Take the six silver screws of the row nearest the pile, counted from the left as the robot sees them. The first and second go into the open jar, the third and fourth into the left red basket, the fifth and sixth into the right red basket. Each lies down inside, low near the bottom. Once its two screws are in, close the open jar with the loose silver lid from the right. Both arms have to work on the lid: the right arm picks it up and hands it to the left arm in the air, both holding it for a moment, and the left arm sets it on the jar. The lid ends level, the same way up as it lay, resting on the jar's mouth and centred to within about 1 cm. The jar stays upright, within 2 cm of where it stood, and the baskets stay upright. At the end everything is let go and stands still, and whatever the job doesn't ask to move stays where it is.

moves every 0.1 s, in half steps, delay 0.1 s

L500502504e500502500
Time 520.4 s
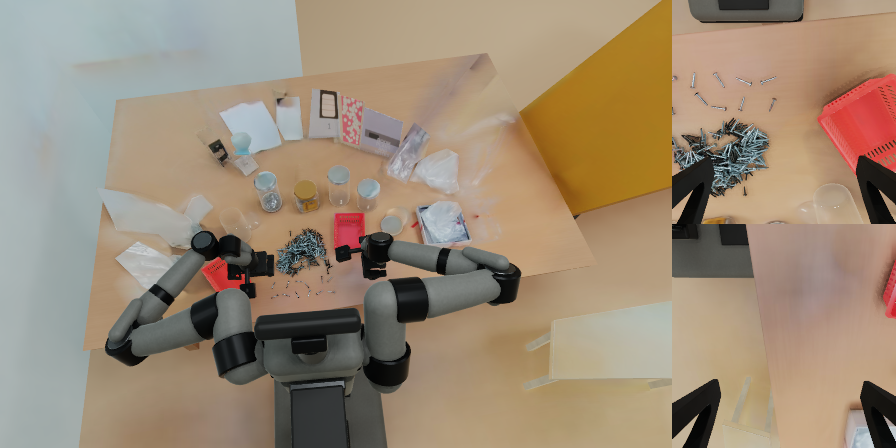C561 R524793376499600498492502600089e584705330 L436794368503600497400503491089e381735304

L501508512504500498500e502506504
L500520524506500497500e505512506
L501530534508502495500e509518513
L505538541511504493500e513522517
L506544545511506493500e516524521
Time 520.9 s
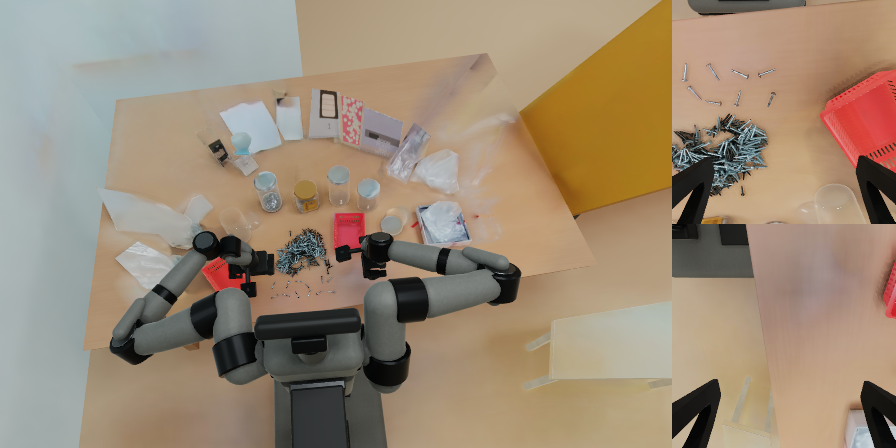C561 R524793376499600498492502600089e584705330 L435800372504600500400504491089e382737306

L508552543510508495500e520526526
L513560539508512497500e522528530
L519562532506516497500e525526534
L522564524504520498500e527524536
L523562516502524502500e529520539
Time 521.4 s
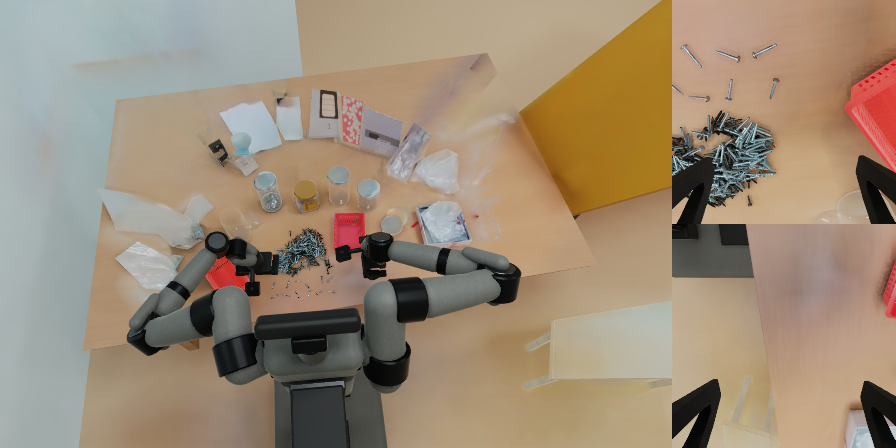C561 R524793376499600498492502600089e584705330 L437816380507600506400507501089e387744313

L523560508500526504500e531518539
L522554504498526504500e529516539
L518548502496526504500e529512535
L512540499496524506500e525508532
L510530497498520506500e522504526
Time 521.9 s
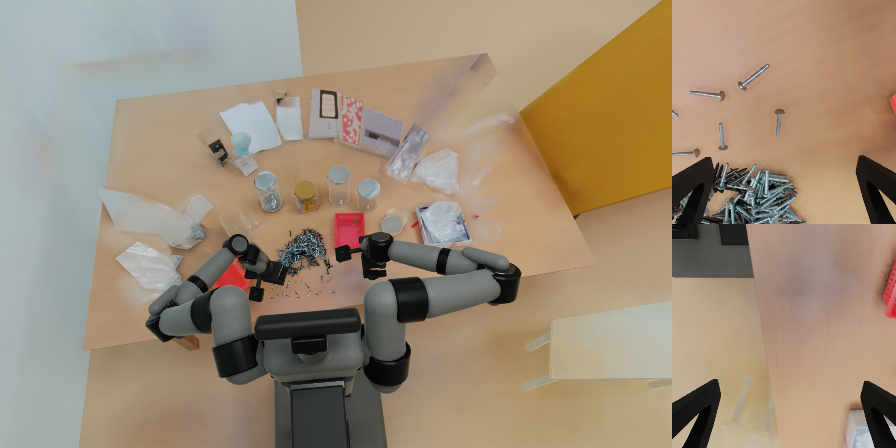C561 R524793376499600498492502600089e584705330 L440833380503600501403502523089e394748321

L508520497498514504500e516502519
L504510500498510502500e511502513
L502502504e505500508
L504498502
hold
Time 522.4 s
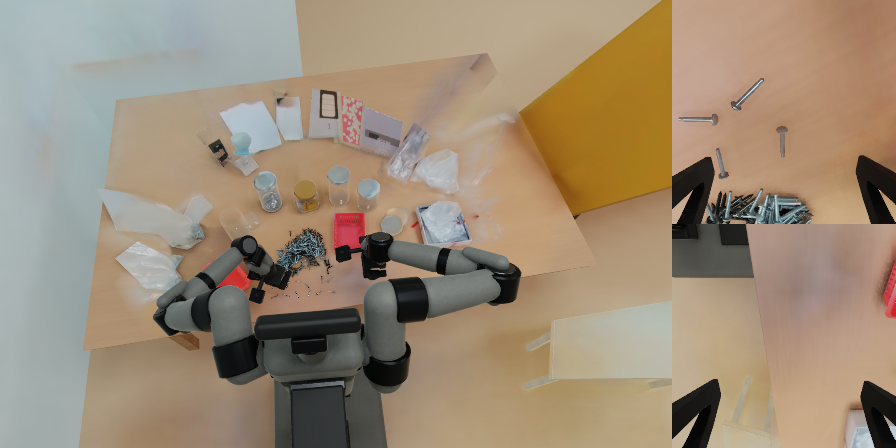C561 R524793376499600498492502600089e584705330 L441837379500600500405500532089e397749325

hold
hold
hold
hold
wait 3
L500502500500500500460
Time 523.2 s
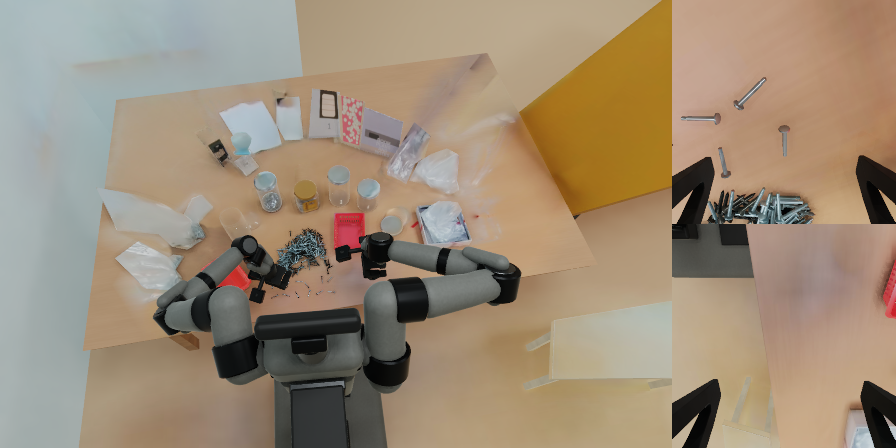C561 R524793376499600498492502600089e584705330 L441837379500600500405500532089e397749325

L500506500500500500460
L500510498500500500460
L500514496500498500471
L500514498500498500487
L500516498
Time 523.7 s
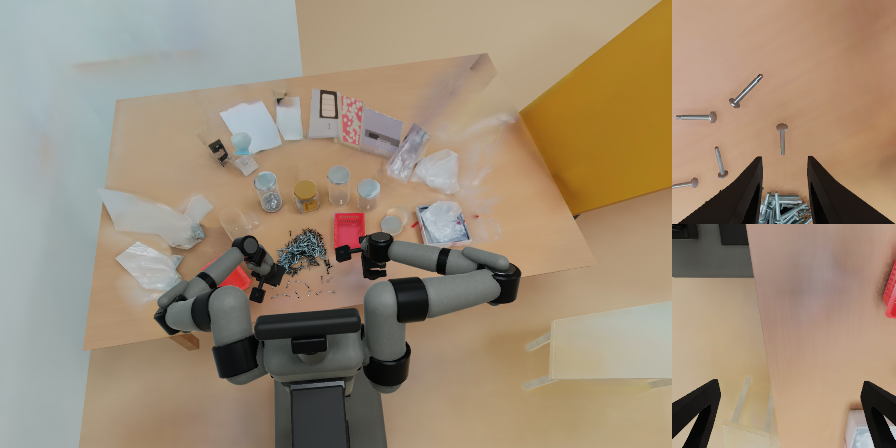C561 R524793376499600498492502600089e584705330 L441838380499600500405499532026e397749325

L500514500
L500512500e503498506
L500510500e503496506
L500508500
L499504510
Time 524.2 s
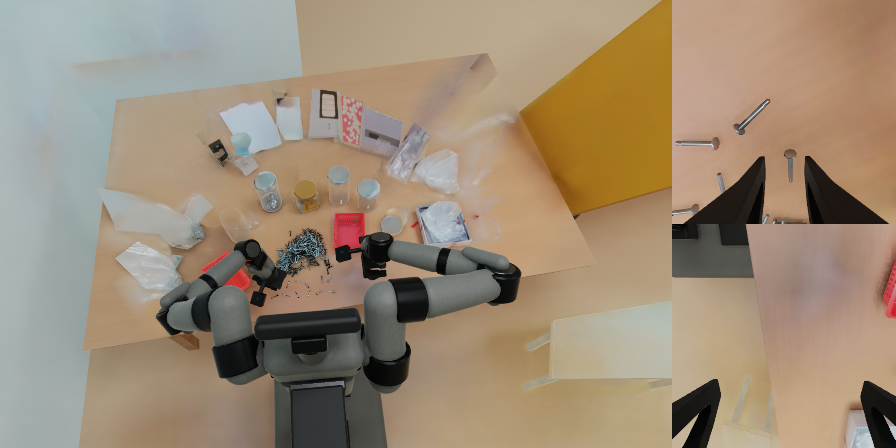C561 R524793376499600498492502600089e584705330 L442841378500600498406500533024e398750325

L499506508
L499506506
L499506506
L499506506
L499506506
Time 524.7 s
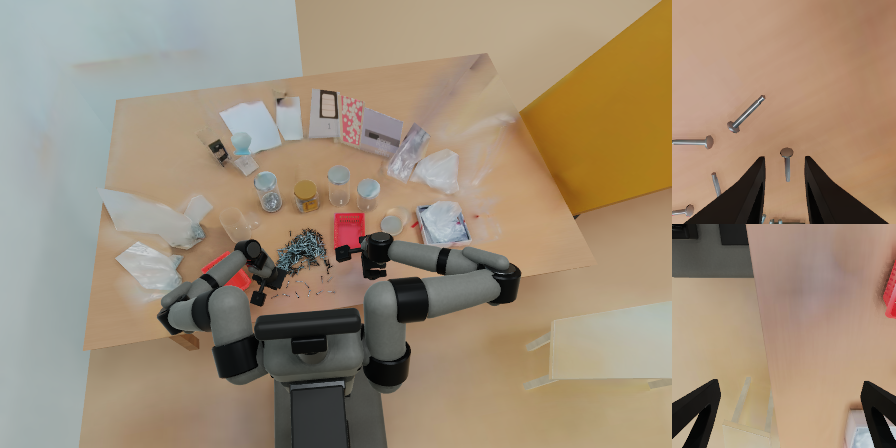C561 R524793376499600498492502600089e584705330 L442842378499600499406500533024e399750325

L499504506500498500475
L499502506500498500475
L499500506502498500489
L496500504
L496488504
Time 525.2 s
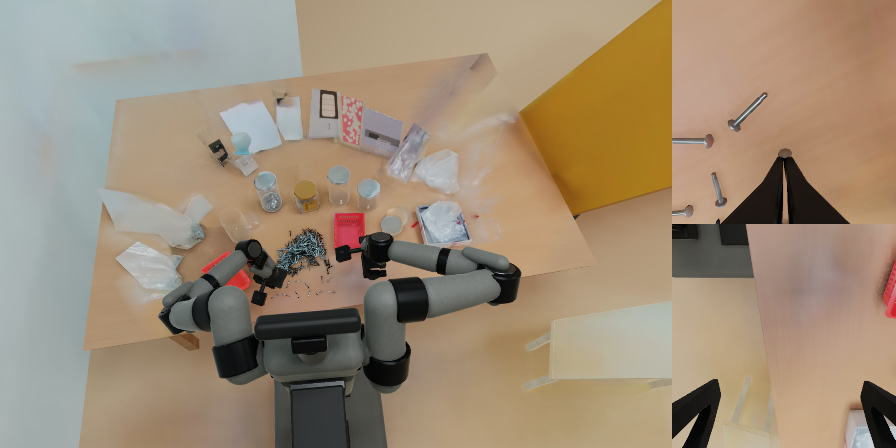C561 R524793376499600498492502600089e584705330 L442843379500600499406500533002e399750326

L498478504
L491464511502486500498
L482452523504472500498
L464444549508464503498
L453442560508464503498
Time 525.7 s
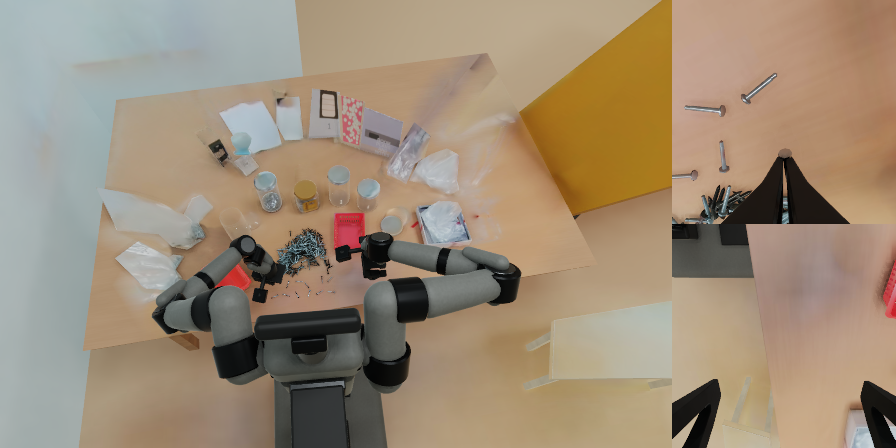C561 R524793376499600498492502600089e584705330 L441836381502600499402502520002e396747325

L448438572508462501498
L439438575506462502498
L437438577506462502498
L441436577506462502498
L443436578506462502498
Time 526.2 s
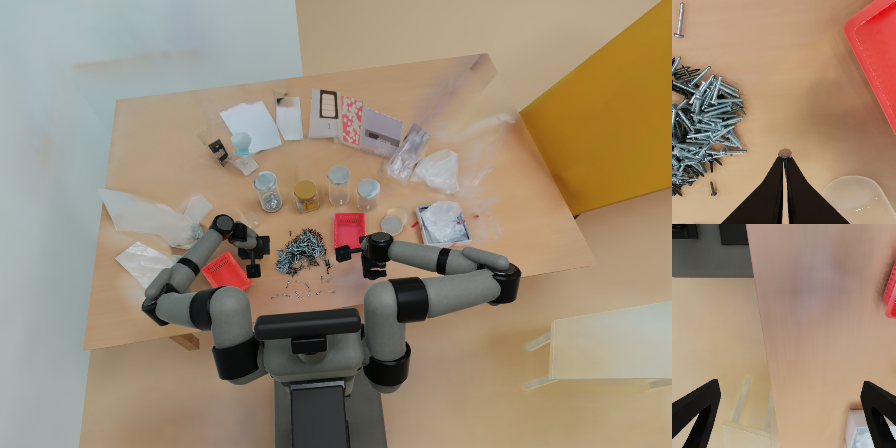C561 R524793376499600498492502600089e584705330 L430820399501600505401502488002e394738329

L443436578506462502498
L451434578506464501498
L453434578506464499498
L456440573506464499498
L460444565506462501498
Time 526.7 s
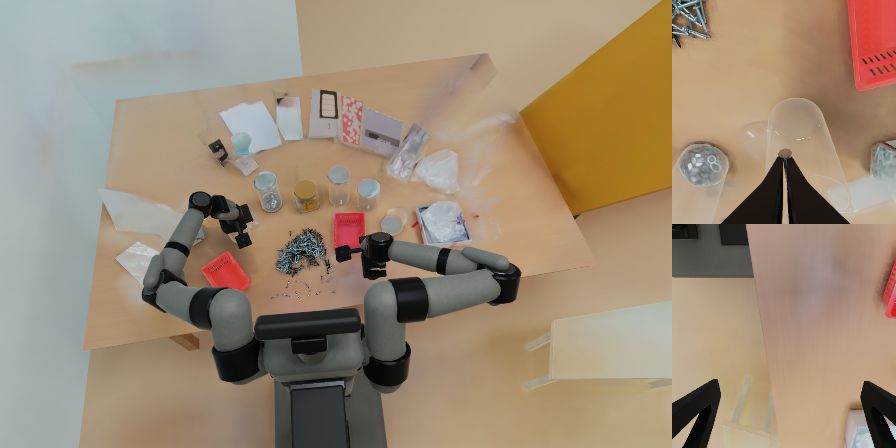C561 R524793376499600498492502600089e584705330 L415805418498600509410503456002e395731334

L472454552506464501498
L476462544506464499498
L486482523502478498498
L494496505498492500498
hold
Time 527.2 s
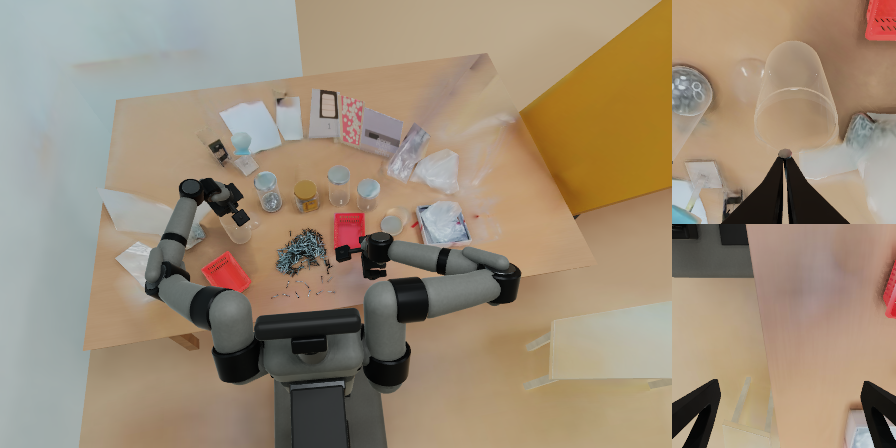C561 R524793376499600498492502600089e584705330 L408796429496599513424506435002e397728338

hold
hold
hold
hold
hold
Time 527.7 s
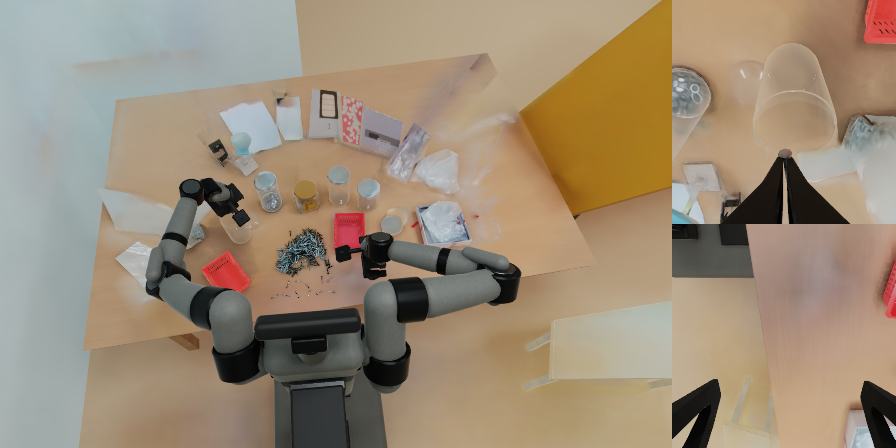C561 R524793376499600498492502600089e584705330 L408796428496599512424505435002e398728338

hold
L498510502
L496522504
L496522504
L500524504
L499528506
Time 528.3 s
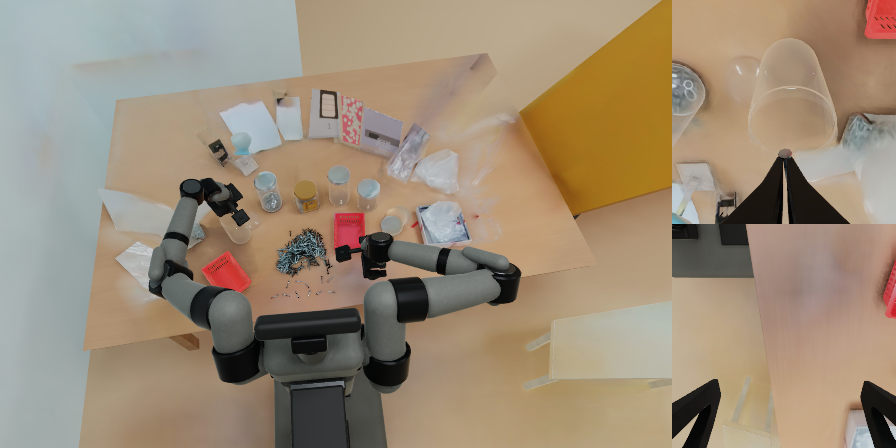C561 R524793376499600498492502600089e584705330 L407798430495599512425504434002e399729340

L498534504
L500536502
L504524502
L502524502
L499526506
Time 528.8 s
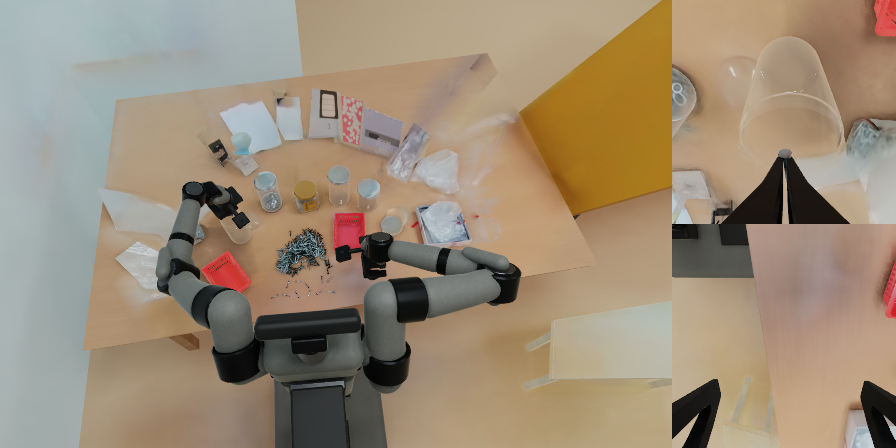C561 R524793376499600498492502600089e584705330 L405804431495599512425504434002e402731342

L498532504
L502534502
L504530502
L502530502
L500532504
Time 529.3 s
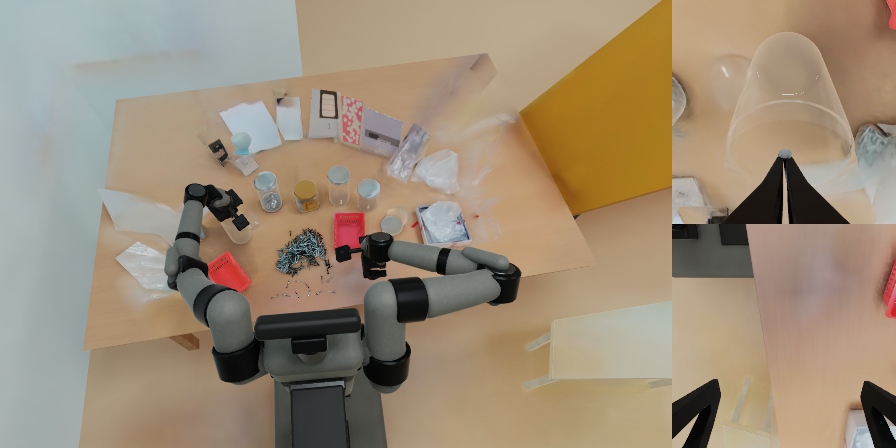C561 R524793376499600498492502600089e584705330 L404811432494599512425504434002e407733345

L502534504
L508520503
L512512503
L504514504
L504512502500502500514
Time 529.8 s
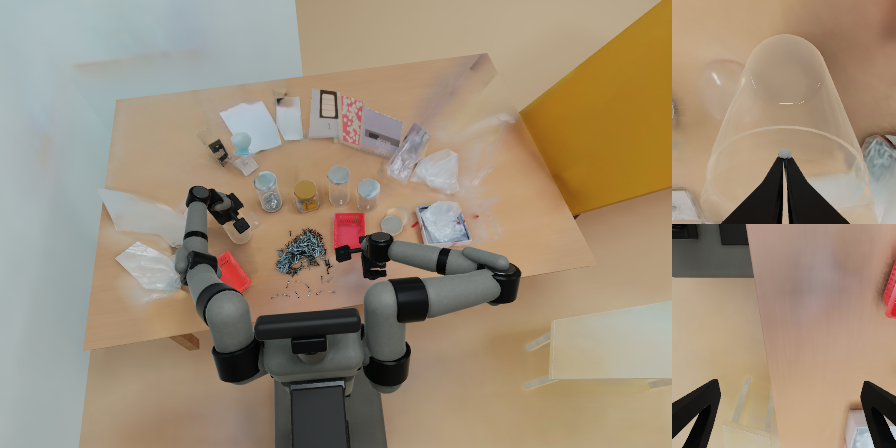C561 R524793376499600498492502600089e584705330 L402817433495599512425504434002e412735349

L510506499500504498507
L510486499
L504472496
L497448492502502504500
L493432483502502504500
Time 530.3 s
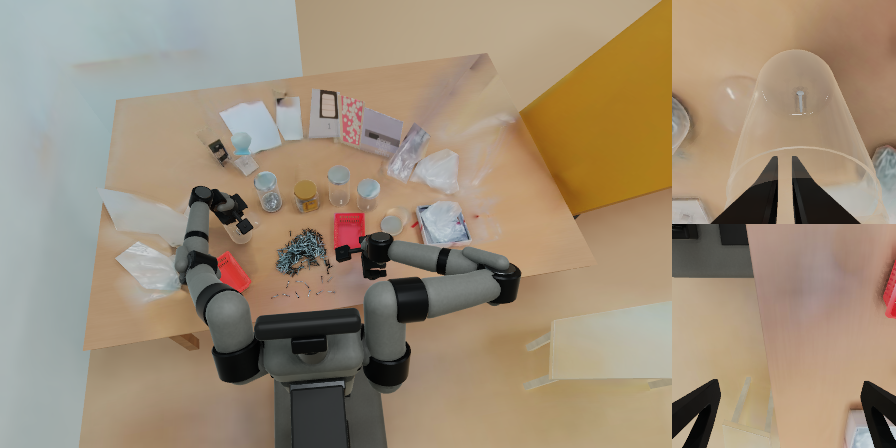C561 R524793376499600498492502600089e584705330 L407815432498599511423506436009e411734348

L506420472498518504516
L511416465496532504516
L517426467496540504509
L518438473496540504500
L509470485496524504500
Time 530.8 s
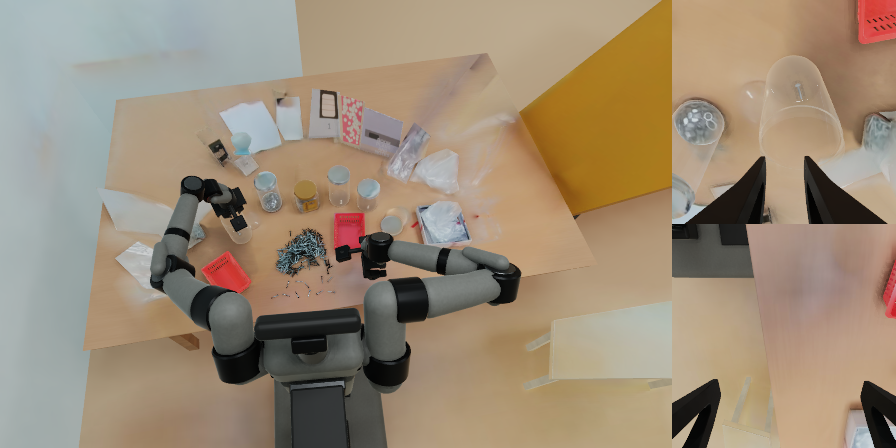C561 R524793376499600498492502600089e584705330 L411797426499600510411503454024e401725341

L502490494500508502500
L498502496
L498502496
L496504496
L498504496
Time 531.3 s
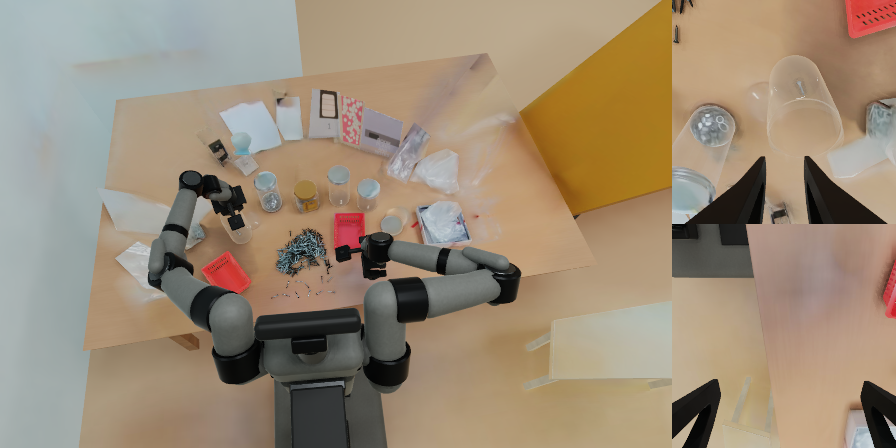C561 R524793376499600498492502600089e584705330 L412793425498600510408502460024e400723342

L500504496
L500504498
hold
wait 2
L509516493498504502500e502506500
L531558468493518507500e500524496
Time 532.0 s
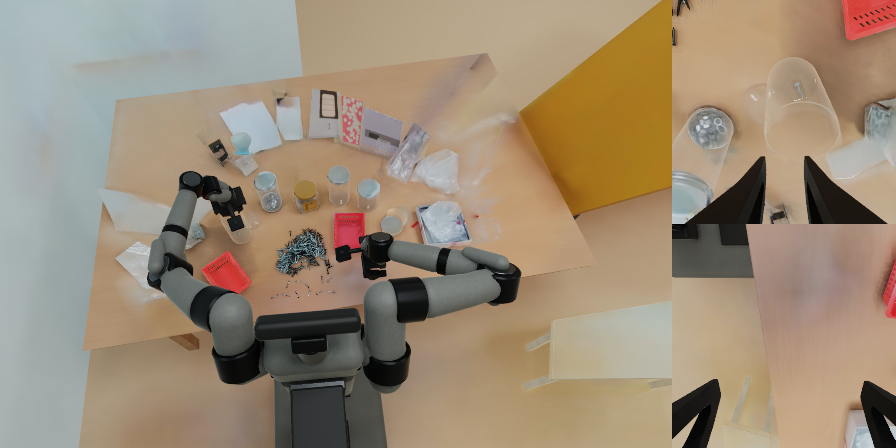C561 R524793376499600498492502600089e584705330 L412793424498600509408501461024e400724341

L568610433489536511500e501550486
L603648396485550509500e500570478
L628656368486558503500e501578470
L639638355488558495500e501574464
L639608355491552487500e503566462
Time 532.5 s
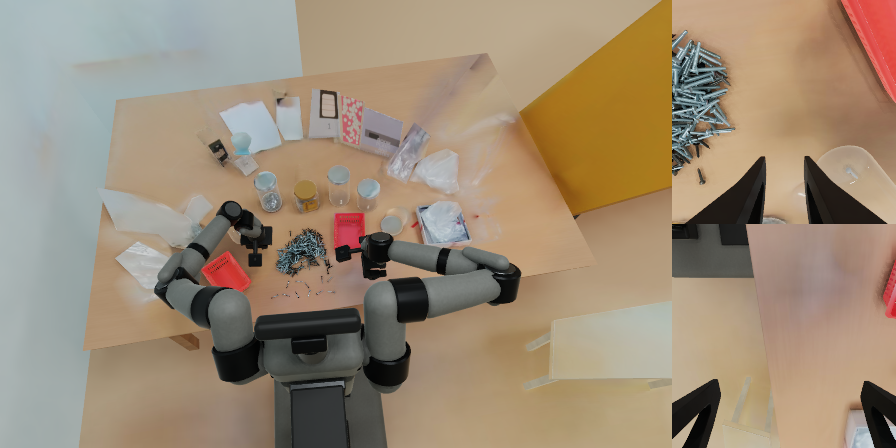C561 R524793376499600498492502600089e584705330 L434823401492600502400492500024e401736337

L613572377495542488500e501550466
L571538422497524490500e502530478
L528512472501508494500e499512490
L499498508
L497496508
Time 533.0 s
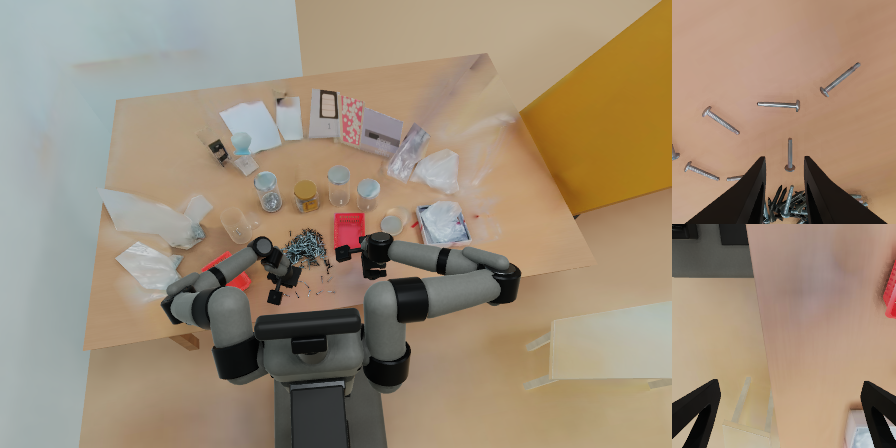C561 R524793376499600498492502600089e584705330 L454838378499600498404500527024e401747331

L499496506
L501496506
L501496506
L501496506
hold
hold
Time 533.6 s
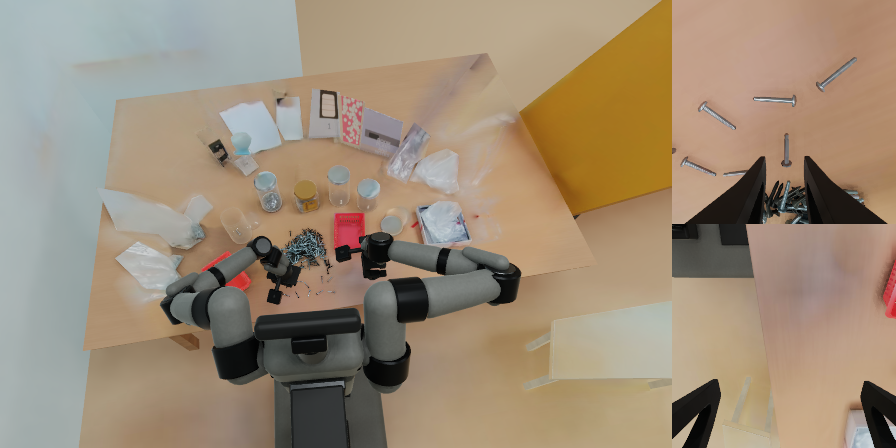C561 R524793376499600498492502600089e584705330 L454838379500600499404500526024e401747331

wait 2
L500508504
L499518508
L500522504
L502522498
L505520492
L502514494
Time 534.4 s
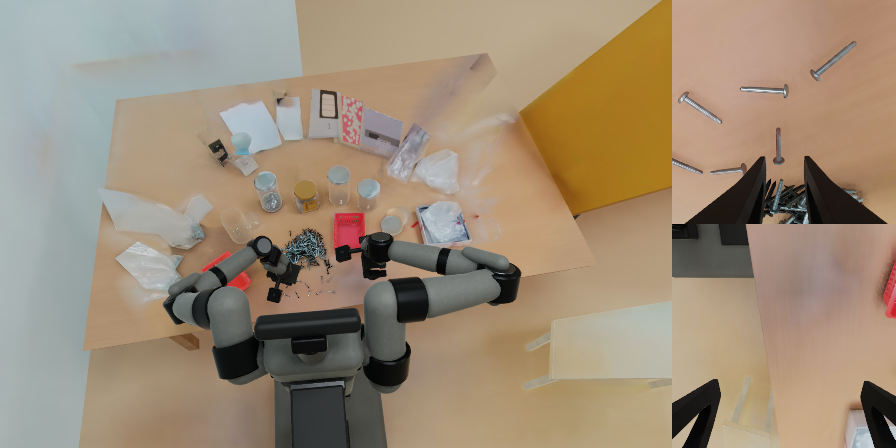C561 R524793376499600498492502600089e584705330 L453840381500600501403500526024e402748331

L502510496
L500510496
L501510494
L501510494
L502508494498500502476
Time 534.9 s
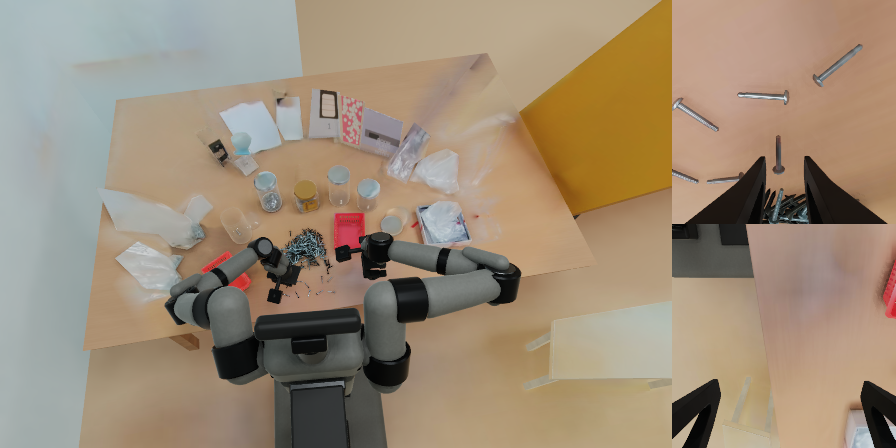C561 R524793376499600498492502600089e584705330 L454842381500600501403500526024e403749331

L501506494498500502476
L501502494498500502490
L501502494498500502495
L500492496498502502495
L498482496498502502495
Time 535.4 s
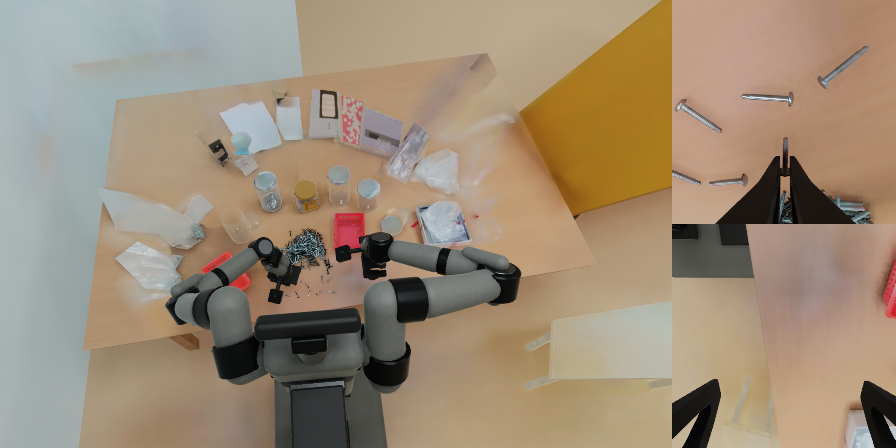C561 R524793376499600498492502600089e584705330 L454842381500600500403500525006e403749331

L486468501500486502495
L473454506502472502495
L444452517502464502495
L424450526502462504495
L416446541502460504495
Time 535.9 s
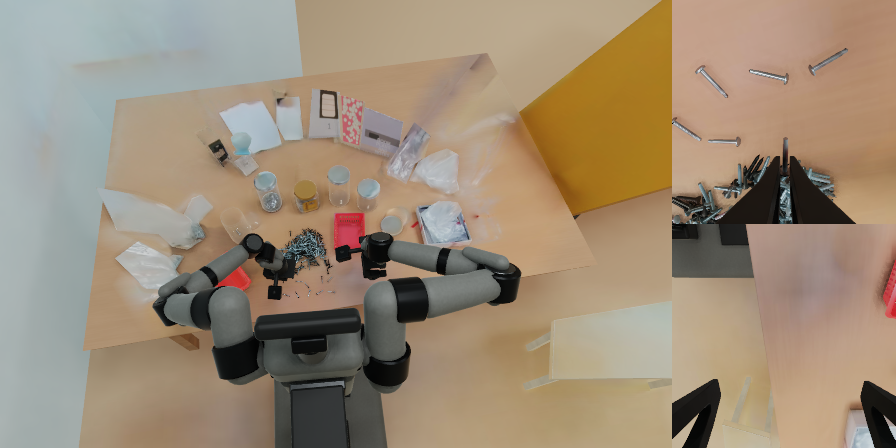C561 R524793376499600498492502600089e584705330 L449832383502600500400502505006e397743329

L422444544502462502495
L427444554502462502495
L431446558502462504495
L436448565502460504495
L438448565500462502495
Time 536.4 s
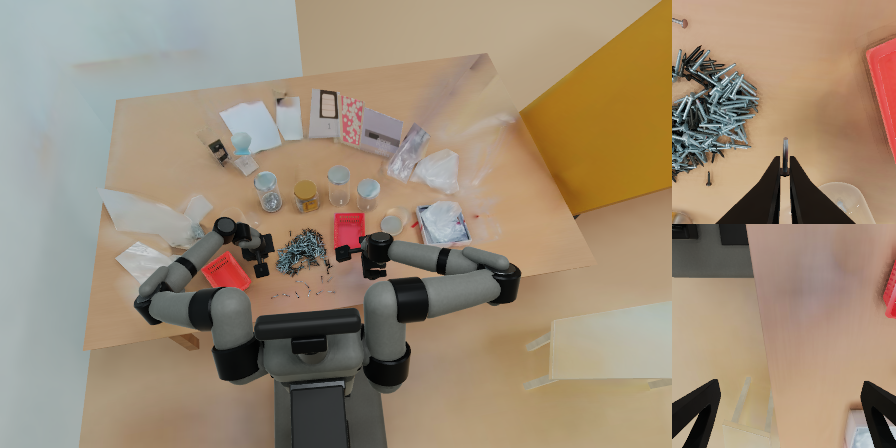C561 R524793376499600498492502600089e584705330 L433817397502600503404503471006e392732328

L440448565500462502495
L444446568502460502495
L456446567502462500495
L454448566500462500495
L454450564500462500495
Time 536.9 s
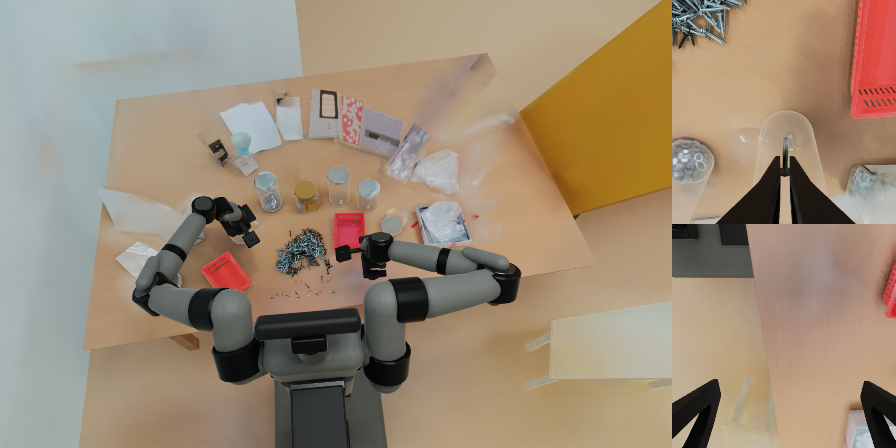C561 R524793376499600498492502600089e584705330 L417803414499600505421503439006e393727331

L459452561500464500495
L470460550500464500495
L477468540500462500495
L491486517500480498495
hold
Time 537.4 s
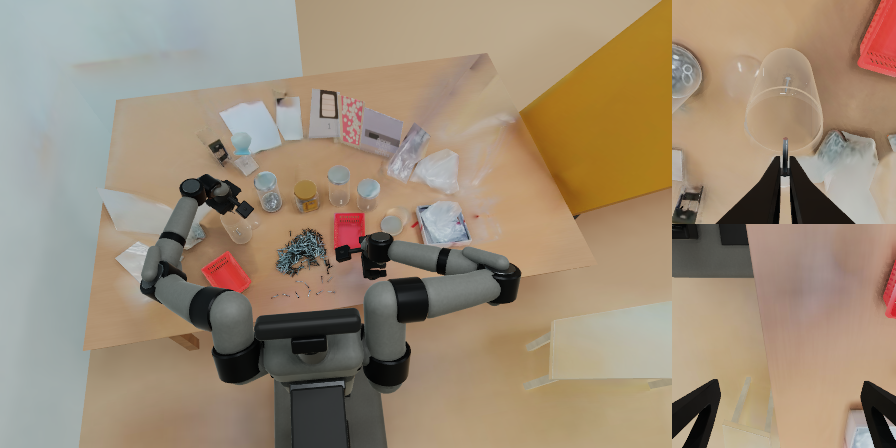C561 R524793376499600498492502600089e584705330 L408793428497600507444504417005e396725337

L502506496
L502506496
L502506496
L500504496
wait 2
L498512500
L498524502
L500520502
L504522502
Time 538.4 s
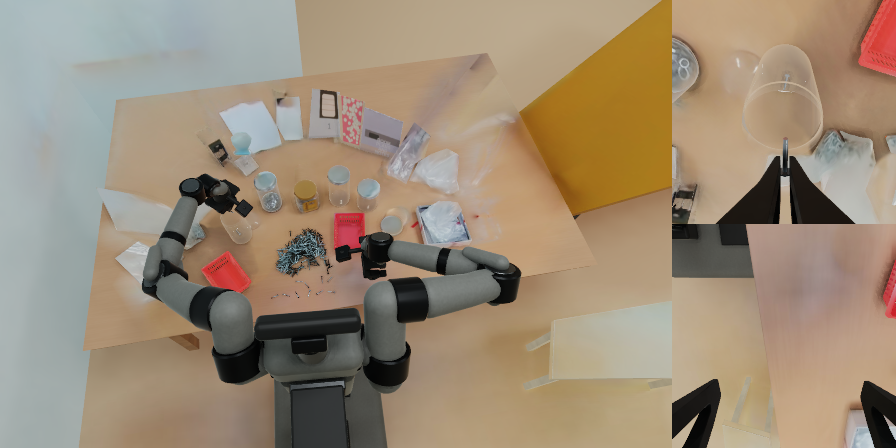C561 R524793376499600498492502600089e584705330 L407794428497600506446503416005e397726338

L501524506
L498530506
L502528504500500500495
L502526504
L503526508
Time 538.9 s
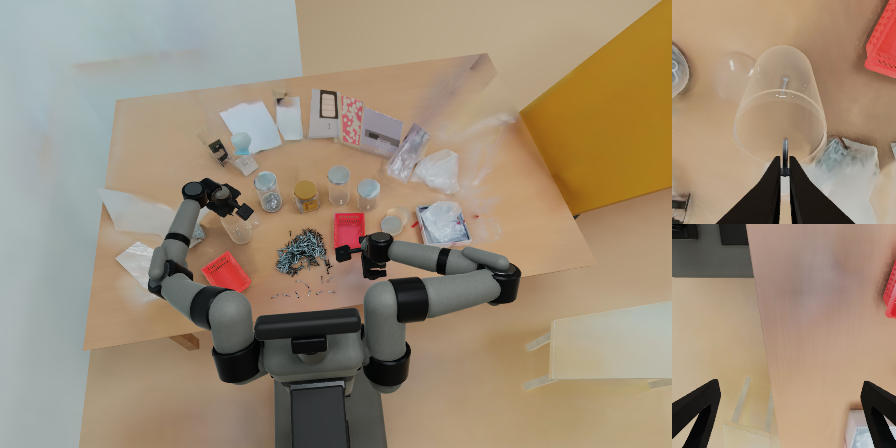C561 R524793376499600498492502600089e584705330 L406800429497600505446503416005e399728339

L499530506
L502532504
L502530504
L502528504
L501530506
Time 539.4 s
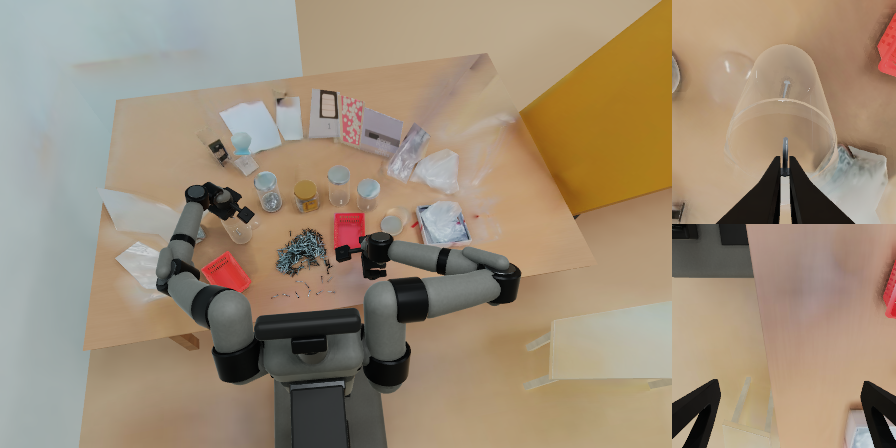C561 R524793376499600498492502600089e584705330 L405807430497600506446503416005e402731341

L501530506e523506518
L504532504
L504518502
L507514507
L503520508
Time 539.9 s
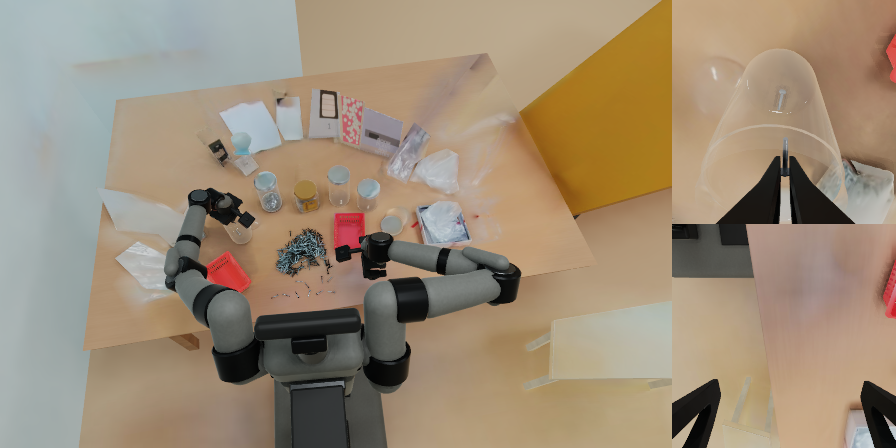C561 R524793376499600498492502600089e584705330 L404815430497600505446502416005e406734344

L501524506
L506518504
L508514505
L506506504500502498514
L504504502500502500506
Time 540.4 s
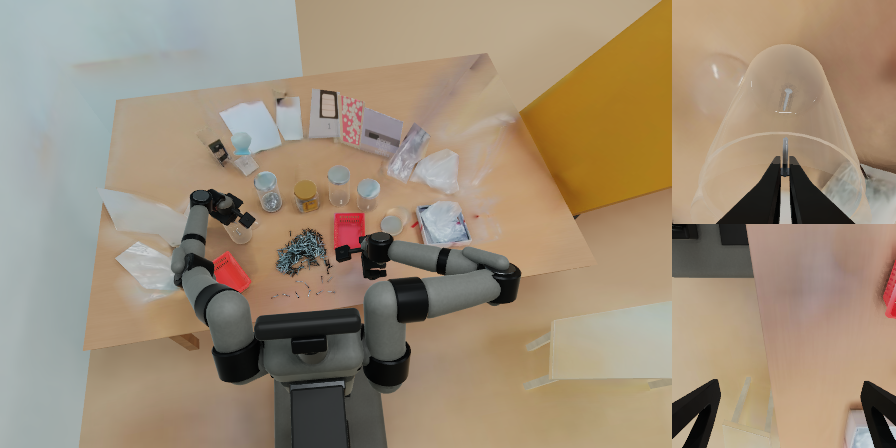C561 R524793376499600498492502600089e584705330 L404818431497600506446503416006e410735347

L506500502
L504498504
hold
hold
L502498504
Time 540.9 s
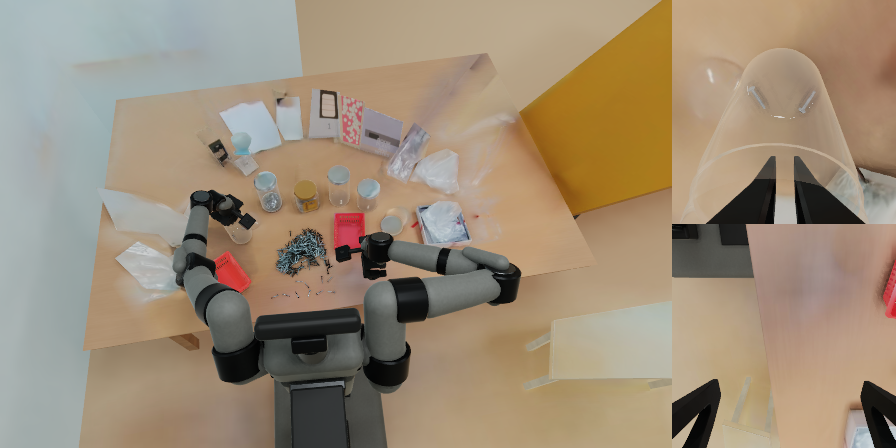C561 R524793376499600498492502600089e584705330 L404819431497600505446502416011e410735347

L502486500
L500472500
L505448492498496500500
L502432482498492502500
L514416475498480502514
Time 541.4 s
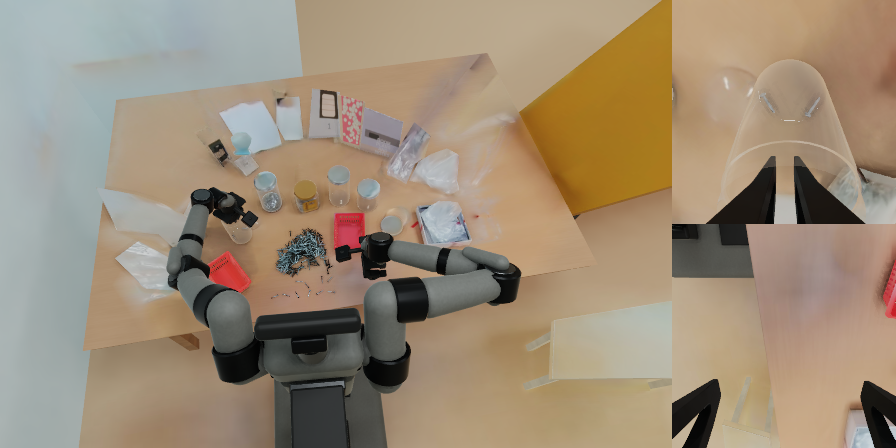C561 R524793376499600498492502600089e584705330 L408813430499600505446504416011e406733344

L519414467496464502514
L519428467494460501508
L514440471494460499500
L506468480494476499500
L497492490496494502500
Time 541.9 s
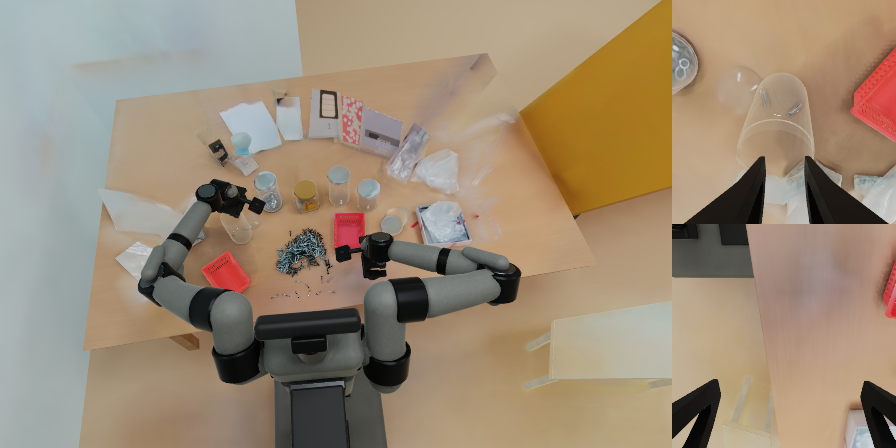C561 R524793376499600498492502600089e584705330 L414795425499600503472502404024e396724336

L495502494
L495504494
L495504494
L497504494
L497504494
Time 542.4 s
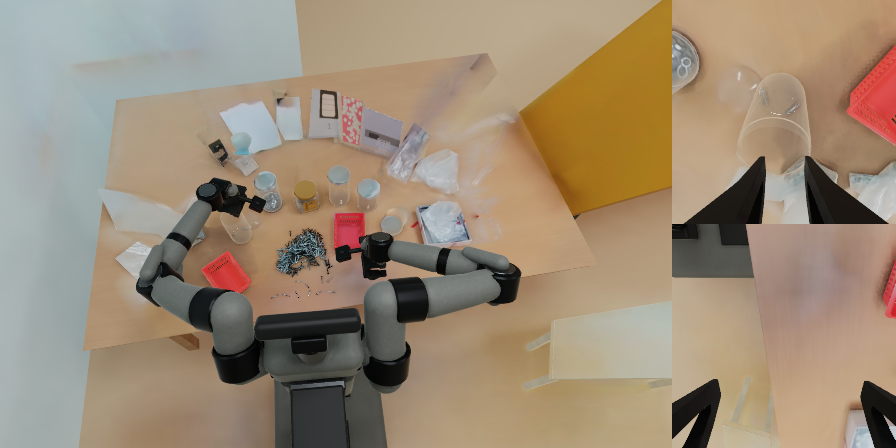C561 R524793376499600498492502600089e584705330 L415794425499600502473502404024e395723335

L498502496
hold
hold
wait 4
L506506499e500504500
L519526492498498500500e504512500
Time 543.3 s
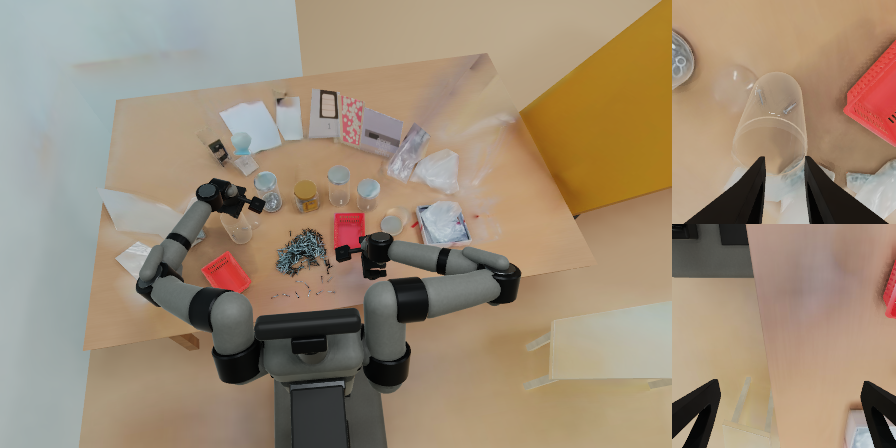C561 R524793376499600498492502600089e584705330 L414794424498600501474501403024e395724335

L540552481498494500500e506522501
L567578470498494498500e510536501
L592592460498496498500e516546501
L601596450500494498500e518552500
L607594441502494498500e520554498
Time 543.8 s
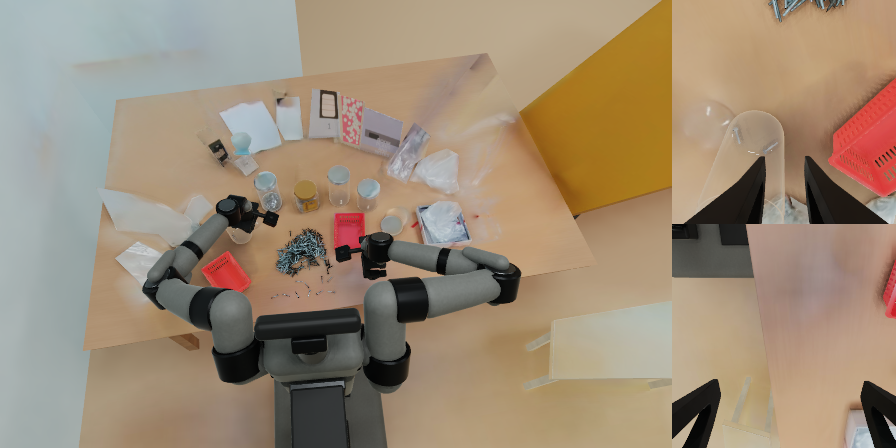C561 R524793376499600498492502600089e584705330 L425811416497600497482497402024e397730335

L610590429502492496500e522556496
L613578423502492496500e523556492
L607564421504492496500e525554490
L599550422504494496500e523550490
L586538429504494496500e521542490
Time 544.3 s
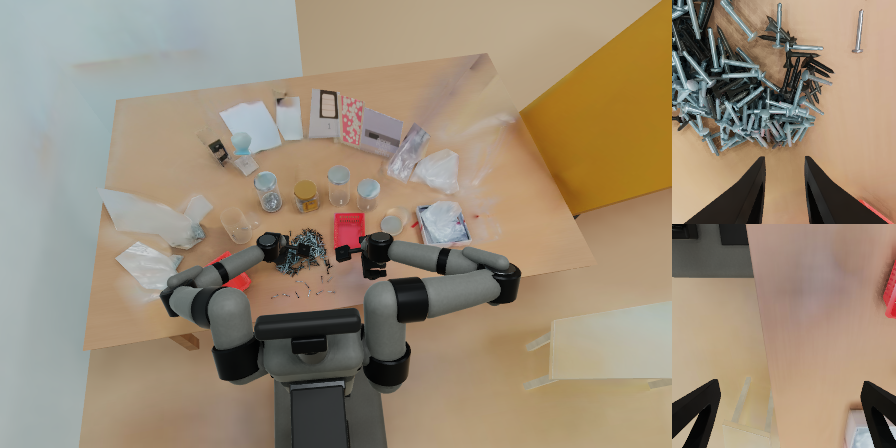C561 R524793376499600498492502600089e584705330 L449832395498600497490497401024e402743333

L571524442504494496500e519536492
L556512459506496497500e515526493
L536504479506498497500e508516495
L518498496e506508499
L509496507
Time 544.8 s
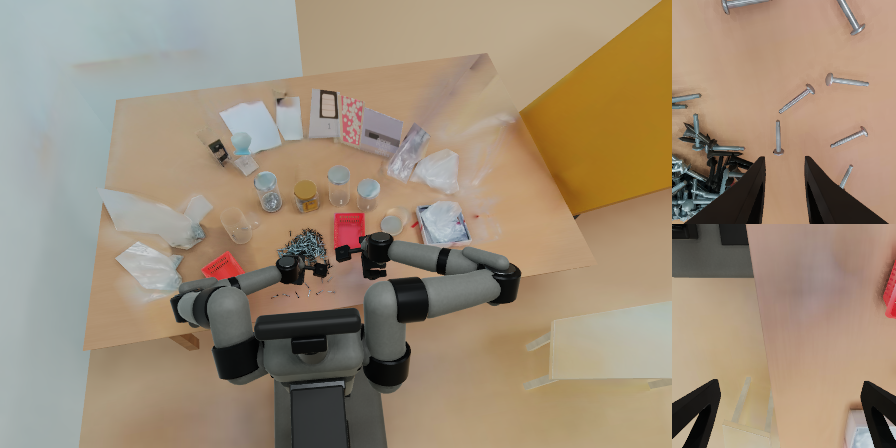C561 R524793376499600498492502600089e584705330 L462837381499600497495497400024e405750331

L507494511
L507496511
L507496511
L507496511
L506498504
L504498502
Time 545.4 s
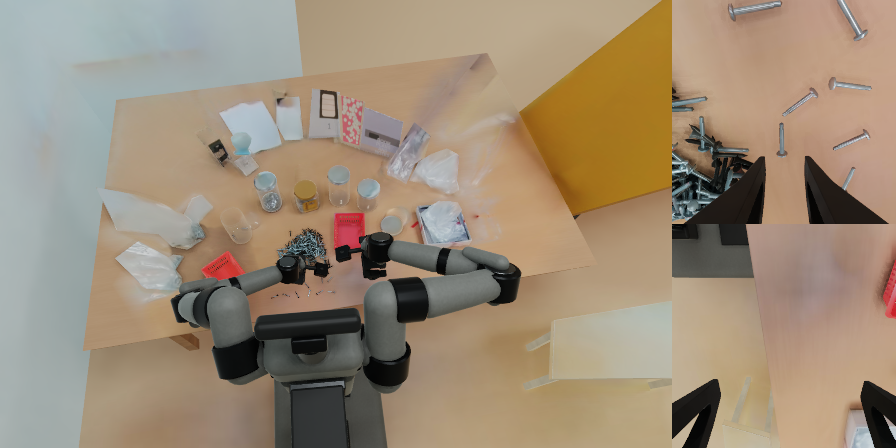C561 R524793376499600498492502600089e584705330 L462837382499600499494499400024e406750331

hold
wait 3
L504510500
L508520503
L506522502500502500500
L498522502
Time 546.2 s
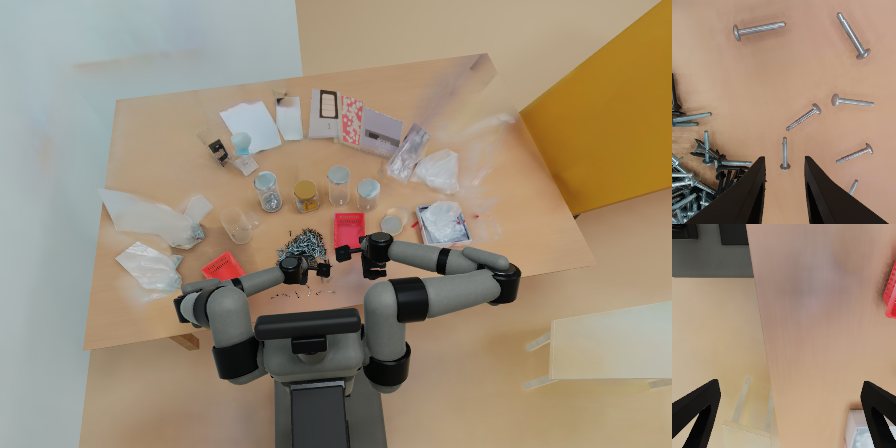C561 R524793376499600498492502600089e584705330 L465839382500600500494500400024e407751331

L498516502
L498512502
L498508504
L496508504
L498508502
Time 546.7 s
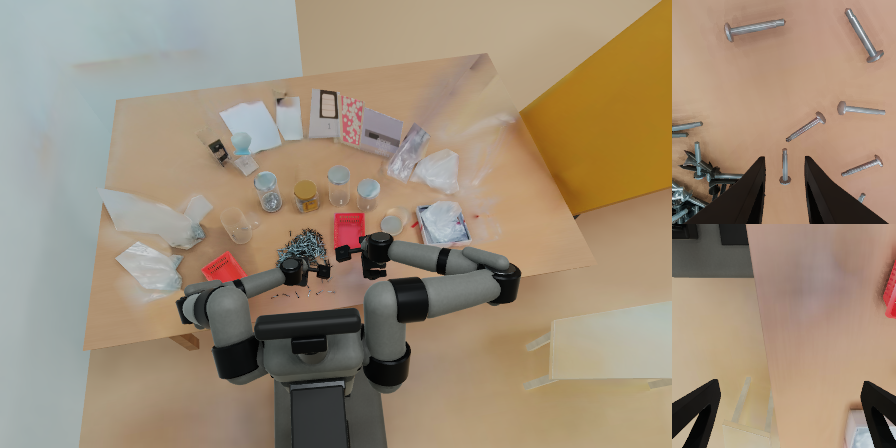C561 R524793376499600498492502600089e584705330 L464841382500600500494500400024e408753331

L498508502
L498506502500502502475
L498502502500502500475
L498500502498500500489
hold
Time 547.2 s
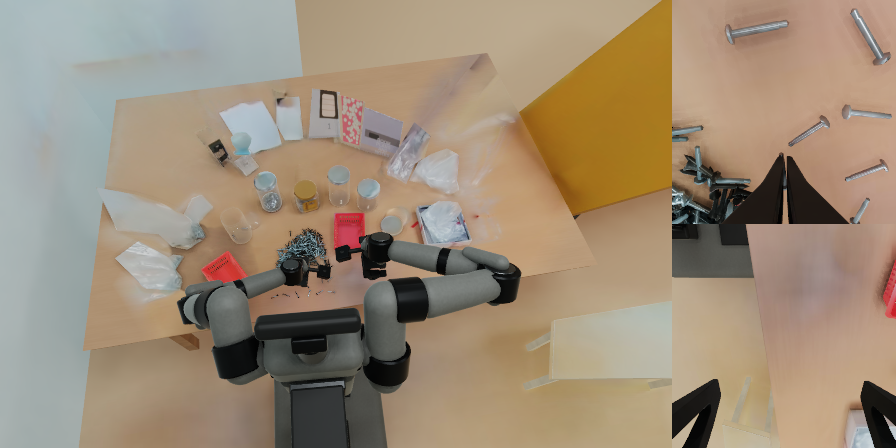C561 R524793376499600498492502600089e584705330 L465842383500600500493500400002e408753331

L496488500
L496478500
L482462498498514500498
L464448499500526502498
L428444500500530504498
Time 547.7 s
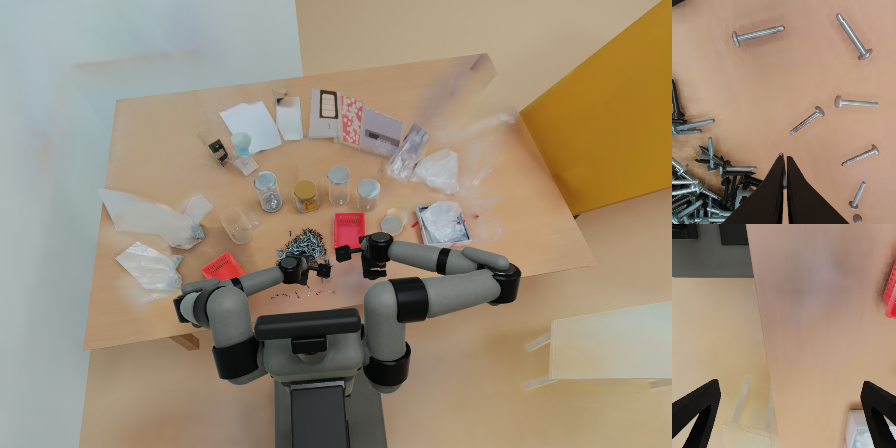C561 R524793376499600498492502600089e584705330 L464837383501600500487501401002e405749331

L408442500498530502498
L389438503498528504498
L383436506498526504498
L387434507500528504498
L387434503500528504498
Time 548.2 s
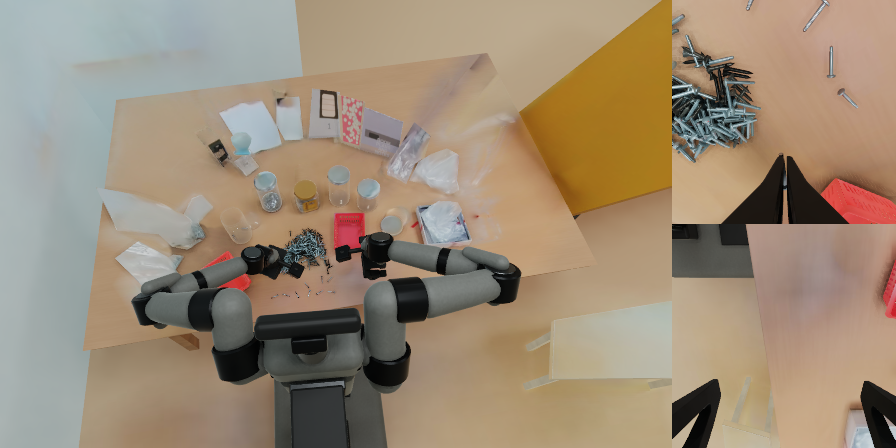C561 R524793376499600498492502600089e584705330 L443822384501600500459500409002e391729324

L396438501498528502498
L401438506500528502498
L417452505500528502498
L428462502500528502498
L460480501500516502498
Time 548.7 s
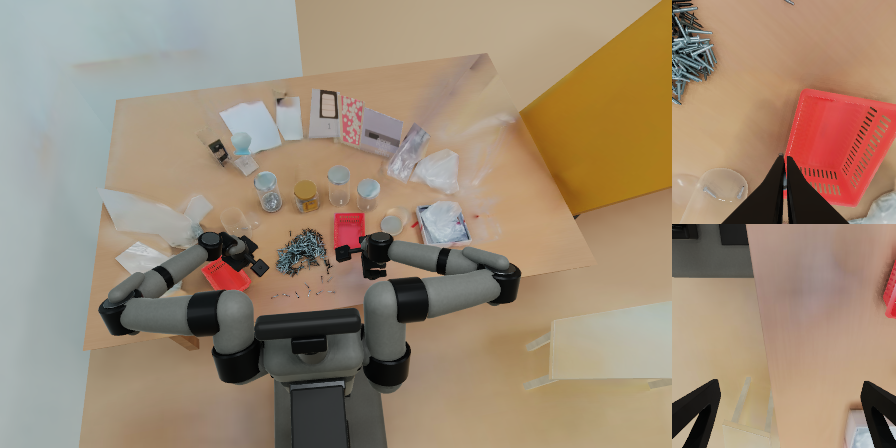C561 R524793376499600498492502600089e584705330 L422809384501600499435499424002e384713316

L484490503
L496498502
L496498502
L496498502
L496498502
L496498502
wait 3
L489512507502500500498e500508504
L468548521506506501498e503532514
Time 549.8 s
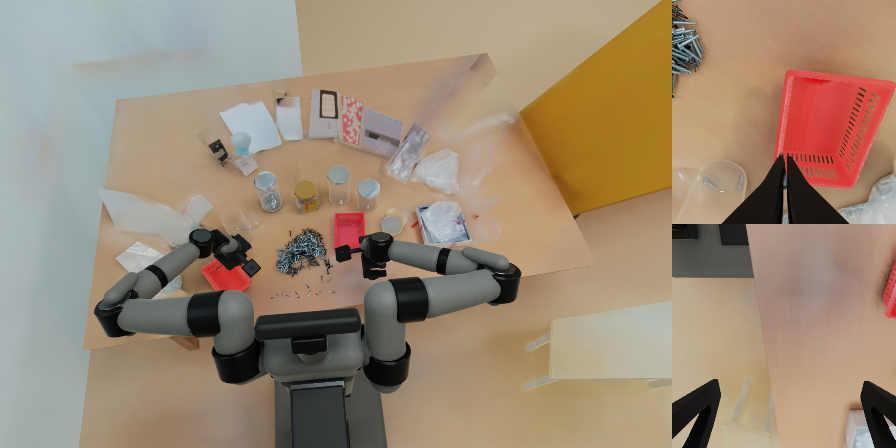C561 R524793376499600498492502600089e584705330 L417807385500600499432499426002e384712315

L445590532508512501498e508560525
L437632509500514500498e514584529
L445644481492512497498e516590525
L461628463491510493498e519580518
L485586467493508493498e513554509
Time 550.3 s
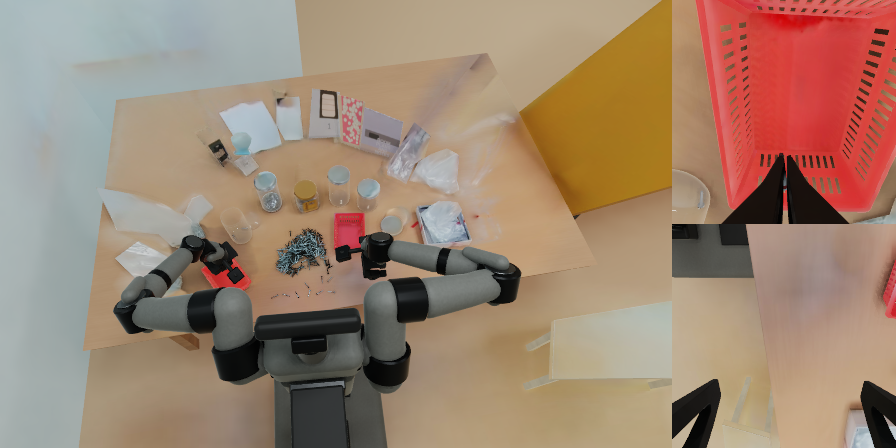C561 R524793376499600498492502600089e584705330 L400831389497600502426499432002e386725320

L504538482496504496498e508526503
L512510497
L511498507
L512498503
L510498503
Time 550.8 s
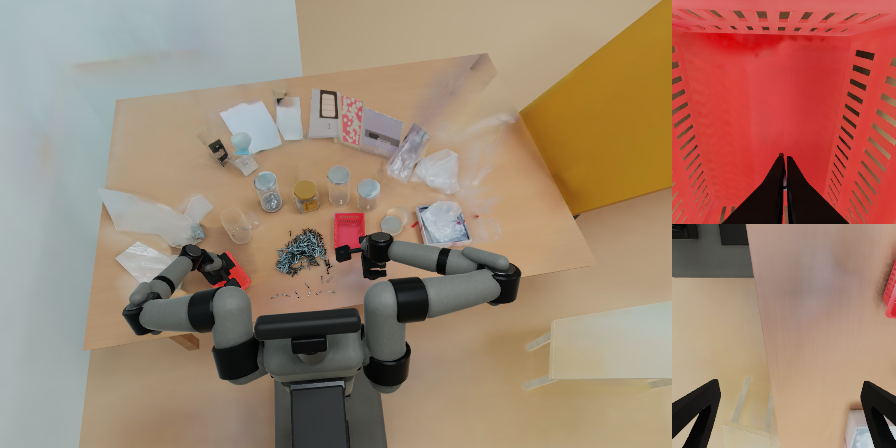C561 R524793376499600498492502600089e584705330 L397840384498600499425498433002e388731320

L510498503
L506500501
L506500501
L504500500
hold
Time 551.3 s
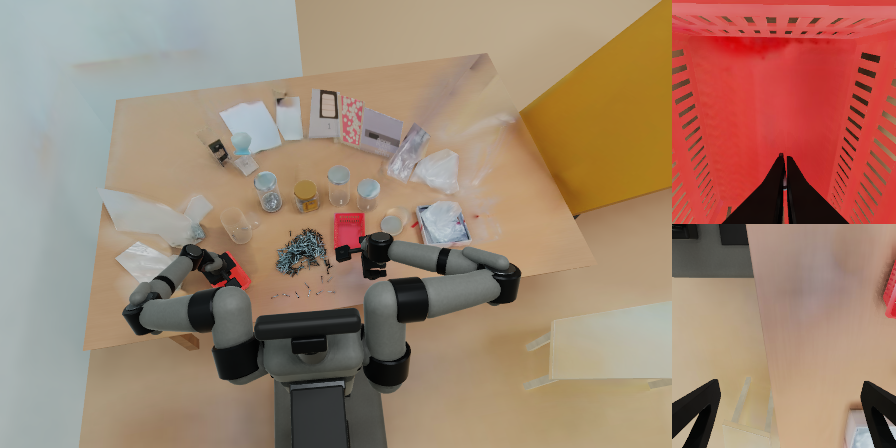C561 R524793376499600498492502600089e584705330 L398839384499600499425499434002e388731320

hold
L502500500500500500516
L502500500498500500516
L502488500498500500512
L498474500
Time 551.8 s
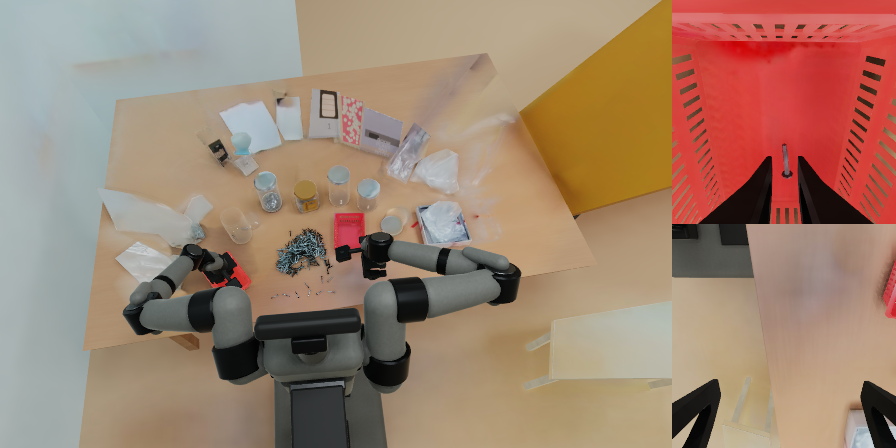C561 R524793376499600498492502600089e584705330 L399839385500600499425499434016e388730320

L508452497
L513440493
L527428494500502504508
L533422495500504504508
L531430495500504504500
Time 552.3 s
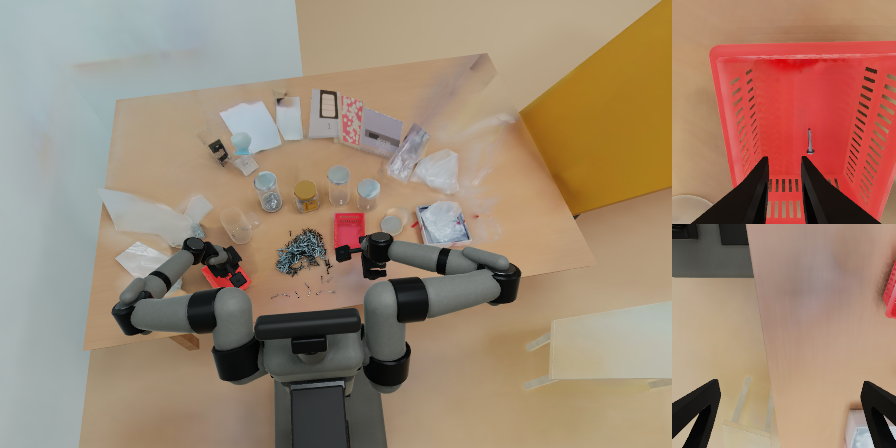C561 R524793376499600498492502600089e584705330 L408826385502600499422501437022e385723318

L520444496500502504500
L504472494
L492492495
L487502493
L489504493
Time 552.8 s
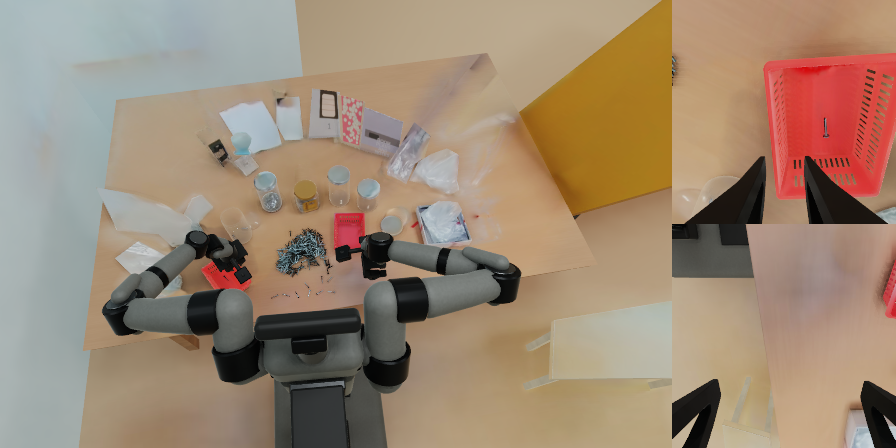C561 R524793376499600498492502600089e584705330 L413816385501600500420501440024e384716317

L489504493
L489504493
L492502495
L494502498
hold
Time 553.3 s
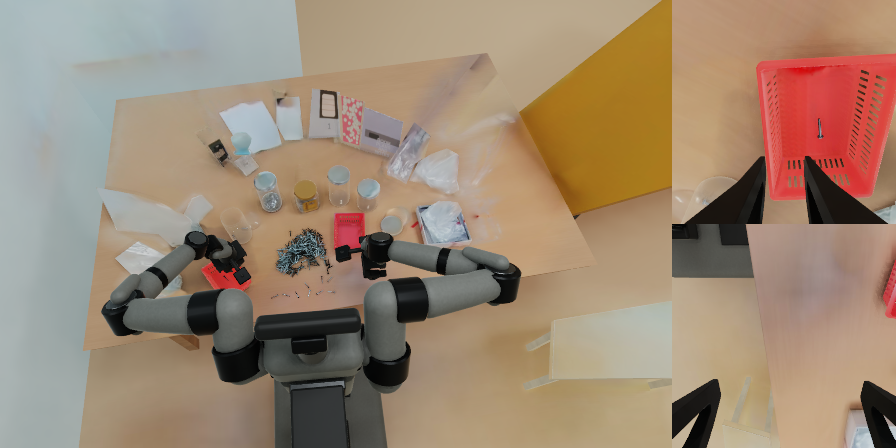C561 R524793376499600498492502600089e584705330 L412816385500600499421500439024e385717317

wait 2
L514510499e502508504
L552538500498502502500e510534519
L604568501e525564538
L669588494498506500500e542594552
L702584485498506498500e556606553
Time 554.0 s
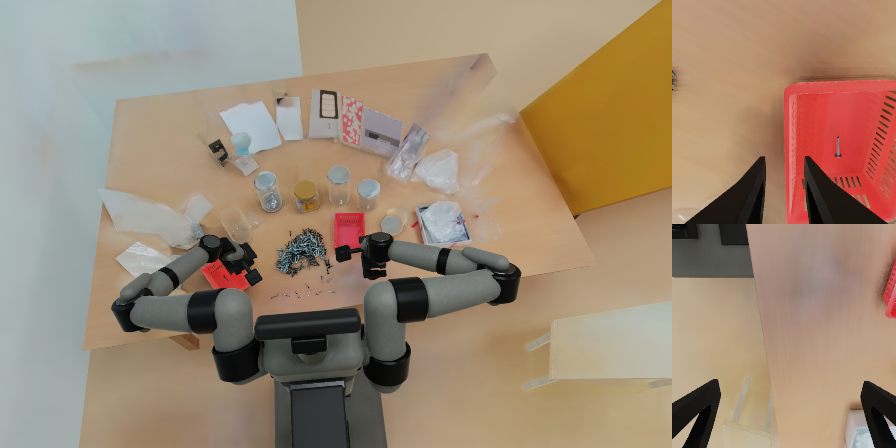C561 R524793376499600498492502600089e584705330 L422825385496600499422496437024e388723321

L716560484501506494500e566604550
L704534481503502492500e569590542
L668514480505500492500e562570529
L611502487504502494500e541544517
L550496498e519518508
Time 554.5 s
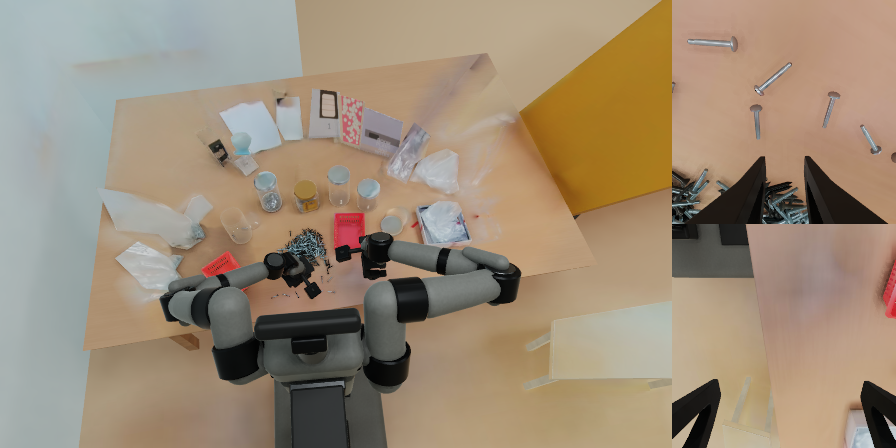C561 R524793376499600498492502600089e584705330 L467837380499600499421498438024e401744331

L510498503
L500498504
L500500504
L500500504
hold
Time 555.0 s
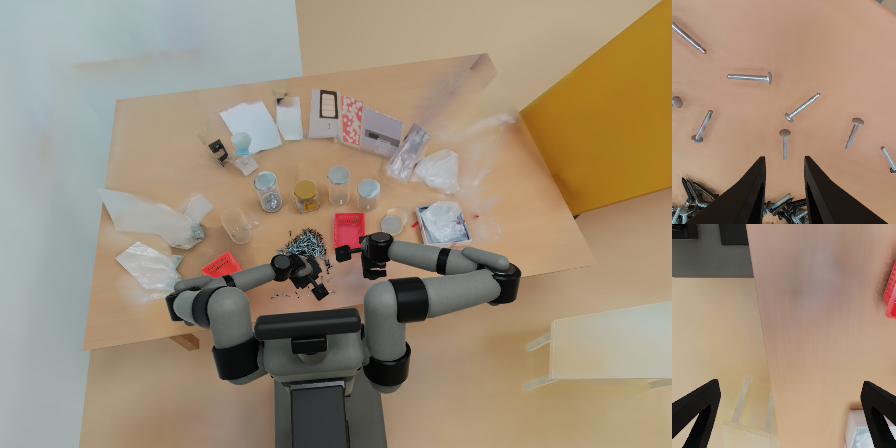C561 R524793376499600498492502600089e584705330 L471837379500600499421499439024e403747331

hold
L500510502
L500520502
L500524502
L506522499498500496500
L510512501
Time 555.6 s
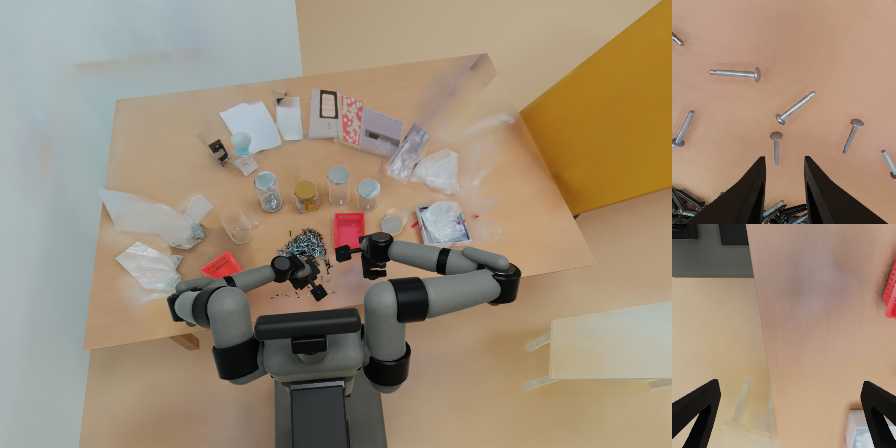C561 R524793376499600498492502600089e584705330 L469840379498600499422498438024e404748331

L508508503
L508506501
L508506501
L508506501
L506506501
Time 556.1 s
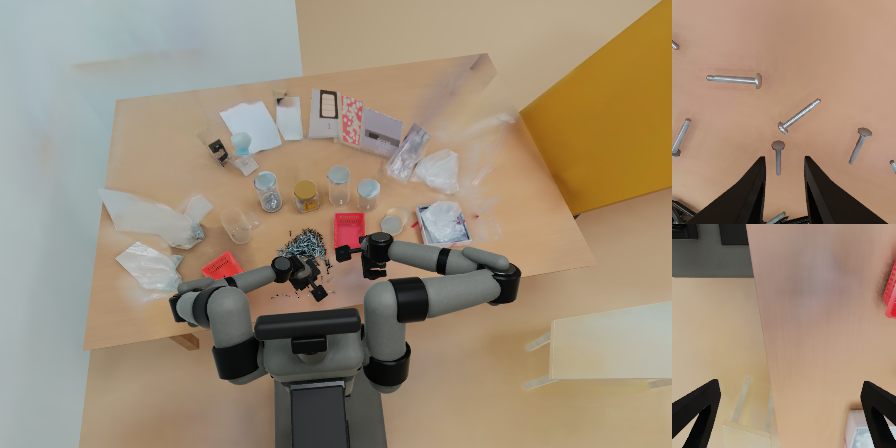C561 R524793376499600498492502600089e584705330 L469842379499600499422498438024e405749331

L508504501502502498476
L506502501502502498476
L506500501500502496489
L506498501
L506490499
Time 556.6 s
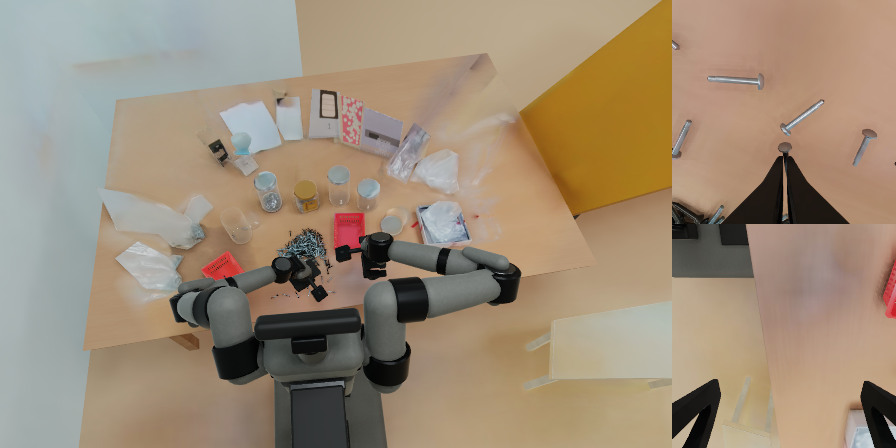C561 R524793376499600498492502600089e584705330 L470842380499600500421499438002e405749331

L504480500
L492464501
L476452500500498500498
L446446503
L425448504
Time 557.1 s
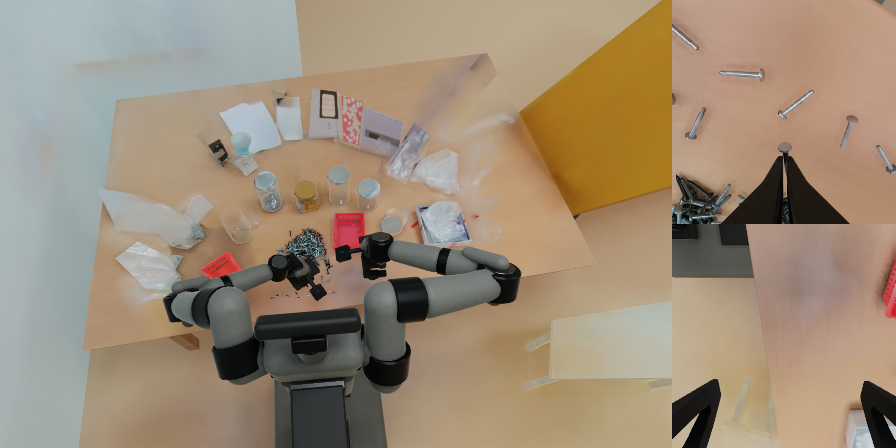C561 R524793376499600498492502600089e584705330 L468836379501600499421500438002e401745330

L407444508
L403442506500498502498
L405438508
L405440506502498500498
L405438506
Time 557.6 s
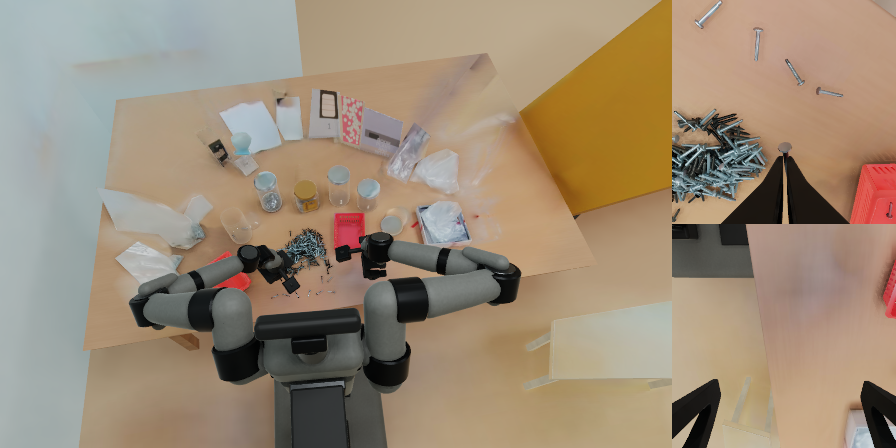C561 R524793376499600498492502600089e584705330 L446822379499600498423498437002e390728323

L405438504
L413442505502498498498
L421446505
L438456503500498500498
L448464504
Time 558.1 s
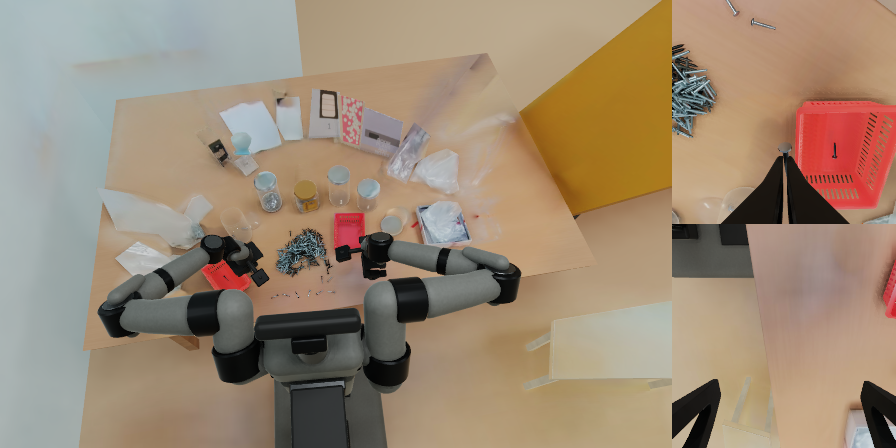C561 R524793376499600498492502600089e584705330 L425809380500600499423499436002e384713315

L470480503
L486492501
hold
L504496500
L504498500
L504498500
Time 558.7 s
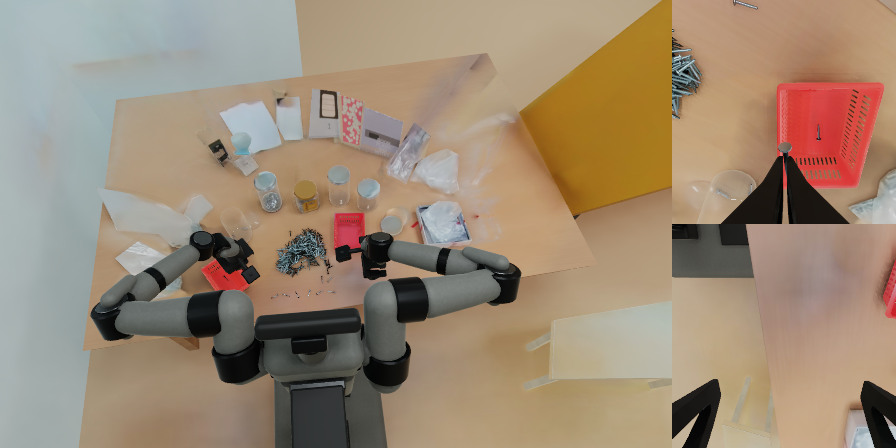C561 R524793376499600498492502600089e584705330 L420805380499600499424499435002e383709312

hold
hold
hold
L491512507e500508502
L468550517504498500498e501530512
L442598527506498501498e504560522
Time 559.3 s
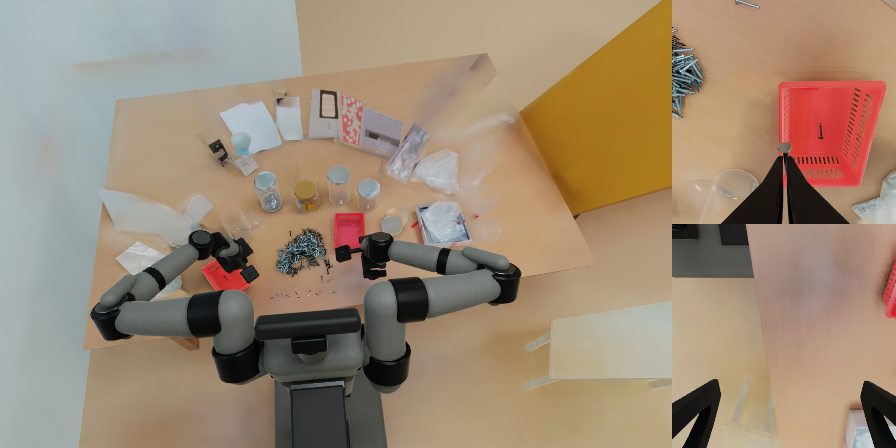C561 R524793376499600498492502600089e584705330 L418806383500600501424500435002e384711313

L435640507e510586527
L443652485494500499498e514594523
L458634470492500499498e515582515
L480590472494500498498e511556509
L499540486e506526502
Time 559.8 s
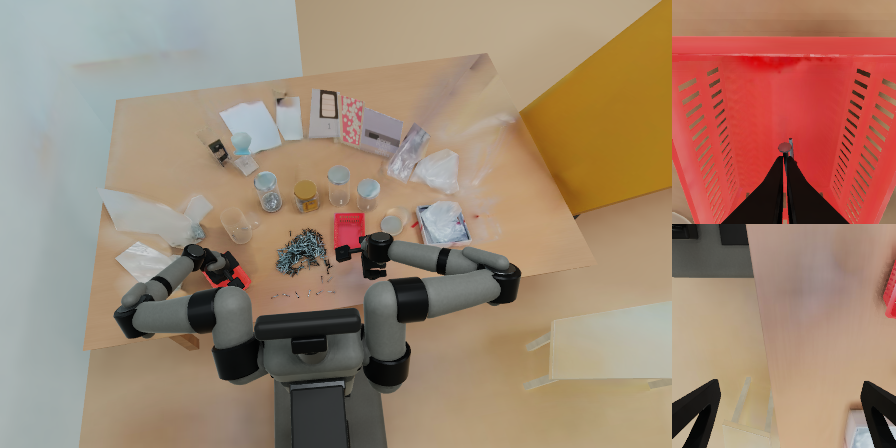C561 R524793376499600498492502600089e584705330 L402836382499600500425499434002e386727317

L506510499
L503498508
L504502502
L506502502
L504502502
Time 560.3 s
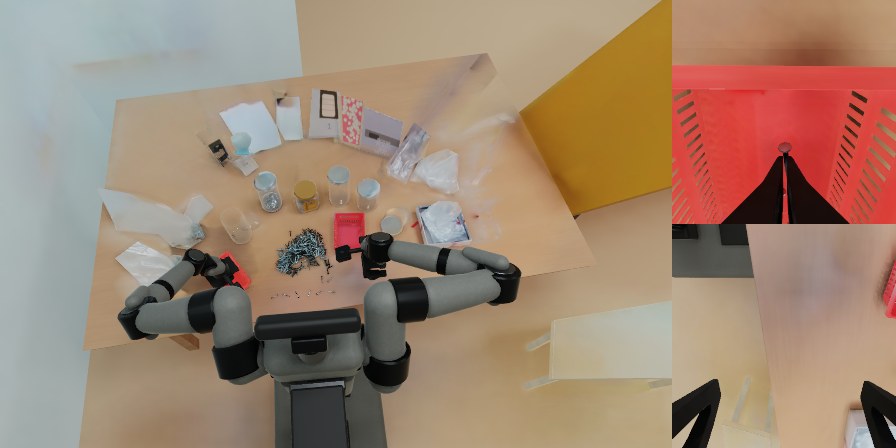C561 R524793376499600498492502600089e584705330 L401839381499600499425499434002e386730318

hold
L502500500500500500516
L502500500500502500516
L500486500500500500512
L500472500
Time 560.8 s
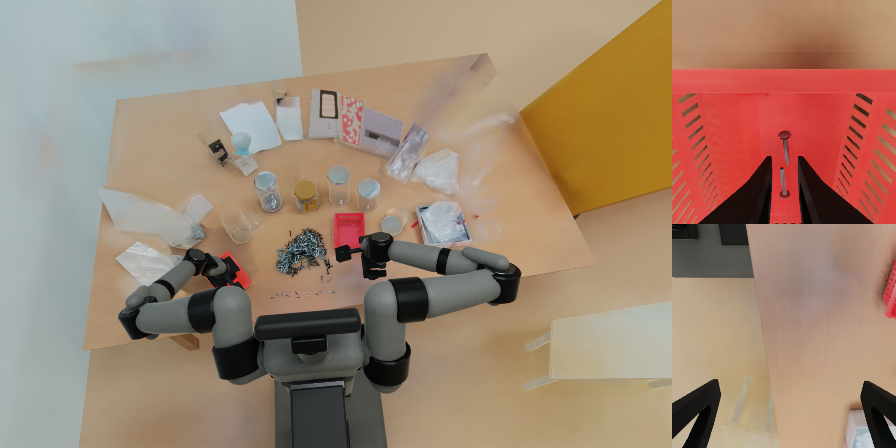C561 R524793376499600498492502600089e584705330 L402839381500600499425499434016e386730318

L512450503
L514434505
L522434506500500502540
L521440510500498504540
L508468501498498504540
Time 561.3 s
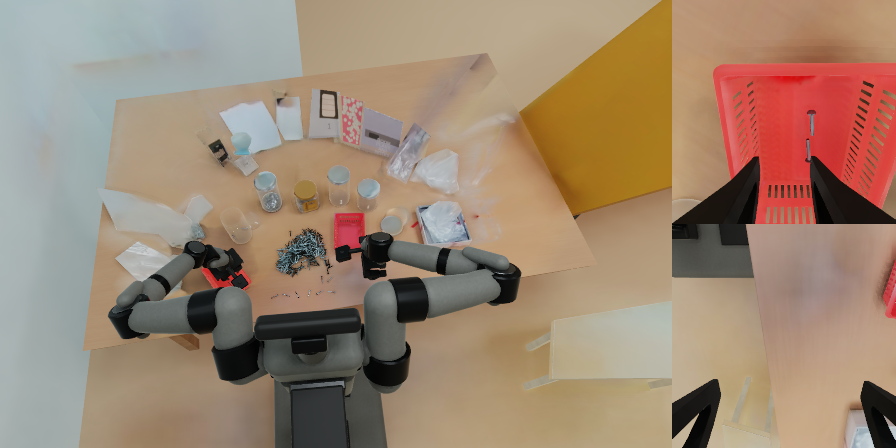C561 R524793376499600498492502600089e584705330 L408826383501600500424501435041e385723316

L498490498500498502538
L493502493498498502526
L493502493498498502511
L496502496
L497502494
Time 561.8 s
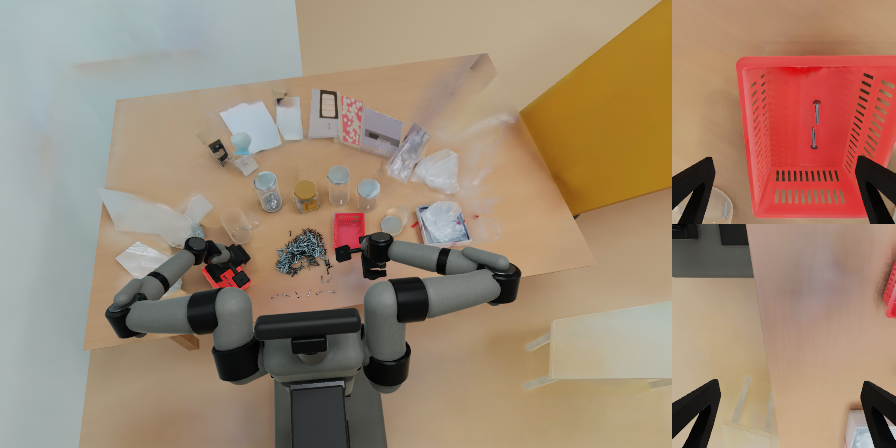C561 R524793376499600498492502600089e584705330 L409823384501600500424501435088e384720316

L496502496
L494502498
hold
hold
R490512501500490500460
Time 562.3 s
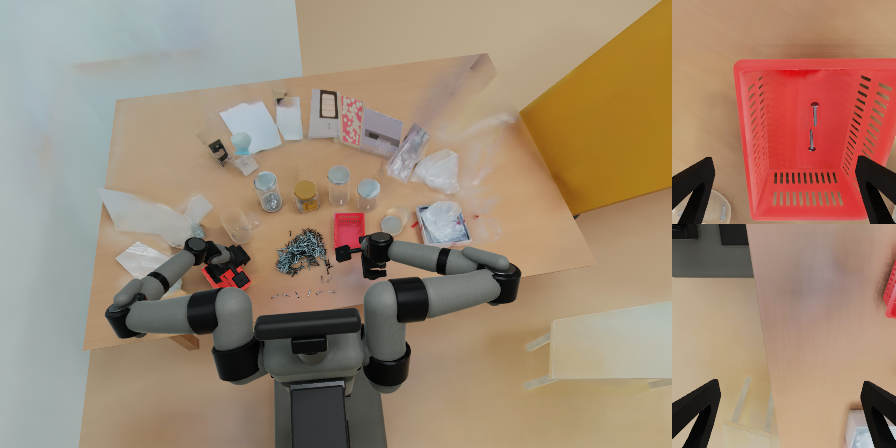C561 R524793376499600498492502600089e584706330 L409823384500600500424500435089e384720316

R480522504500482500460
R464542501498470500460
R452554498496462500471
R448558500496460502487e468526543
R446560499498460502500e466526541
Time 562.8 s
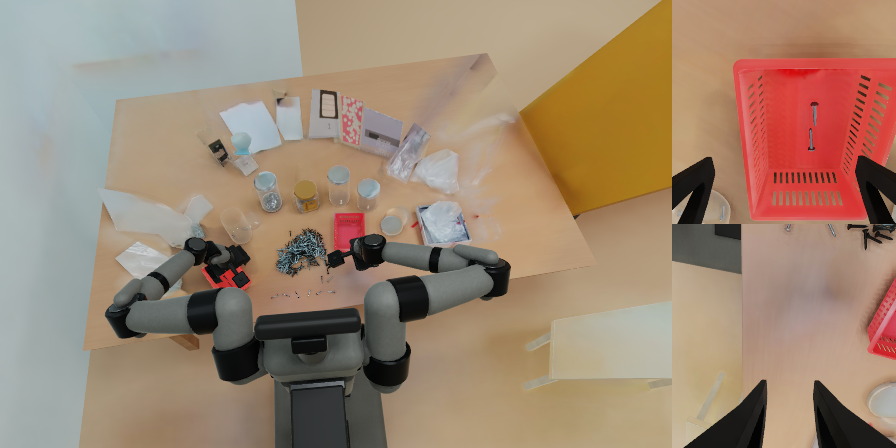C561 R517801379500600499470501595027e581710335 L409823384500600500424500435089e384720316

R466536501500474500500
R461534505500474500500
R458548502498466500500
R470540495498476500500
R467540487496474500500
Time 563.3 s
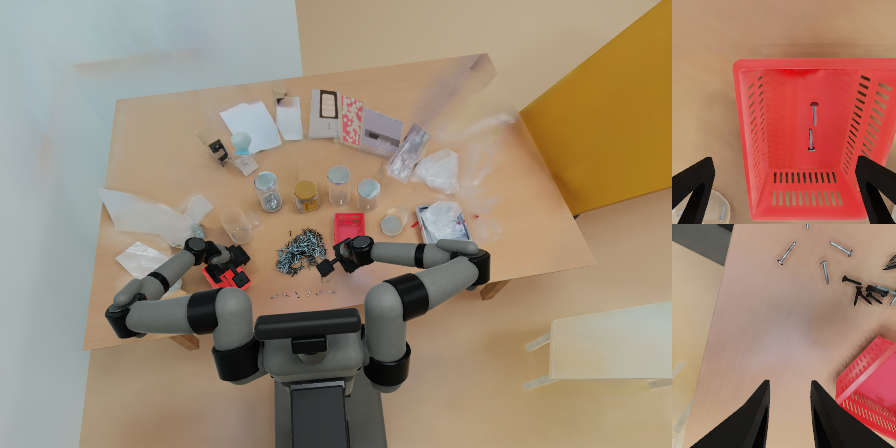C561 R506811382499600500447499584025e574717343 L409823384500600500424500435089e384720316

R464548495498464498500
R458554494496458498500
R459548490496458500500
R466544493498460500500
R471542492498460500500
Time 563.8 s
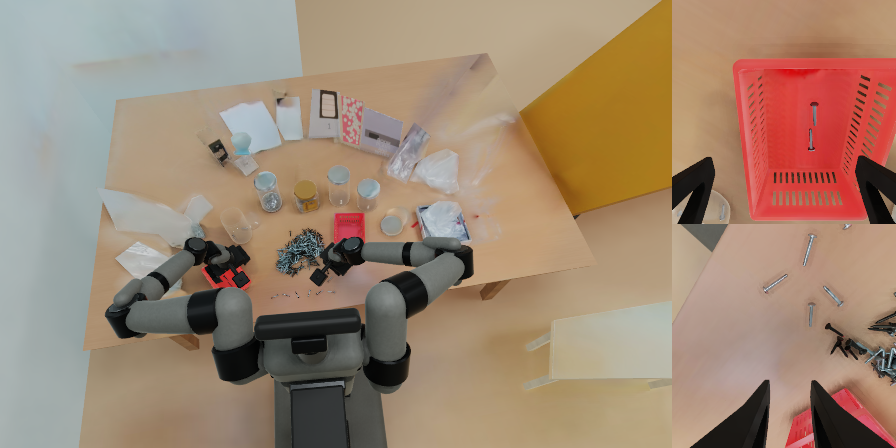C561 R497820384499600500423499564025e567723349 L409823384500600500424500435089e384720316

R473540492498458500500
R472536494498458500500
R474532494498458500500
R477530492498458500500
R478528494500460500500
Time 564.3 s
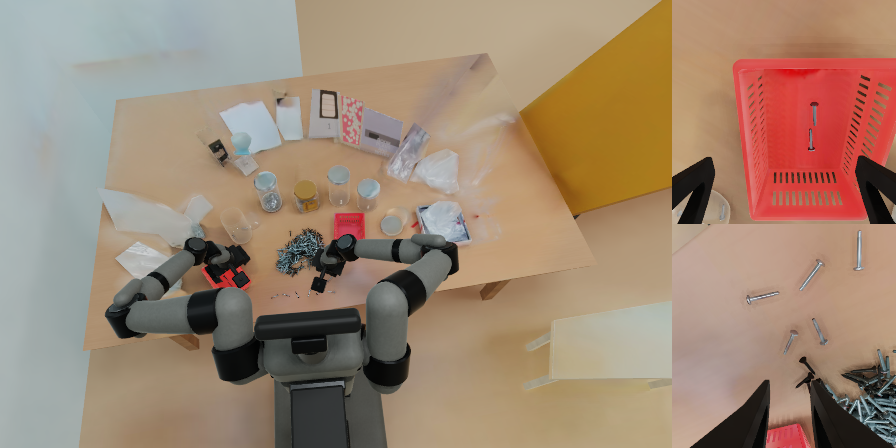C561 R491828384499600500405499532025e560727353 L409823384500600500424500435089e384720316

R480526494500460500500
R483524493498458500500
R487522493498462500500
R491514493500476500500
R493512493500484500500
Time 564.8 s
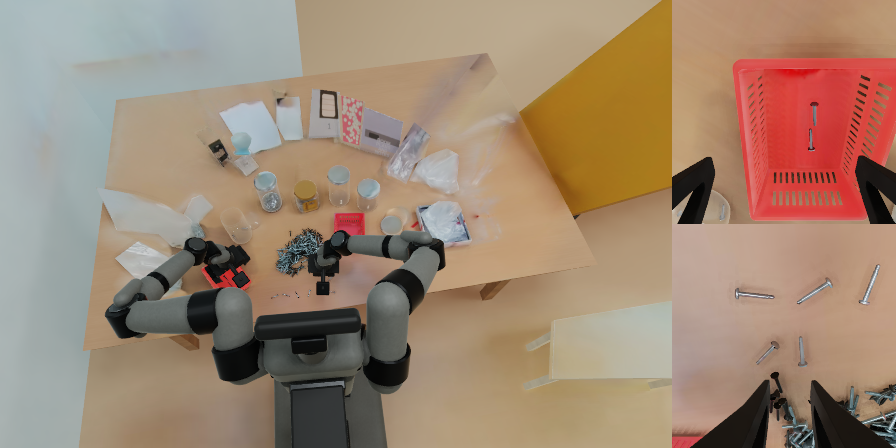C561 R486832385499600500400499500025e553730356 L409823384500600500424500435089e384720316

R495512492498486498500
R497514494498488498500
R497510492498492500500
R497510494
R497514494
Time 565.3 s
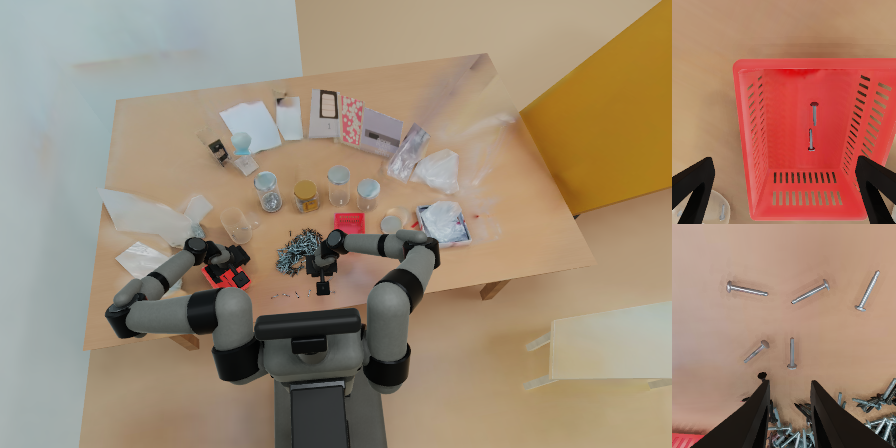C561 R485834385499600500400499492025e551730357 L409823384500600500424500435089e384720316

R495514494
R495508494
R499504494
R500504496
R500504496
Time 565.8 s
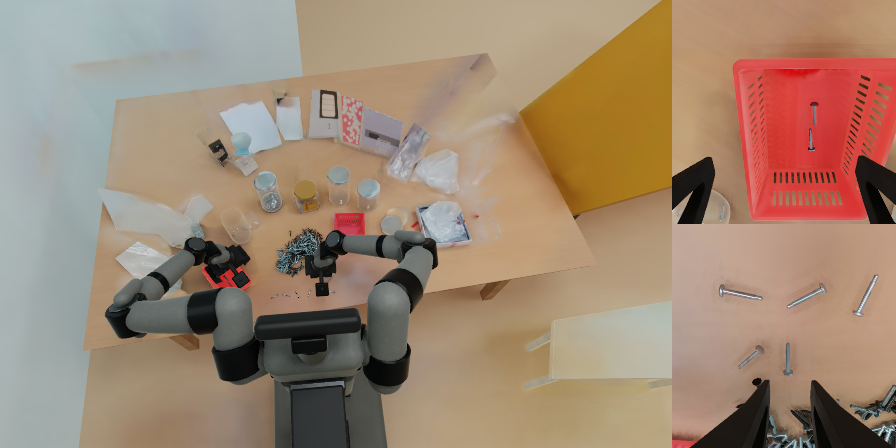C561 R484835385499600500400499491025e550732357 L409823384500600500424500435089e384720316

R500504496
R500502496
R500502496
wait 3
R502510498500498498492
R504518496500498498492
R502524494500500500495
R502526494
R502522498
R502516498
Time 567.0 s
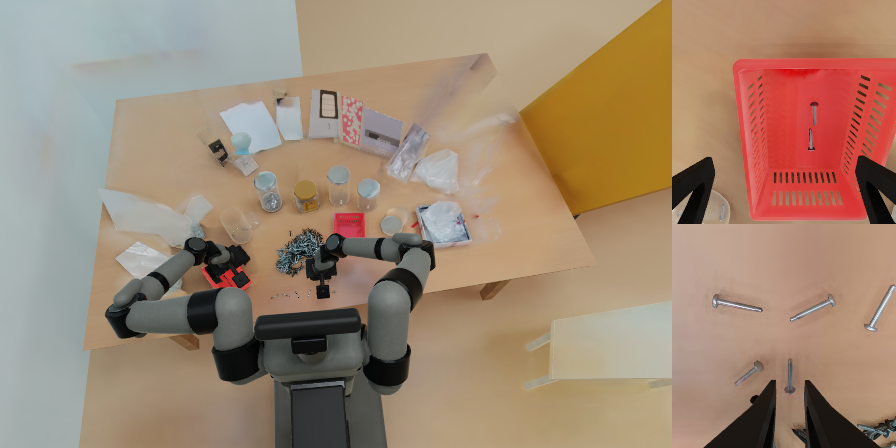C561 R484840384499600500400499491018e548734357 L409823384500600500424500435089e384720316

R500510498
R500508500
R500508500
R500508500
R500506500
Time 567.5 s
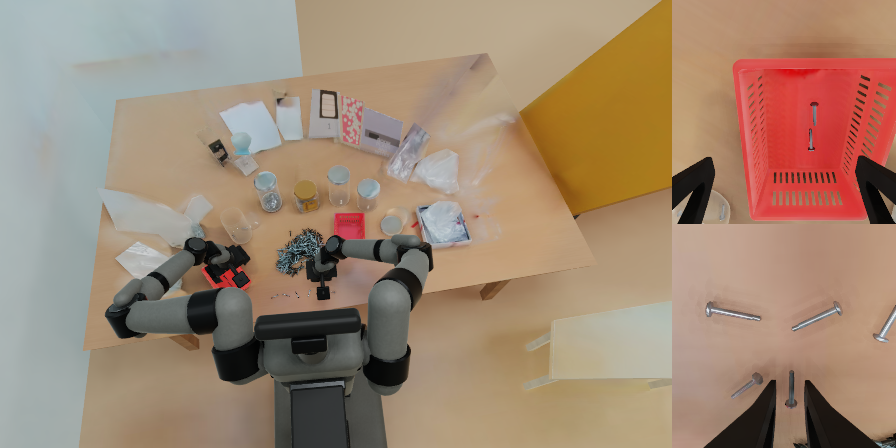C561 R484842384499600500400499491018e548736357 L409823384500600500424500435089e384720316

R502506500
R502504500500500498483
R502504500500500498483
R496500500500502500494
R490500499
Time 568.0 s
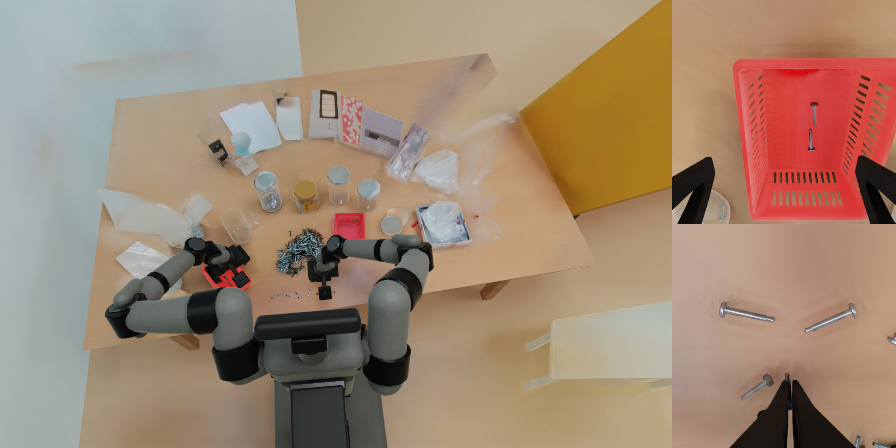C561 R486842384501600499401501490002e548735357 L409823384500600500424500435089e384720316

R490490497
R490480497
R499464508502510502499
R512454523502518500499
R534450549502526496499
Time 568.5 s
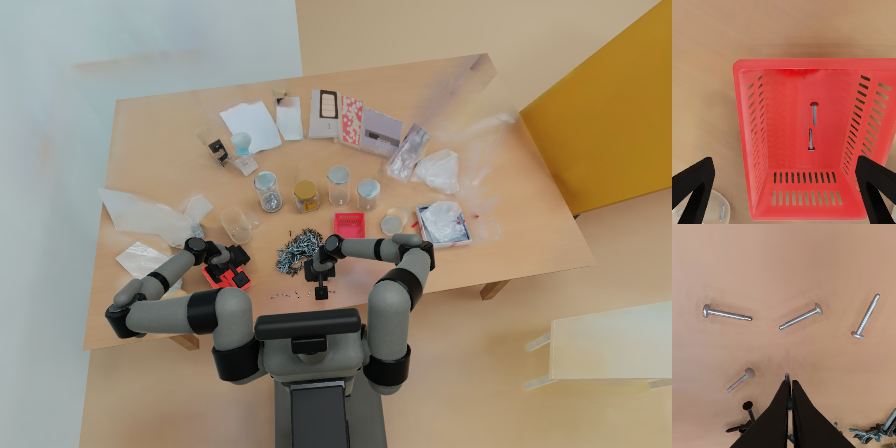C561 R483838383498600498400498493002e549734357 L409823384500600500424500435089e384720316

R534444567504528498499
R533434589506530501499
R536428599506530501499
R536434593504530500499
R541440584504530500499
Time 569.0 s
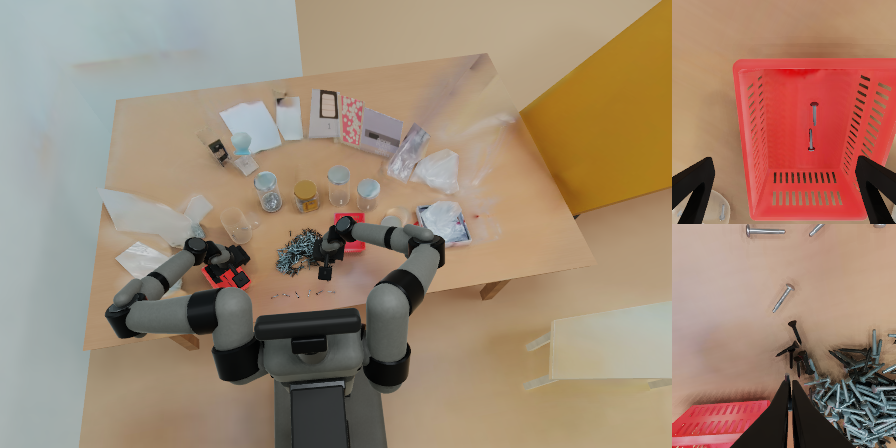C561 R492827397500600498401500515002e554726357 L409823384500600500424500435089e384720316

R532448569504528500499
R525454560504530500499
R512470543504520500499
R506480527504508500499
R500486518
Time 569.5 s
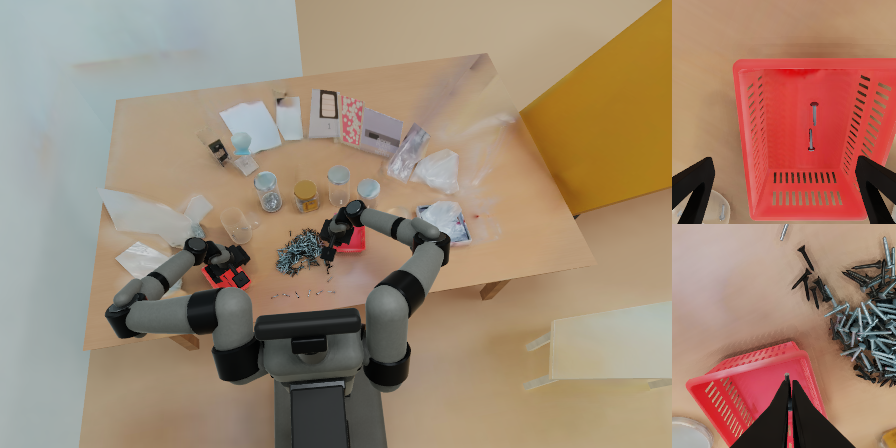C561 R498820407500600499405500532002e555723357 L409823384500600500424500435089e384720316

R501486516
R501486516
R501486516
R499488514
R501492508
R500496504
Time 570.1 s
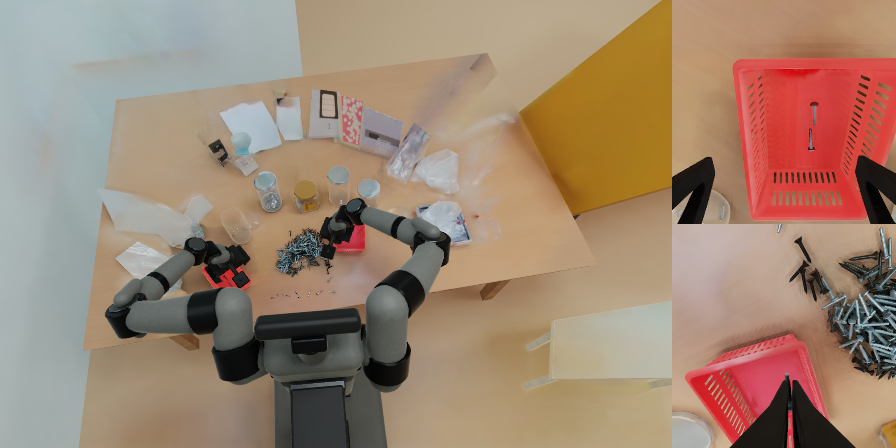C561 R498818409500600500405500533002e555722357 L409823384500600500424500435089e384720316

R500496504
hold
hold
hold
hold
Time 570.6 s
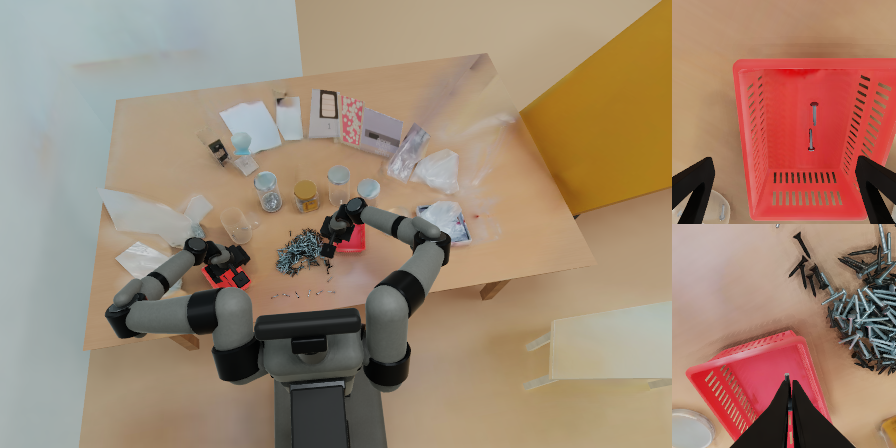C561 R498818410500600500406500533002e555723358 L409823384500600500424500435089e384720316

R503510508500506502499
R509518515498512502499
R518534528498516500499
R516546529498516500499
R513552533500512502499
R515556537500510502499
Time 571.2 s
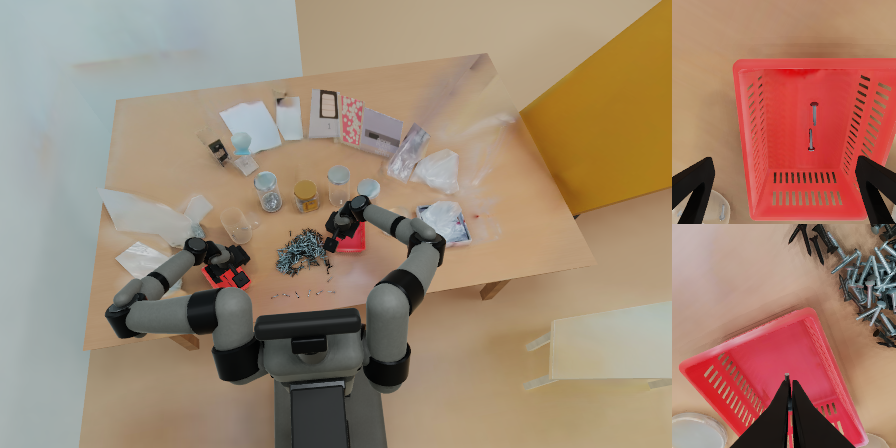C561 R503823417500600500411500545002e552727359 L409823384500600500424500435089e384720316

R510544525498506502499
R506544523498506502499
R507548531500508504499
R510548529500506504499
R505544516
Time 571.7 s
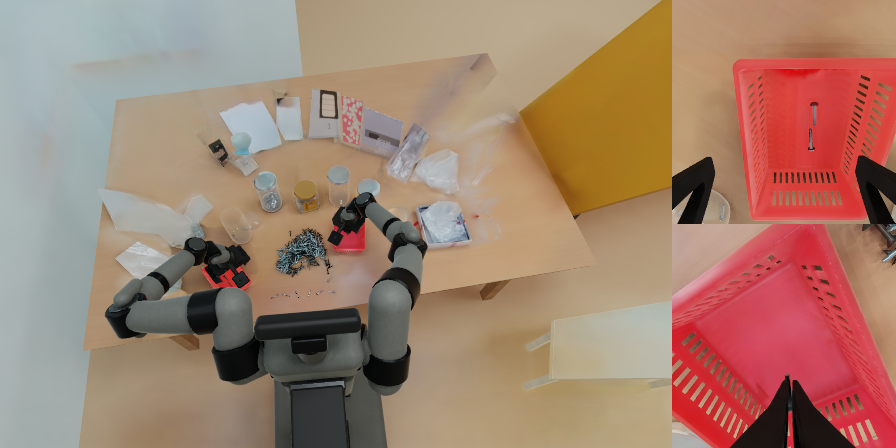C561 R509834428500600501415499553002e542734361 L409823384500600500424500435089e384720316

R491532507
R484522501
R484514495498496502517
R493510489496498500517
R499496488496498500513
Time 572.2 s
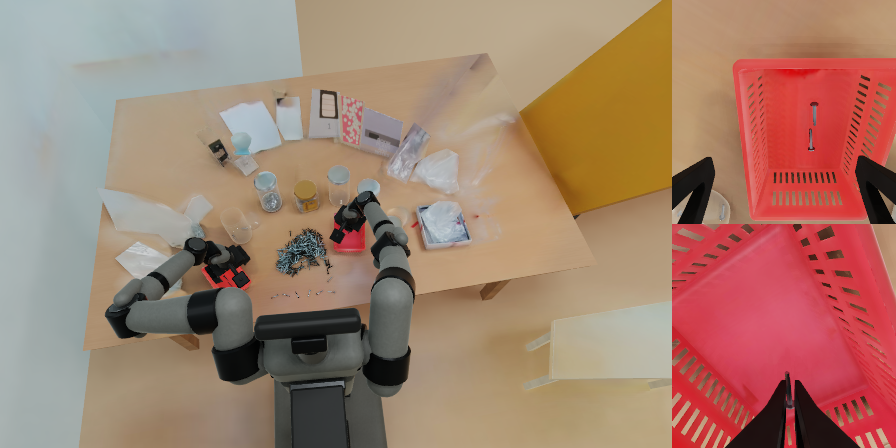C561 R509838431499600501415498553010e533738363 L409823384500600500424500435089e384720316

R499482490
R504456496
R510438503
R504426482504502496509
R494424455502506496509
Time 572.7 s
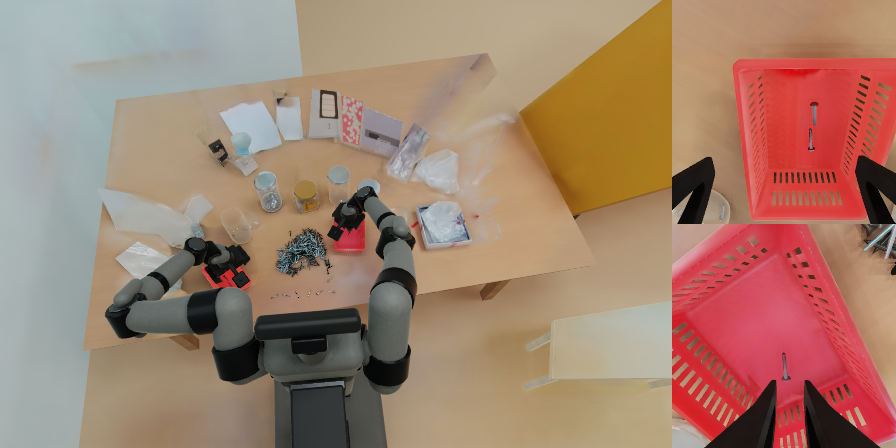C561 R507829429496600499416497554019e537730363 L409823384500600500424500435089e384720316

R494460431498504496505
R500492432501506494500
R497512421499504494500
R495512441
R492516451498502498500
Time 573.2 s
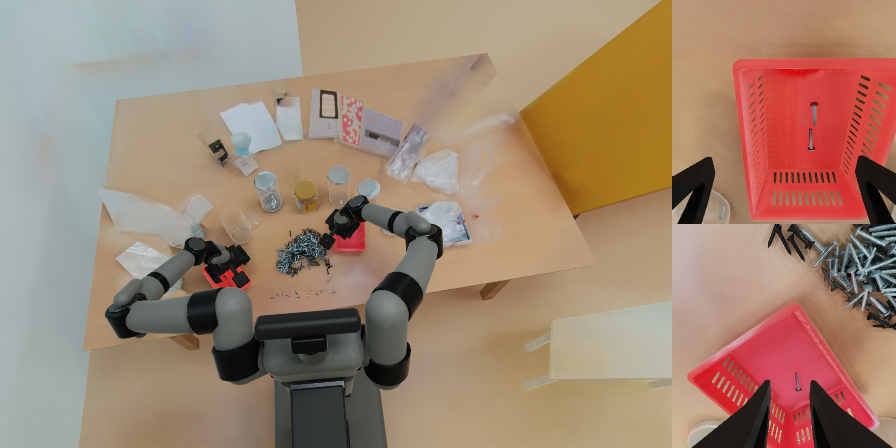C561 R501820415498600500419498558025e551718359 L409823384500600500424500435089e384720316

R489524441500506498500
R481536416
R489530437496500498500
R495534445496502498500
R495546437498504498500
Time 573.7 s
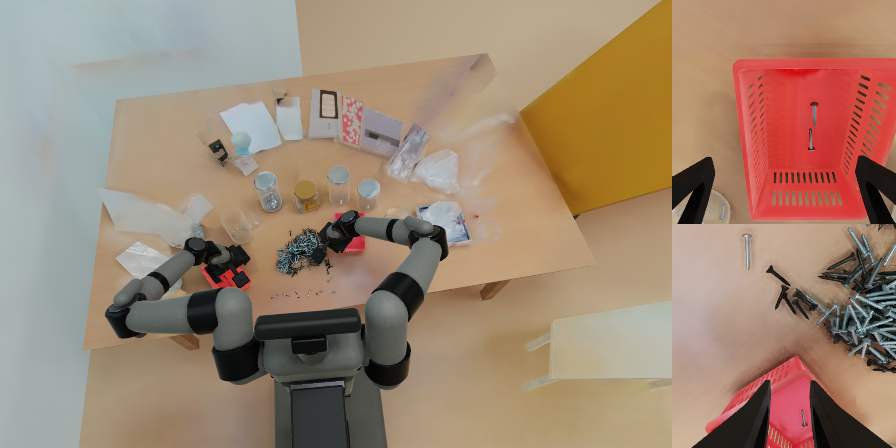C561 R496822405498600501421498561025e553718358 L409823384500600500424500435089e384720316

R486556423496502498500e507534493
R489546435
R492536449496500498500
R498532458
R496536451
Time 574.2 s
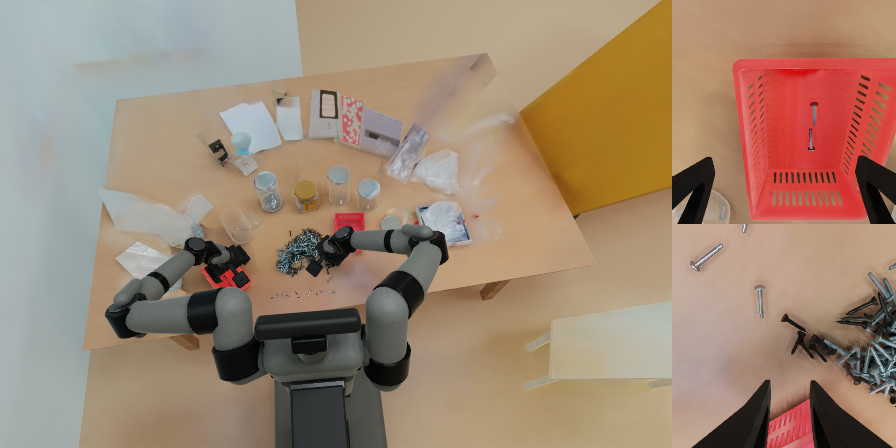C561 R493829395499600501424498565025e554723357 L409823384500600500424500435089e384720316

R492532451496498500500
R493526459
R497524468
R501524468
R501522468
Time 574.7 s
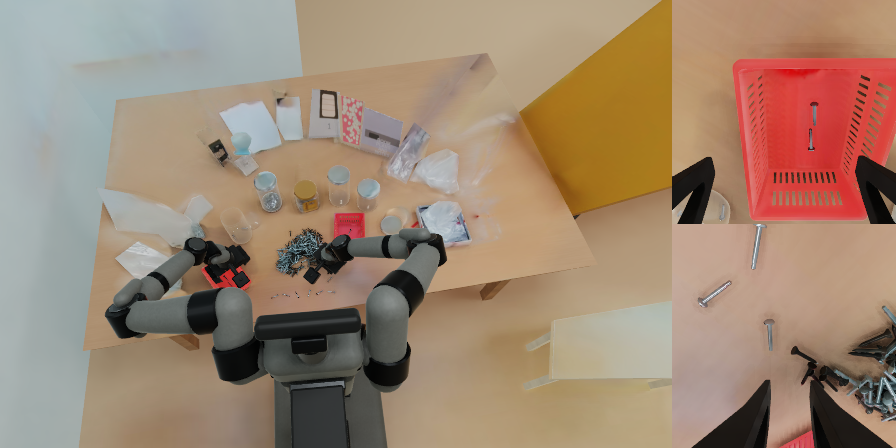C561 R491833390498600500425498566025e553725357 L409823384500600500424500435089e384720316

R503520470
R499520470
R499520470498498498500
R501518470
R502516472
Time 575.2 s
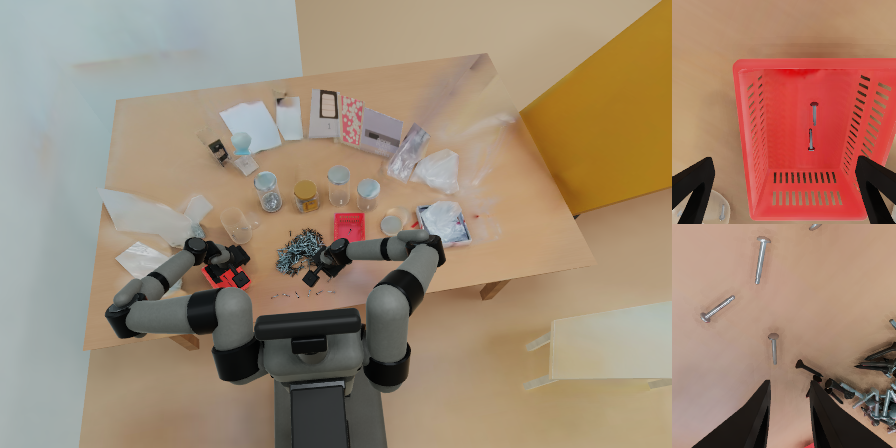C561 R491835388499600500426499567025e553727357 L409823384500600500424500435089e384720316

R502514478
R504514480
R504514478
R503510486
R501504494
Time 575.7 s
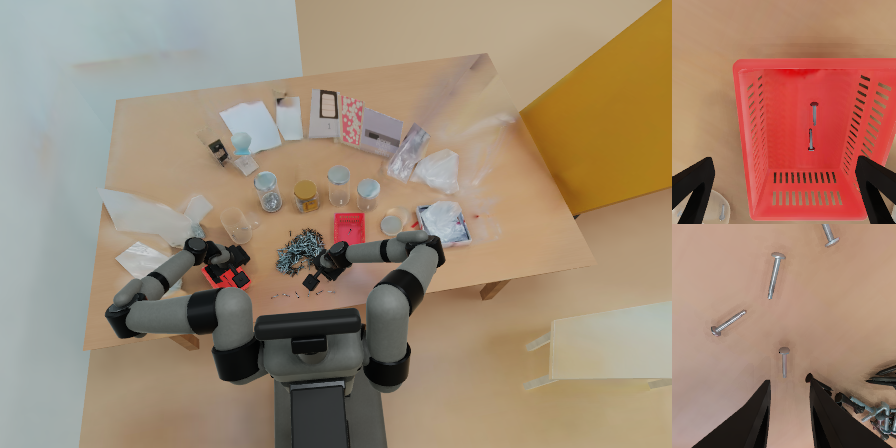C561 R491836385499600499425500566025e552727357 L409823384500600500424500435089e384720316

hold
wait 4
R500506496500500500495
R499512492500498500495
R499518490
R501520492
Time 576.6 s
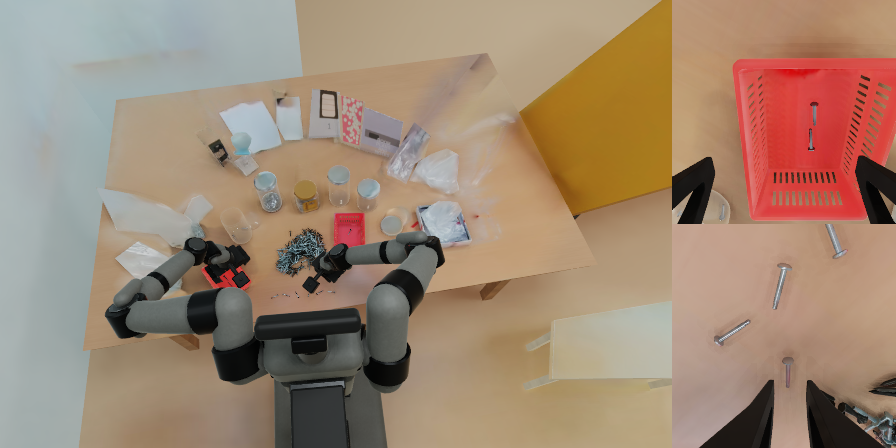C561 R490838384499600500424499565020e552728356 L409823384500600500424500435089e384720316

R504518500
R506518502
R504514502
R504510502
R504508502
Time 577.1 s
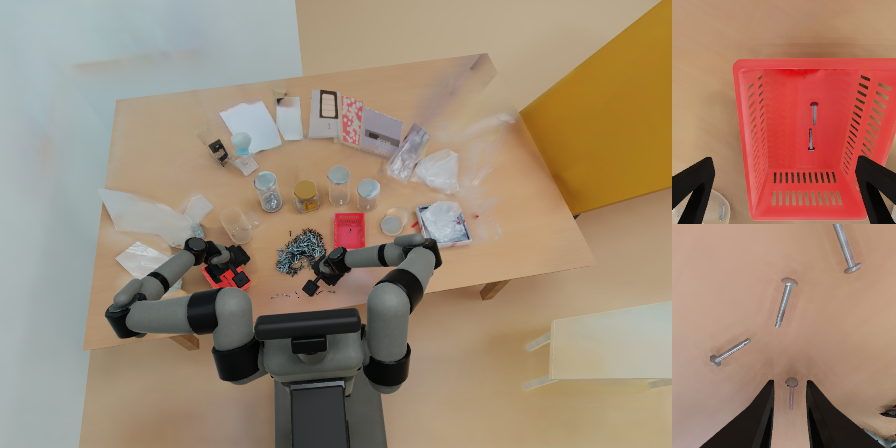C561 R490842383499600499424500565020e551731356 L409823384500600500424500435089e384720316

R504508504
R502506502
R502506502
R502504502500500502481
R502504502500500502481
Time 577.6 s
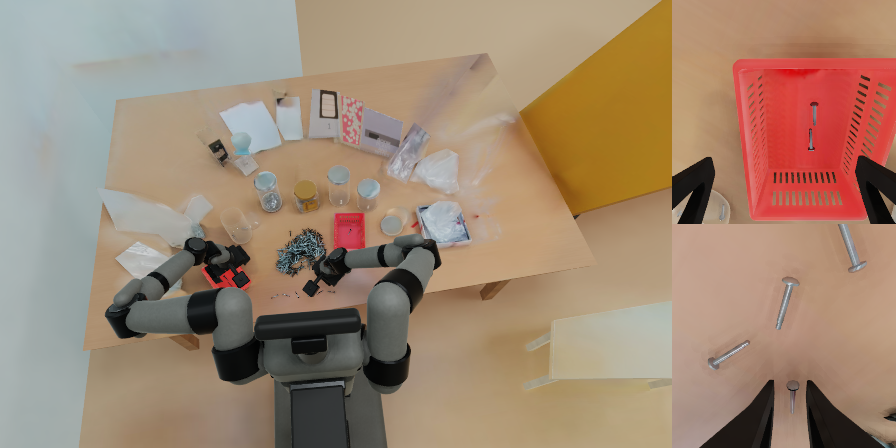C561 R491842383499600499424500565015e551732356 L409823384500600500424500435089e384720316

R500502504502500502492
R502502502500500500495
R504490500500500500495
R504478500500502500495
R511458517498508500495
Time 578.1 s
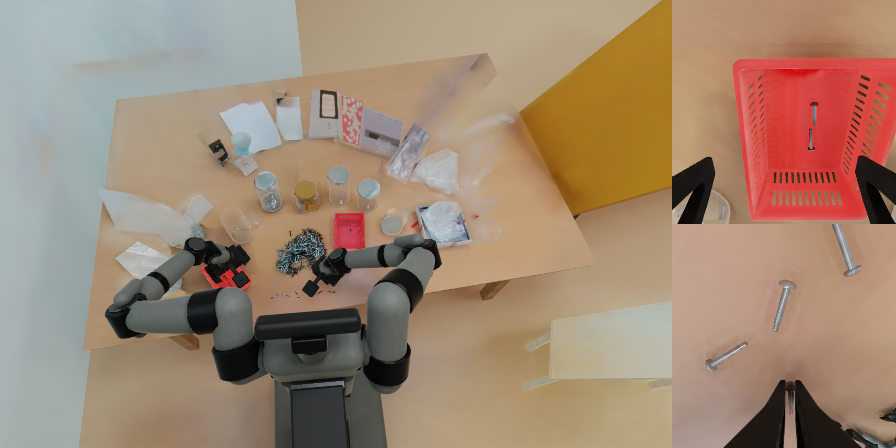C561 R489842383498600500424498564006e551731356 L409823384500600500424500435089e384720316

R523446538500518498495
R536434569502522498495
R532424593502524500495
R533420607504524502495
R536426601504522502495
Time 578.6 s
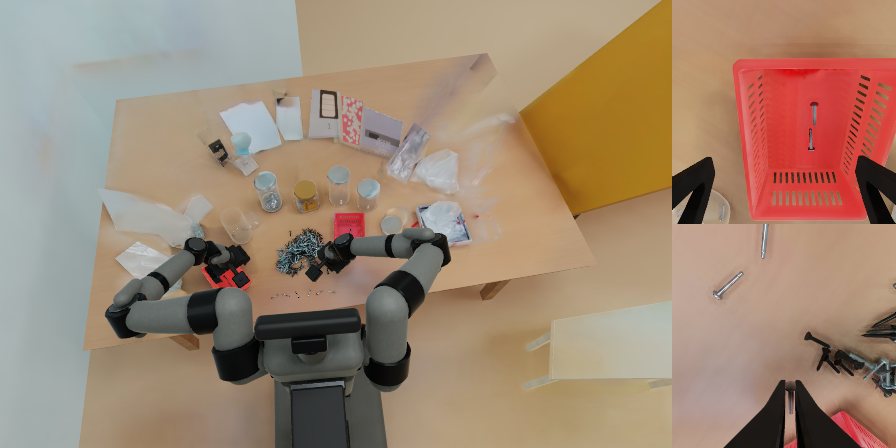C561 R495829392499600499433500574006e555723356 L409823384500600500424500435089e384720316

R535442583502522500495
R528448573502522500495
R510466543500514502495
R502478526502506502495
R501486516
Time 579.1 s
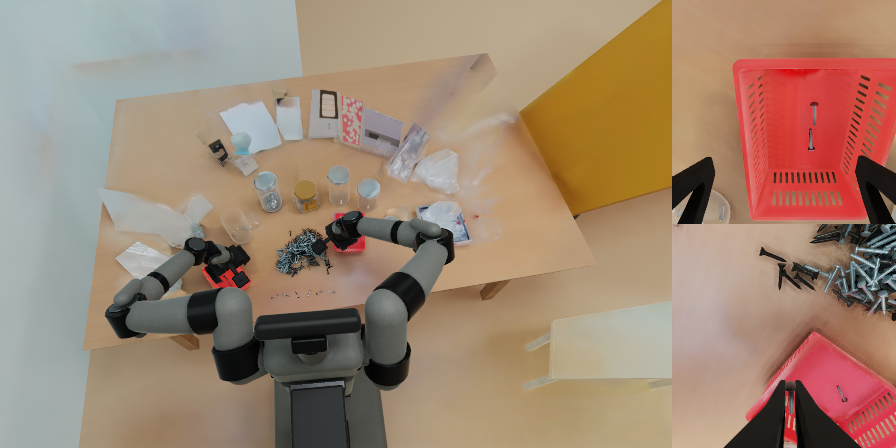C561 R501820406499600499443500582006e557718356 L409823384500600500424500435089e384720316

R501488516
R501488516
R501488516
R501490512
R501494506
R500496504
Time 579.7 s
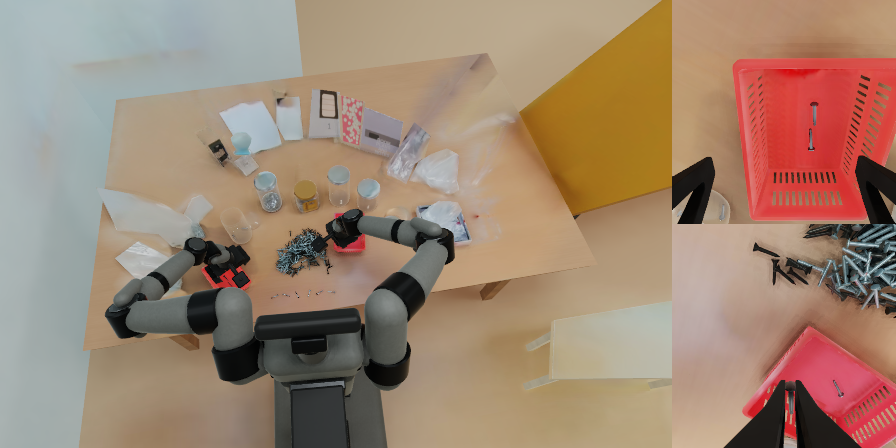C561 R502819407499600500444500583006e557718356 L409823384500600500424500435089e384720316

R498496504
hold
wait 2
R505508514500504500495
R512518527500510500495
R519532540500512500495
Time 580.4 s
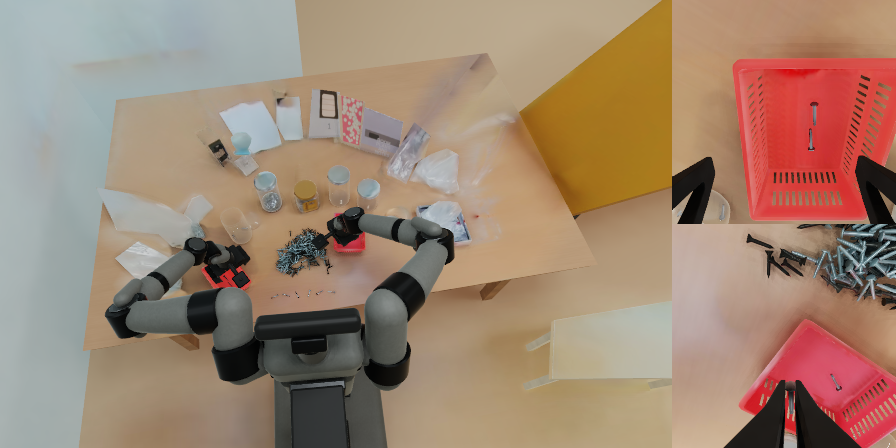C561 R503818410499600501446499584006e556718357 L409823384500600500424500435089e384720316

R517542542498508500495
R510532527
R508536525498504500495
R507548533498506502495
R511548535500508500495
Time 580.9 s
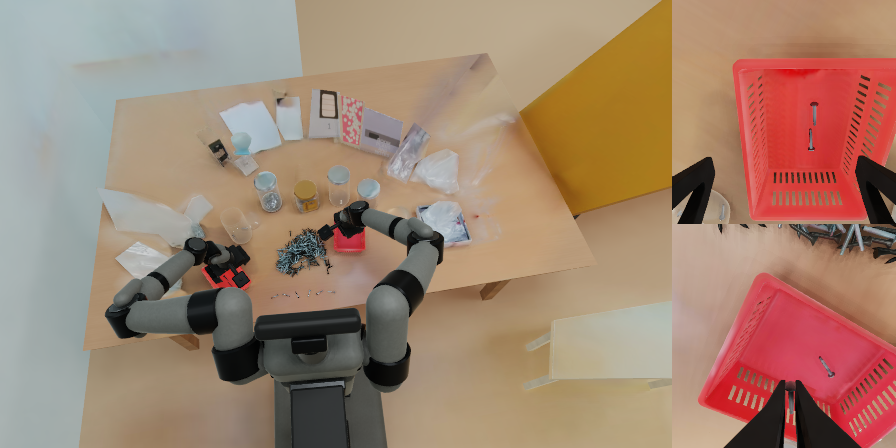C561 R508826421499600500453499588006e551725359 L409823384500600500424500435089e384720316

R505554512
R494560503
R488550497
R491536493
R492518497500498502514
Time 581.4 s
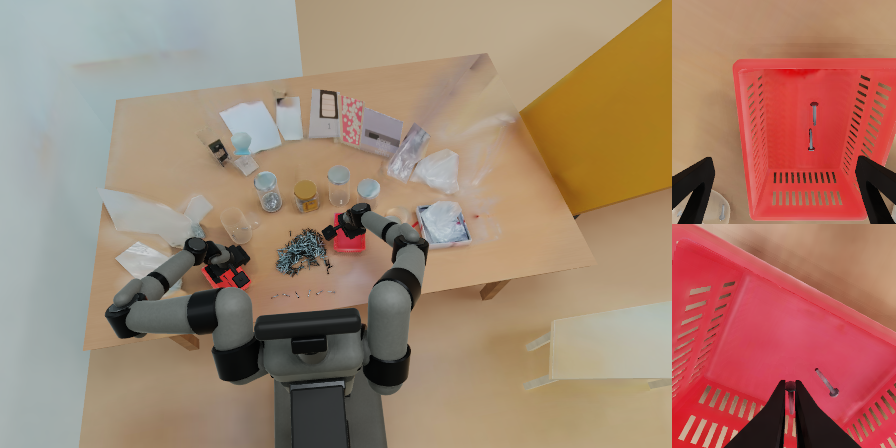C561 R510838425500600499455500590006e544734360 L409823384500600500424500435089e384720316

R494508501502500500513
R494504499502500500511
R496504500
R498504500
R496504498
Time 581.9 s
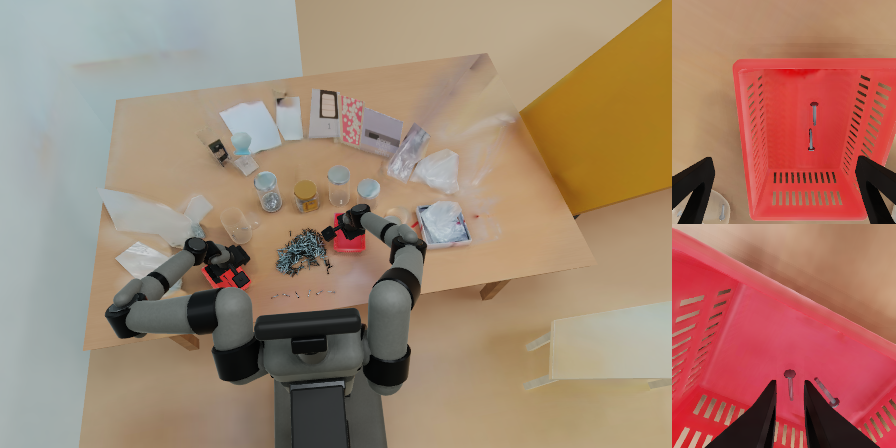C561 R510839425499600499455500589017e543735360 L409823384500600500424500435089e384720316

R496502498
R498490498
R498478498
R502456498
R514444497498502496500
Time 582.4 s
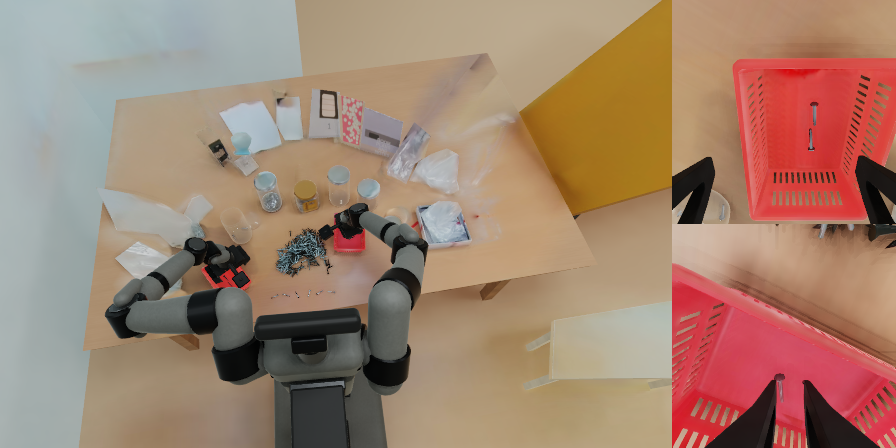C561 R507835425497600501456498590017e545733360 L409823384500600500424500435089e384720316

R534436497498516500540
R550430500498530504540
R578456505498532502540
R590484506496528502540
R582498505496526504529
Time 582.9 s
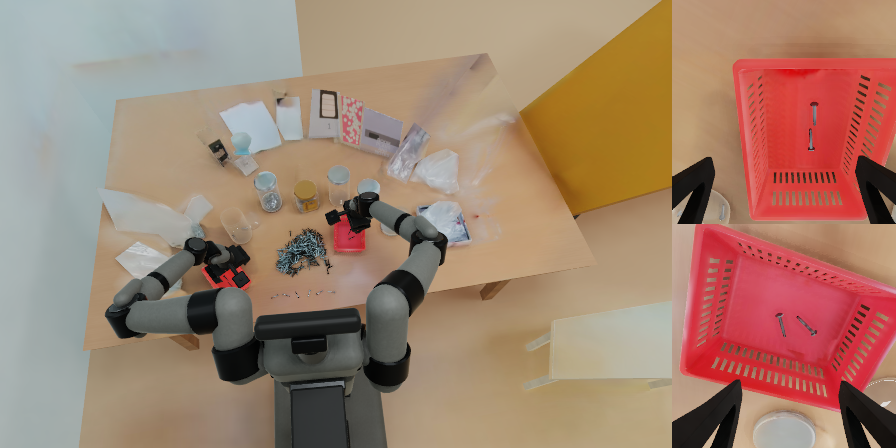C561 R516821427493600501472497596069e554724358 L409823384500600500424500435089e384720316

R577504515499526506514
R577510519501528506500
R575518512499528506500
R572528508497528508500
R565532512499528510500
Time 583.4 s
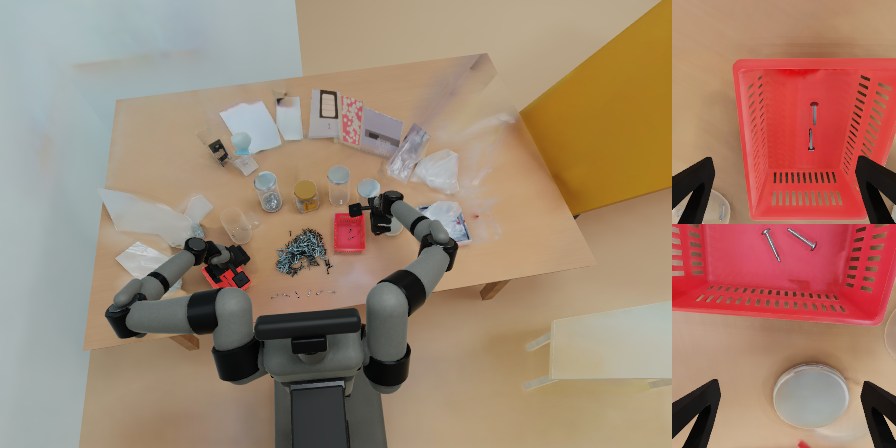C561 R534823431489599502496497600089e559725356 L409823384500600500424500435089e384720316

R553530509499524508500
R542532504498526506500
R532528507499526508500
R524524506499522508500e498528498
R524522504499522508500e500524496
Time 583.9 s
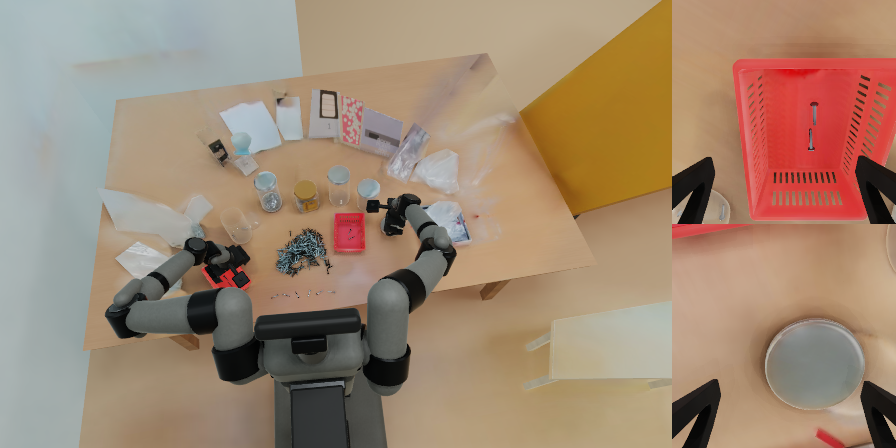C561 R547830434484599505519498598089e559731355 L409823384500600500424500435089e384720316

R522520500498522506500
R518518498498520504500
R512512501500518504500
R510508503500512504500
R512508503500506502500
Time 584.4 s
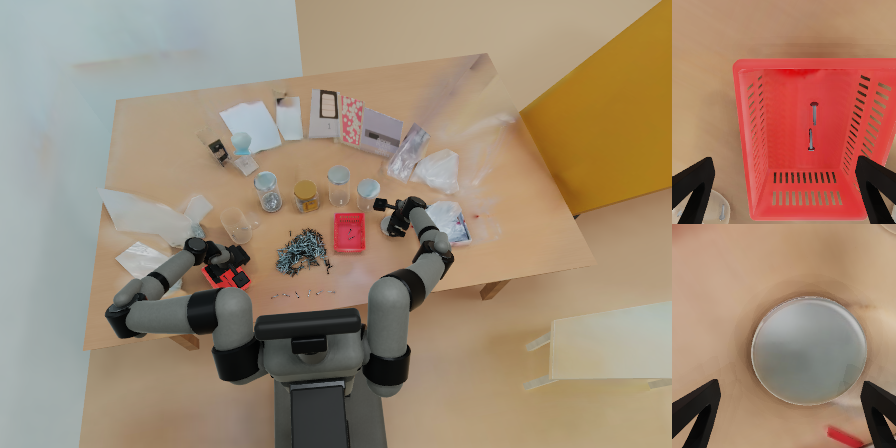C561 R551834434481598508535499594089e558735355 L409823384500600500424500435089e384720316

R510508501
R506506501500502502500
R504506500
R506506501
R502504500
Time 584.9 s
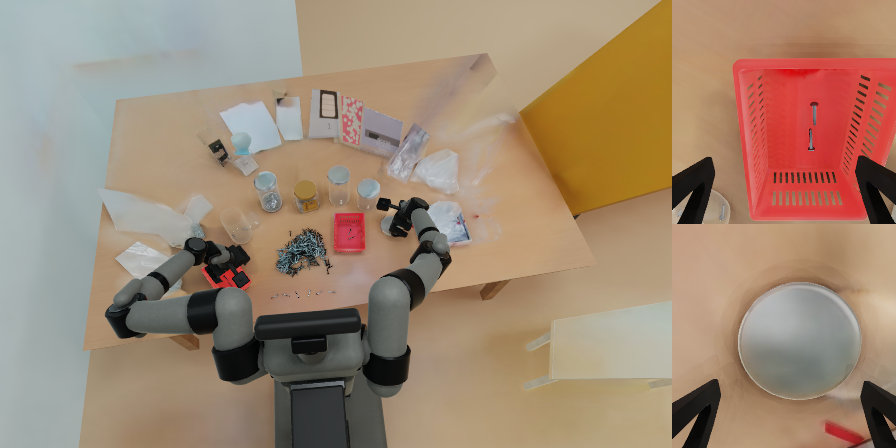C561 R554835435481598509538499593089e557736356 L409823384500600500424500435089e384720316

hold
hold
hold
hold
hold
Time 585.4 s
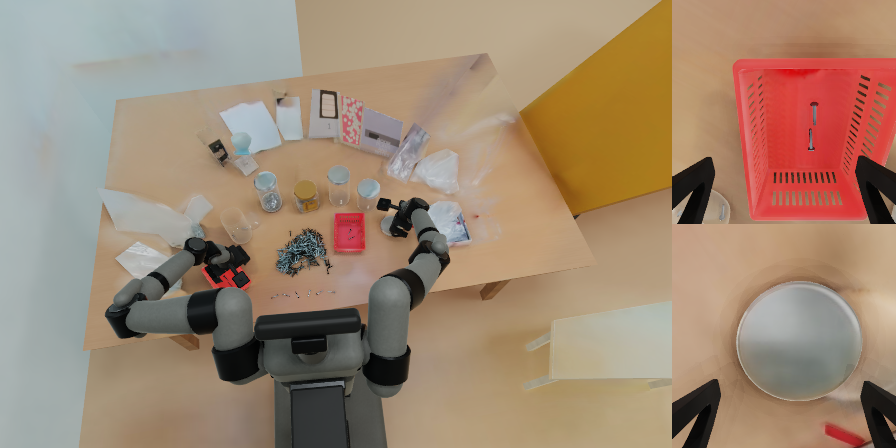C561 R554836435481598508537499593089e556737356 L409823384500600500424500435089e384720316

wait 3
R508512503500502502500
R513524507
R508530501
R489532493
R478522498
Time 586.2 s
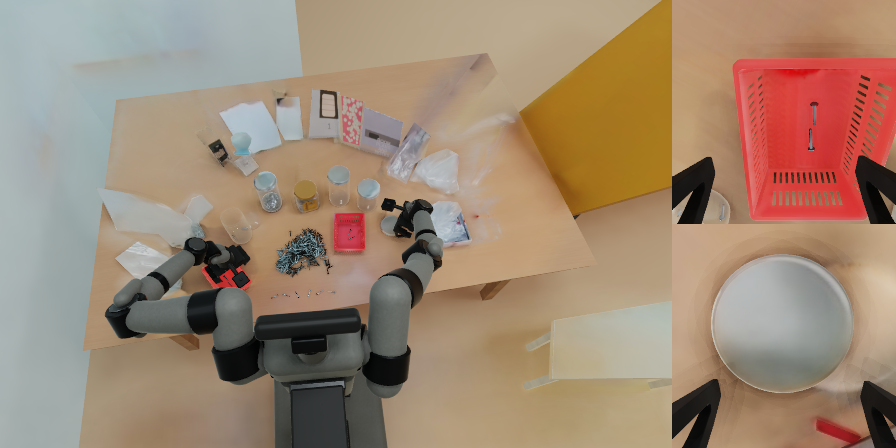C561 R558839436480598509539499592089e552739358 L409823384500600500424500435089e384720316

R478512504
R477504508
R475502508
R477500510
R477500510
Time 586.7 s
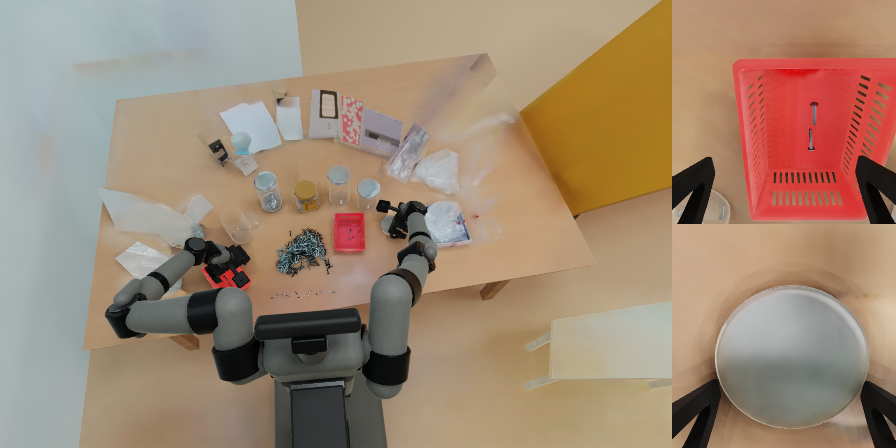C561 R554842437480598508538500592089e550743358 L409823384500600500424500435089e384720316

R479500506
R486500505
R486500505
R479502506
R481502506
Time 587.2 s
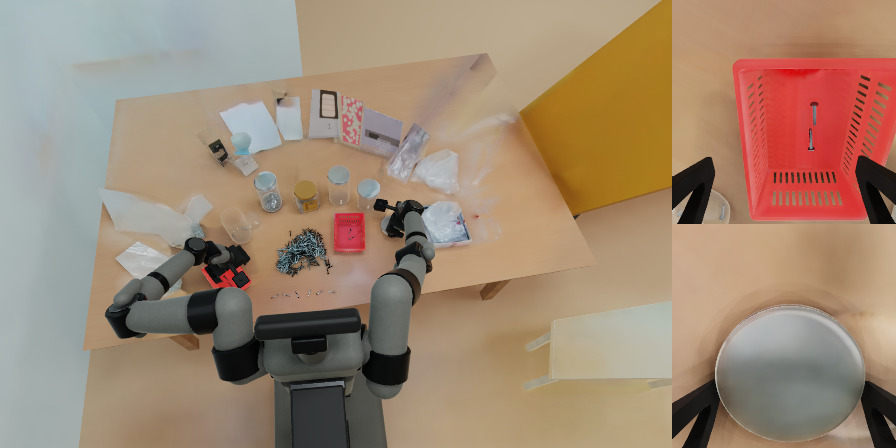C561 R552842438480598508539500592089e548744358 L409823384500600500424500435089e384720316

R482504504
R486504501
R486506501
R488506501500500502485
R488506501500500502485
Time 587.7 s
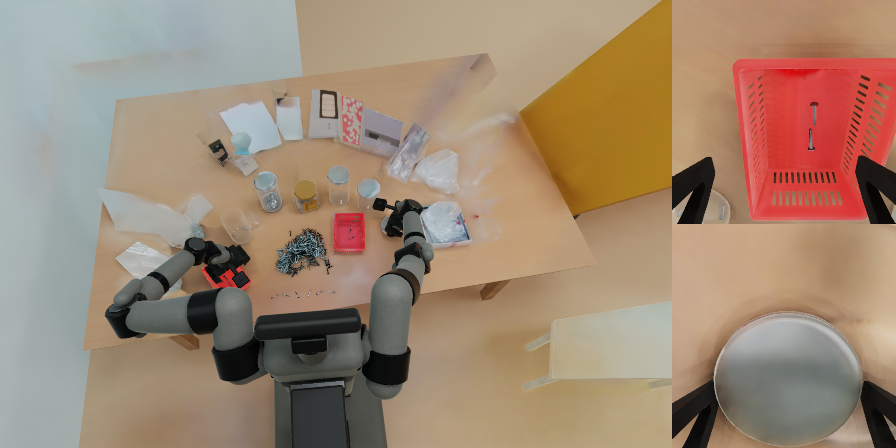C561 R551842438480598508539500592086e547744358 L409823384500600500424500435089e384720316

R486506497500498502492
R488506497500498500493
R490504497500498500493
R494504498
R494504498
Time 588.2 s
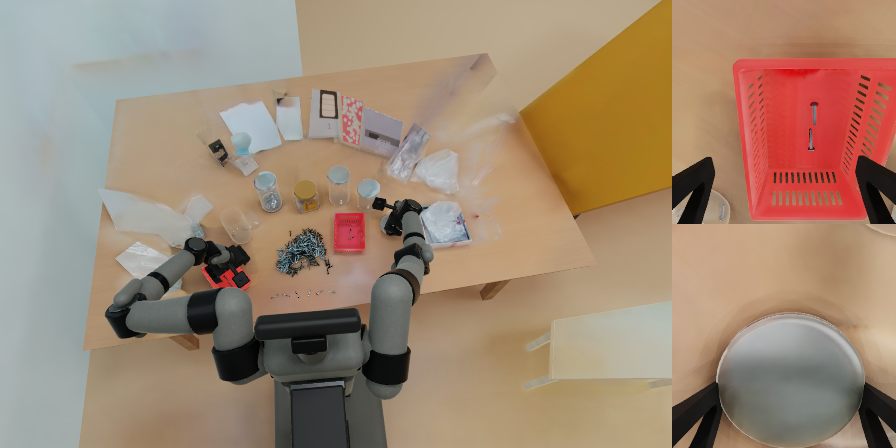C561 R550842439479597509539500592083e547745358 L409823384500600500424500435089e384720316

R494504498
R494504498
R494504498
R494504498 L504500498e500500500
R494504498 L510500495498496496500e500500500
R494504498 L519502490495492490500e500504500
R494504498 L533500487491490483500e502506502
R494504498 L546500484488490479500e502510504
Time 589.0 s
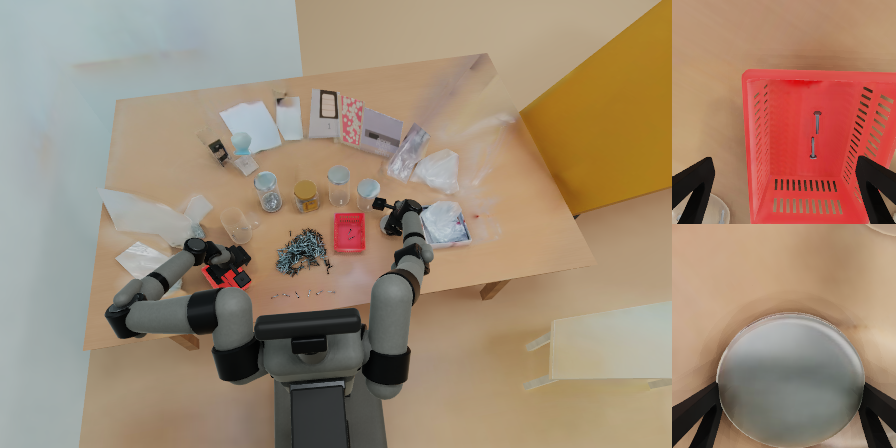C561 R550842439479597509539500592083e547745358 L411823382505600498427502432089e384721316

R494504498 L554498482486488477500e504512504
R494504498 L562496481482486472500e504514504
R494504498 L572490482481484466500e503516506
R494504498 L577482486481484464500e504516504
R494504498 L579474489481482462500e504516504
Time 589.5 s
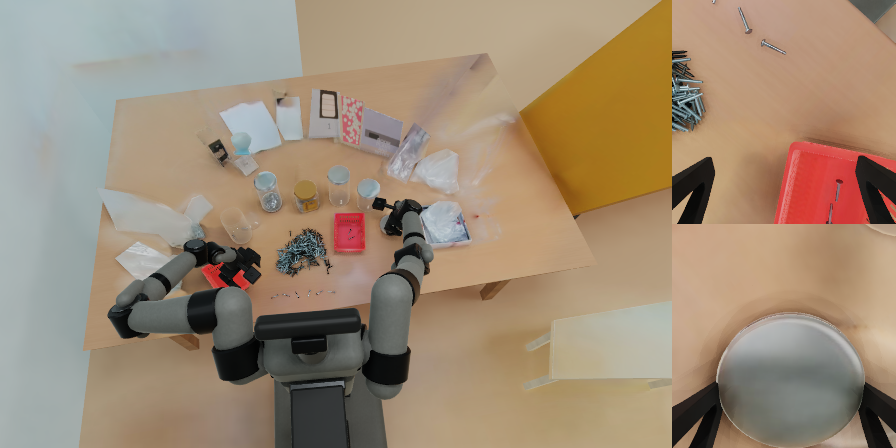C561 R550842439479597509539500592083e547745358 L426820378531594487438509422089e385723317

R494504498 L581468491481482458500e504516504
R494504498 L581460495480480456500e504518504
R494504498 L578452503480480454500e505520506
R494504498 L575444510480480454500e505520506
R494504498 L567440516480480454500e505520506
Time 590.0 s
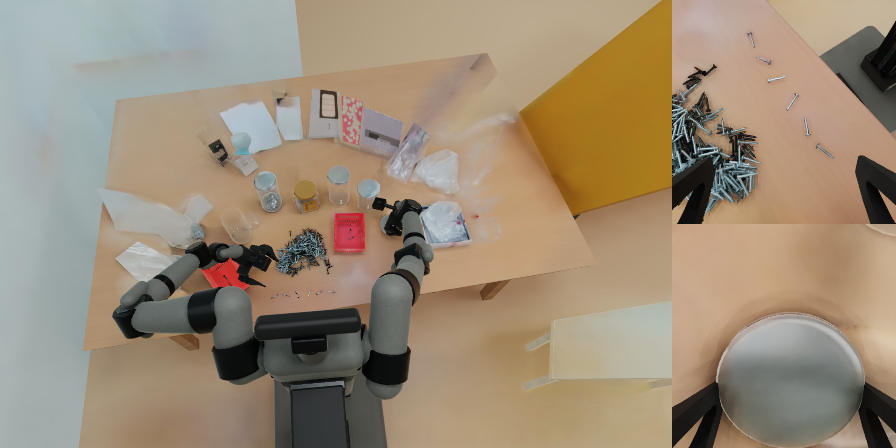C561 R550842439479597509539500592083e547745358 L446810377567572481459514410089e385726317

R494504498 L558434523482480452500e506520504
R494504498 L550432526484480452500e506520504
R494504498 L542432530486482455500e506520504
R494504498 L533432533486482455500e506518504
R494504498 L523432538488482457500e506518504
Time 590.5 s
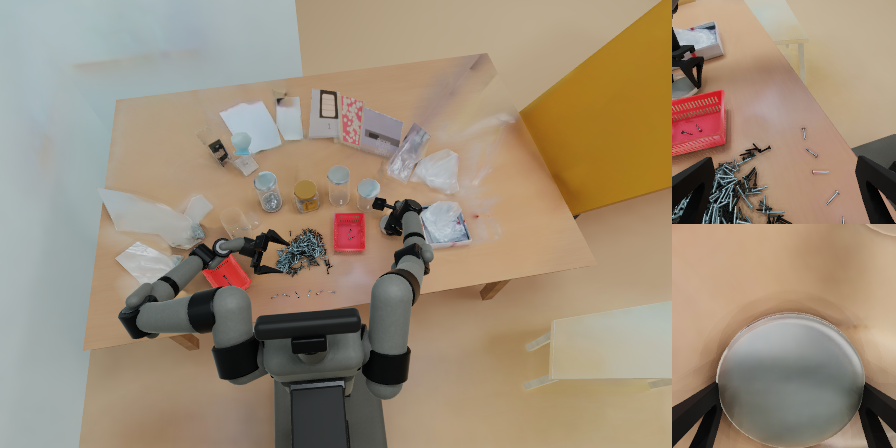C561 R550842439479597509539500592083e547745358 L459792384593536488483511402089e386731318

R494504498 L513438537489482461500e506516502
R494504498 L507442537491484463500e504516502
R494504498 L501448534491484465500e504514502
R494504498 L497456532493486469500e504512502
R494504498 L494464526494490475500e504510502
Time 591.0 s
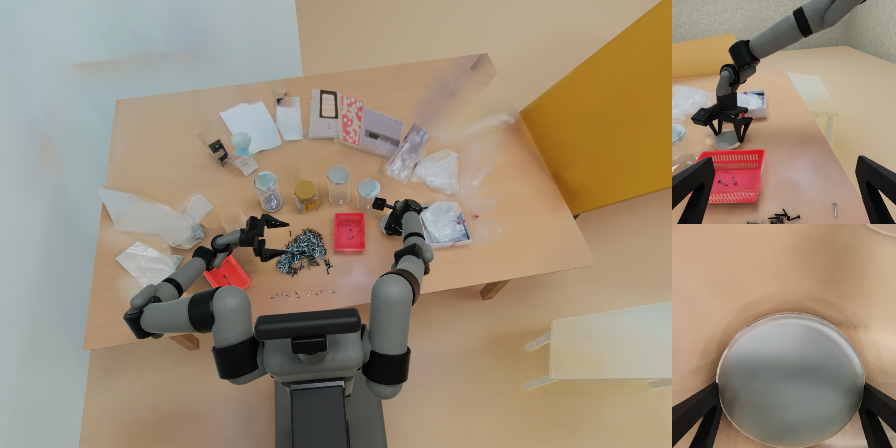C561 R550842439479597509539500592083e547745358 L461777394600503502502503400089e387734319

R494504498 L494472520496492480500e502510500
R494504498 L495478516497494486500e502508500
R494504498 L497488510499496492500e502506500
R494504498 L500494504e502504500
R494504498
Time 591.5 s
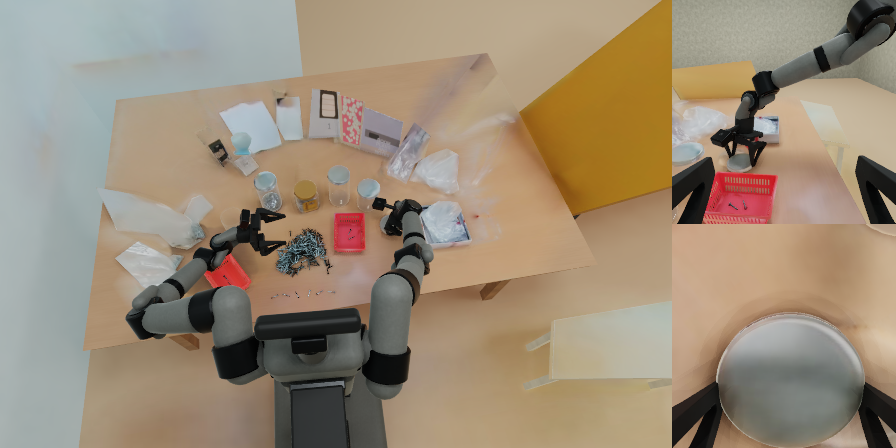C561 R550842439479597509539500592083e547745358 L459772398599491508508499400089e388735319

R494504498
R494504498
R494504498
R494504498
R494504498
R494504498
R494504498
R494494498
R494482498
R498458500
R512438505500498496490
R509420507504484494490
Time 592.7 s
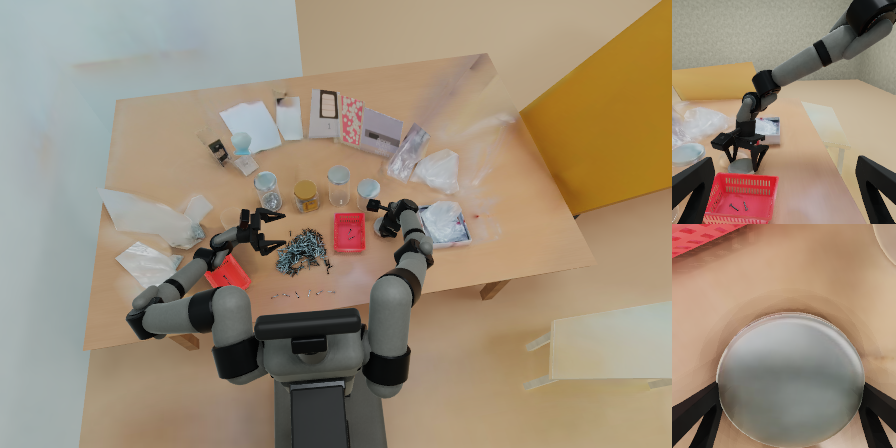C561 R544840436477597505536503593083e549739359 L459772398599490509509499400089e388735319

R496418502506470497490
R473430490504462498490
R461442481502462498490
R454446476502462500490e535466485
R452446478502460500490e529468486
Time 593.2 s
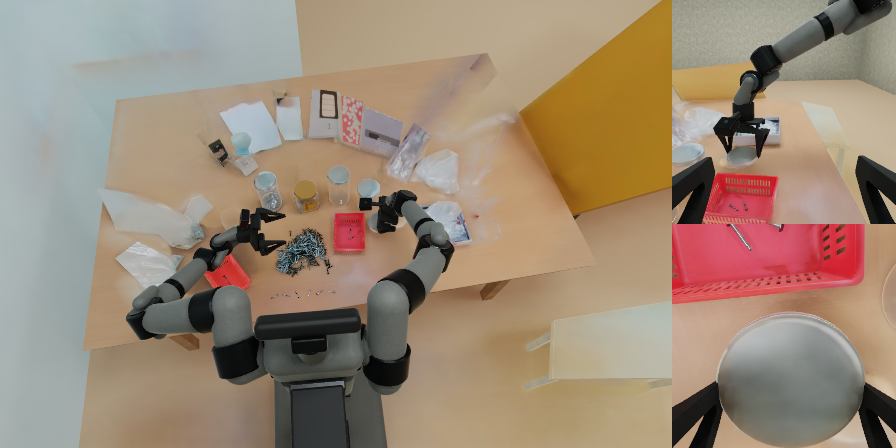C561 R536825432477597501508501600082e558727356 L459772398599490509509499400089e388735319

R460448477502460498490
R460452475500460498490
R454450476502460498490
R452448478502460498490
R452450474502460498490
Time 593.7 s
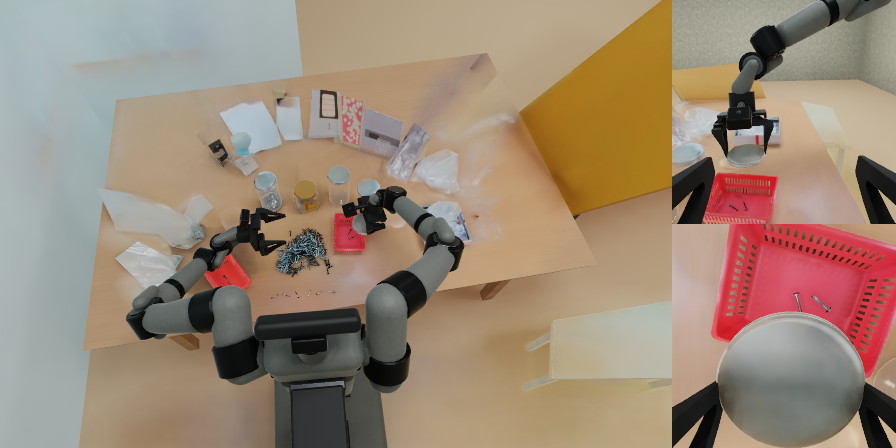C561 R521814425477597493472500596082e562721355 L459772398599490509509499400089e388735319

R454450476502460498490
R454450474500460498490
R452450476502460498490
R448452474502458498490
R444452473500458498490
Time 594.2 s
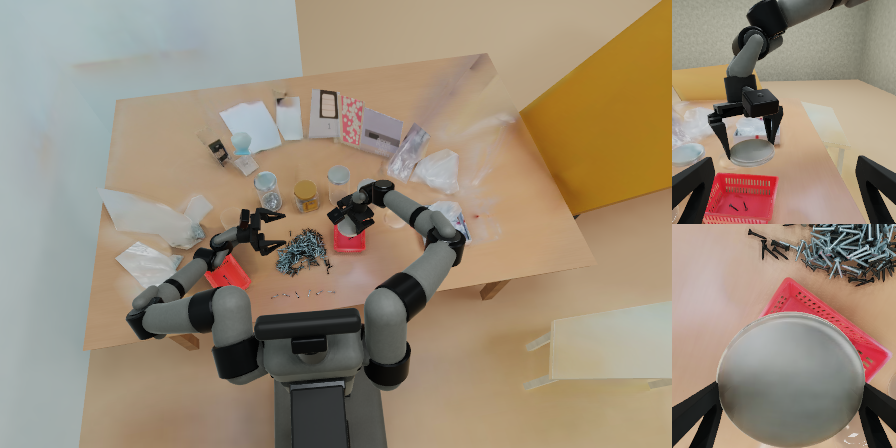C561 R508803418481597486441500581082e561714355 L459772398599490509509499400089e388735319

R444452473500458498490
R446452473502458500490
R446454473502458500490
R446454473502460498490
R444452475502460498490
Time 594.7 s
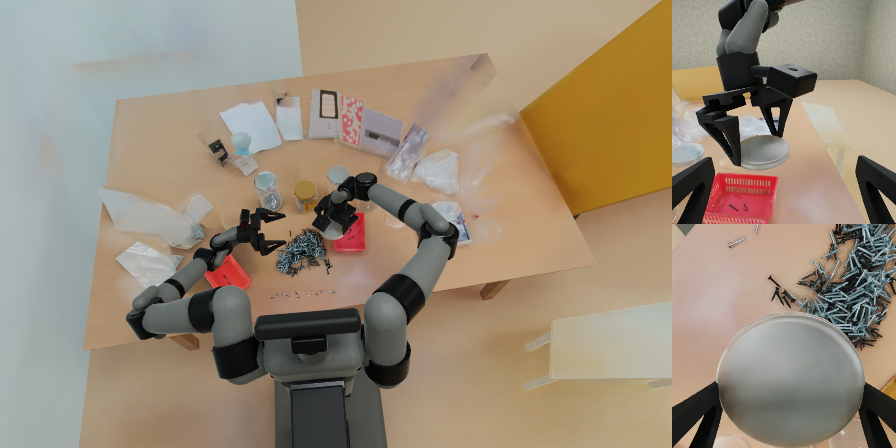C561 R494792410487597480416500554082e556711357 L459772398599490509509499400089e388735319

R442448475502458500490
R442446479504460502490
R439444483504460502490
R437438487504460502490
R435438486504460502490
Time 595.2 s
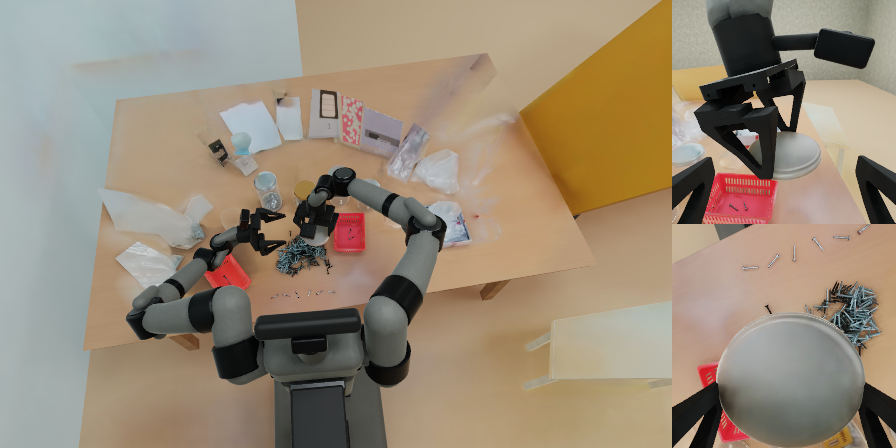C561 R480784400496597475402501519082e549709361 L459772398599490509509499400089e388735319

R447446491504462502490
R452452494504462504490e445466509
R474466502504478504490e462466503
R494482505504494500490
R504498502
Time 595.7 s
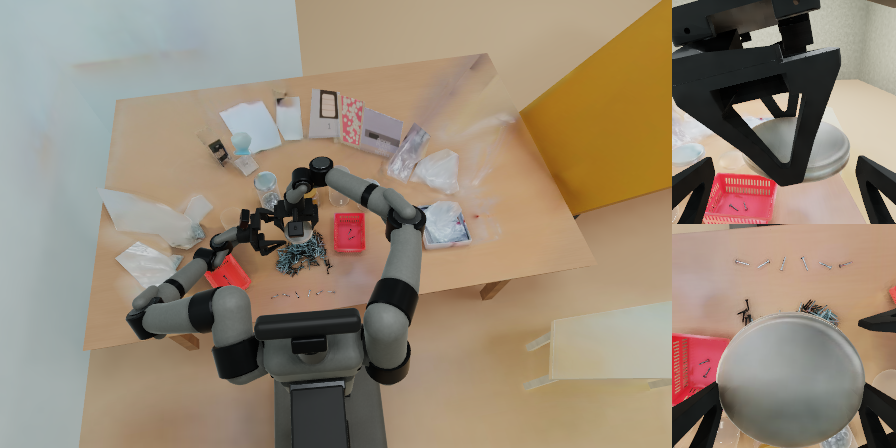C561 R468774398501597477400499491082e538705363 L459772398599490509509499400089e388735319

R508500503
R506500501
R506500501
R506500501
R504498502
hold
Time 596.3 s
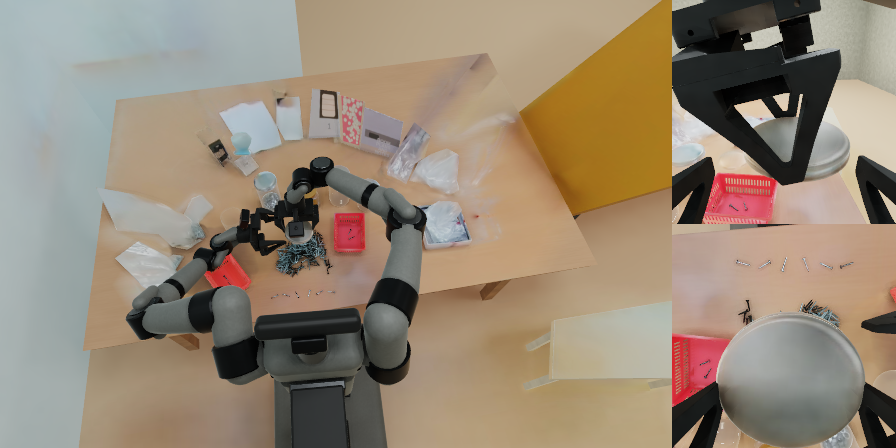C561 R469774398501597477400499491082e538704363 L459772398599490509509499400089e388736319

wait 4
R494500499 L504502496
R490502499 L508504495
R488502499 L511506493
R486502499e474476498 L513506493
R488502501e472472498 L513506493
R490496505 L510504495
R486494503 L511504493
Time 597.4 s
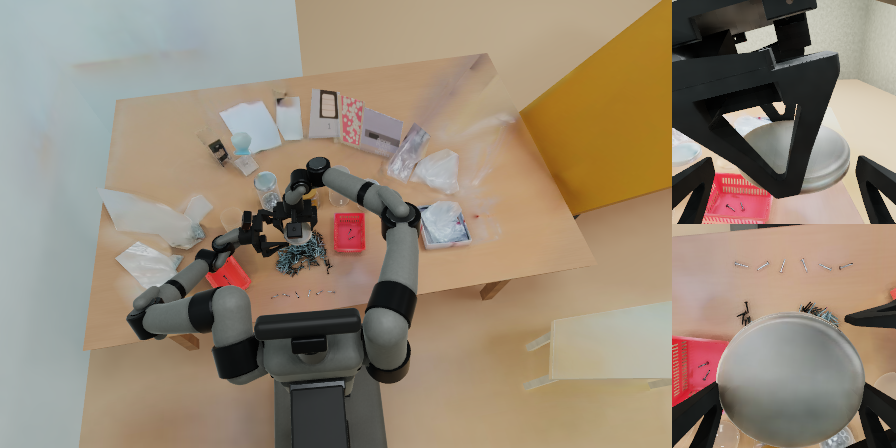C561 R467775397502597477400500491082e534701363 L461773397599490508508499400089e388736319

R488500499 L512502495
R488500501e480488498 L512502499
R486500501e478484498 L512500499
R486498501 L512498499
R484496501 L512498499
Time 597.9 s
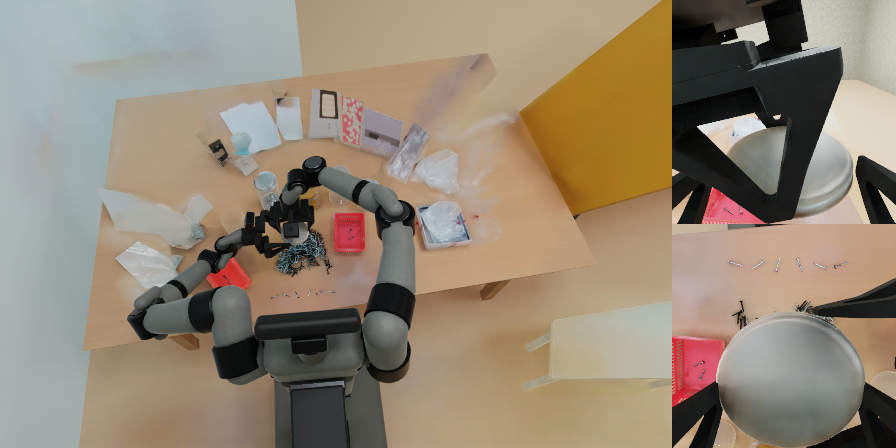C561 R465775397501597477400499491082e531700363 L463773397599490508508499400089e388736319

R488500501 L510500501
R490500501 L508500501
R490500501 L508500501
R492500501e486490497 L506502499
R496500502e488490497 L506502499
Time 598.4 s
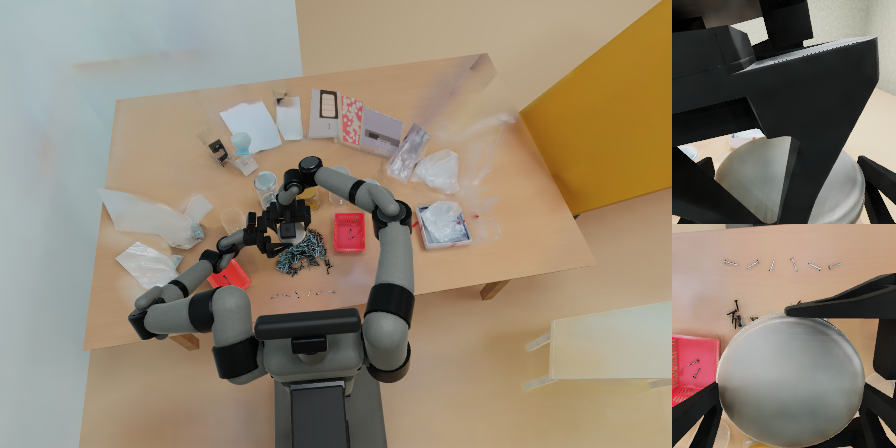C561 R463775397501597477400499491082e529699363 L464773397599490509509499400089e389737319

L504502500
R494496501 L504502500
R496498500 L504502500500500500484
R496498500 L504502498500500500484
L502500500500500500491
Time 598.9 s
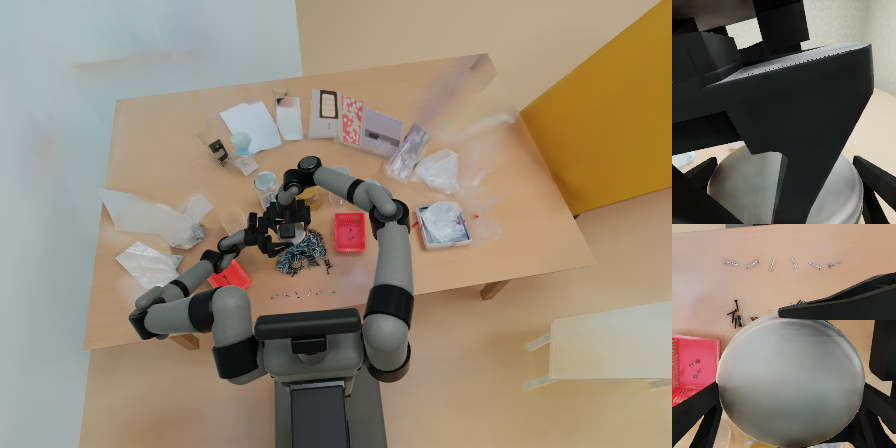C561 R463775397501597477400499491082e528698363 L465773396599490508508499400083e389737319

L500500500500500500491
L502502500500500500491
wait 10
R498500500500500500514
R498500500500500500509
R498500500500500500507
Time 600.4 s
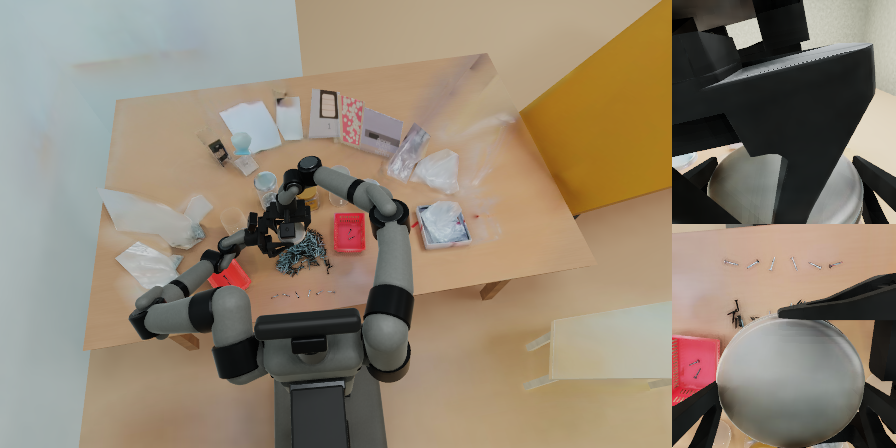C561 R463775397501597477400499491086e528698363 L465773397599490508508499400083e389737319

hold
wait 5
R500488500
R502476500
R504454502
R506438502
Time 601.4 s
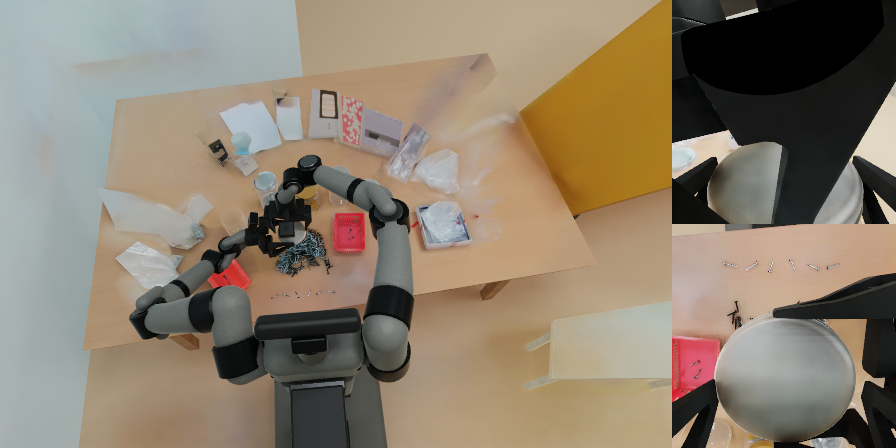C561 R462772397501597476400499492090e529696362 L465773397599489508508499400083e389737319

R534430501
R560426501e541440471
R580438505e545440466
R586456499502502494500
R571472492
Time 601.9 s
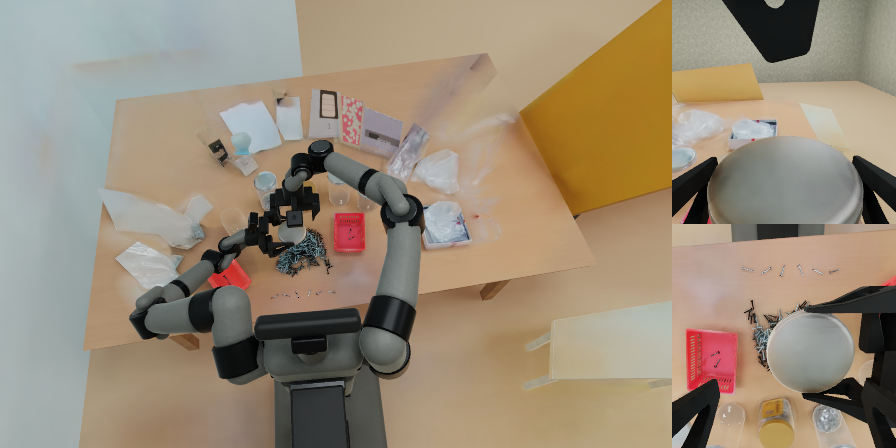C561 R471756396500597477400497491090e534686357 L465773397599489508508499400083e389737319

R561480495
R540492497
R526502498e503488492
R516508497e499492494
R512504501
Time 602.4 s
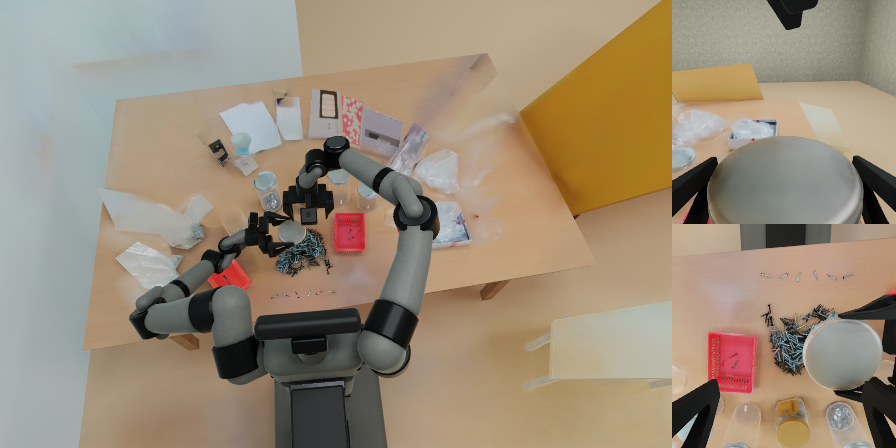C561 R479752395500597477400498491090e540681354 L465773397599489508508499400083e389737319

R510504501
R512504501
R510504501
R508504501
R506502501
R504502500
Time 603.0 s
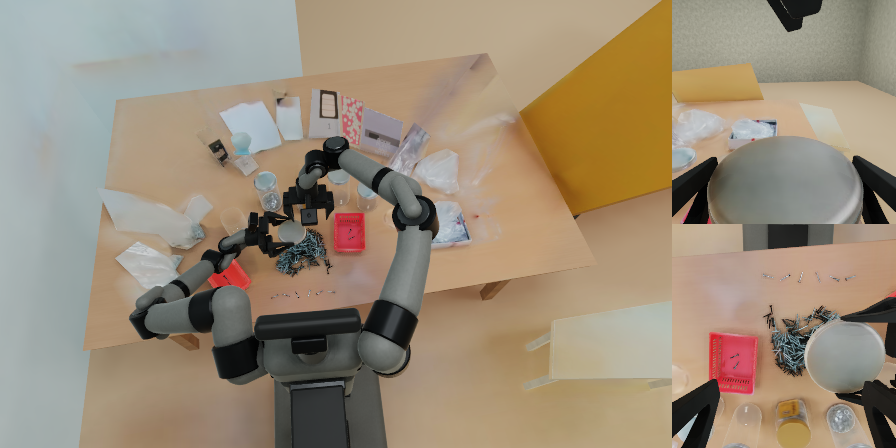C561 R479752395501597477400499491090e539681353 L465773397599489508508499400083e389737319

hold
hold
L489504515500492500490e500504500
L457520559502472500490e506516502
L410536611504448500490e513532507
L364556637502428500490e520546506
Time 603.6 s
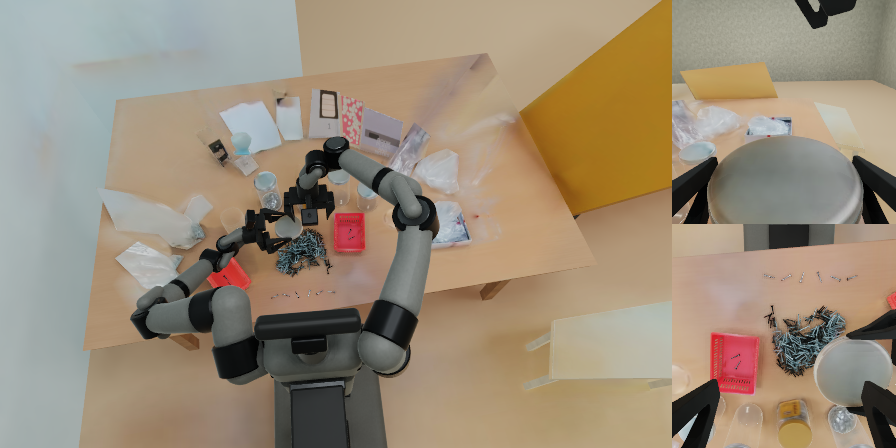C561 R480752395501597477400499491090e539681353 L460775405597490520520501402083e390739320

L332564632502416498490e524552504
L312570607500414496490e526552502
L313574571498420496490e526550500
L344564537498434496490e522540500
L404540514498460496490e516526499
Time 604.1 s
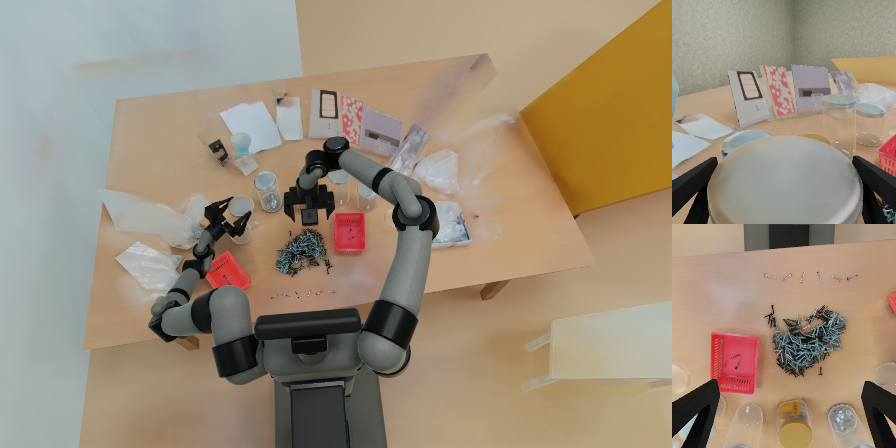C561 R480752395501597477400499491090e539681353 L414791432561491579579501439083e395750321

L466514503500484496490e508512499
L492498501502494498490
L500494502
L498494502
L500494502
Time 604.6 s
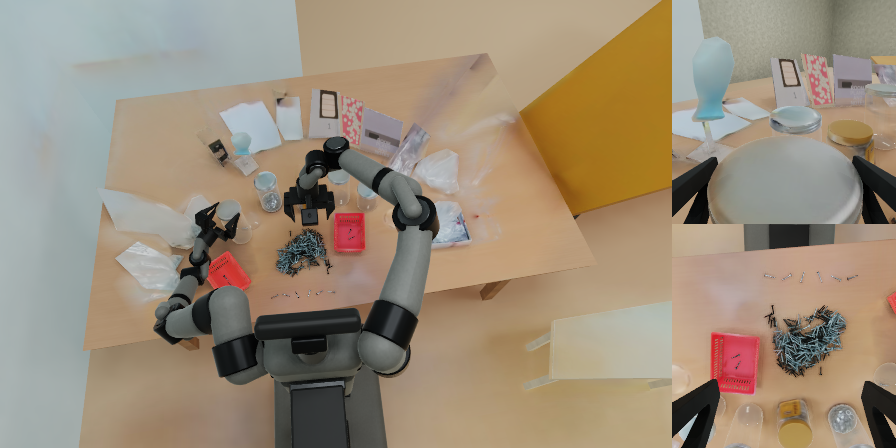C561 R480752395501597477400499491090e539681353 L406797432550492586586499450083e396753320

L500494502
L500496502
hold
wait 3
L500506500
L500516500
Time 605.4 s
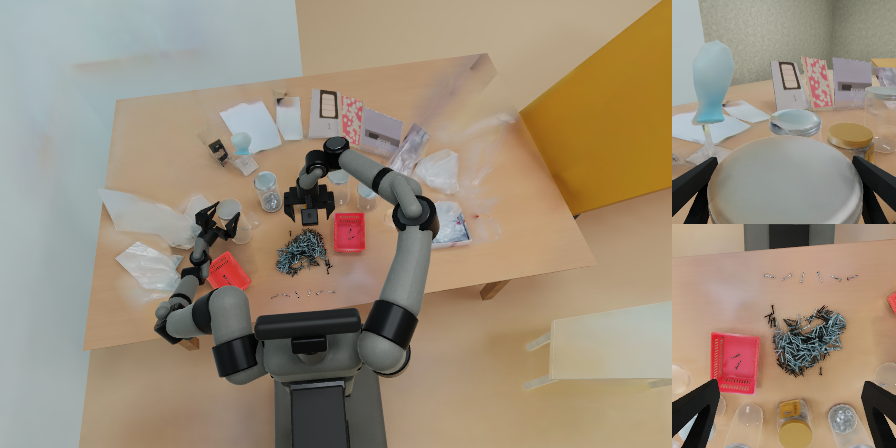C561 R480752395501597477400499491090e539681353 L406796432550491586586500450083e397753321

L500522500
L500520498
L504518498
L502518498
L502518496
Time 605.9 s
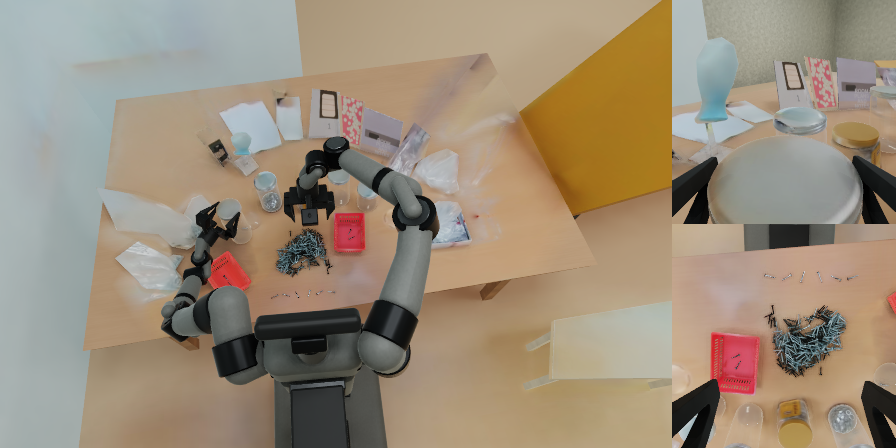C561 R480752395501597477400499491090e539681353 L405798434549490587587500451083e400756323

L502516496
L502516496
L502516496
L504516494
L504516494
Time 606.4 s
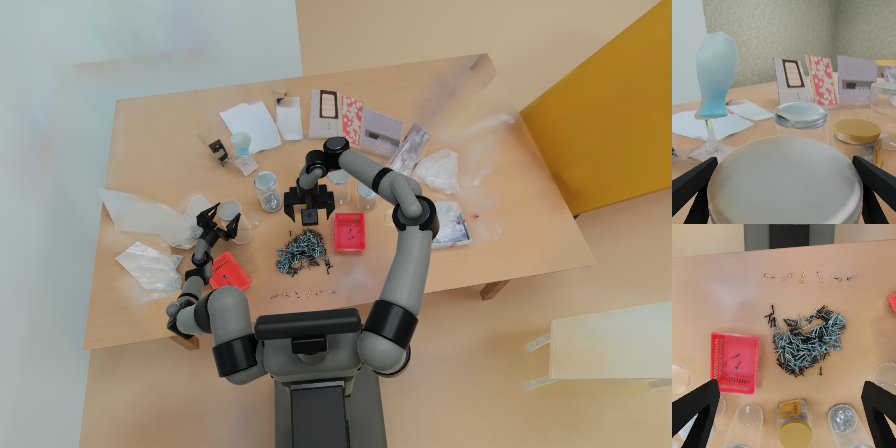C561 R480752395501597477400499491090e539681353 L405801434549489587587500451083e402757324

L502514494
L502514496
L502514496
L504516496
L502516496
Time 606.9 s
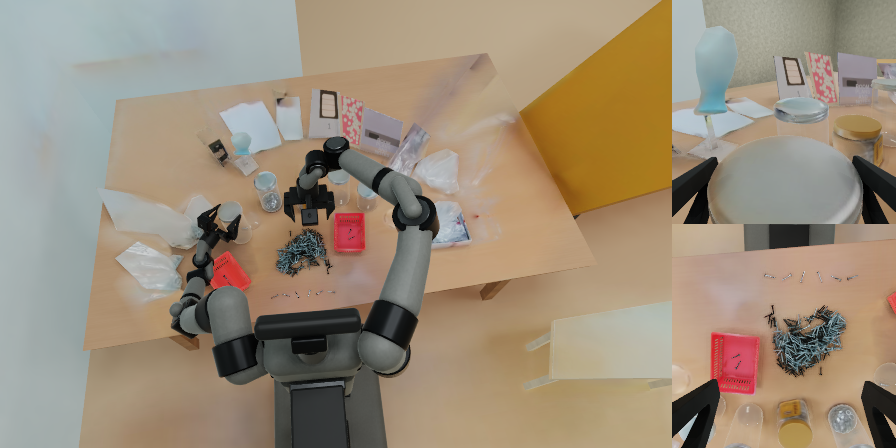C561 R480752395501597477400499491090e539681353 L405803434549489587587500451083e404759325

L502516496
L504514496
L504510496
L504508494
L502506494
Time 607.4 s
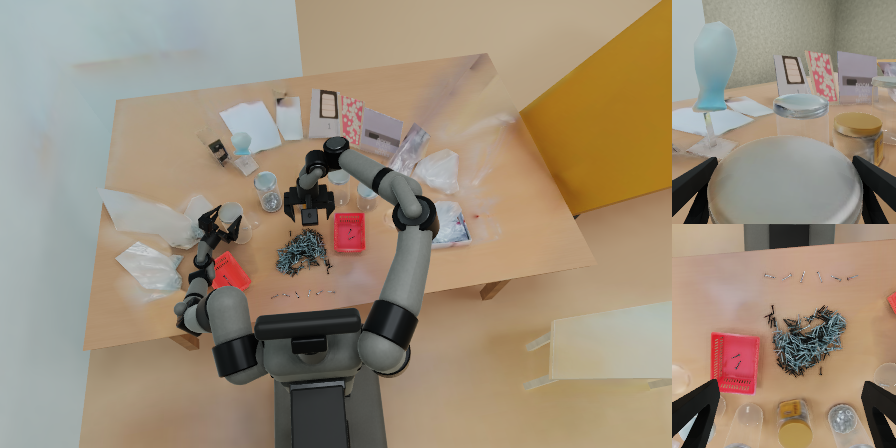C561 R480752395501597477400499491090e539681353 L405804434549489587587500451083e406760327

L500506496
L502508496
L502506496
L500504496
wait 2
L502502500
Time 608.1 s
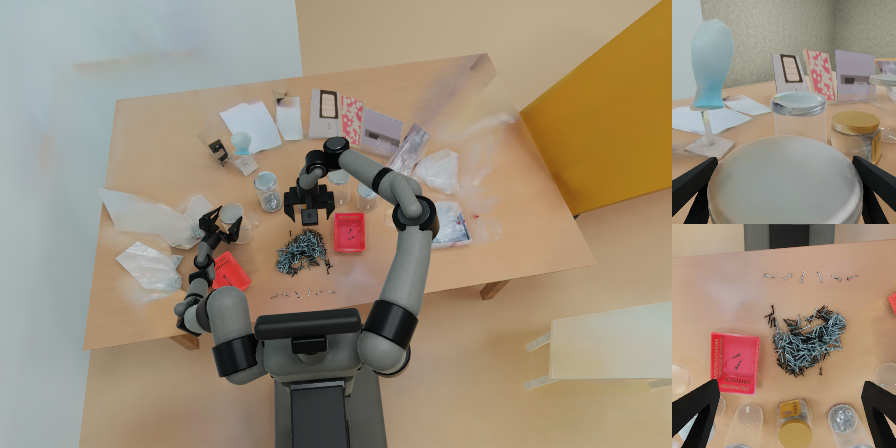C561 R480752395501597477400499491090e539681353 L406805433550490586587500450083e406760327

L502504500
L500504500500502500514
L496502500500500500508
L500500502500500500506
hold
hold
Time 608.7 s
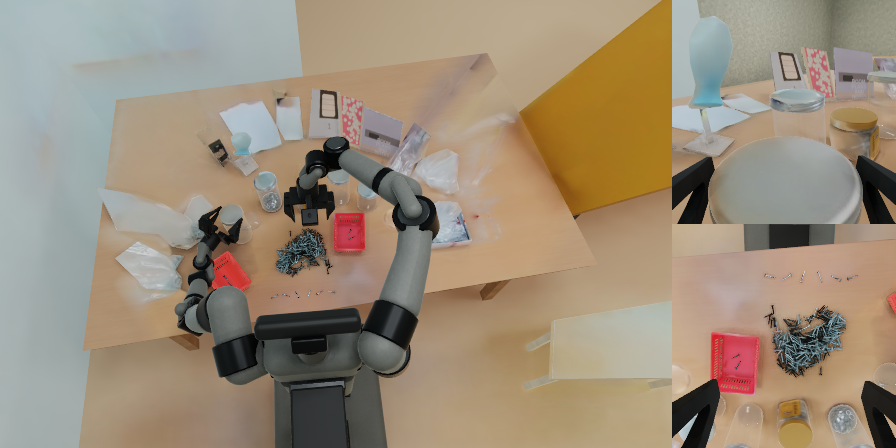C561 R480752395501597477400499491090e539681353 L405806433551490586586500449089e406760327

hold
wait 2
L498492498
L496486496
L489470489
L479464484
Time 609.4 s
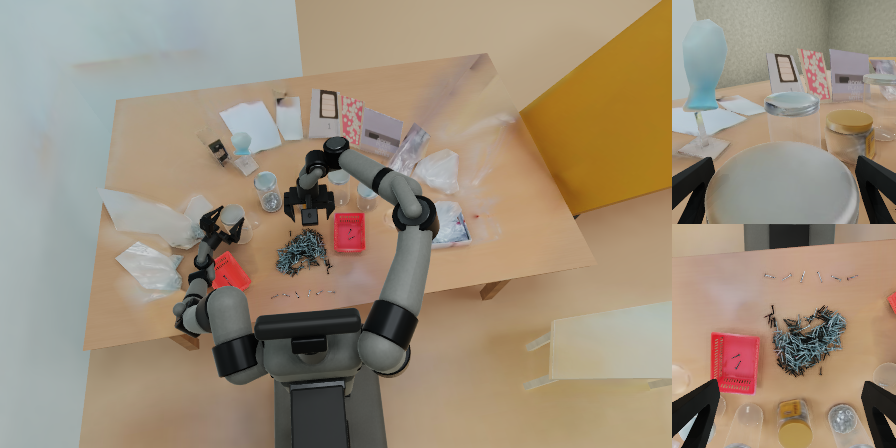C561 R480752395501597477400499491090e539681353 L407804433551489585586500448089e404759325

L473462468
L464462455
L460464448
L460464446
L470466455
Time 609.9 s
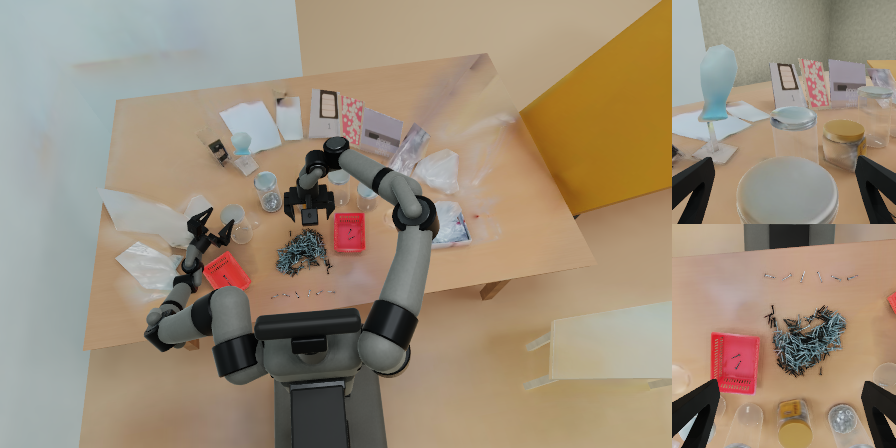C561 R480752395501597477400499491090e539681353 L401794424551490585586500449089e392750315

L473470464
L484484479
L493496491
hold
hold
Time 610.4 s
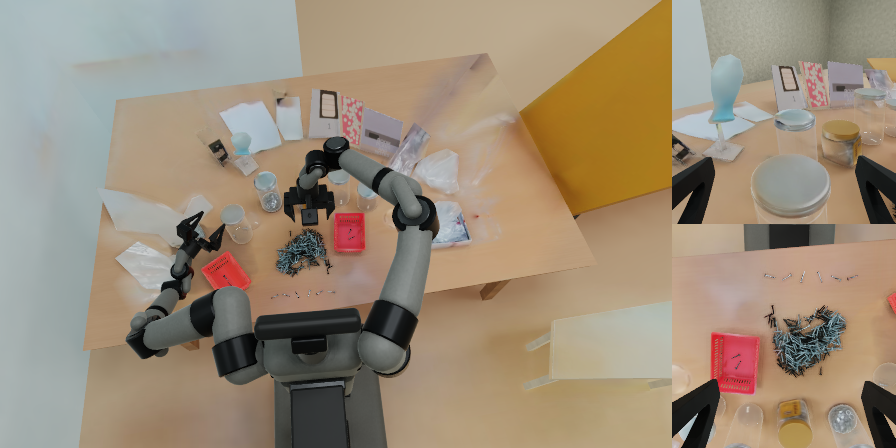C561 R480752395501597477400499491090e539681353 L396789418551491585586501449089e386743310

hold
hold
hold
hold
hold
hold
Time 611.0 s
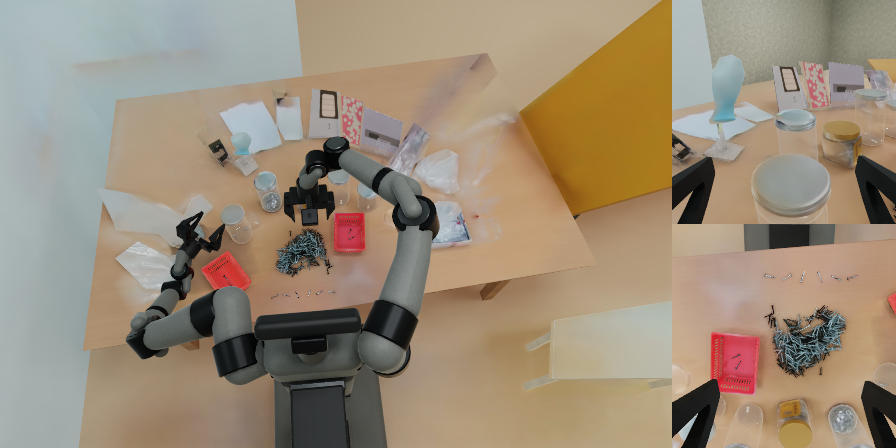C561 R480752395501597477400499491090e539681353 L396789418551491586586501449089e386744310

hold
hold
hold
hold
hold
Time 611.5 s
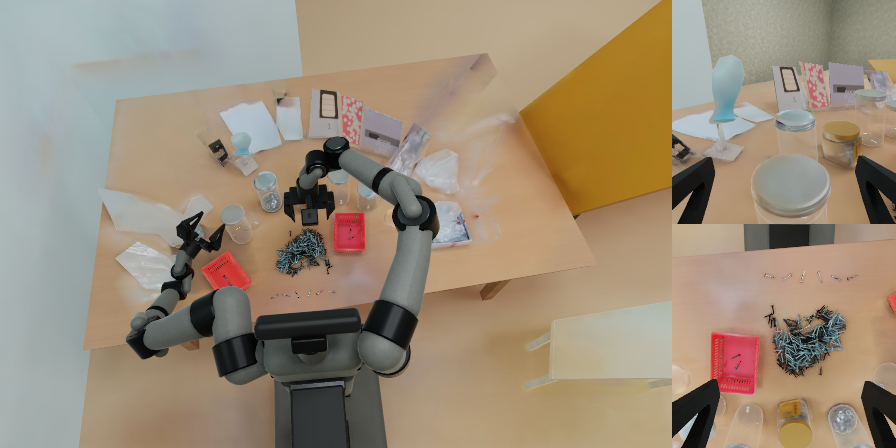C561 R480752395501597477400499491090e539681353 L396789418551491586586501449089e386744310

hold
hold
hold
hold
hold
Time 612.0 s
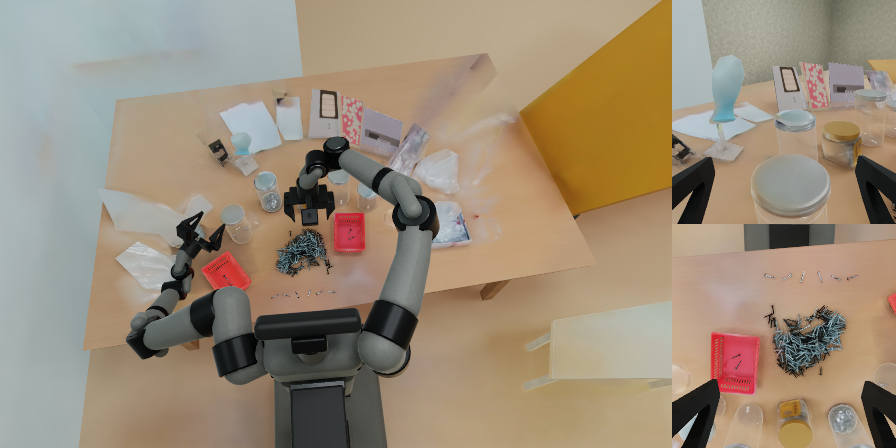C561 R480752395501597477400499491090e539681353 L396789418551491586586501449089e386744310

done
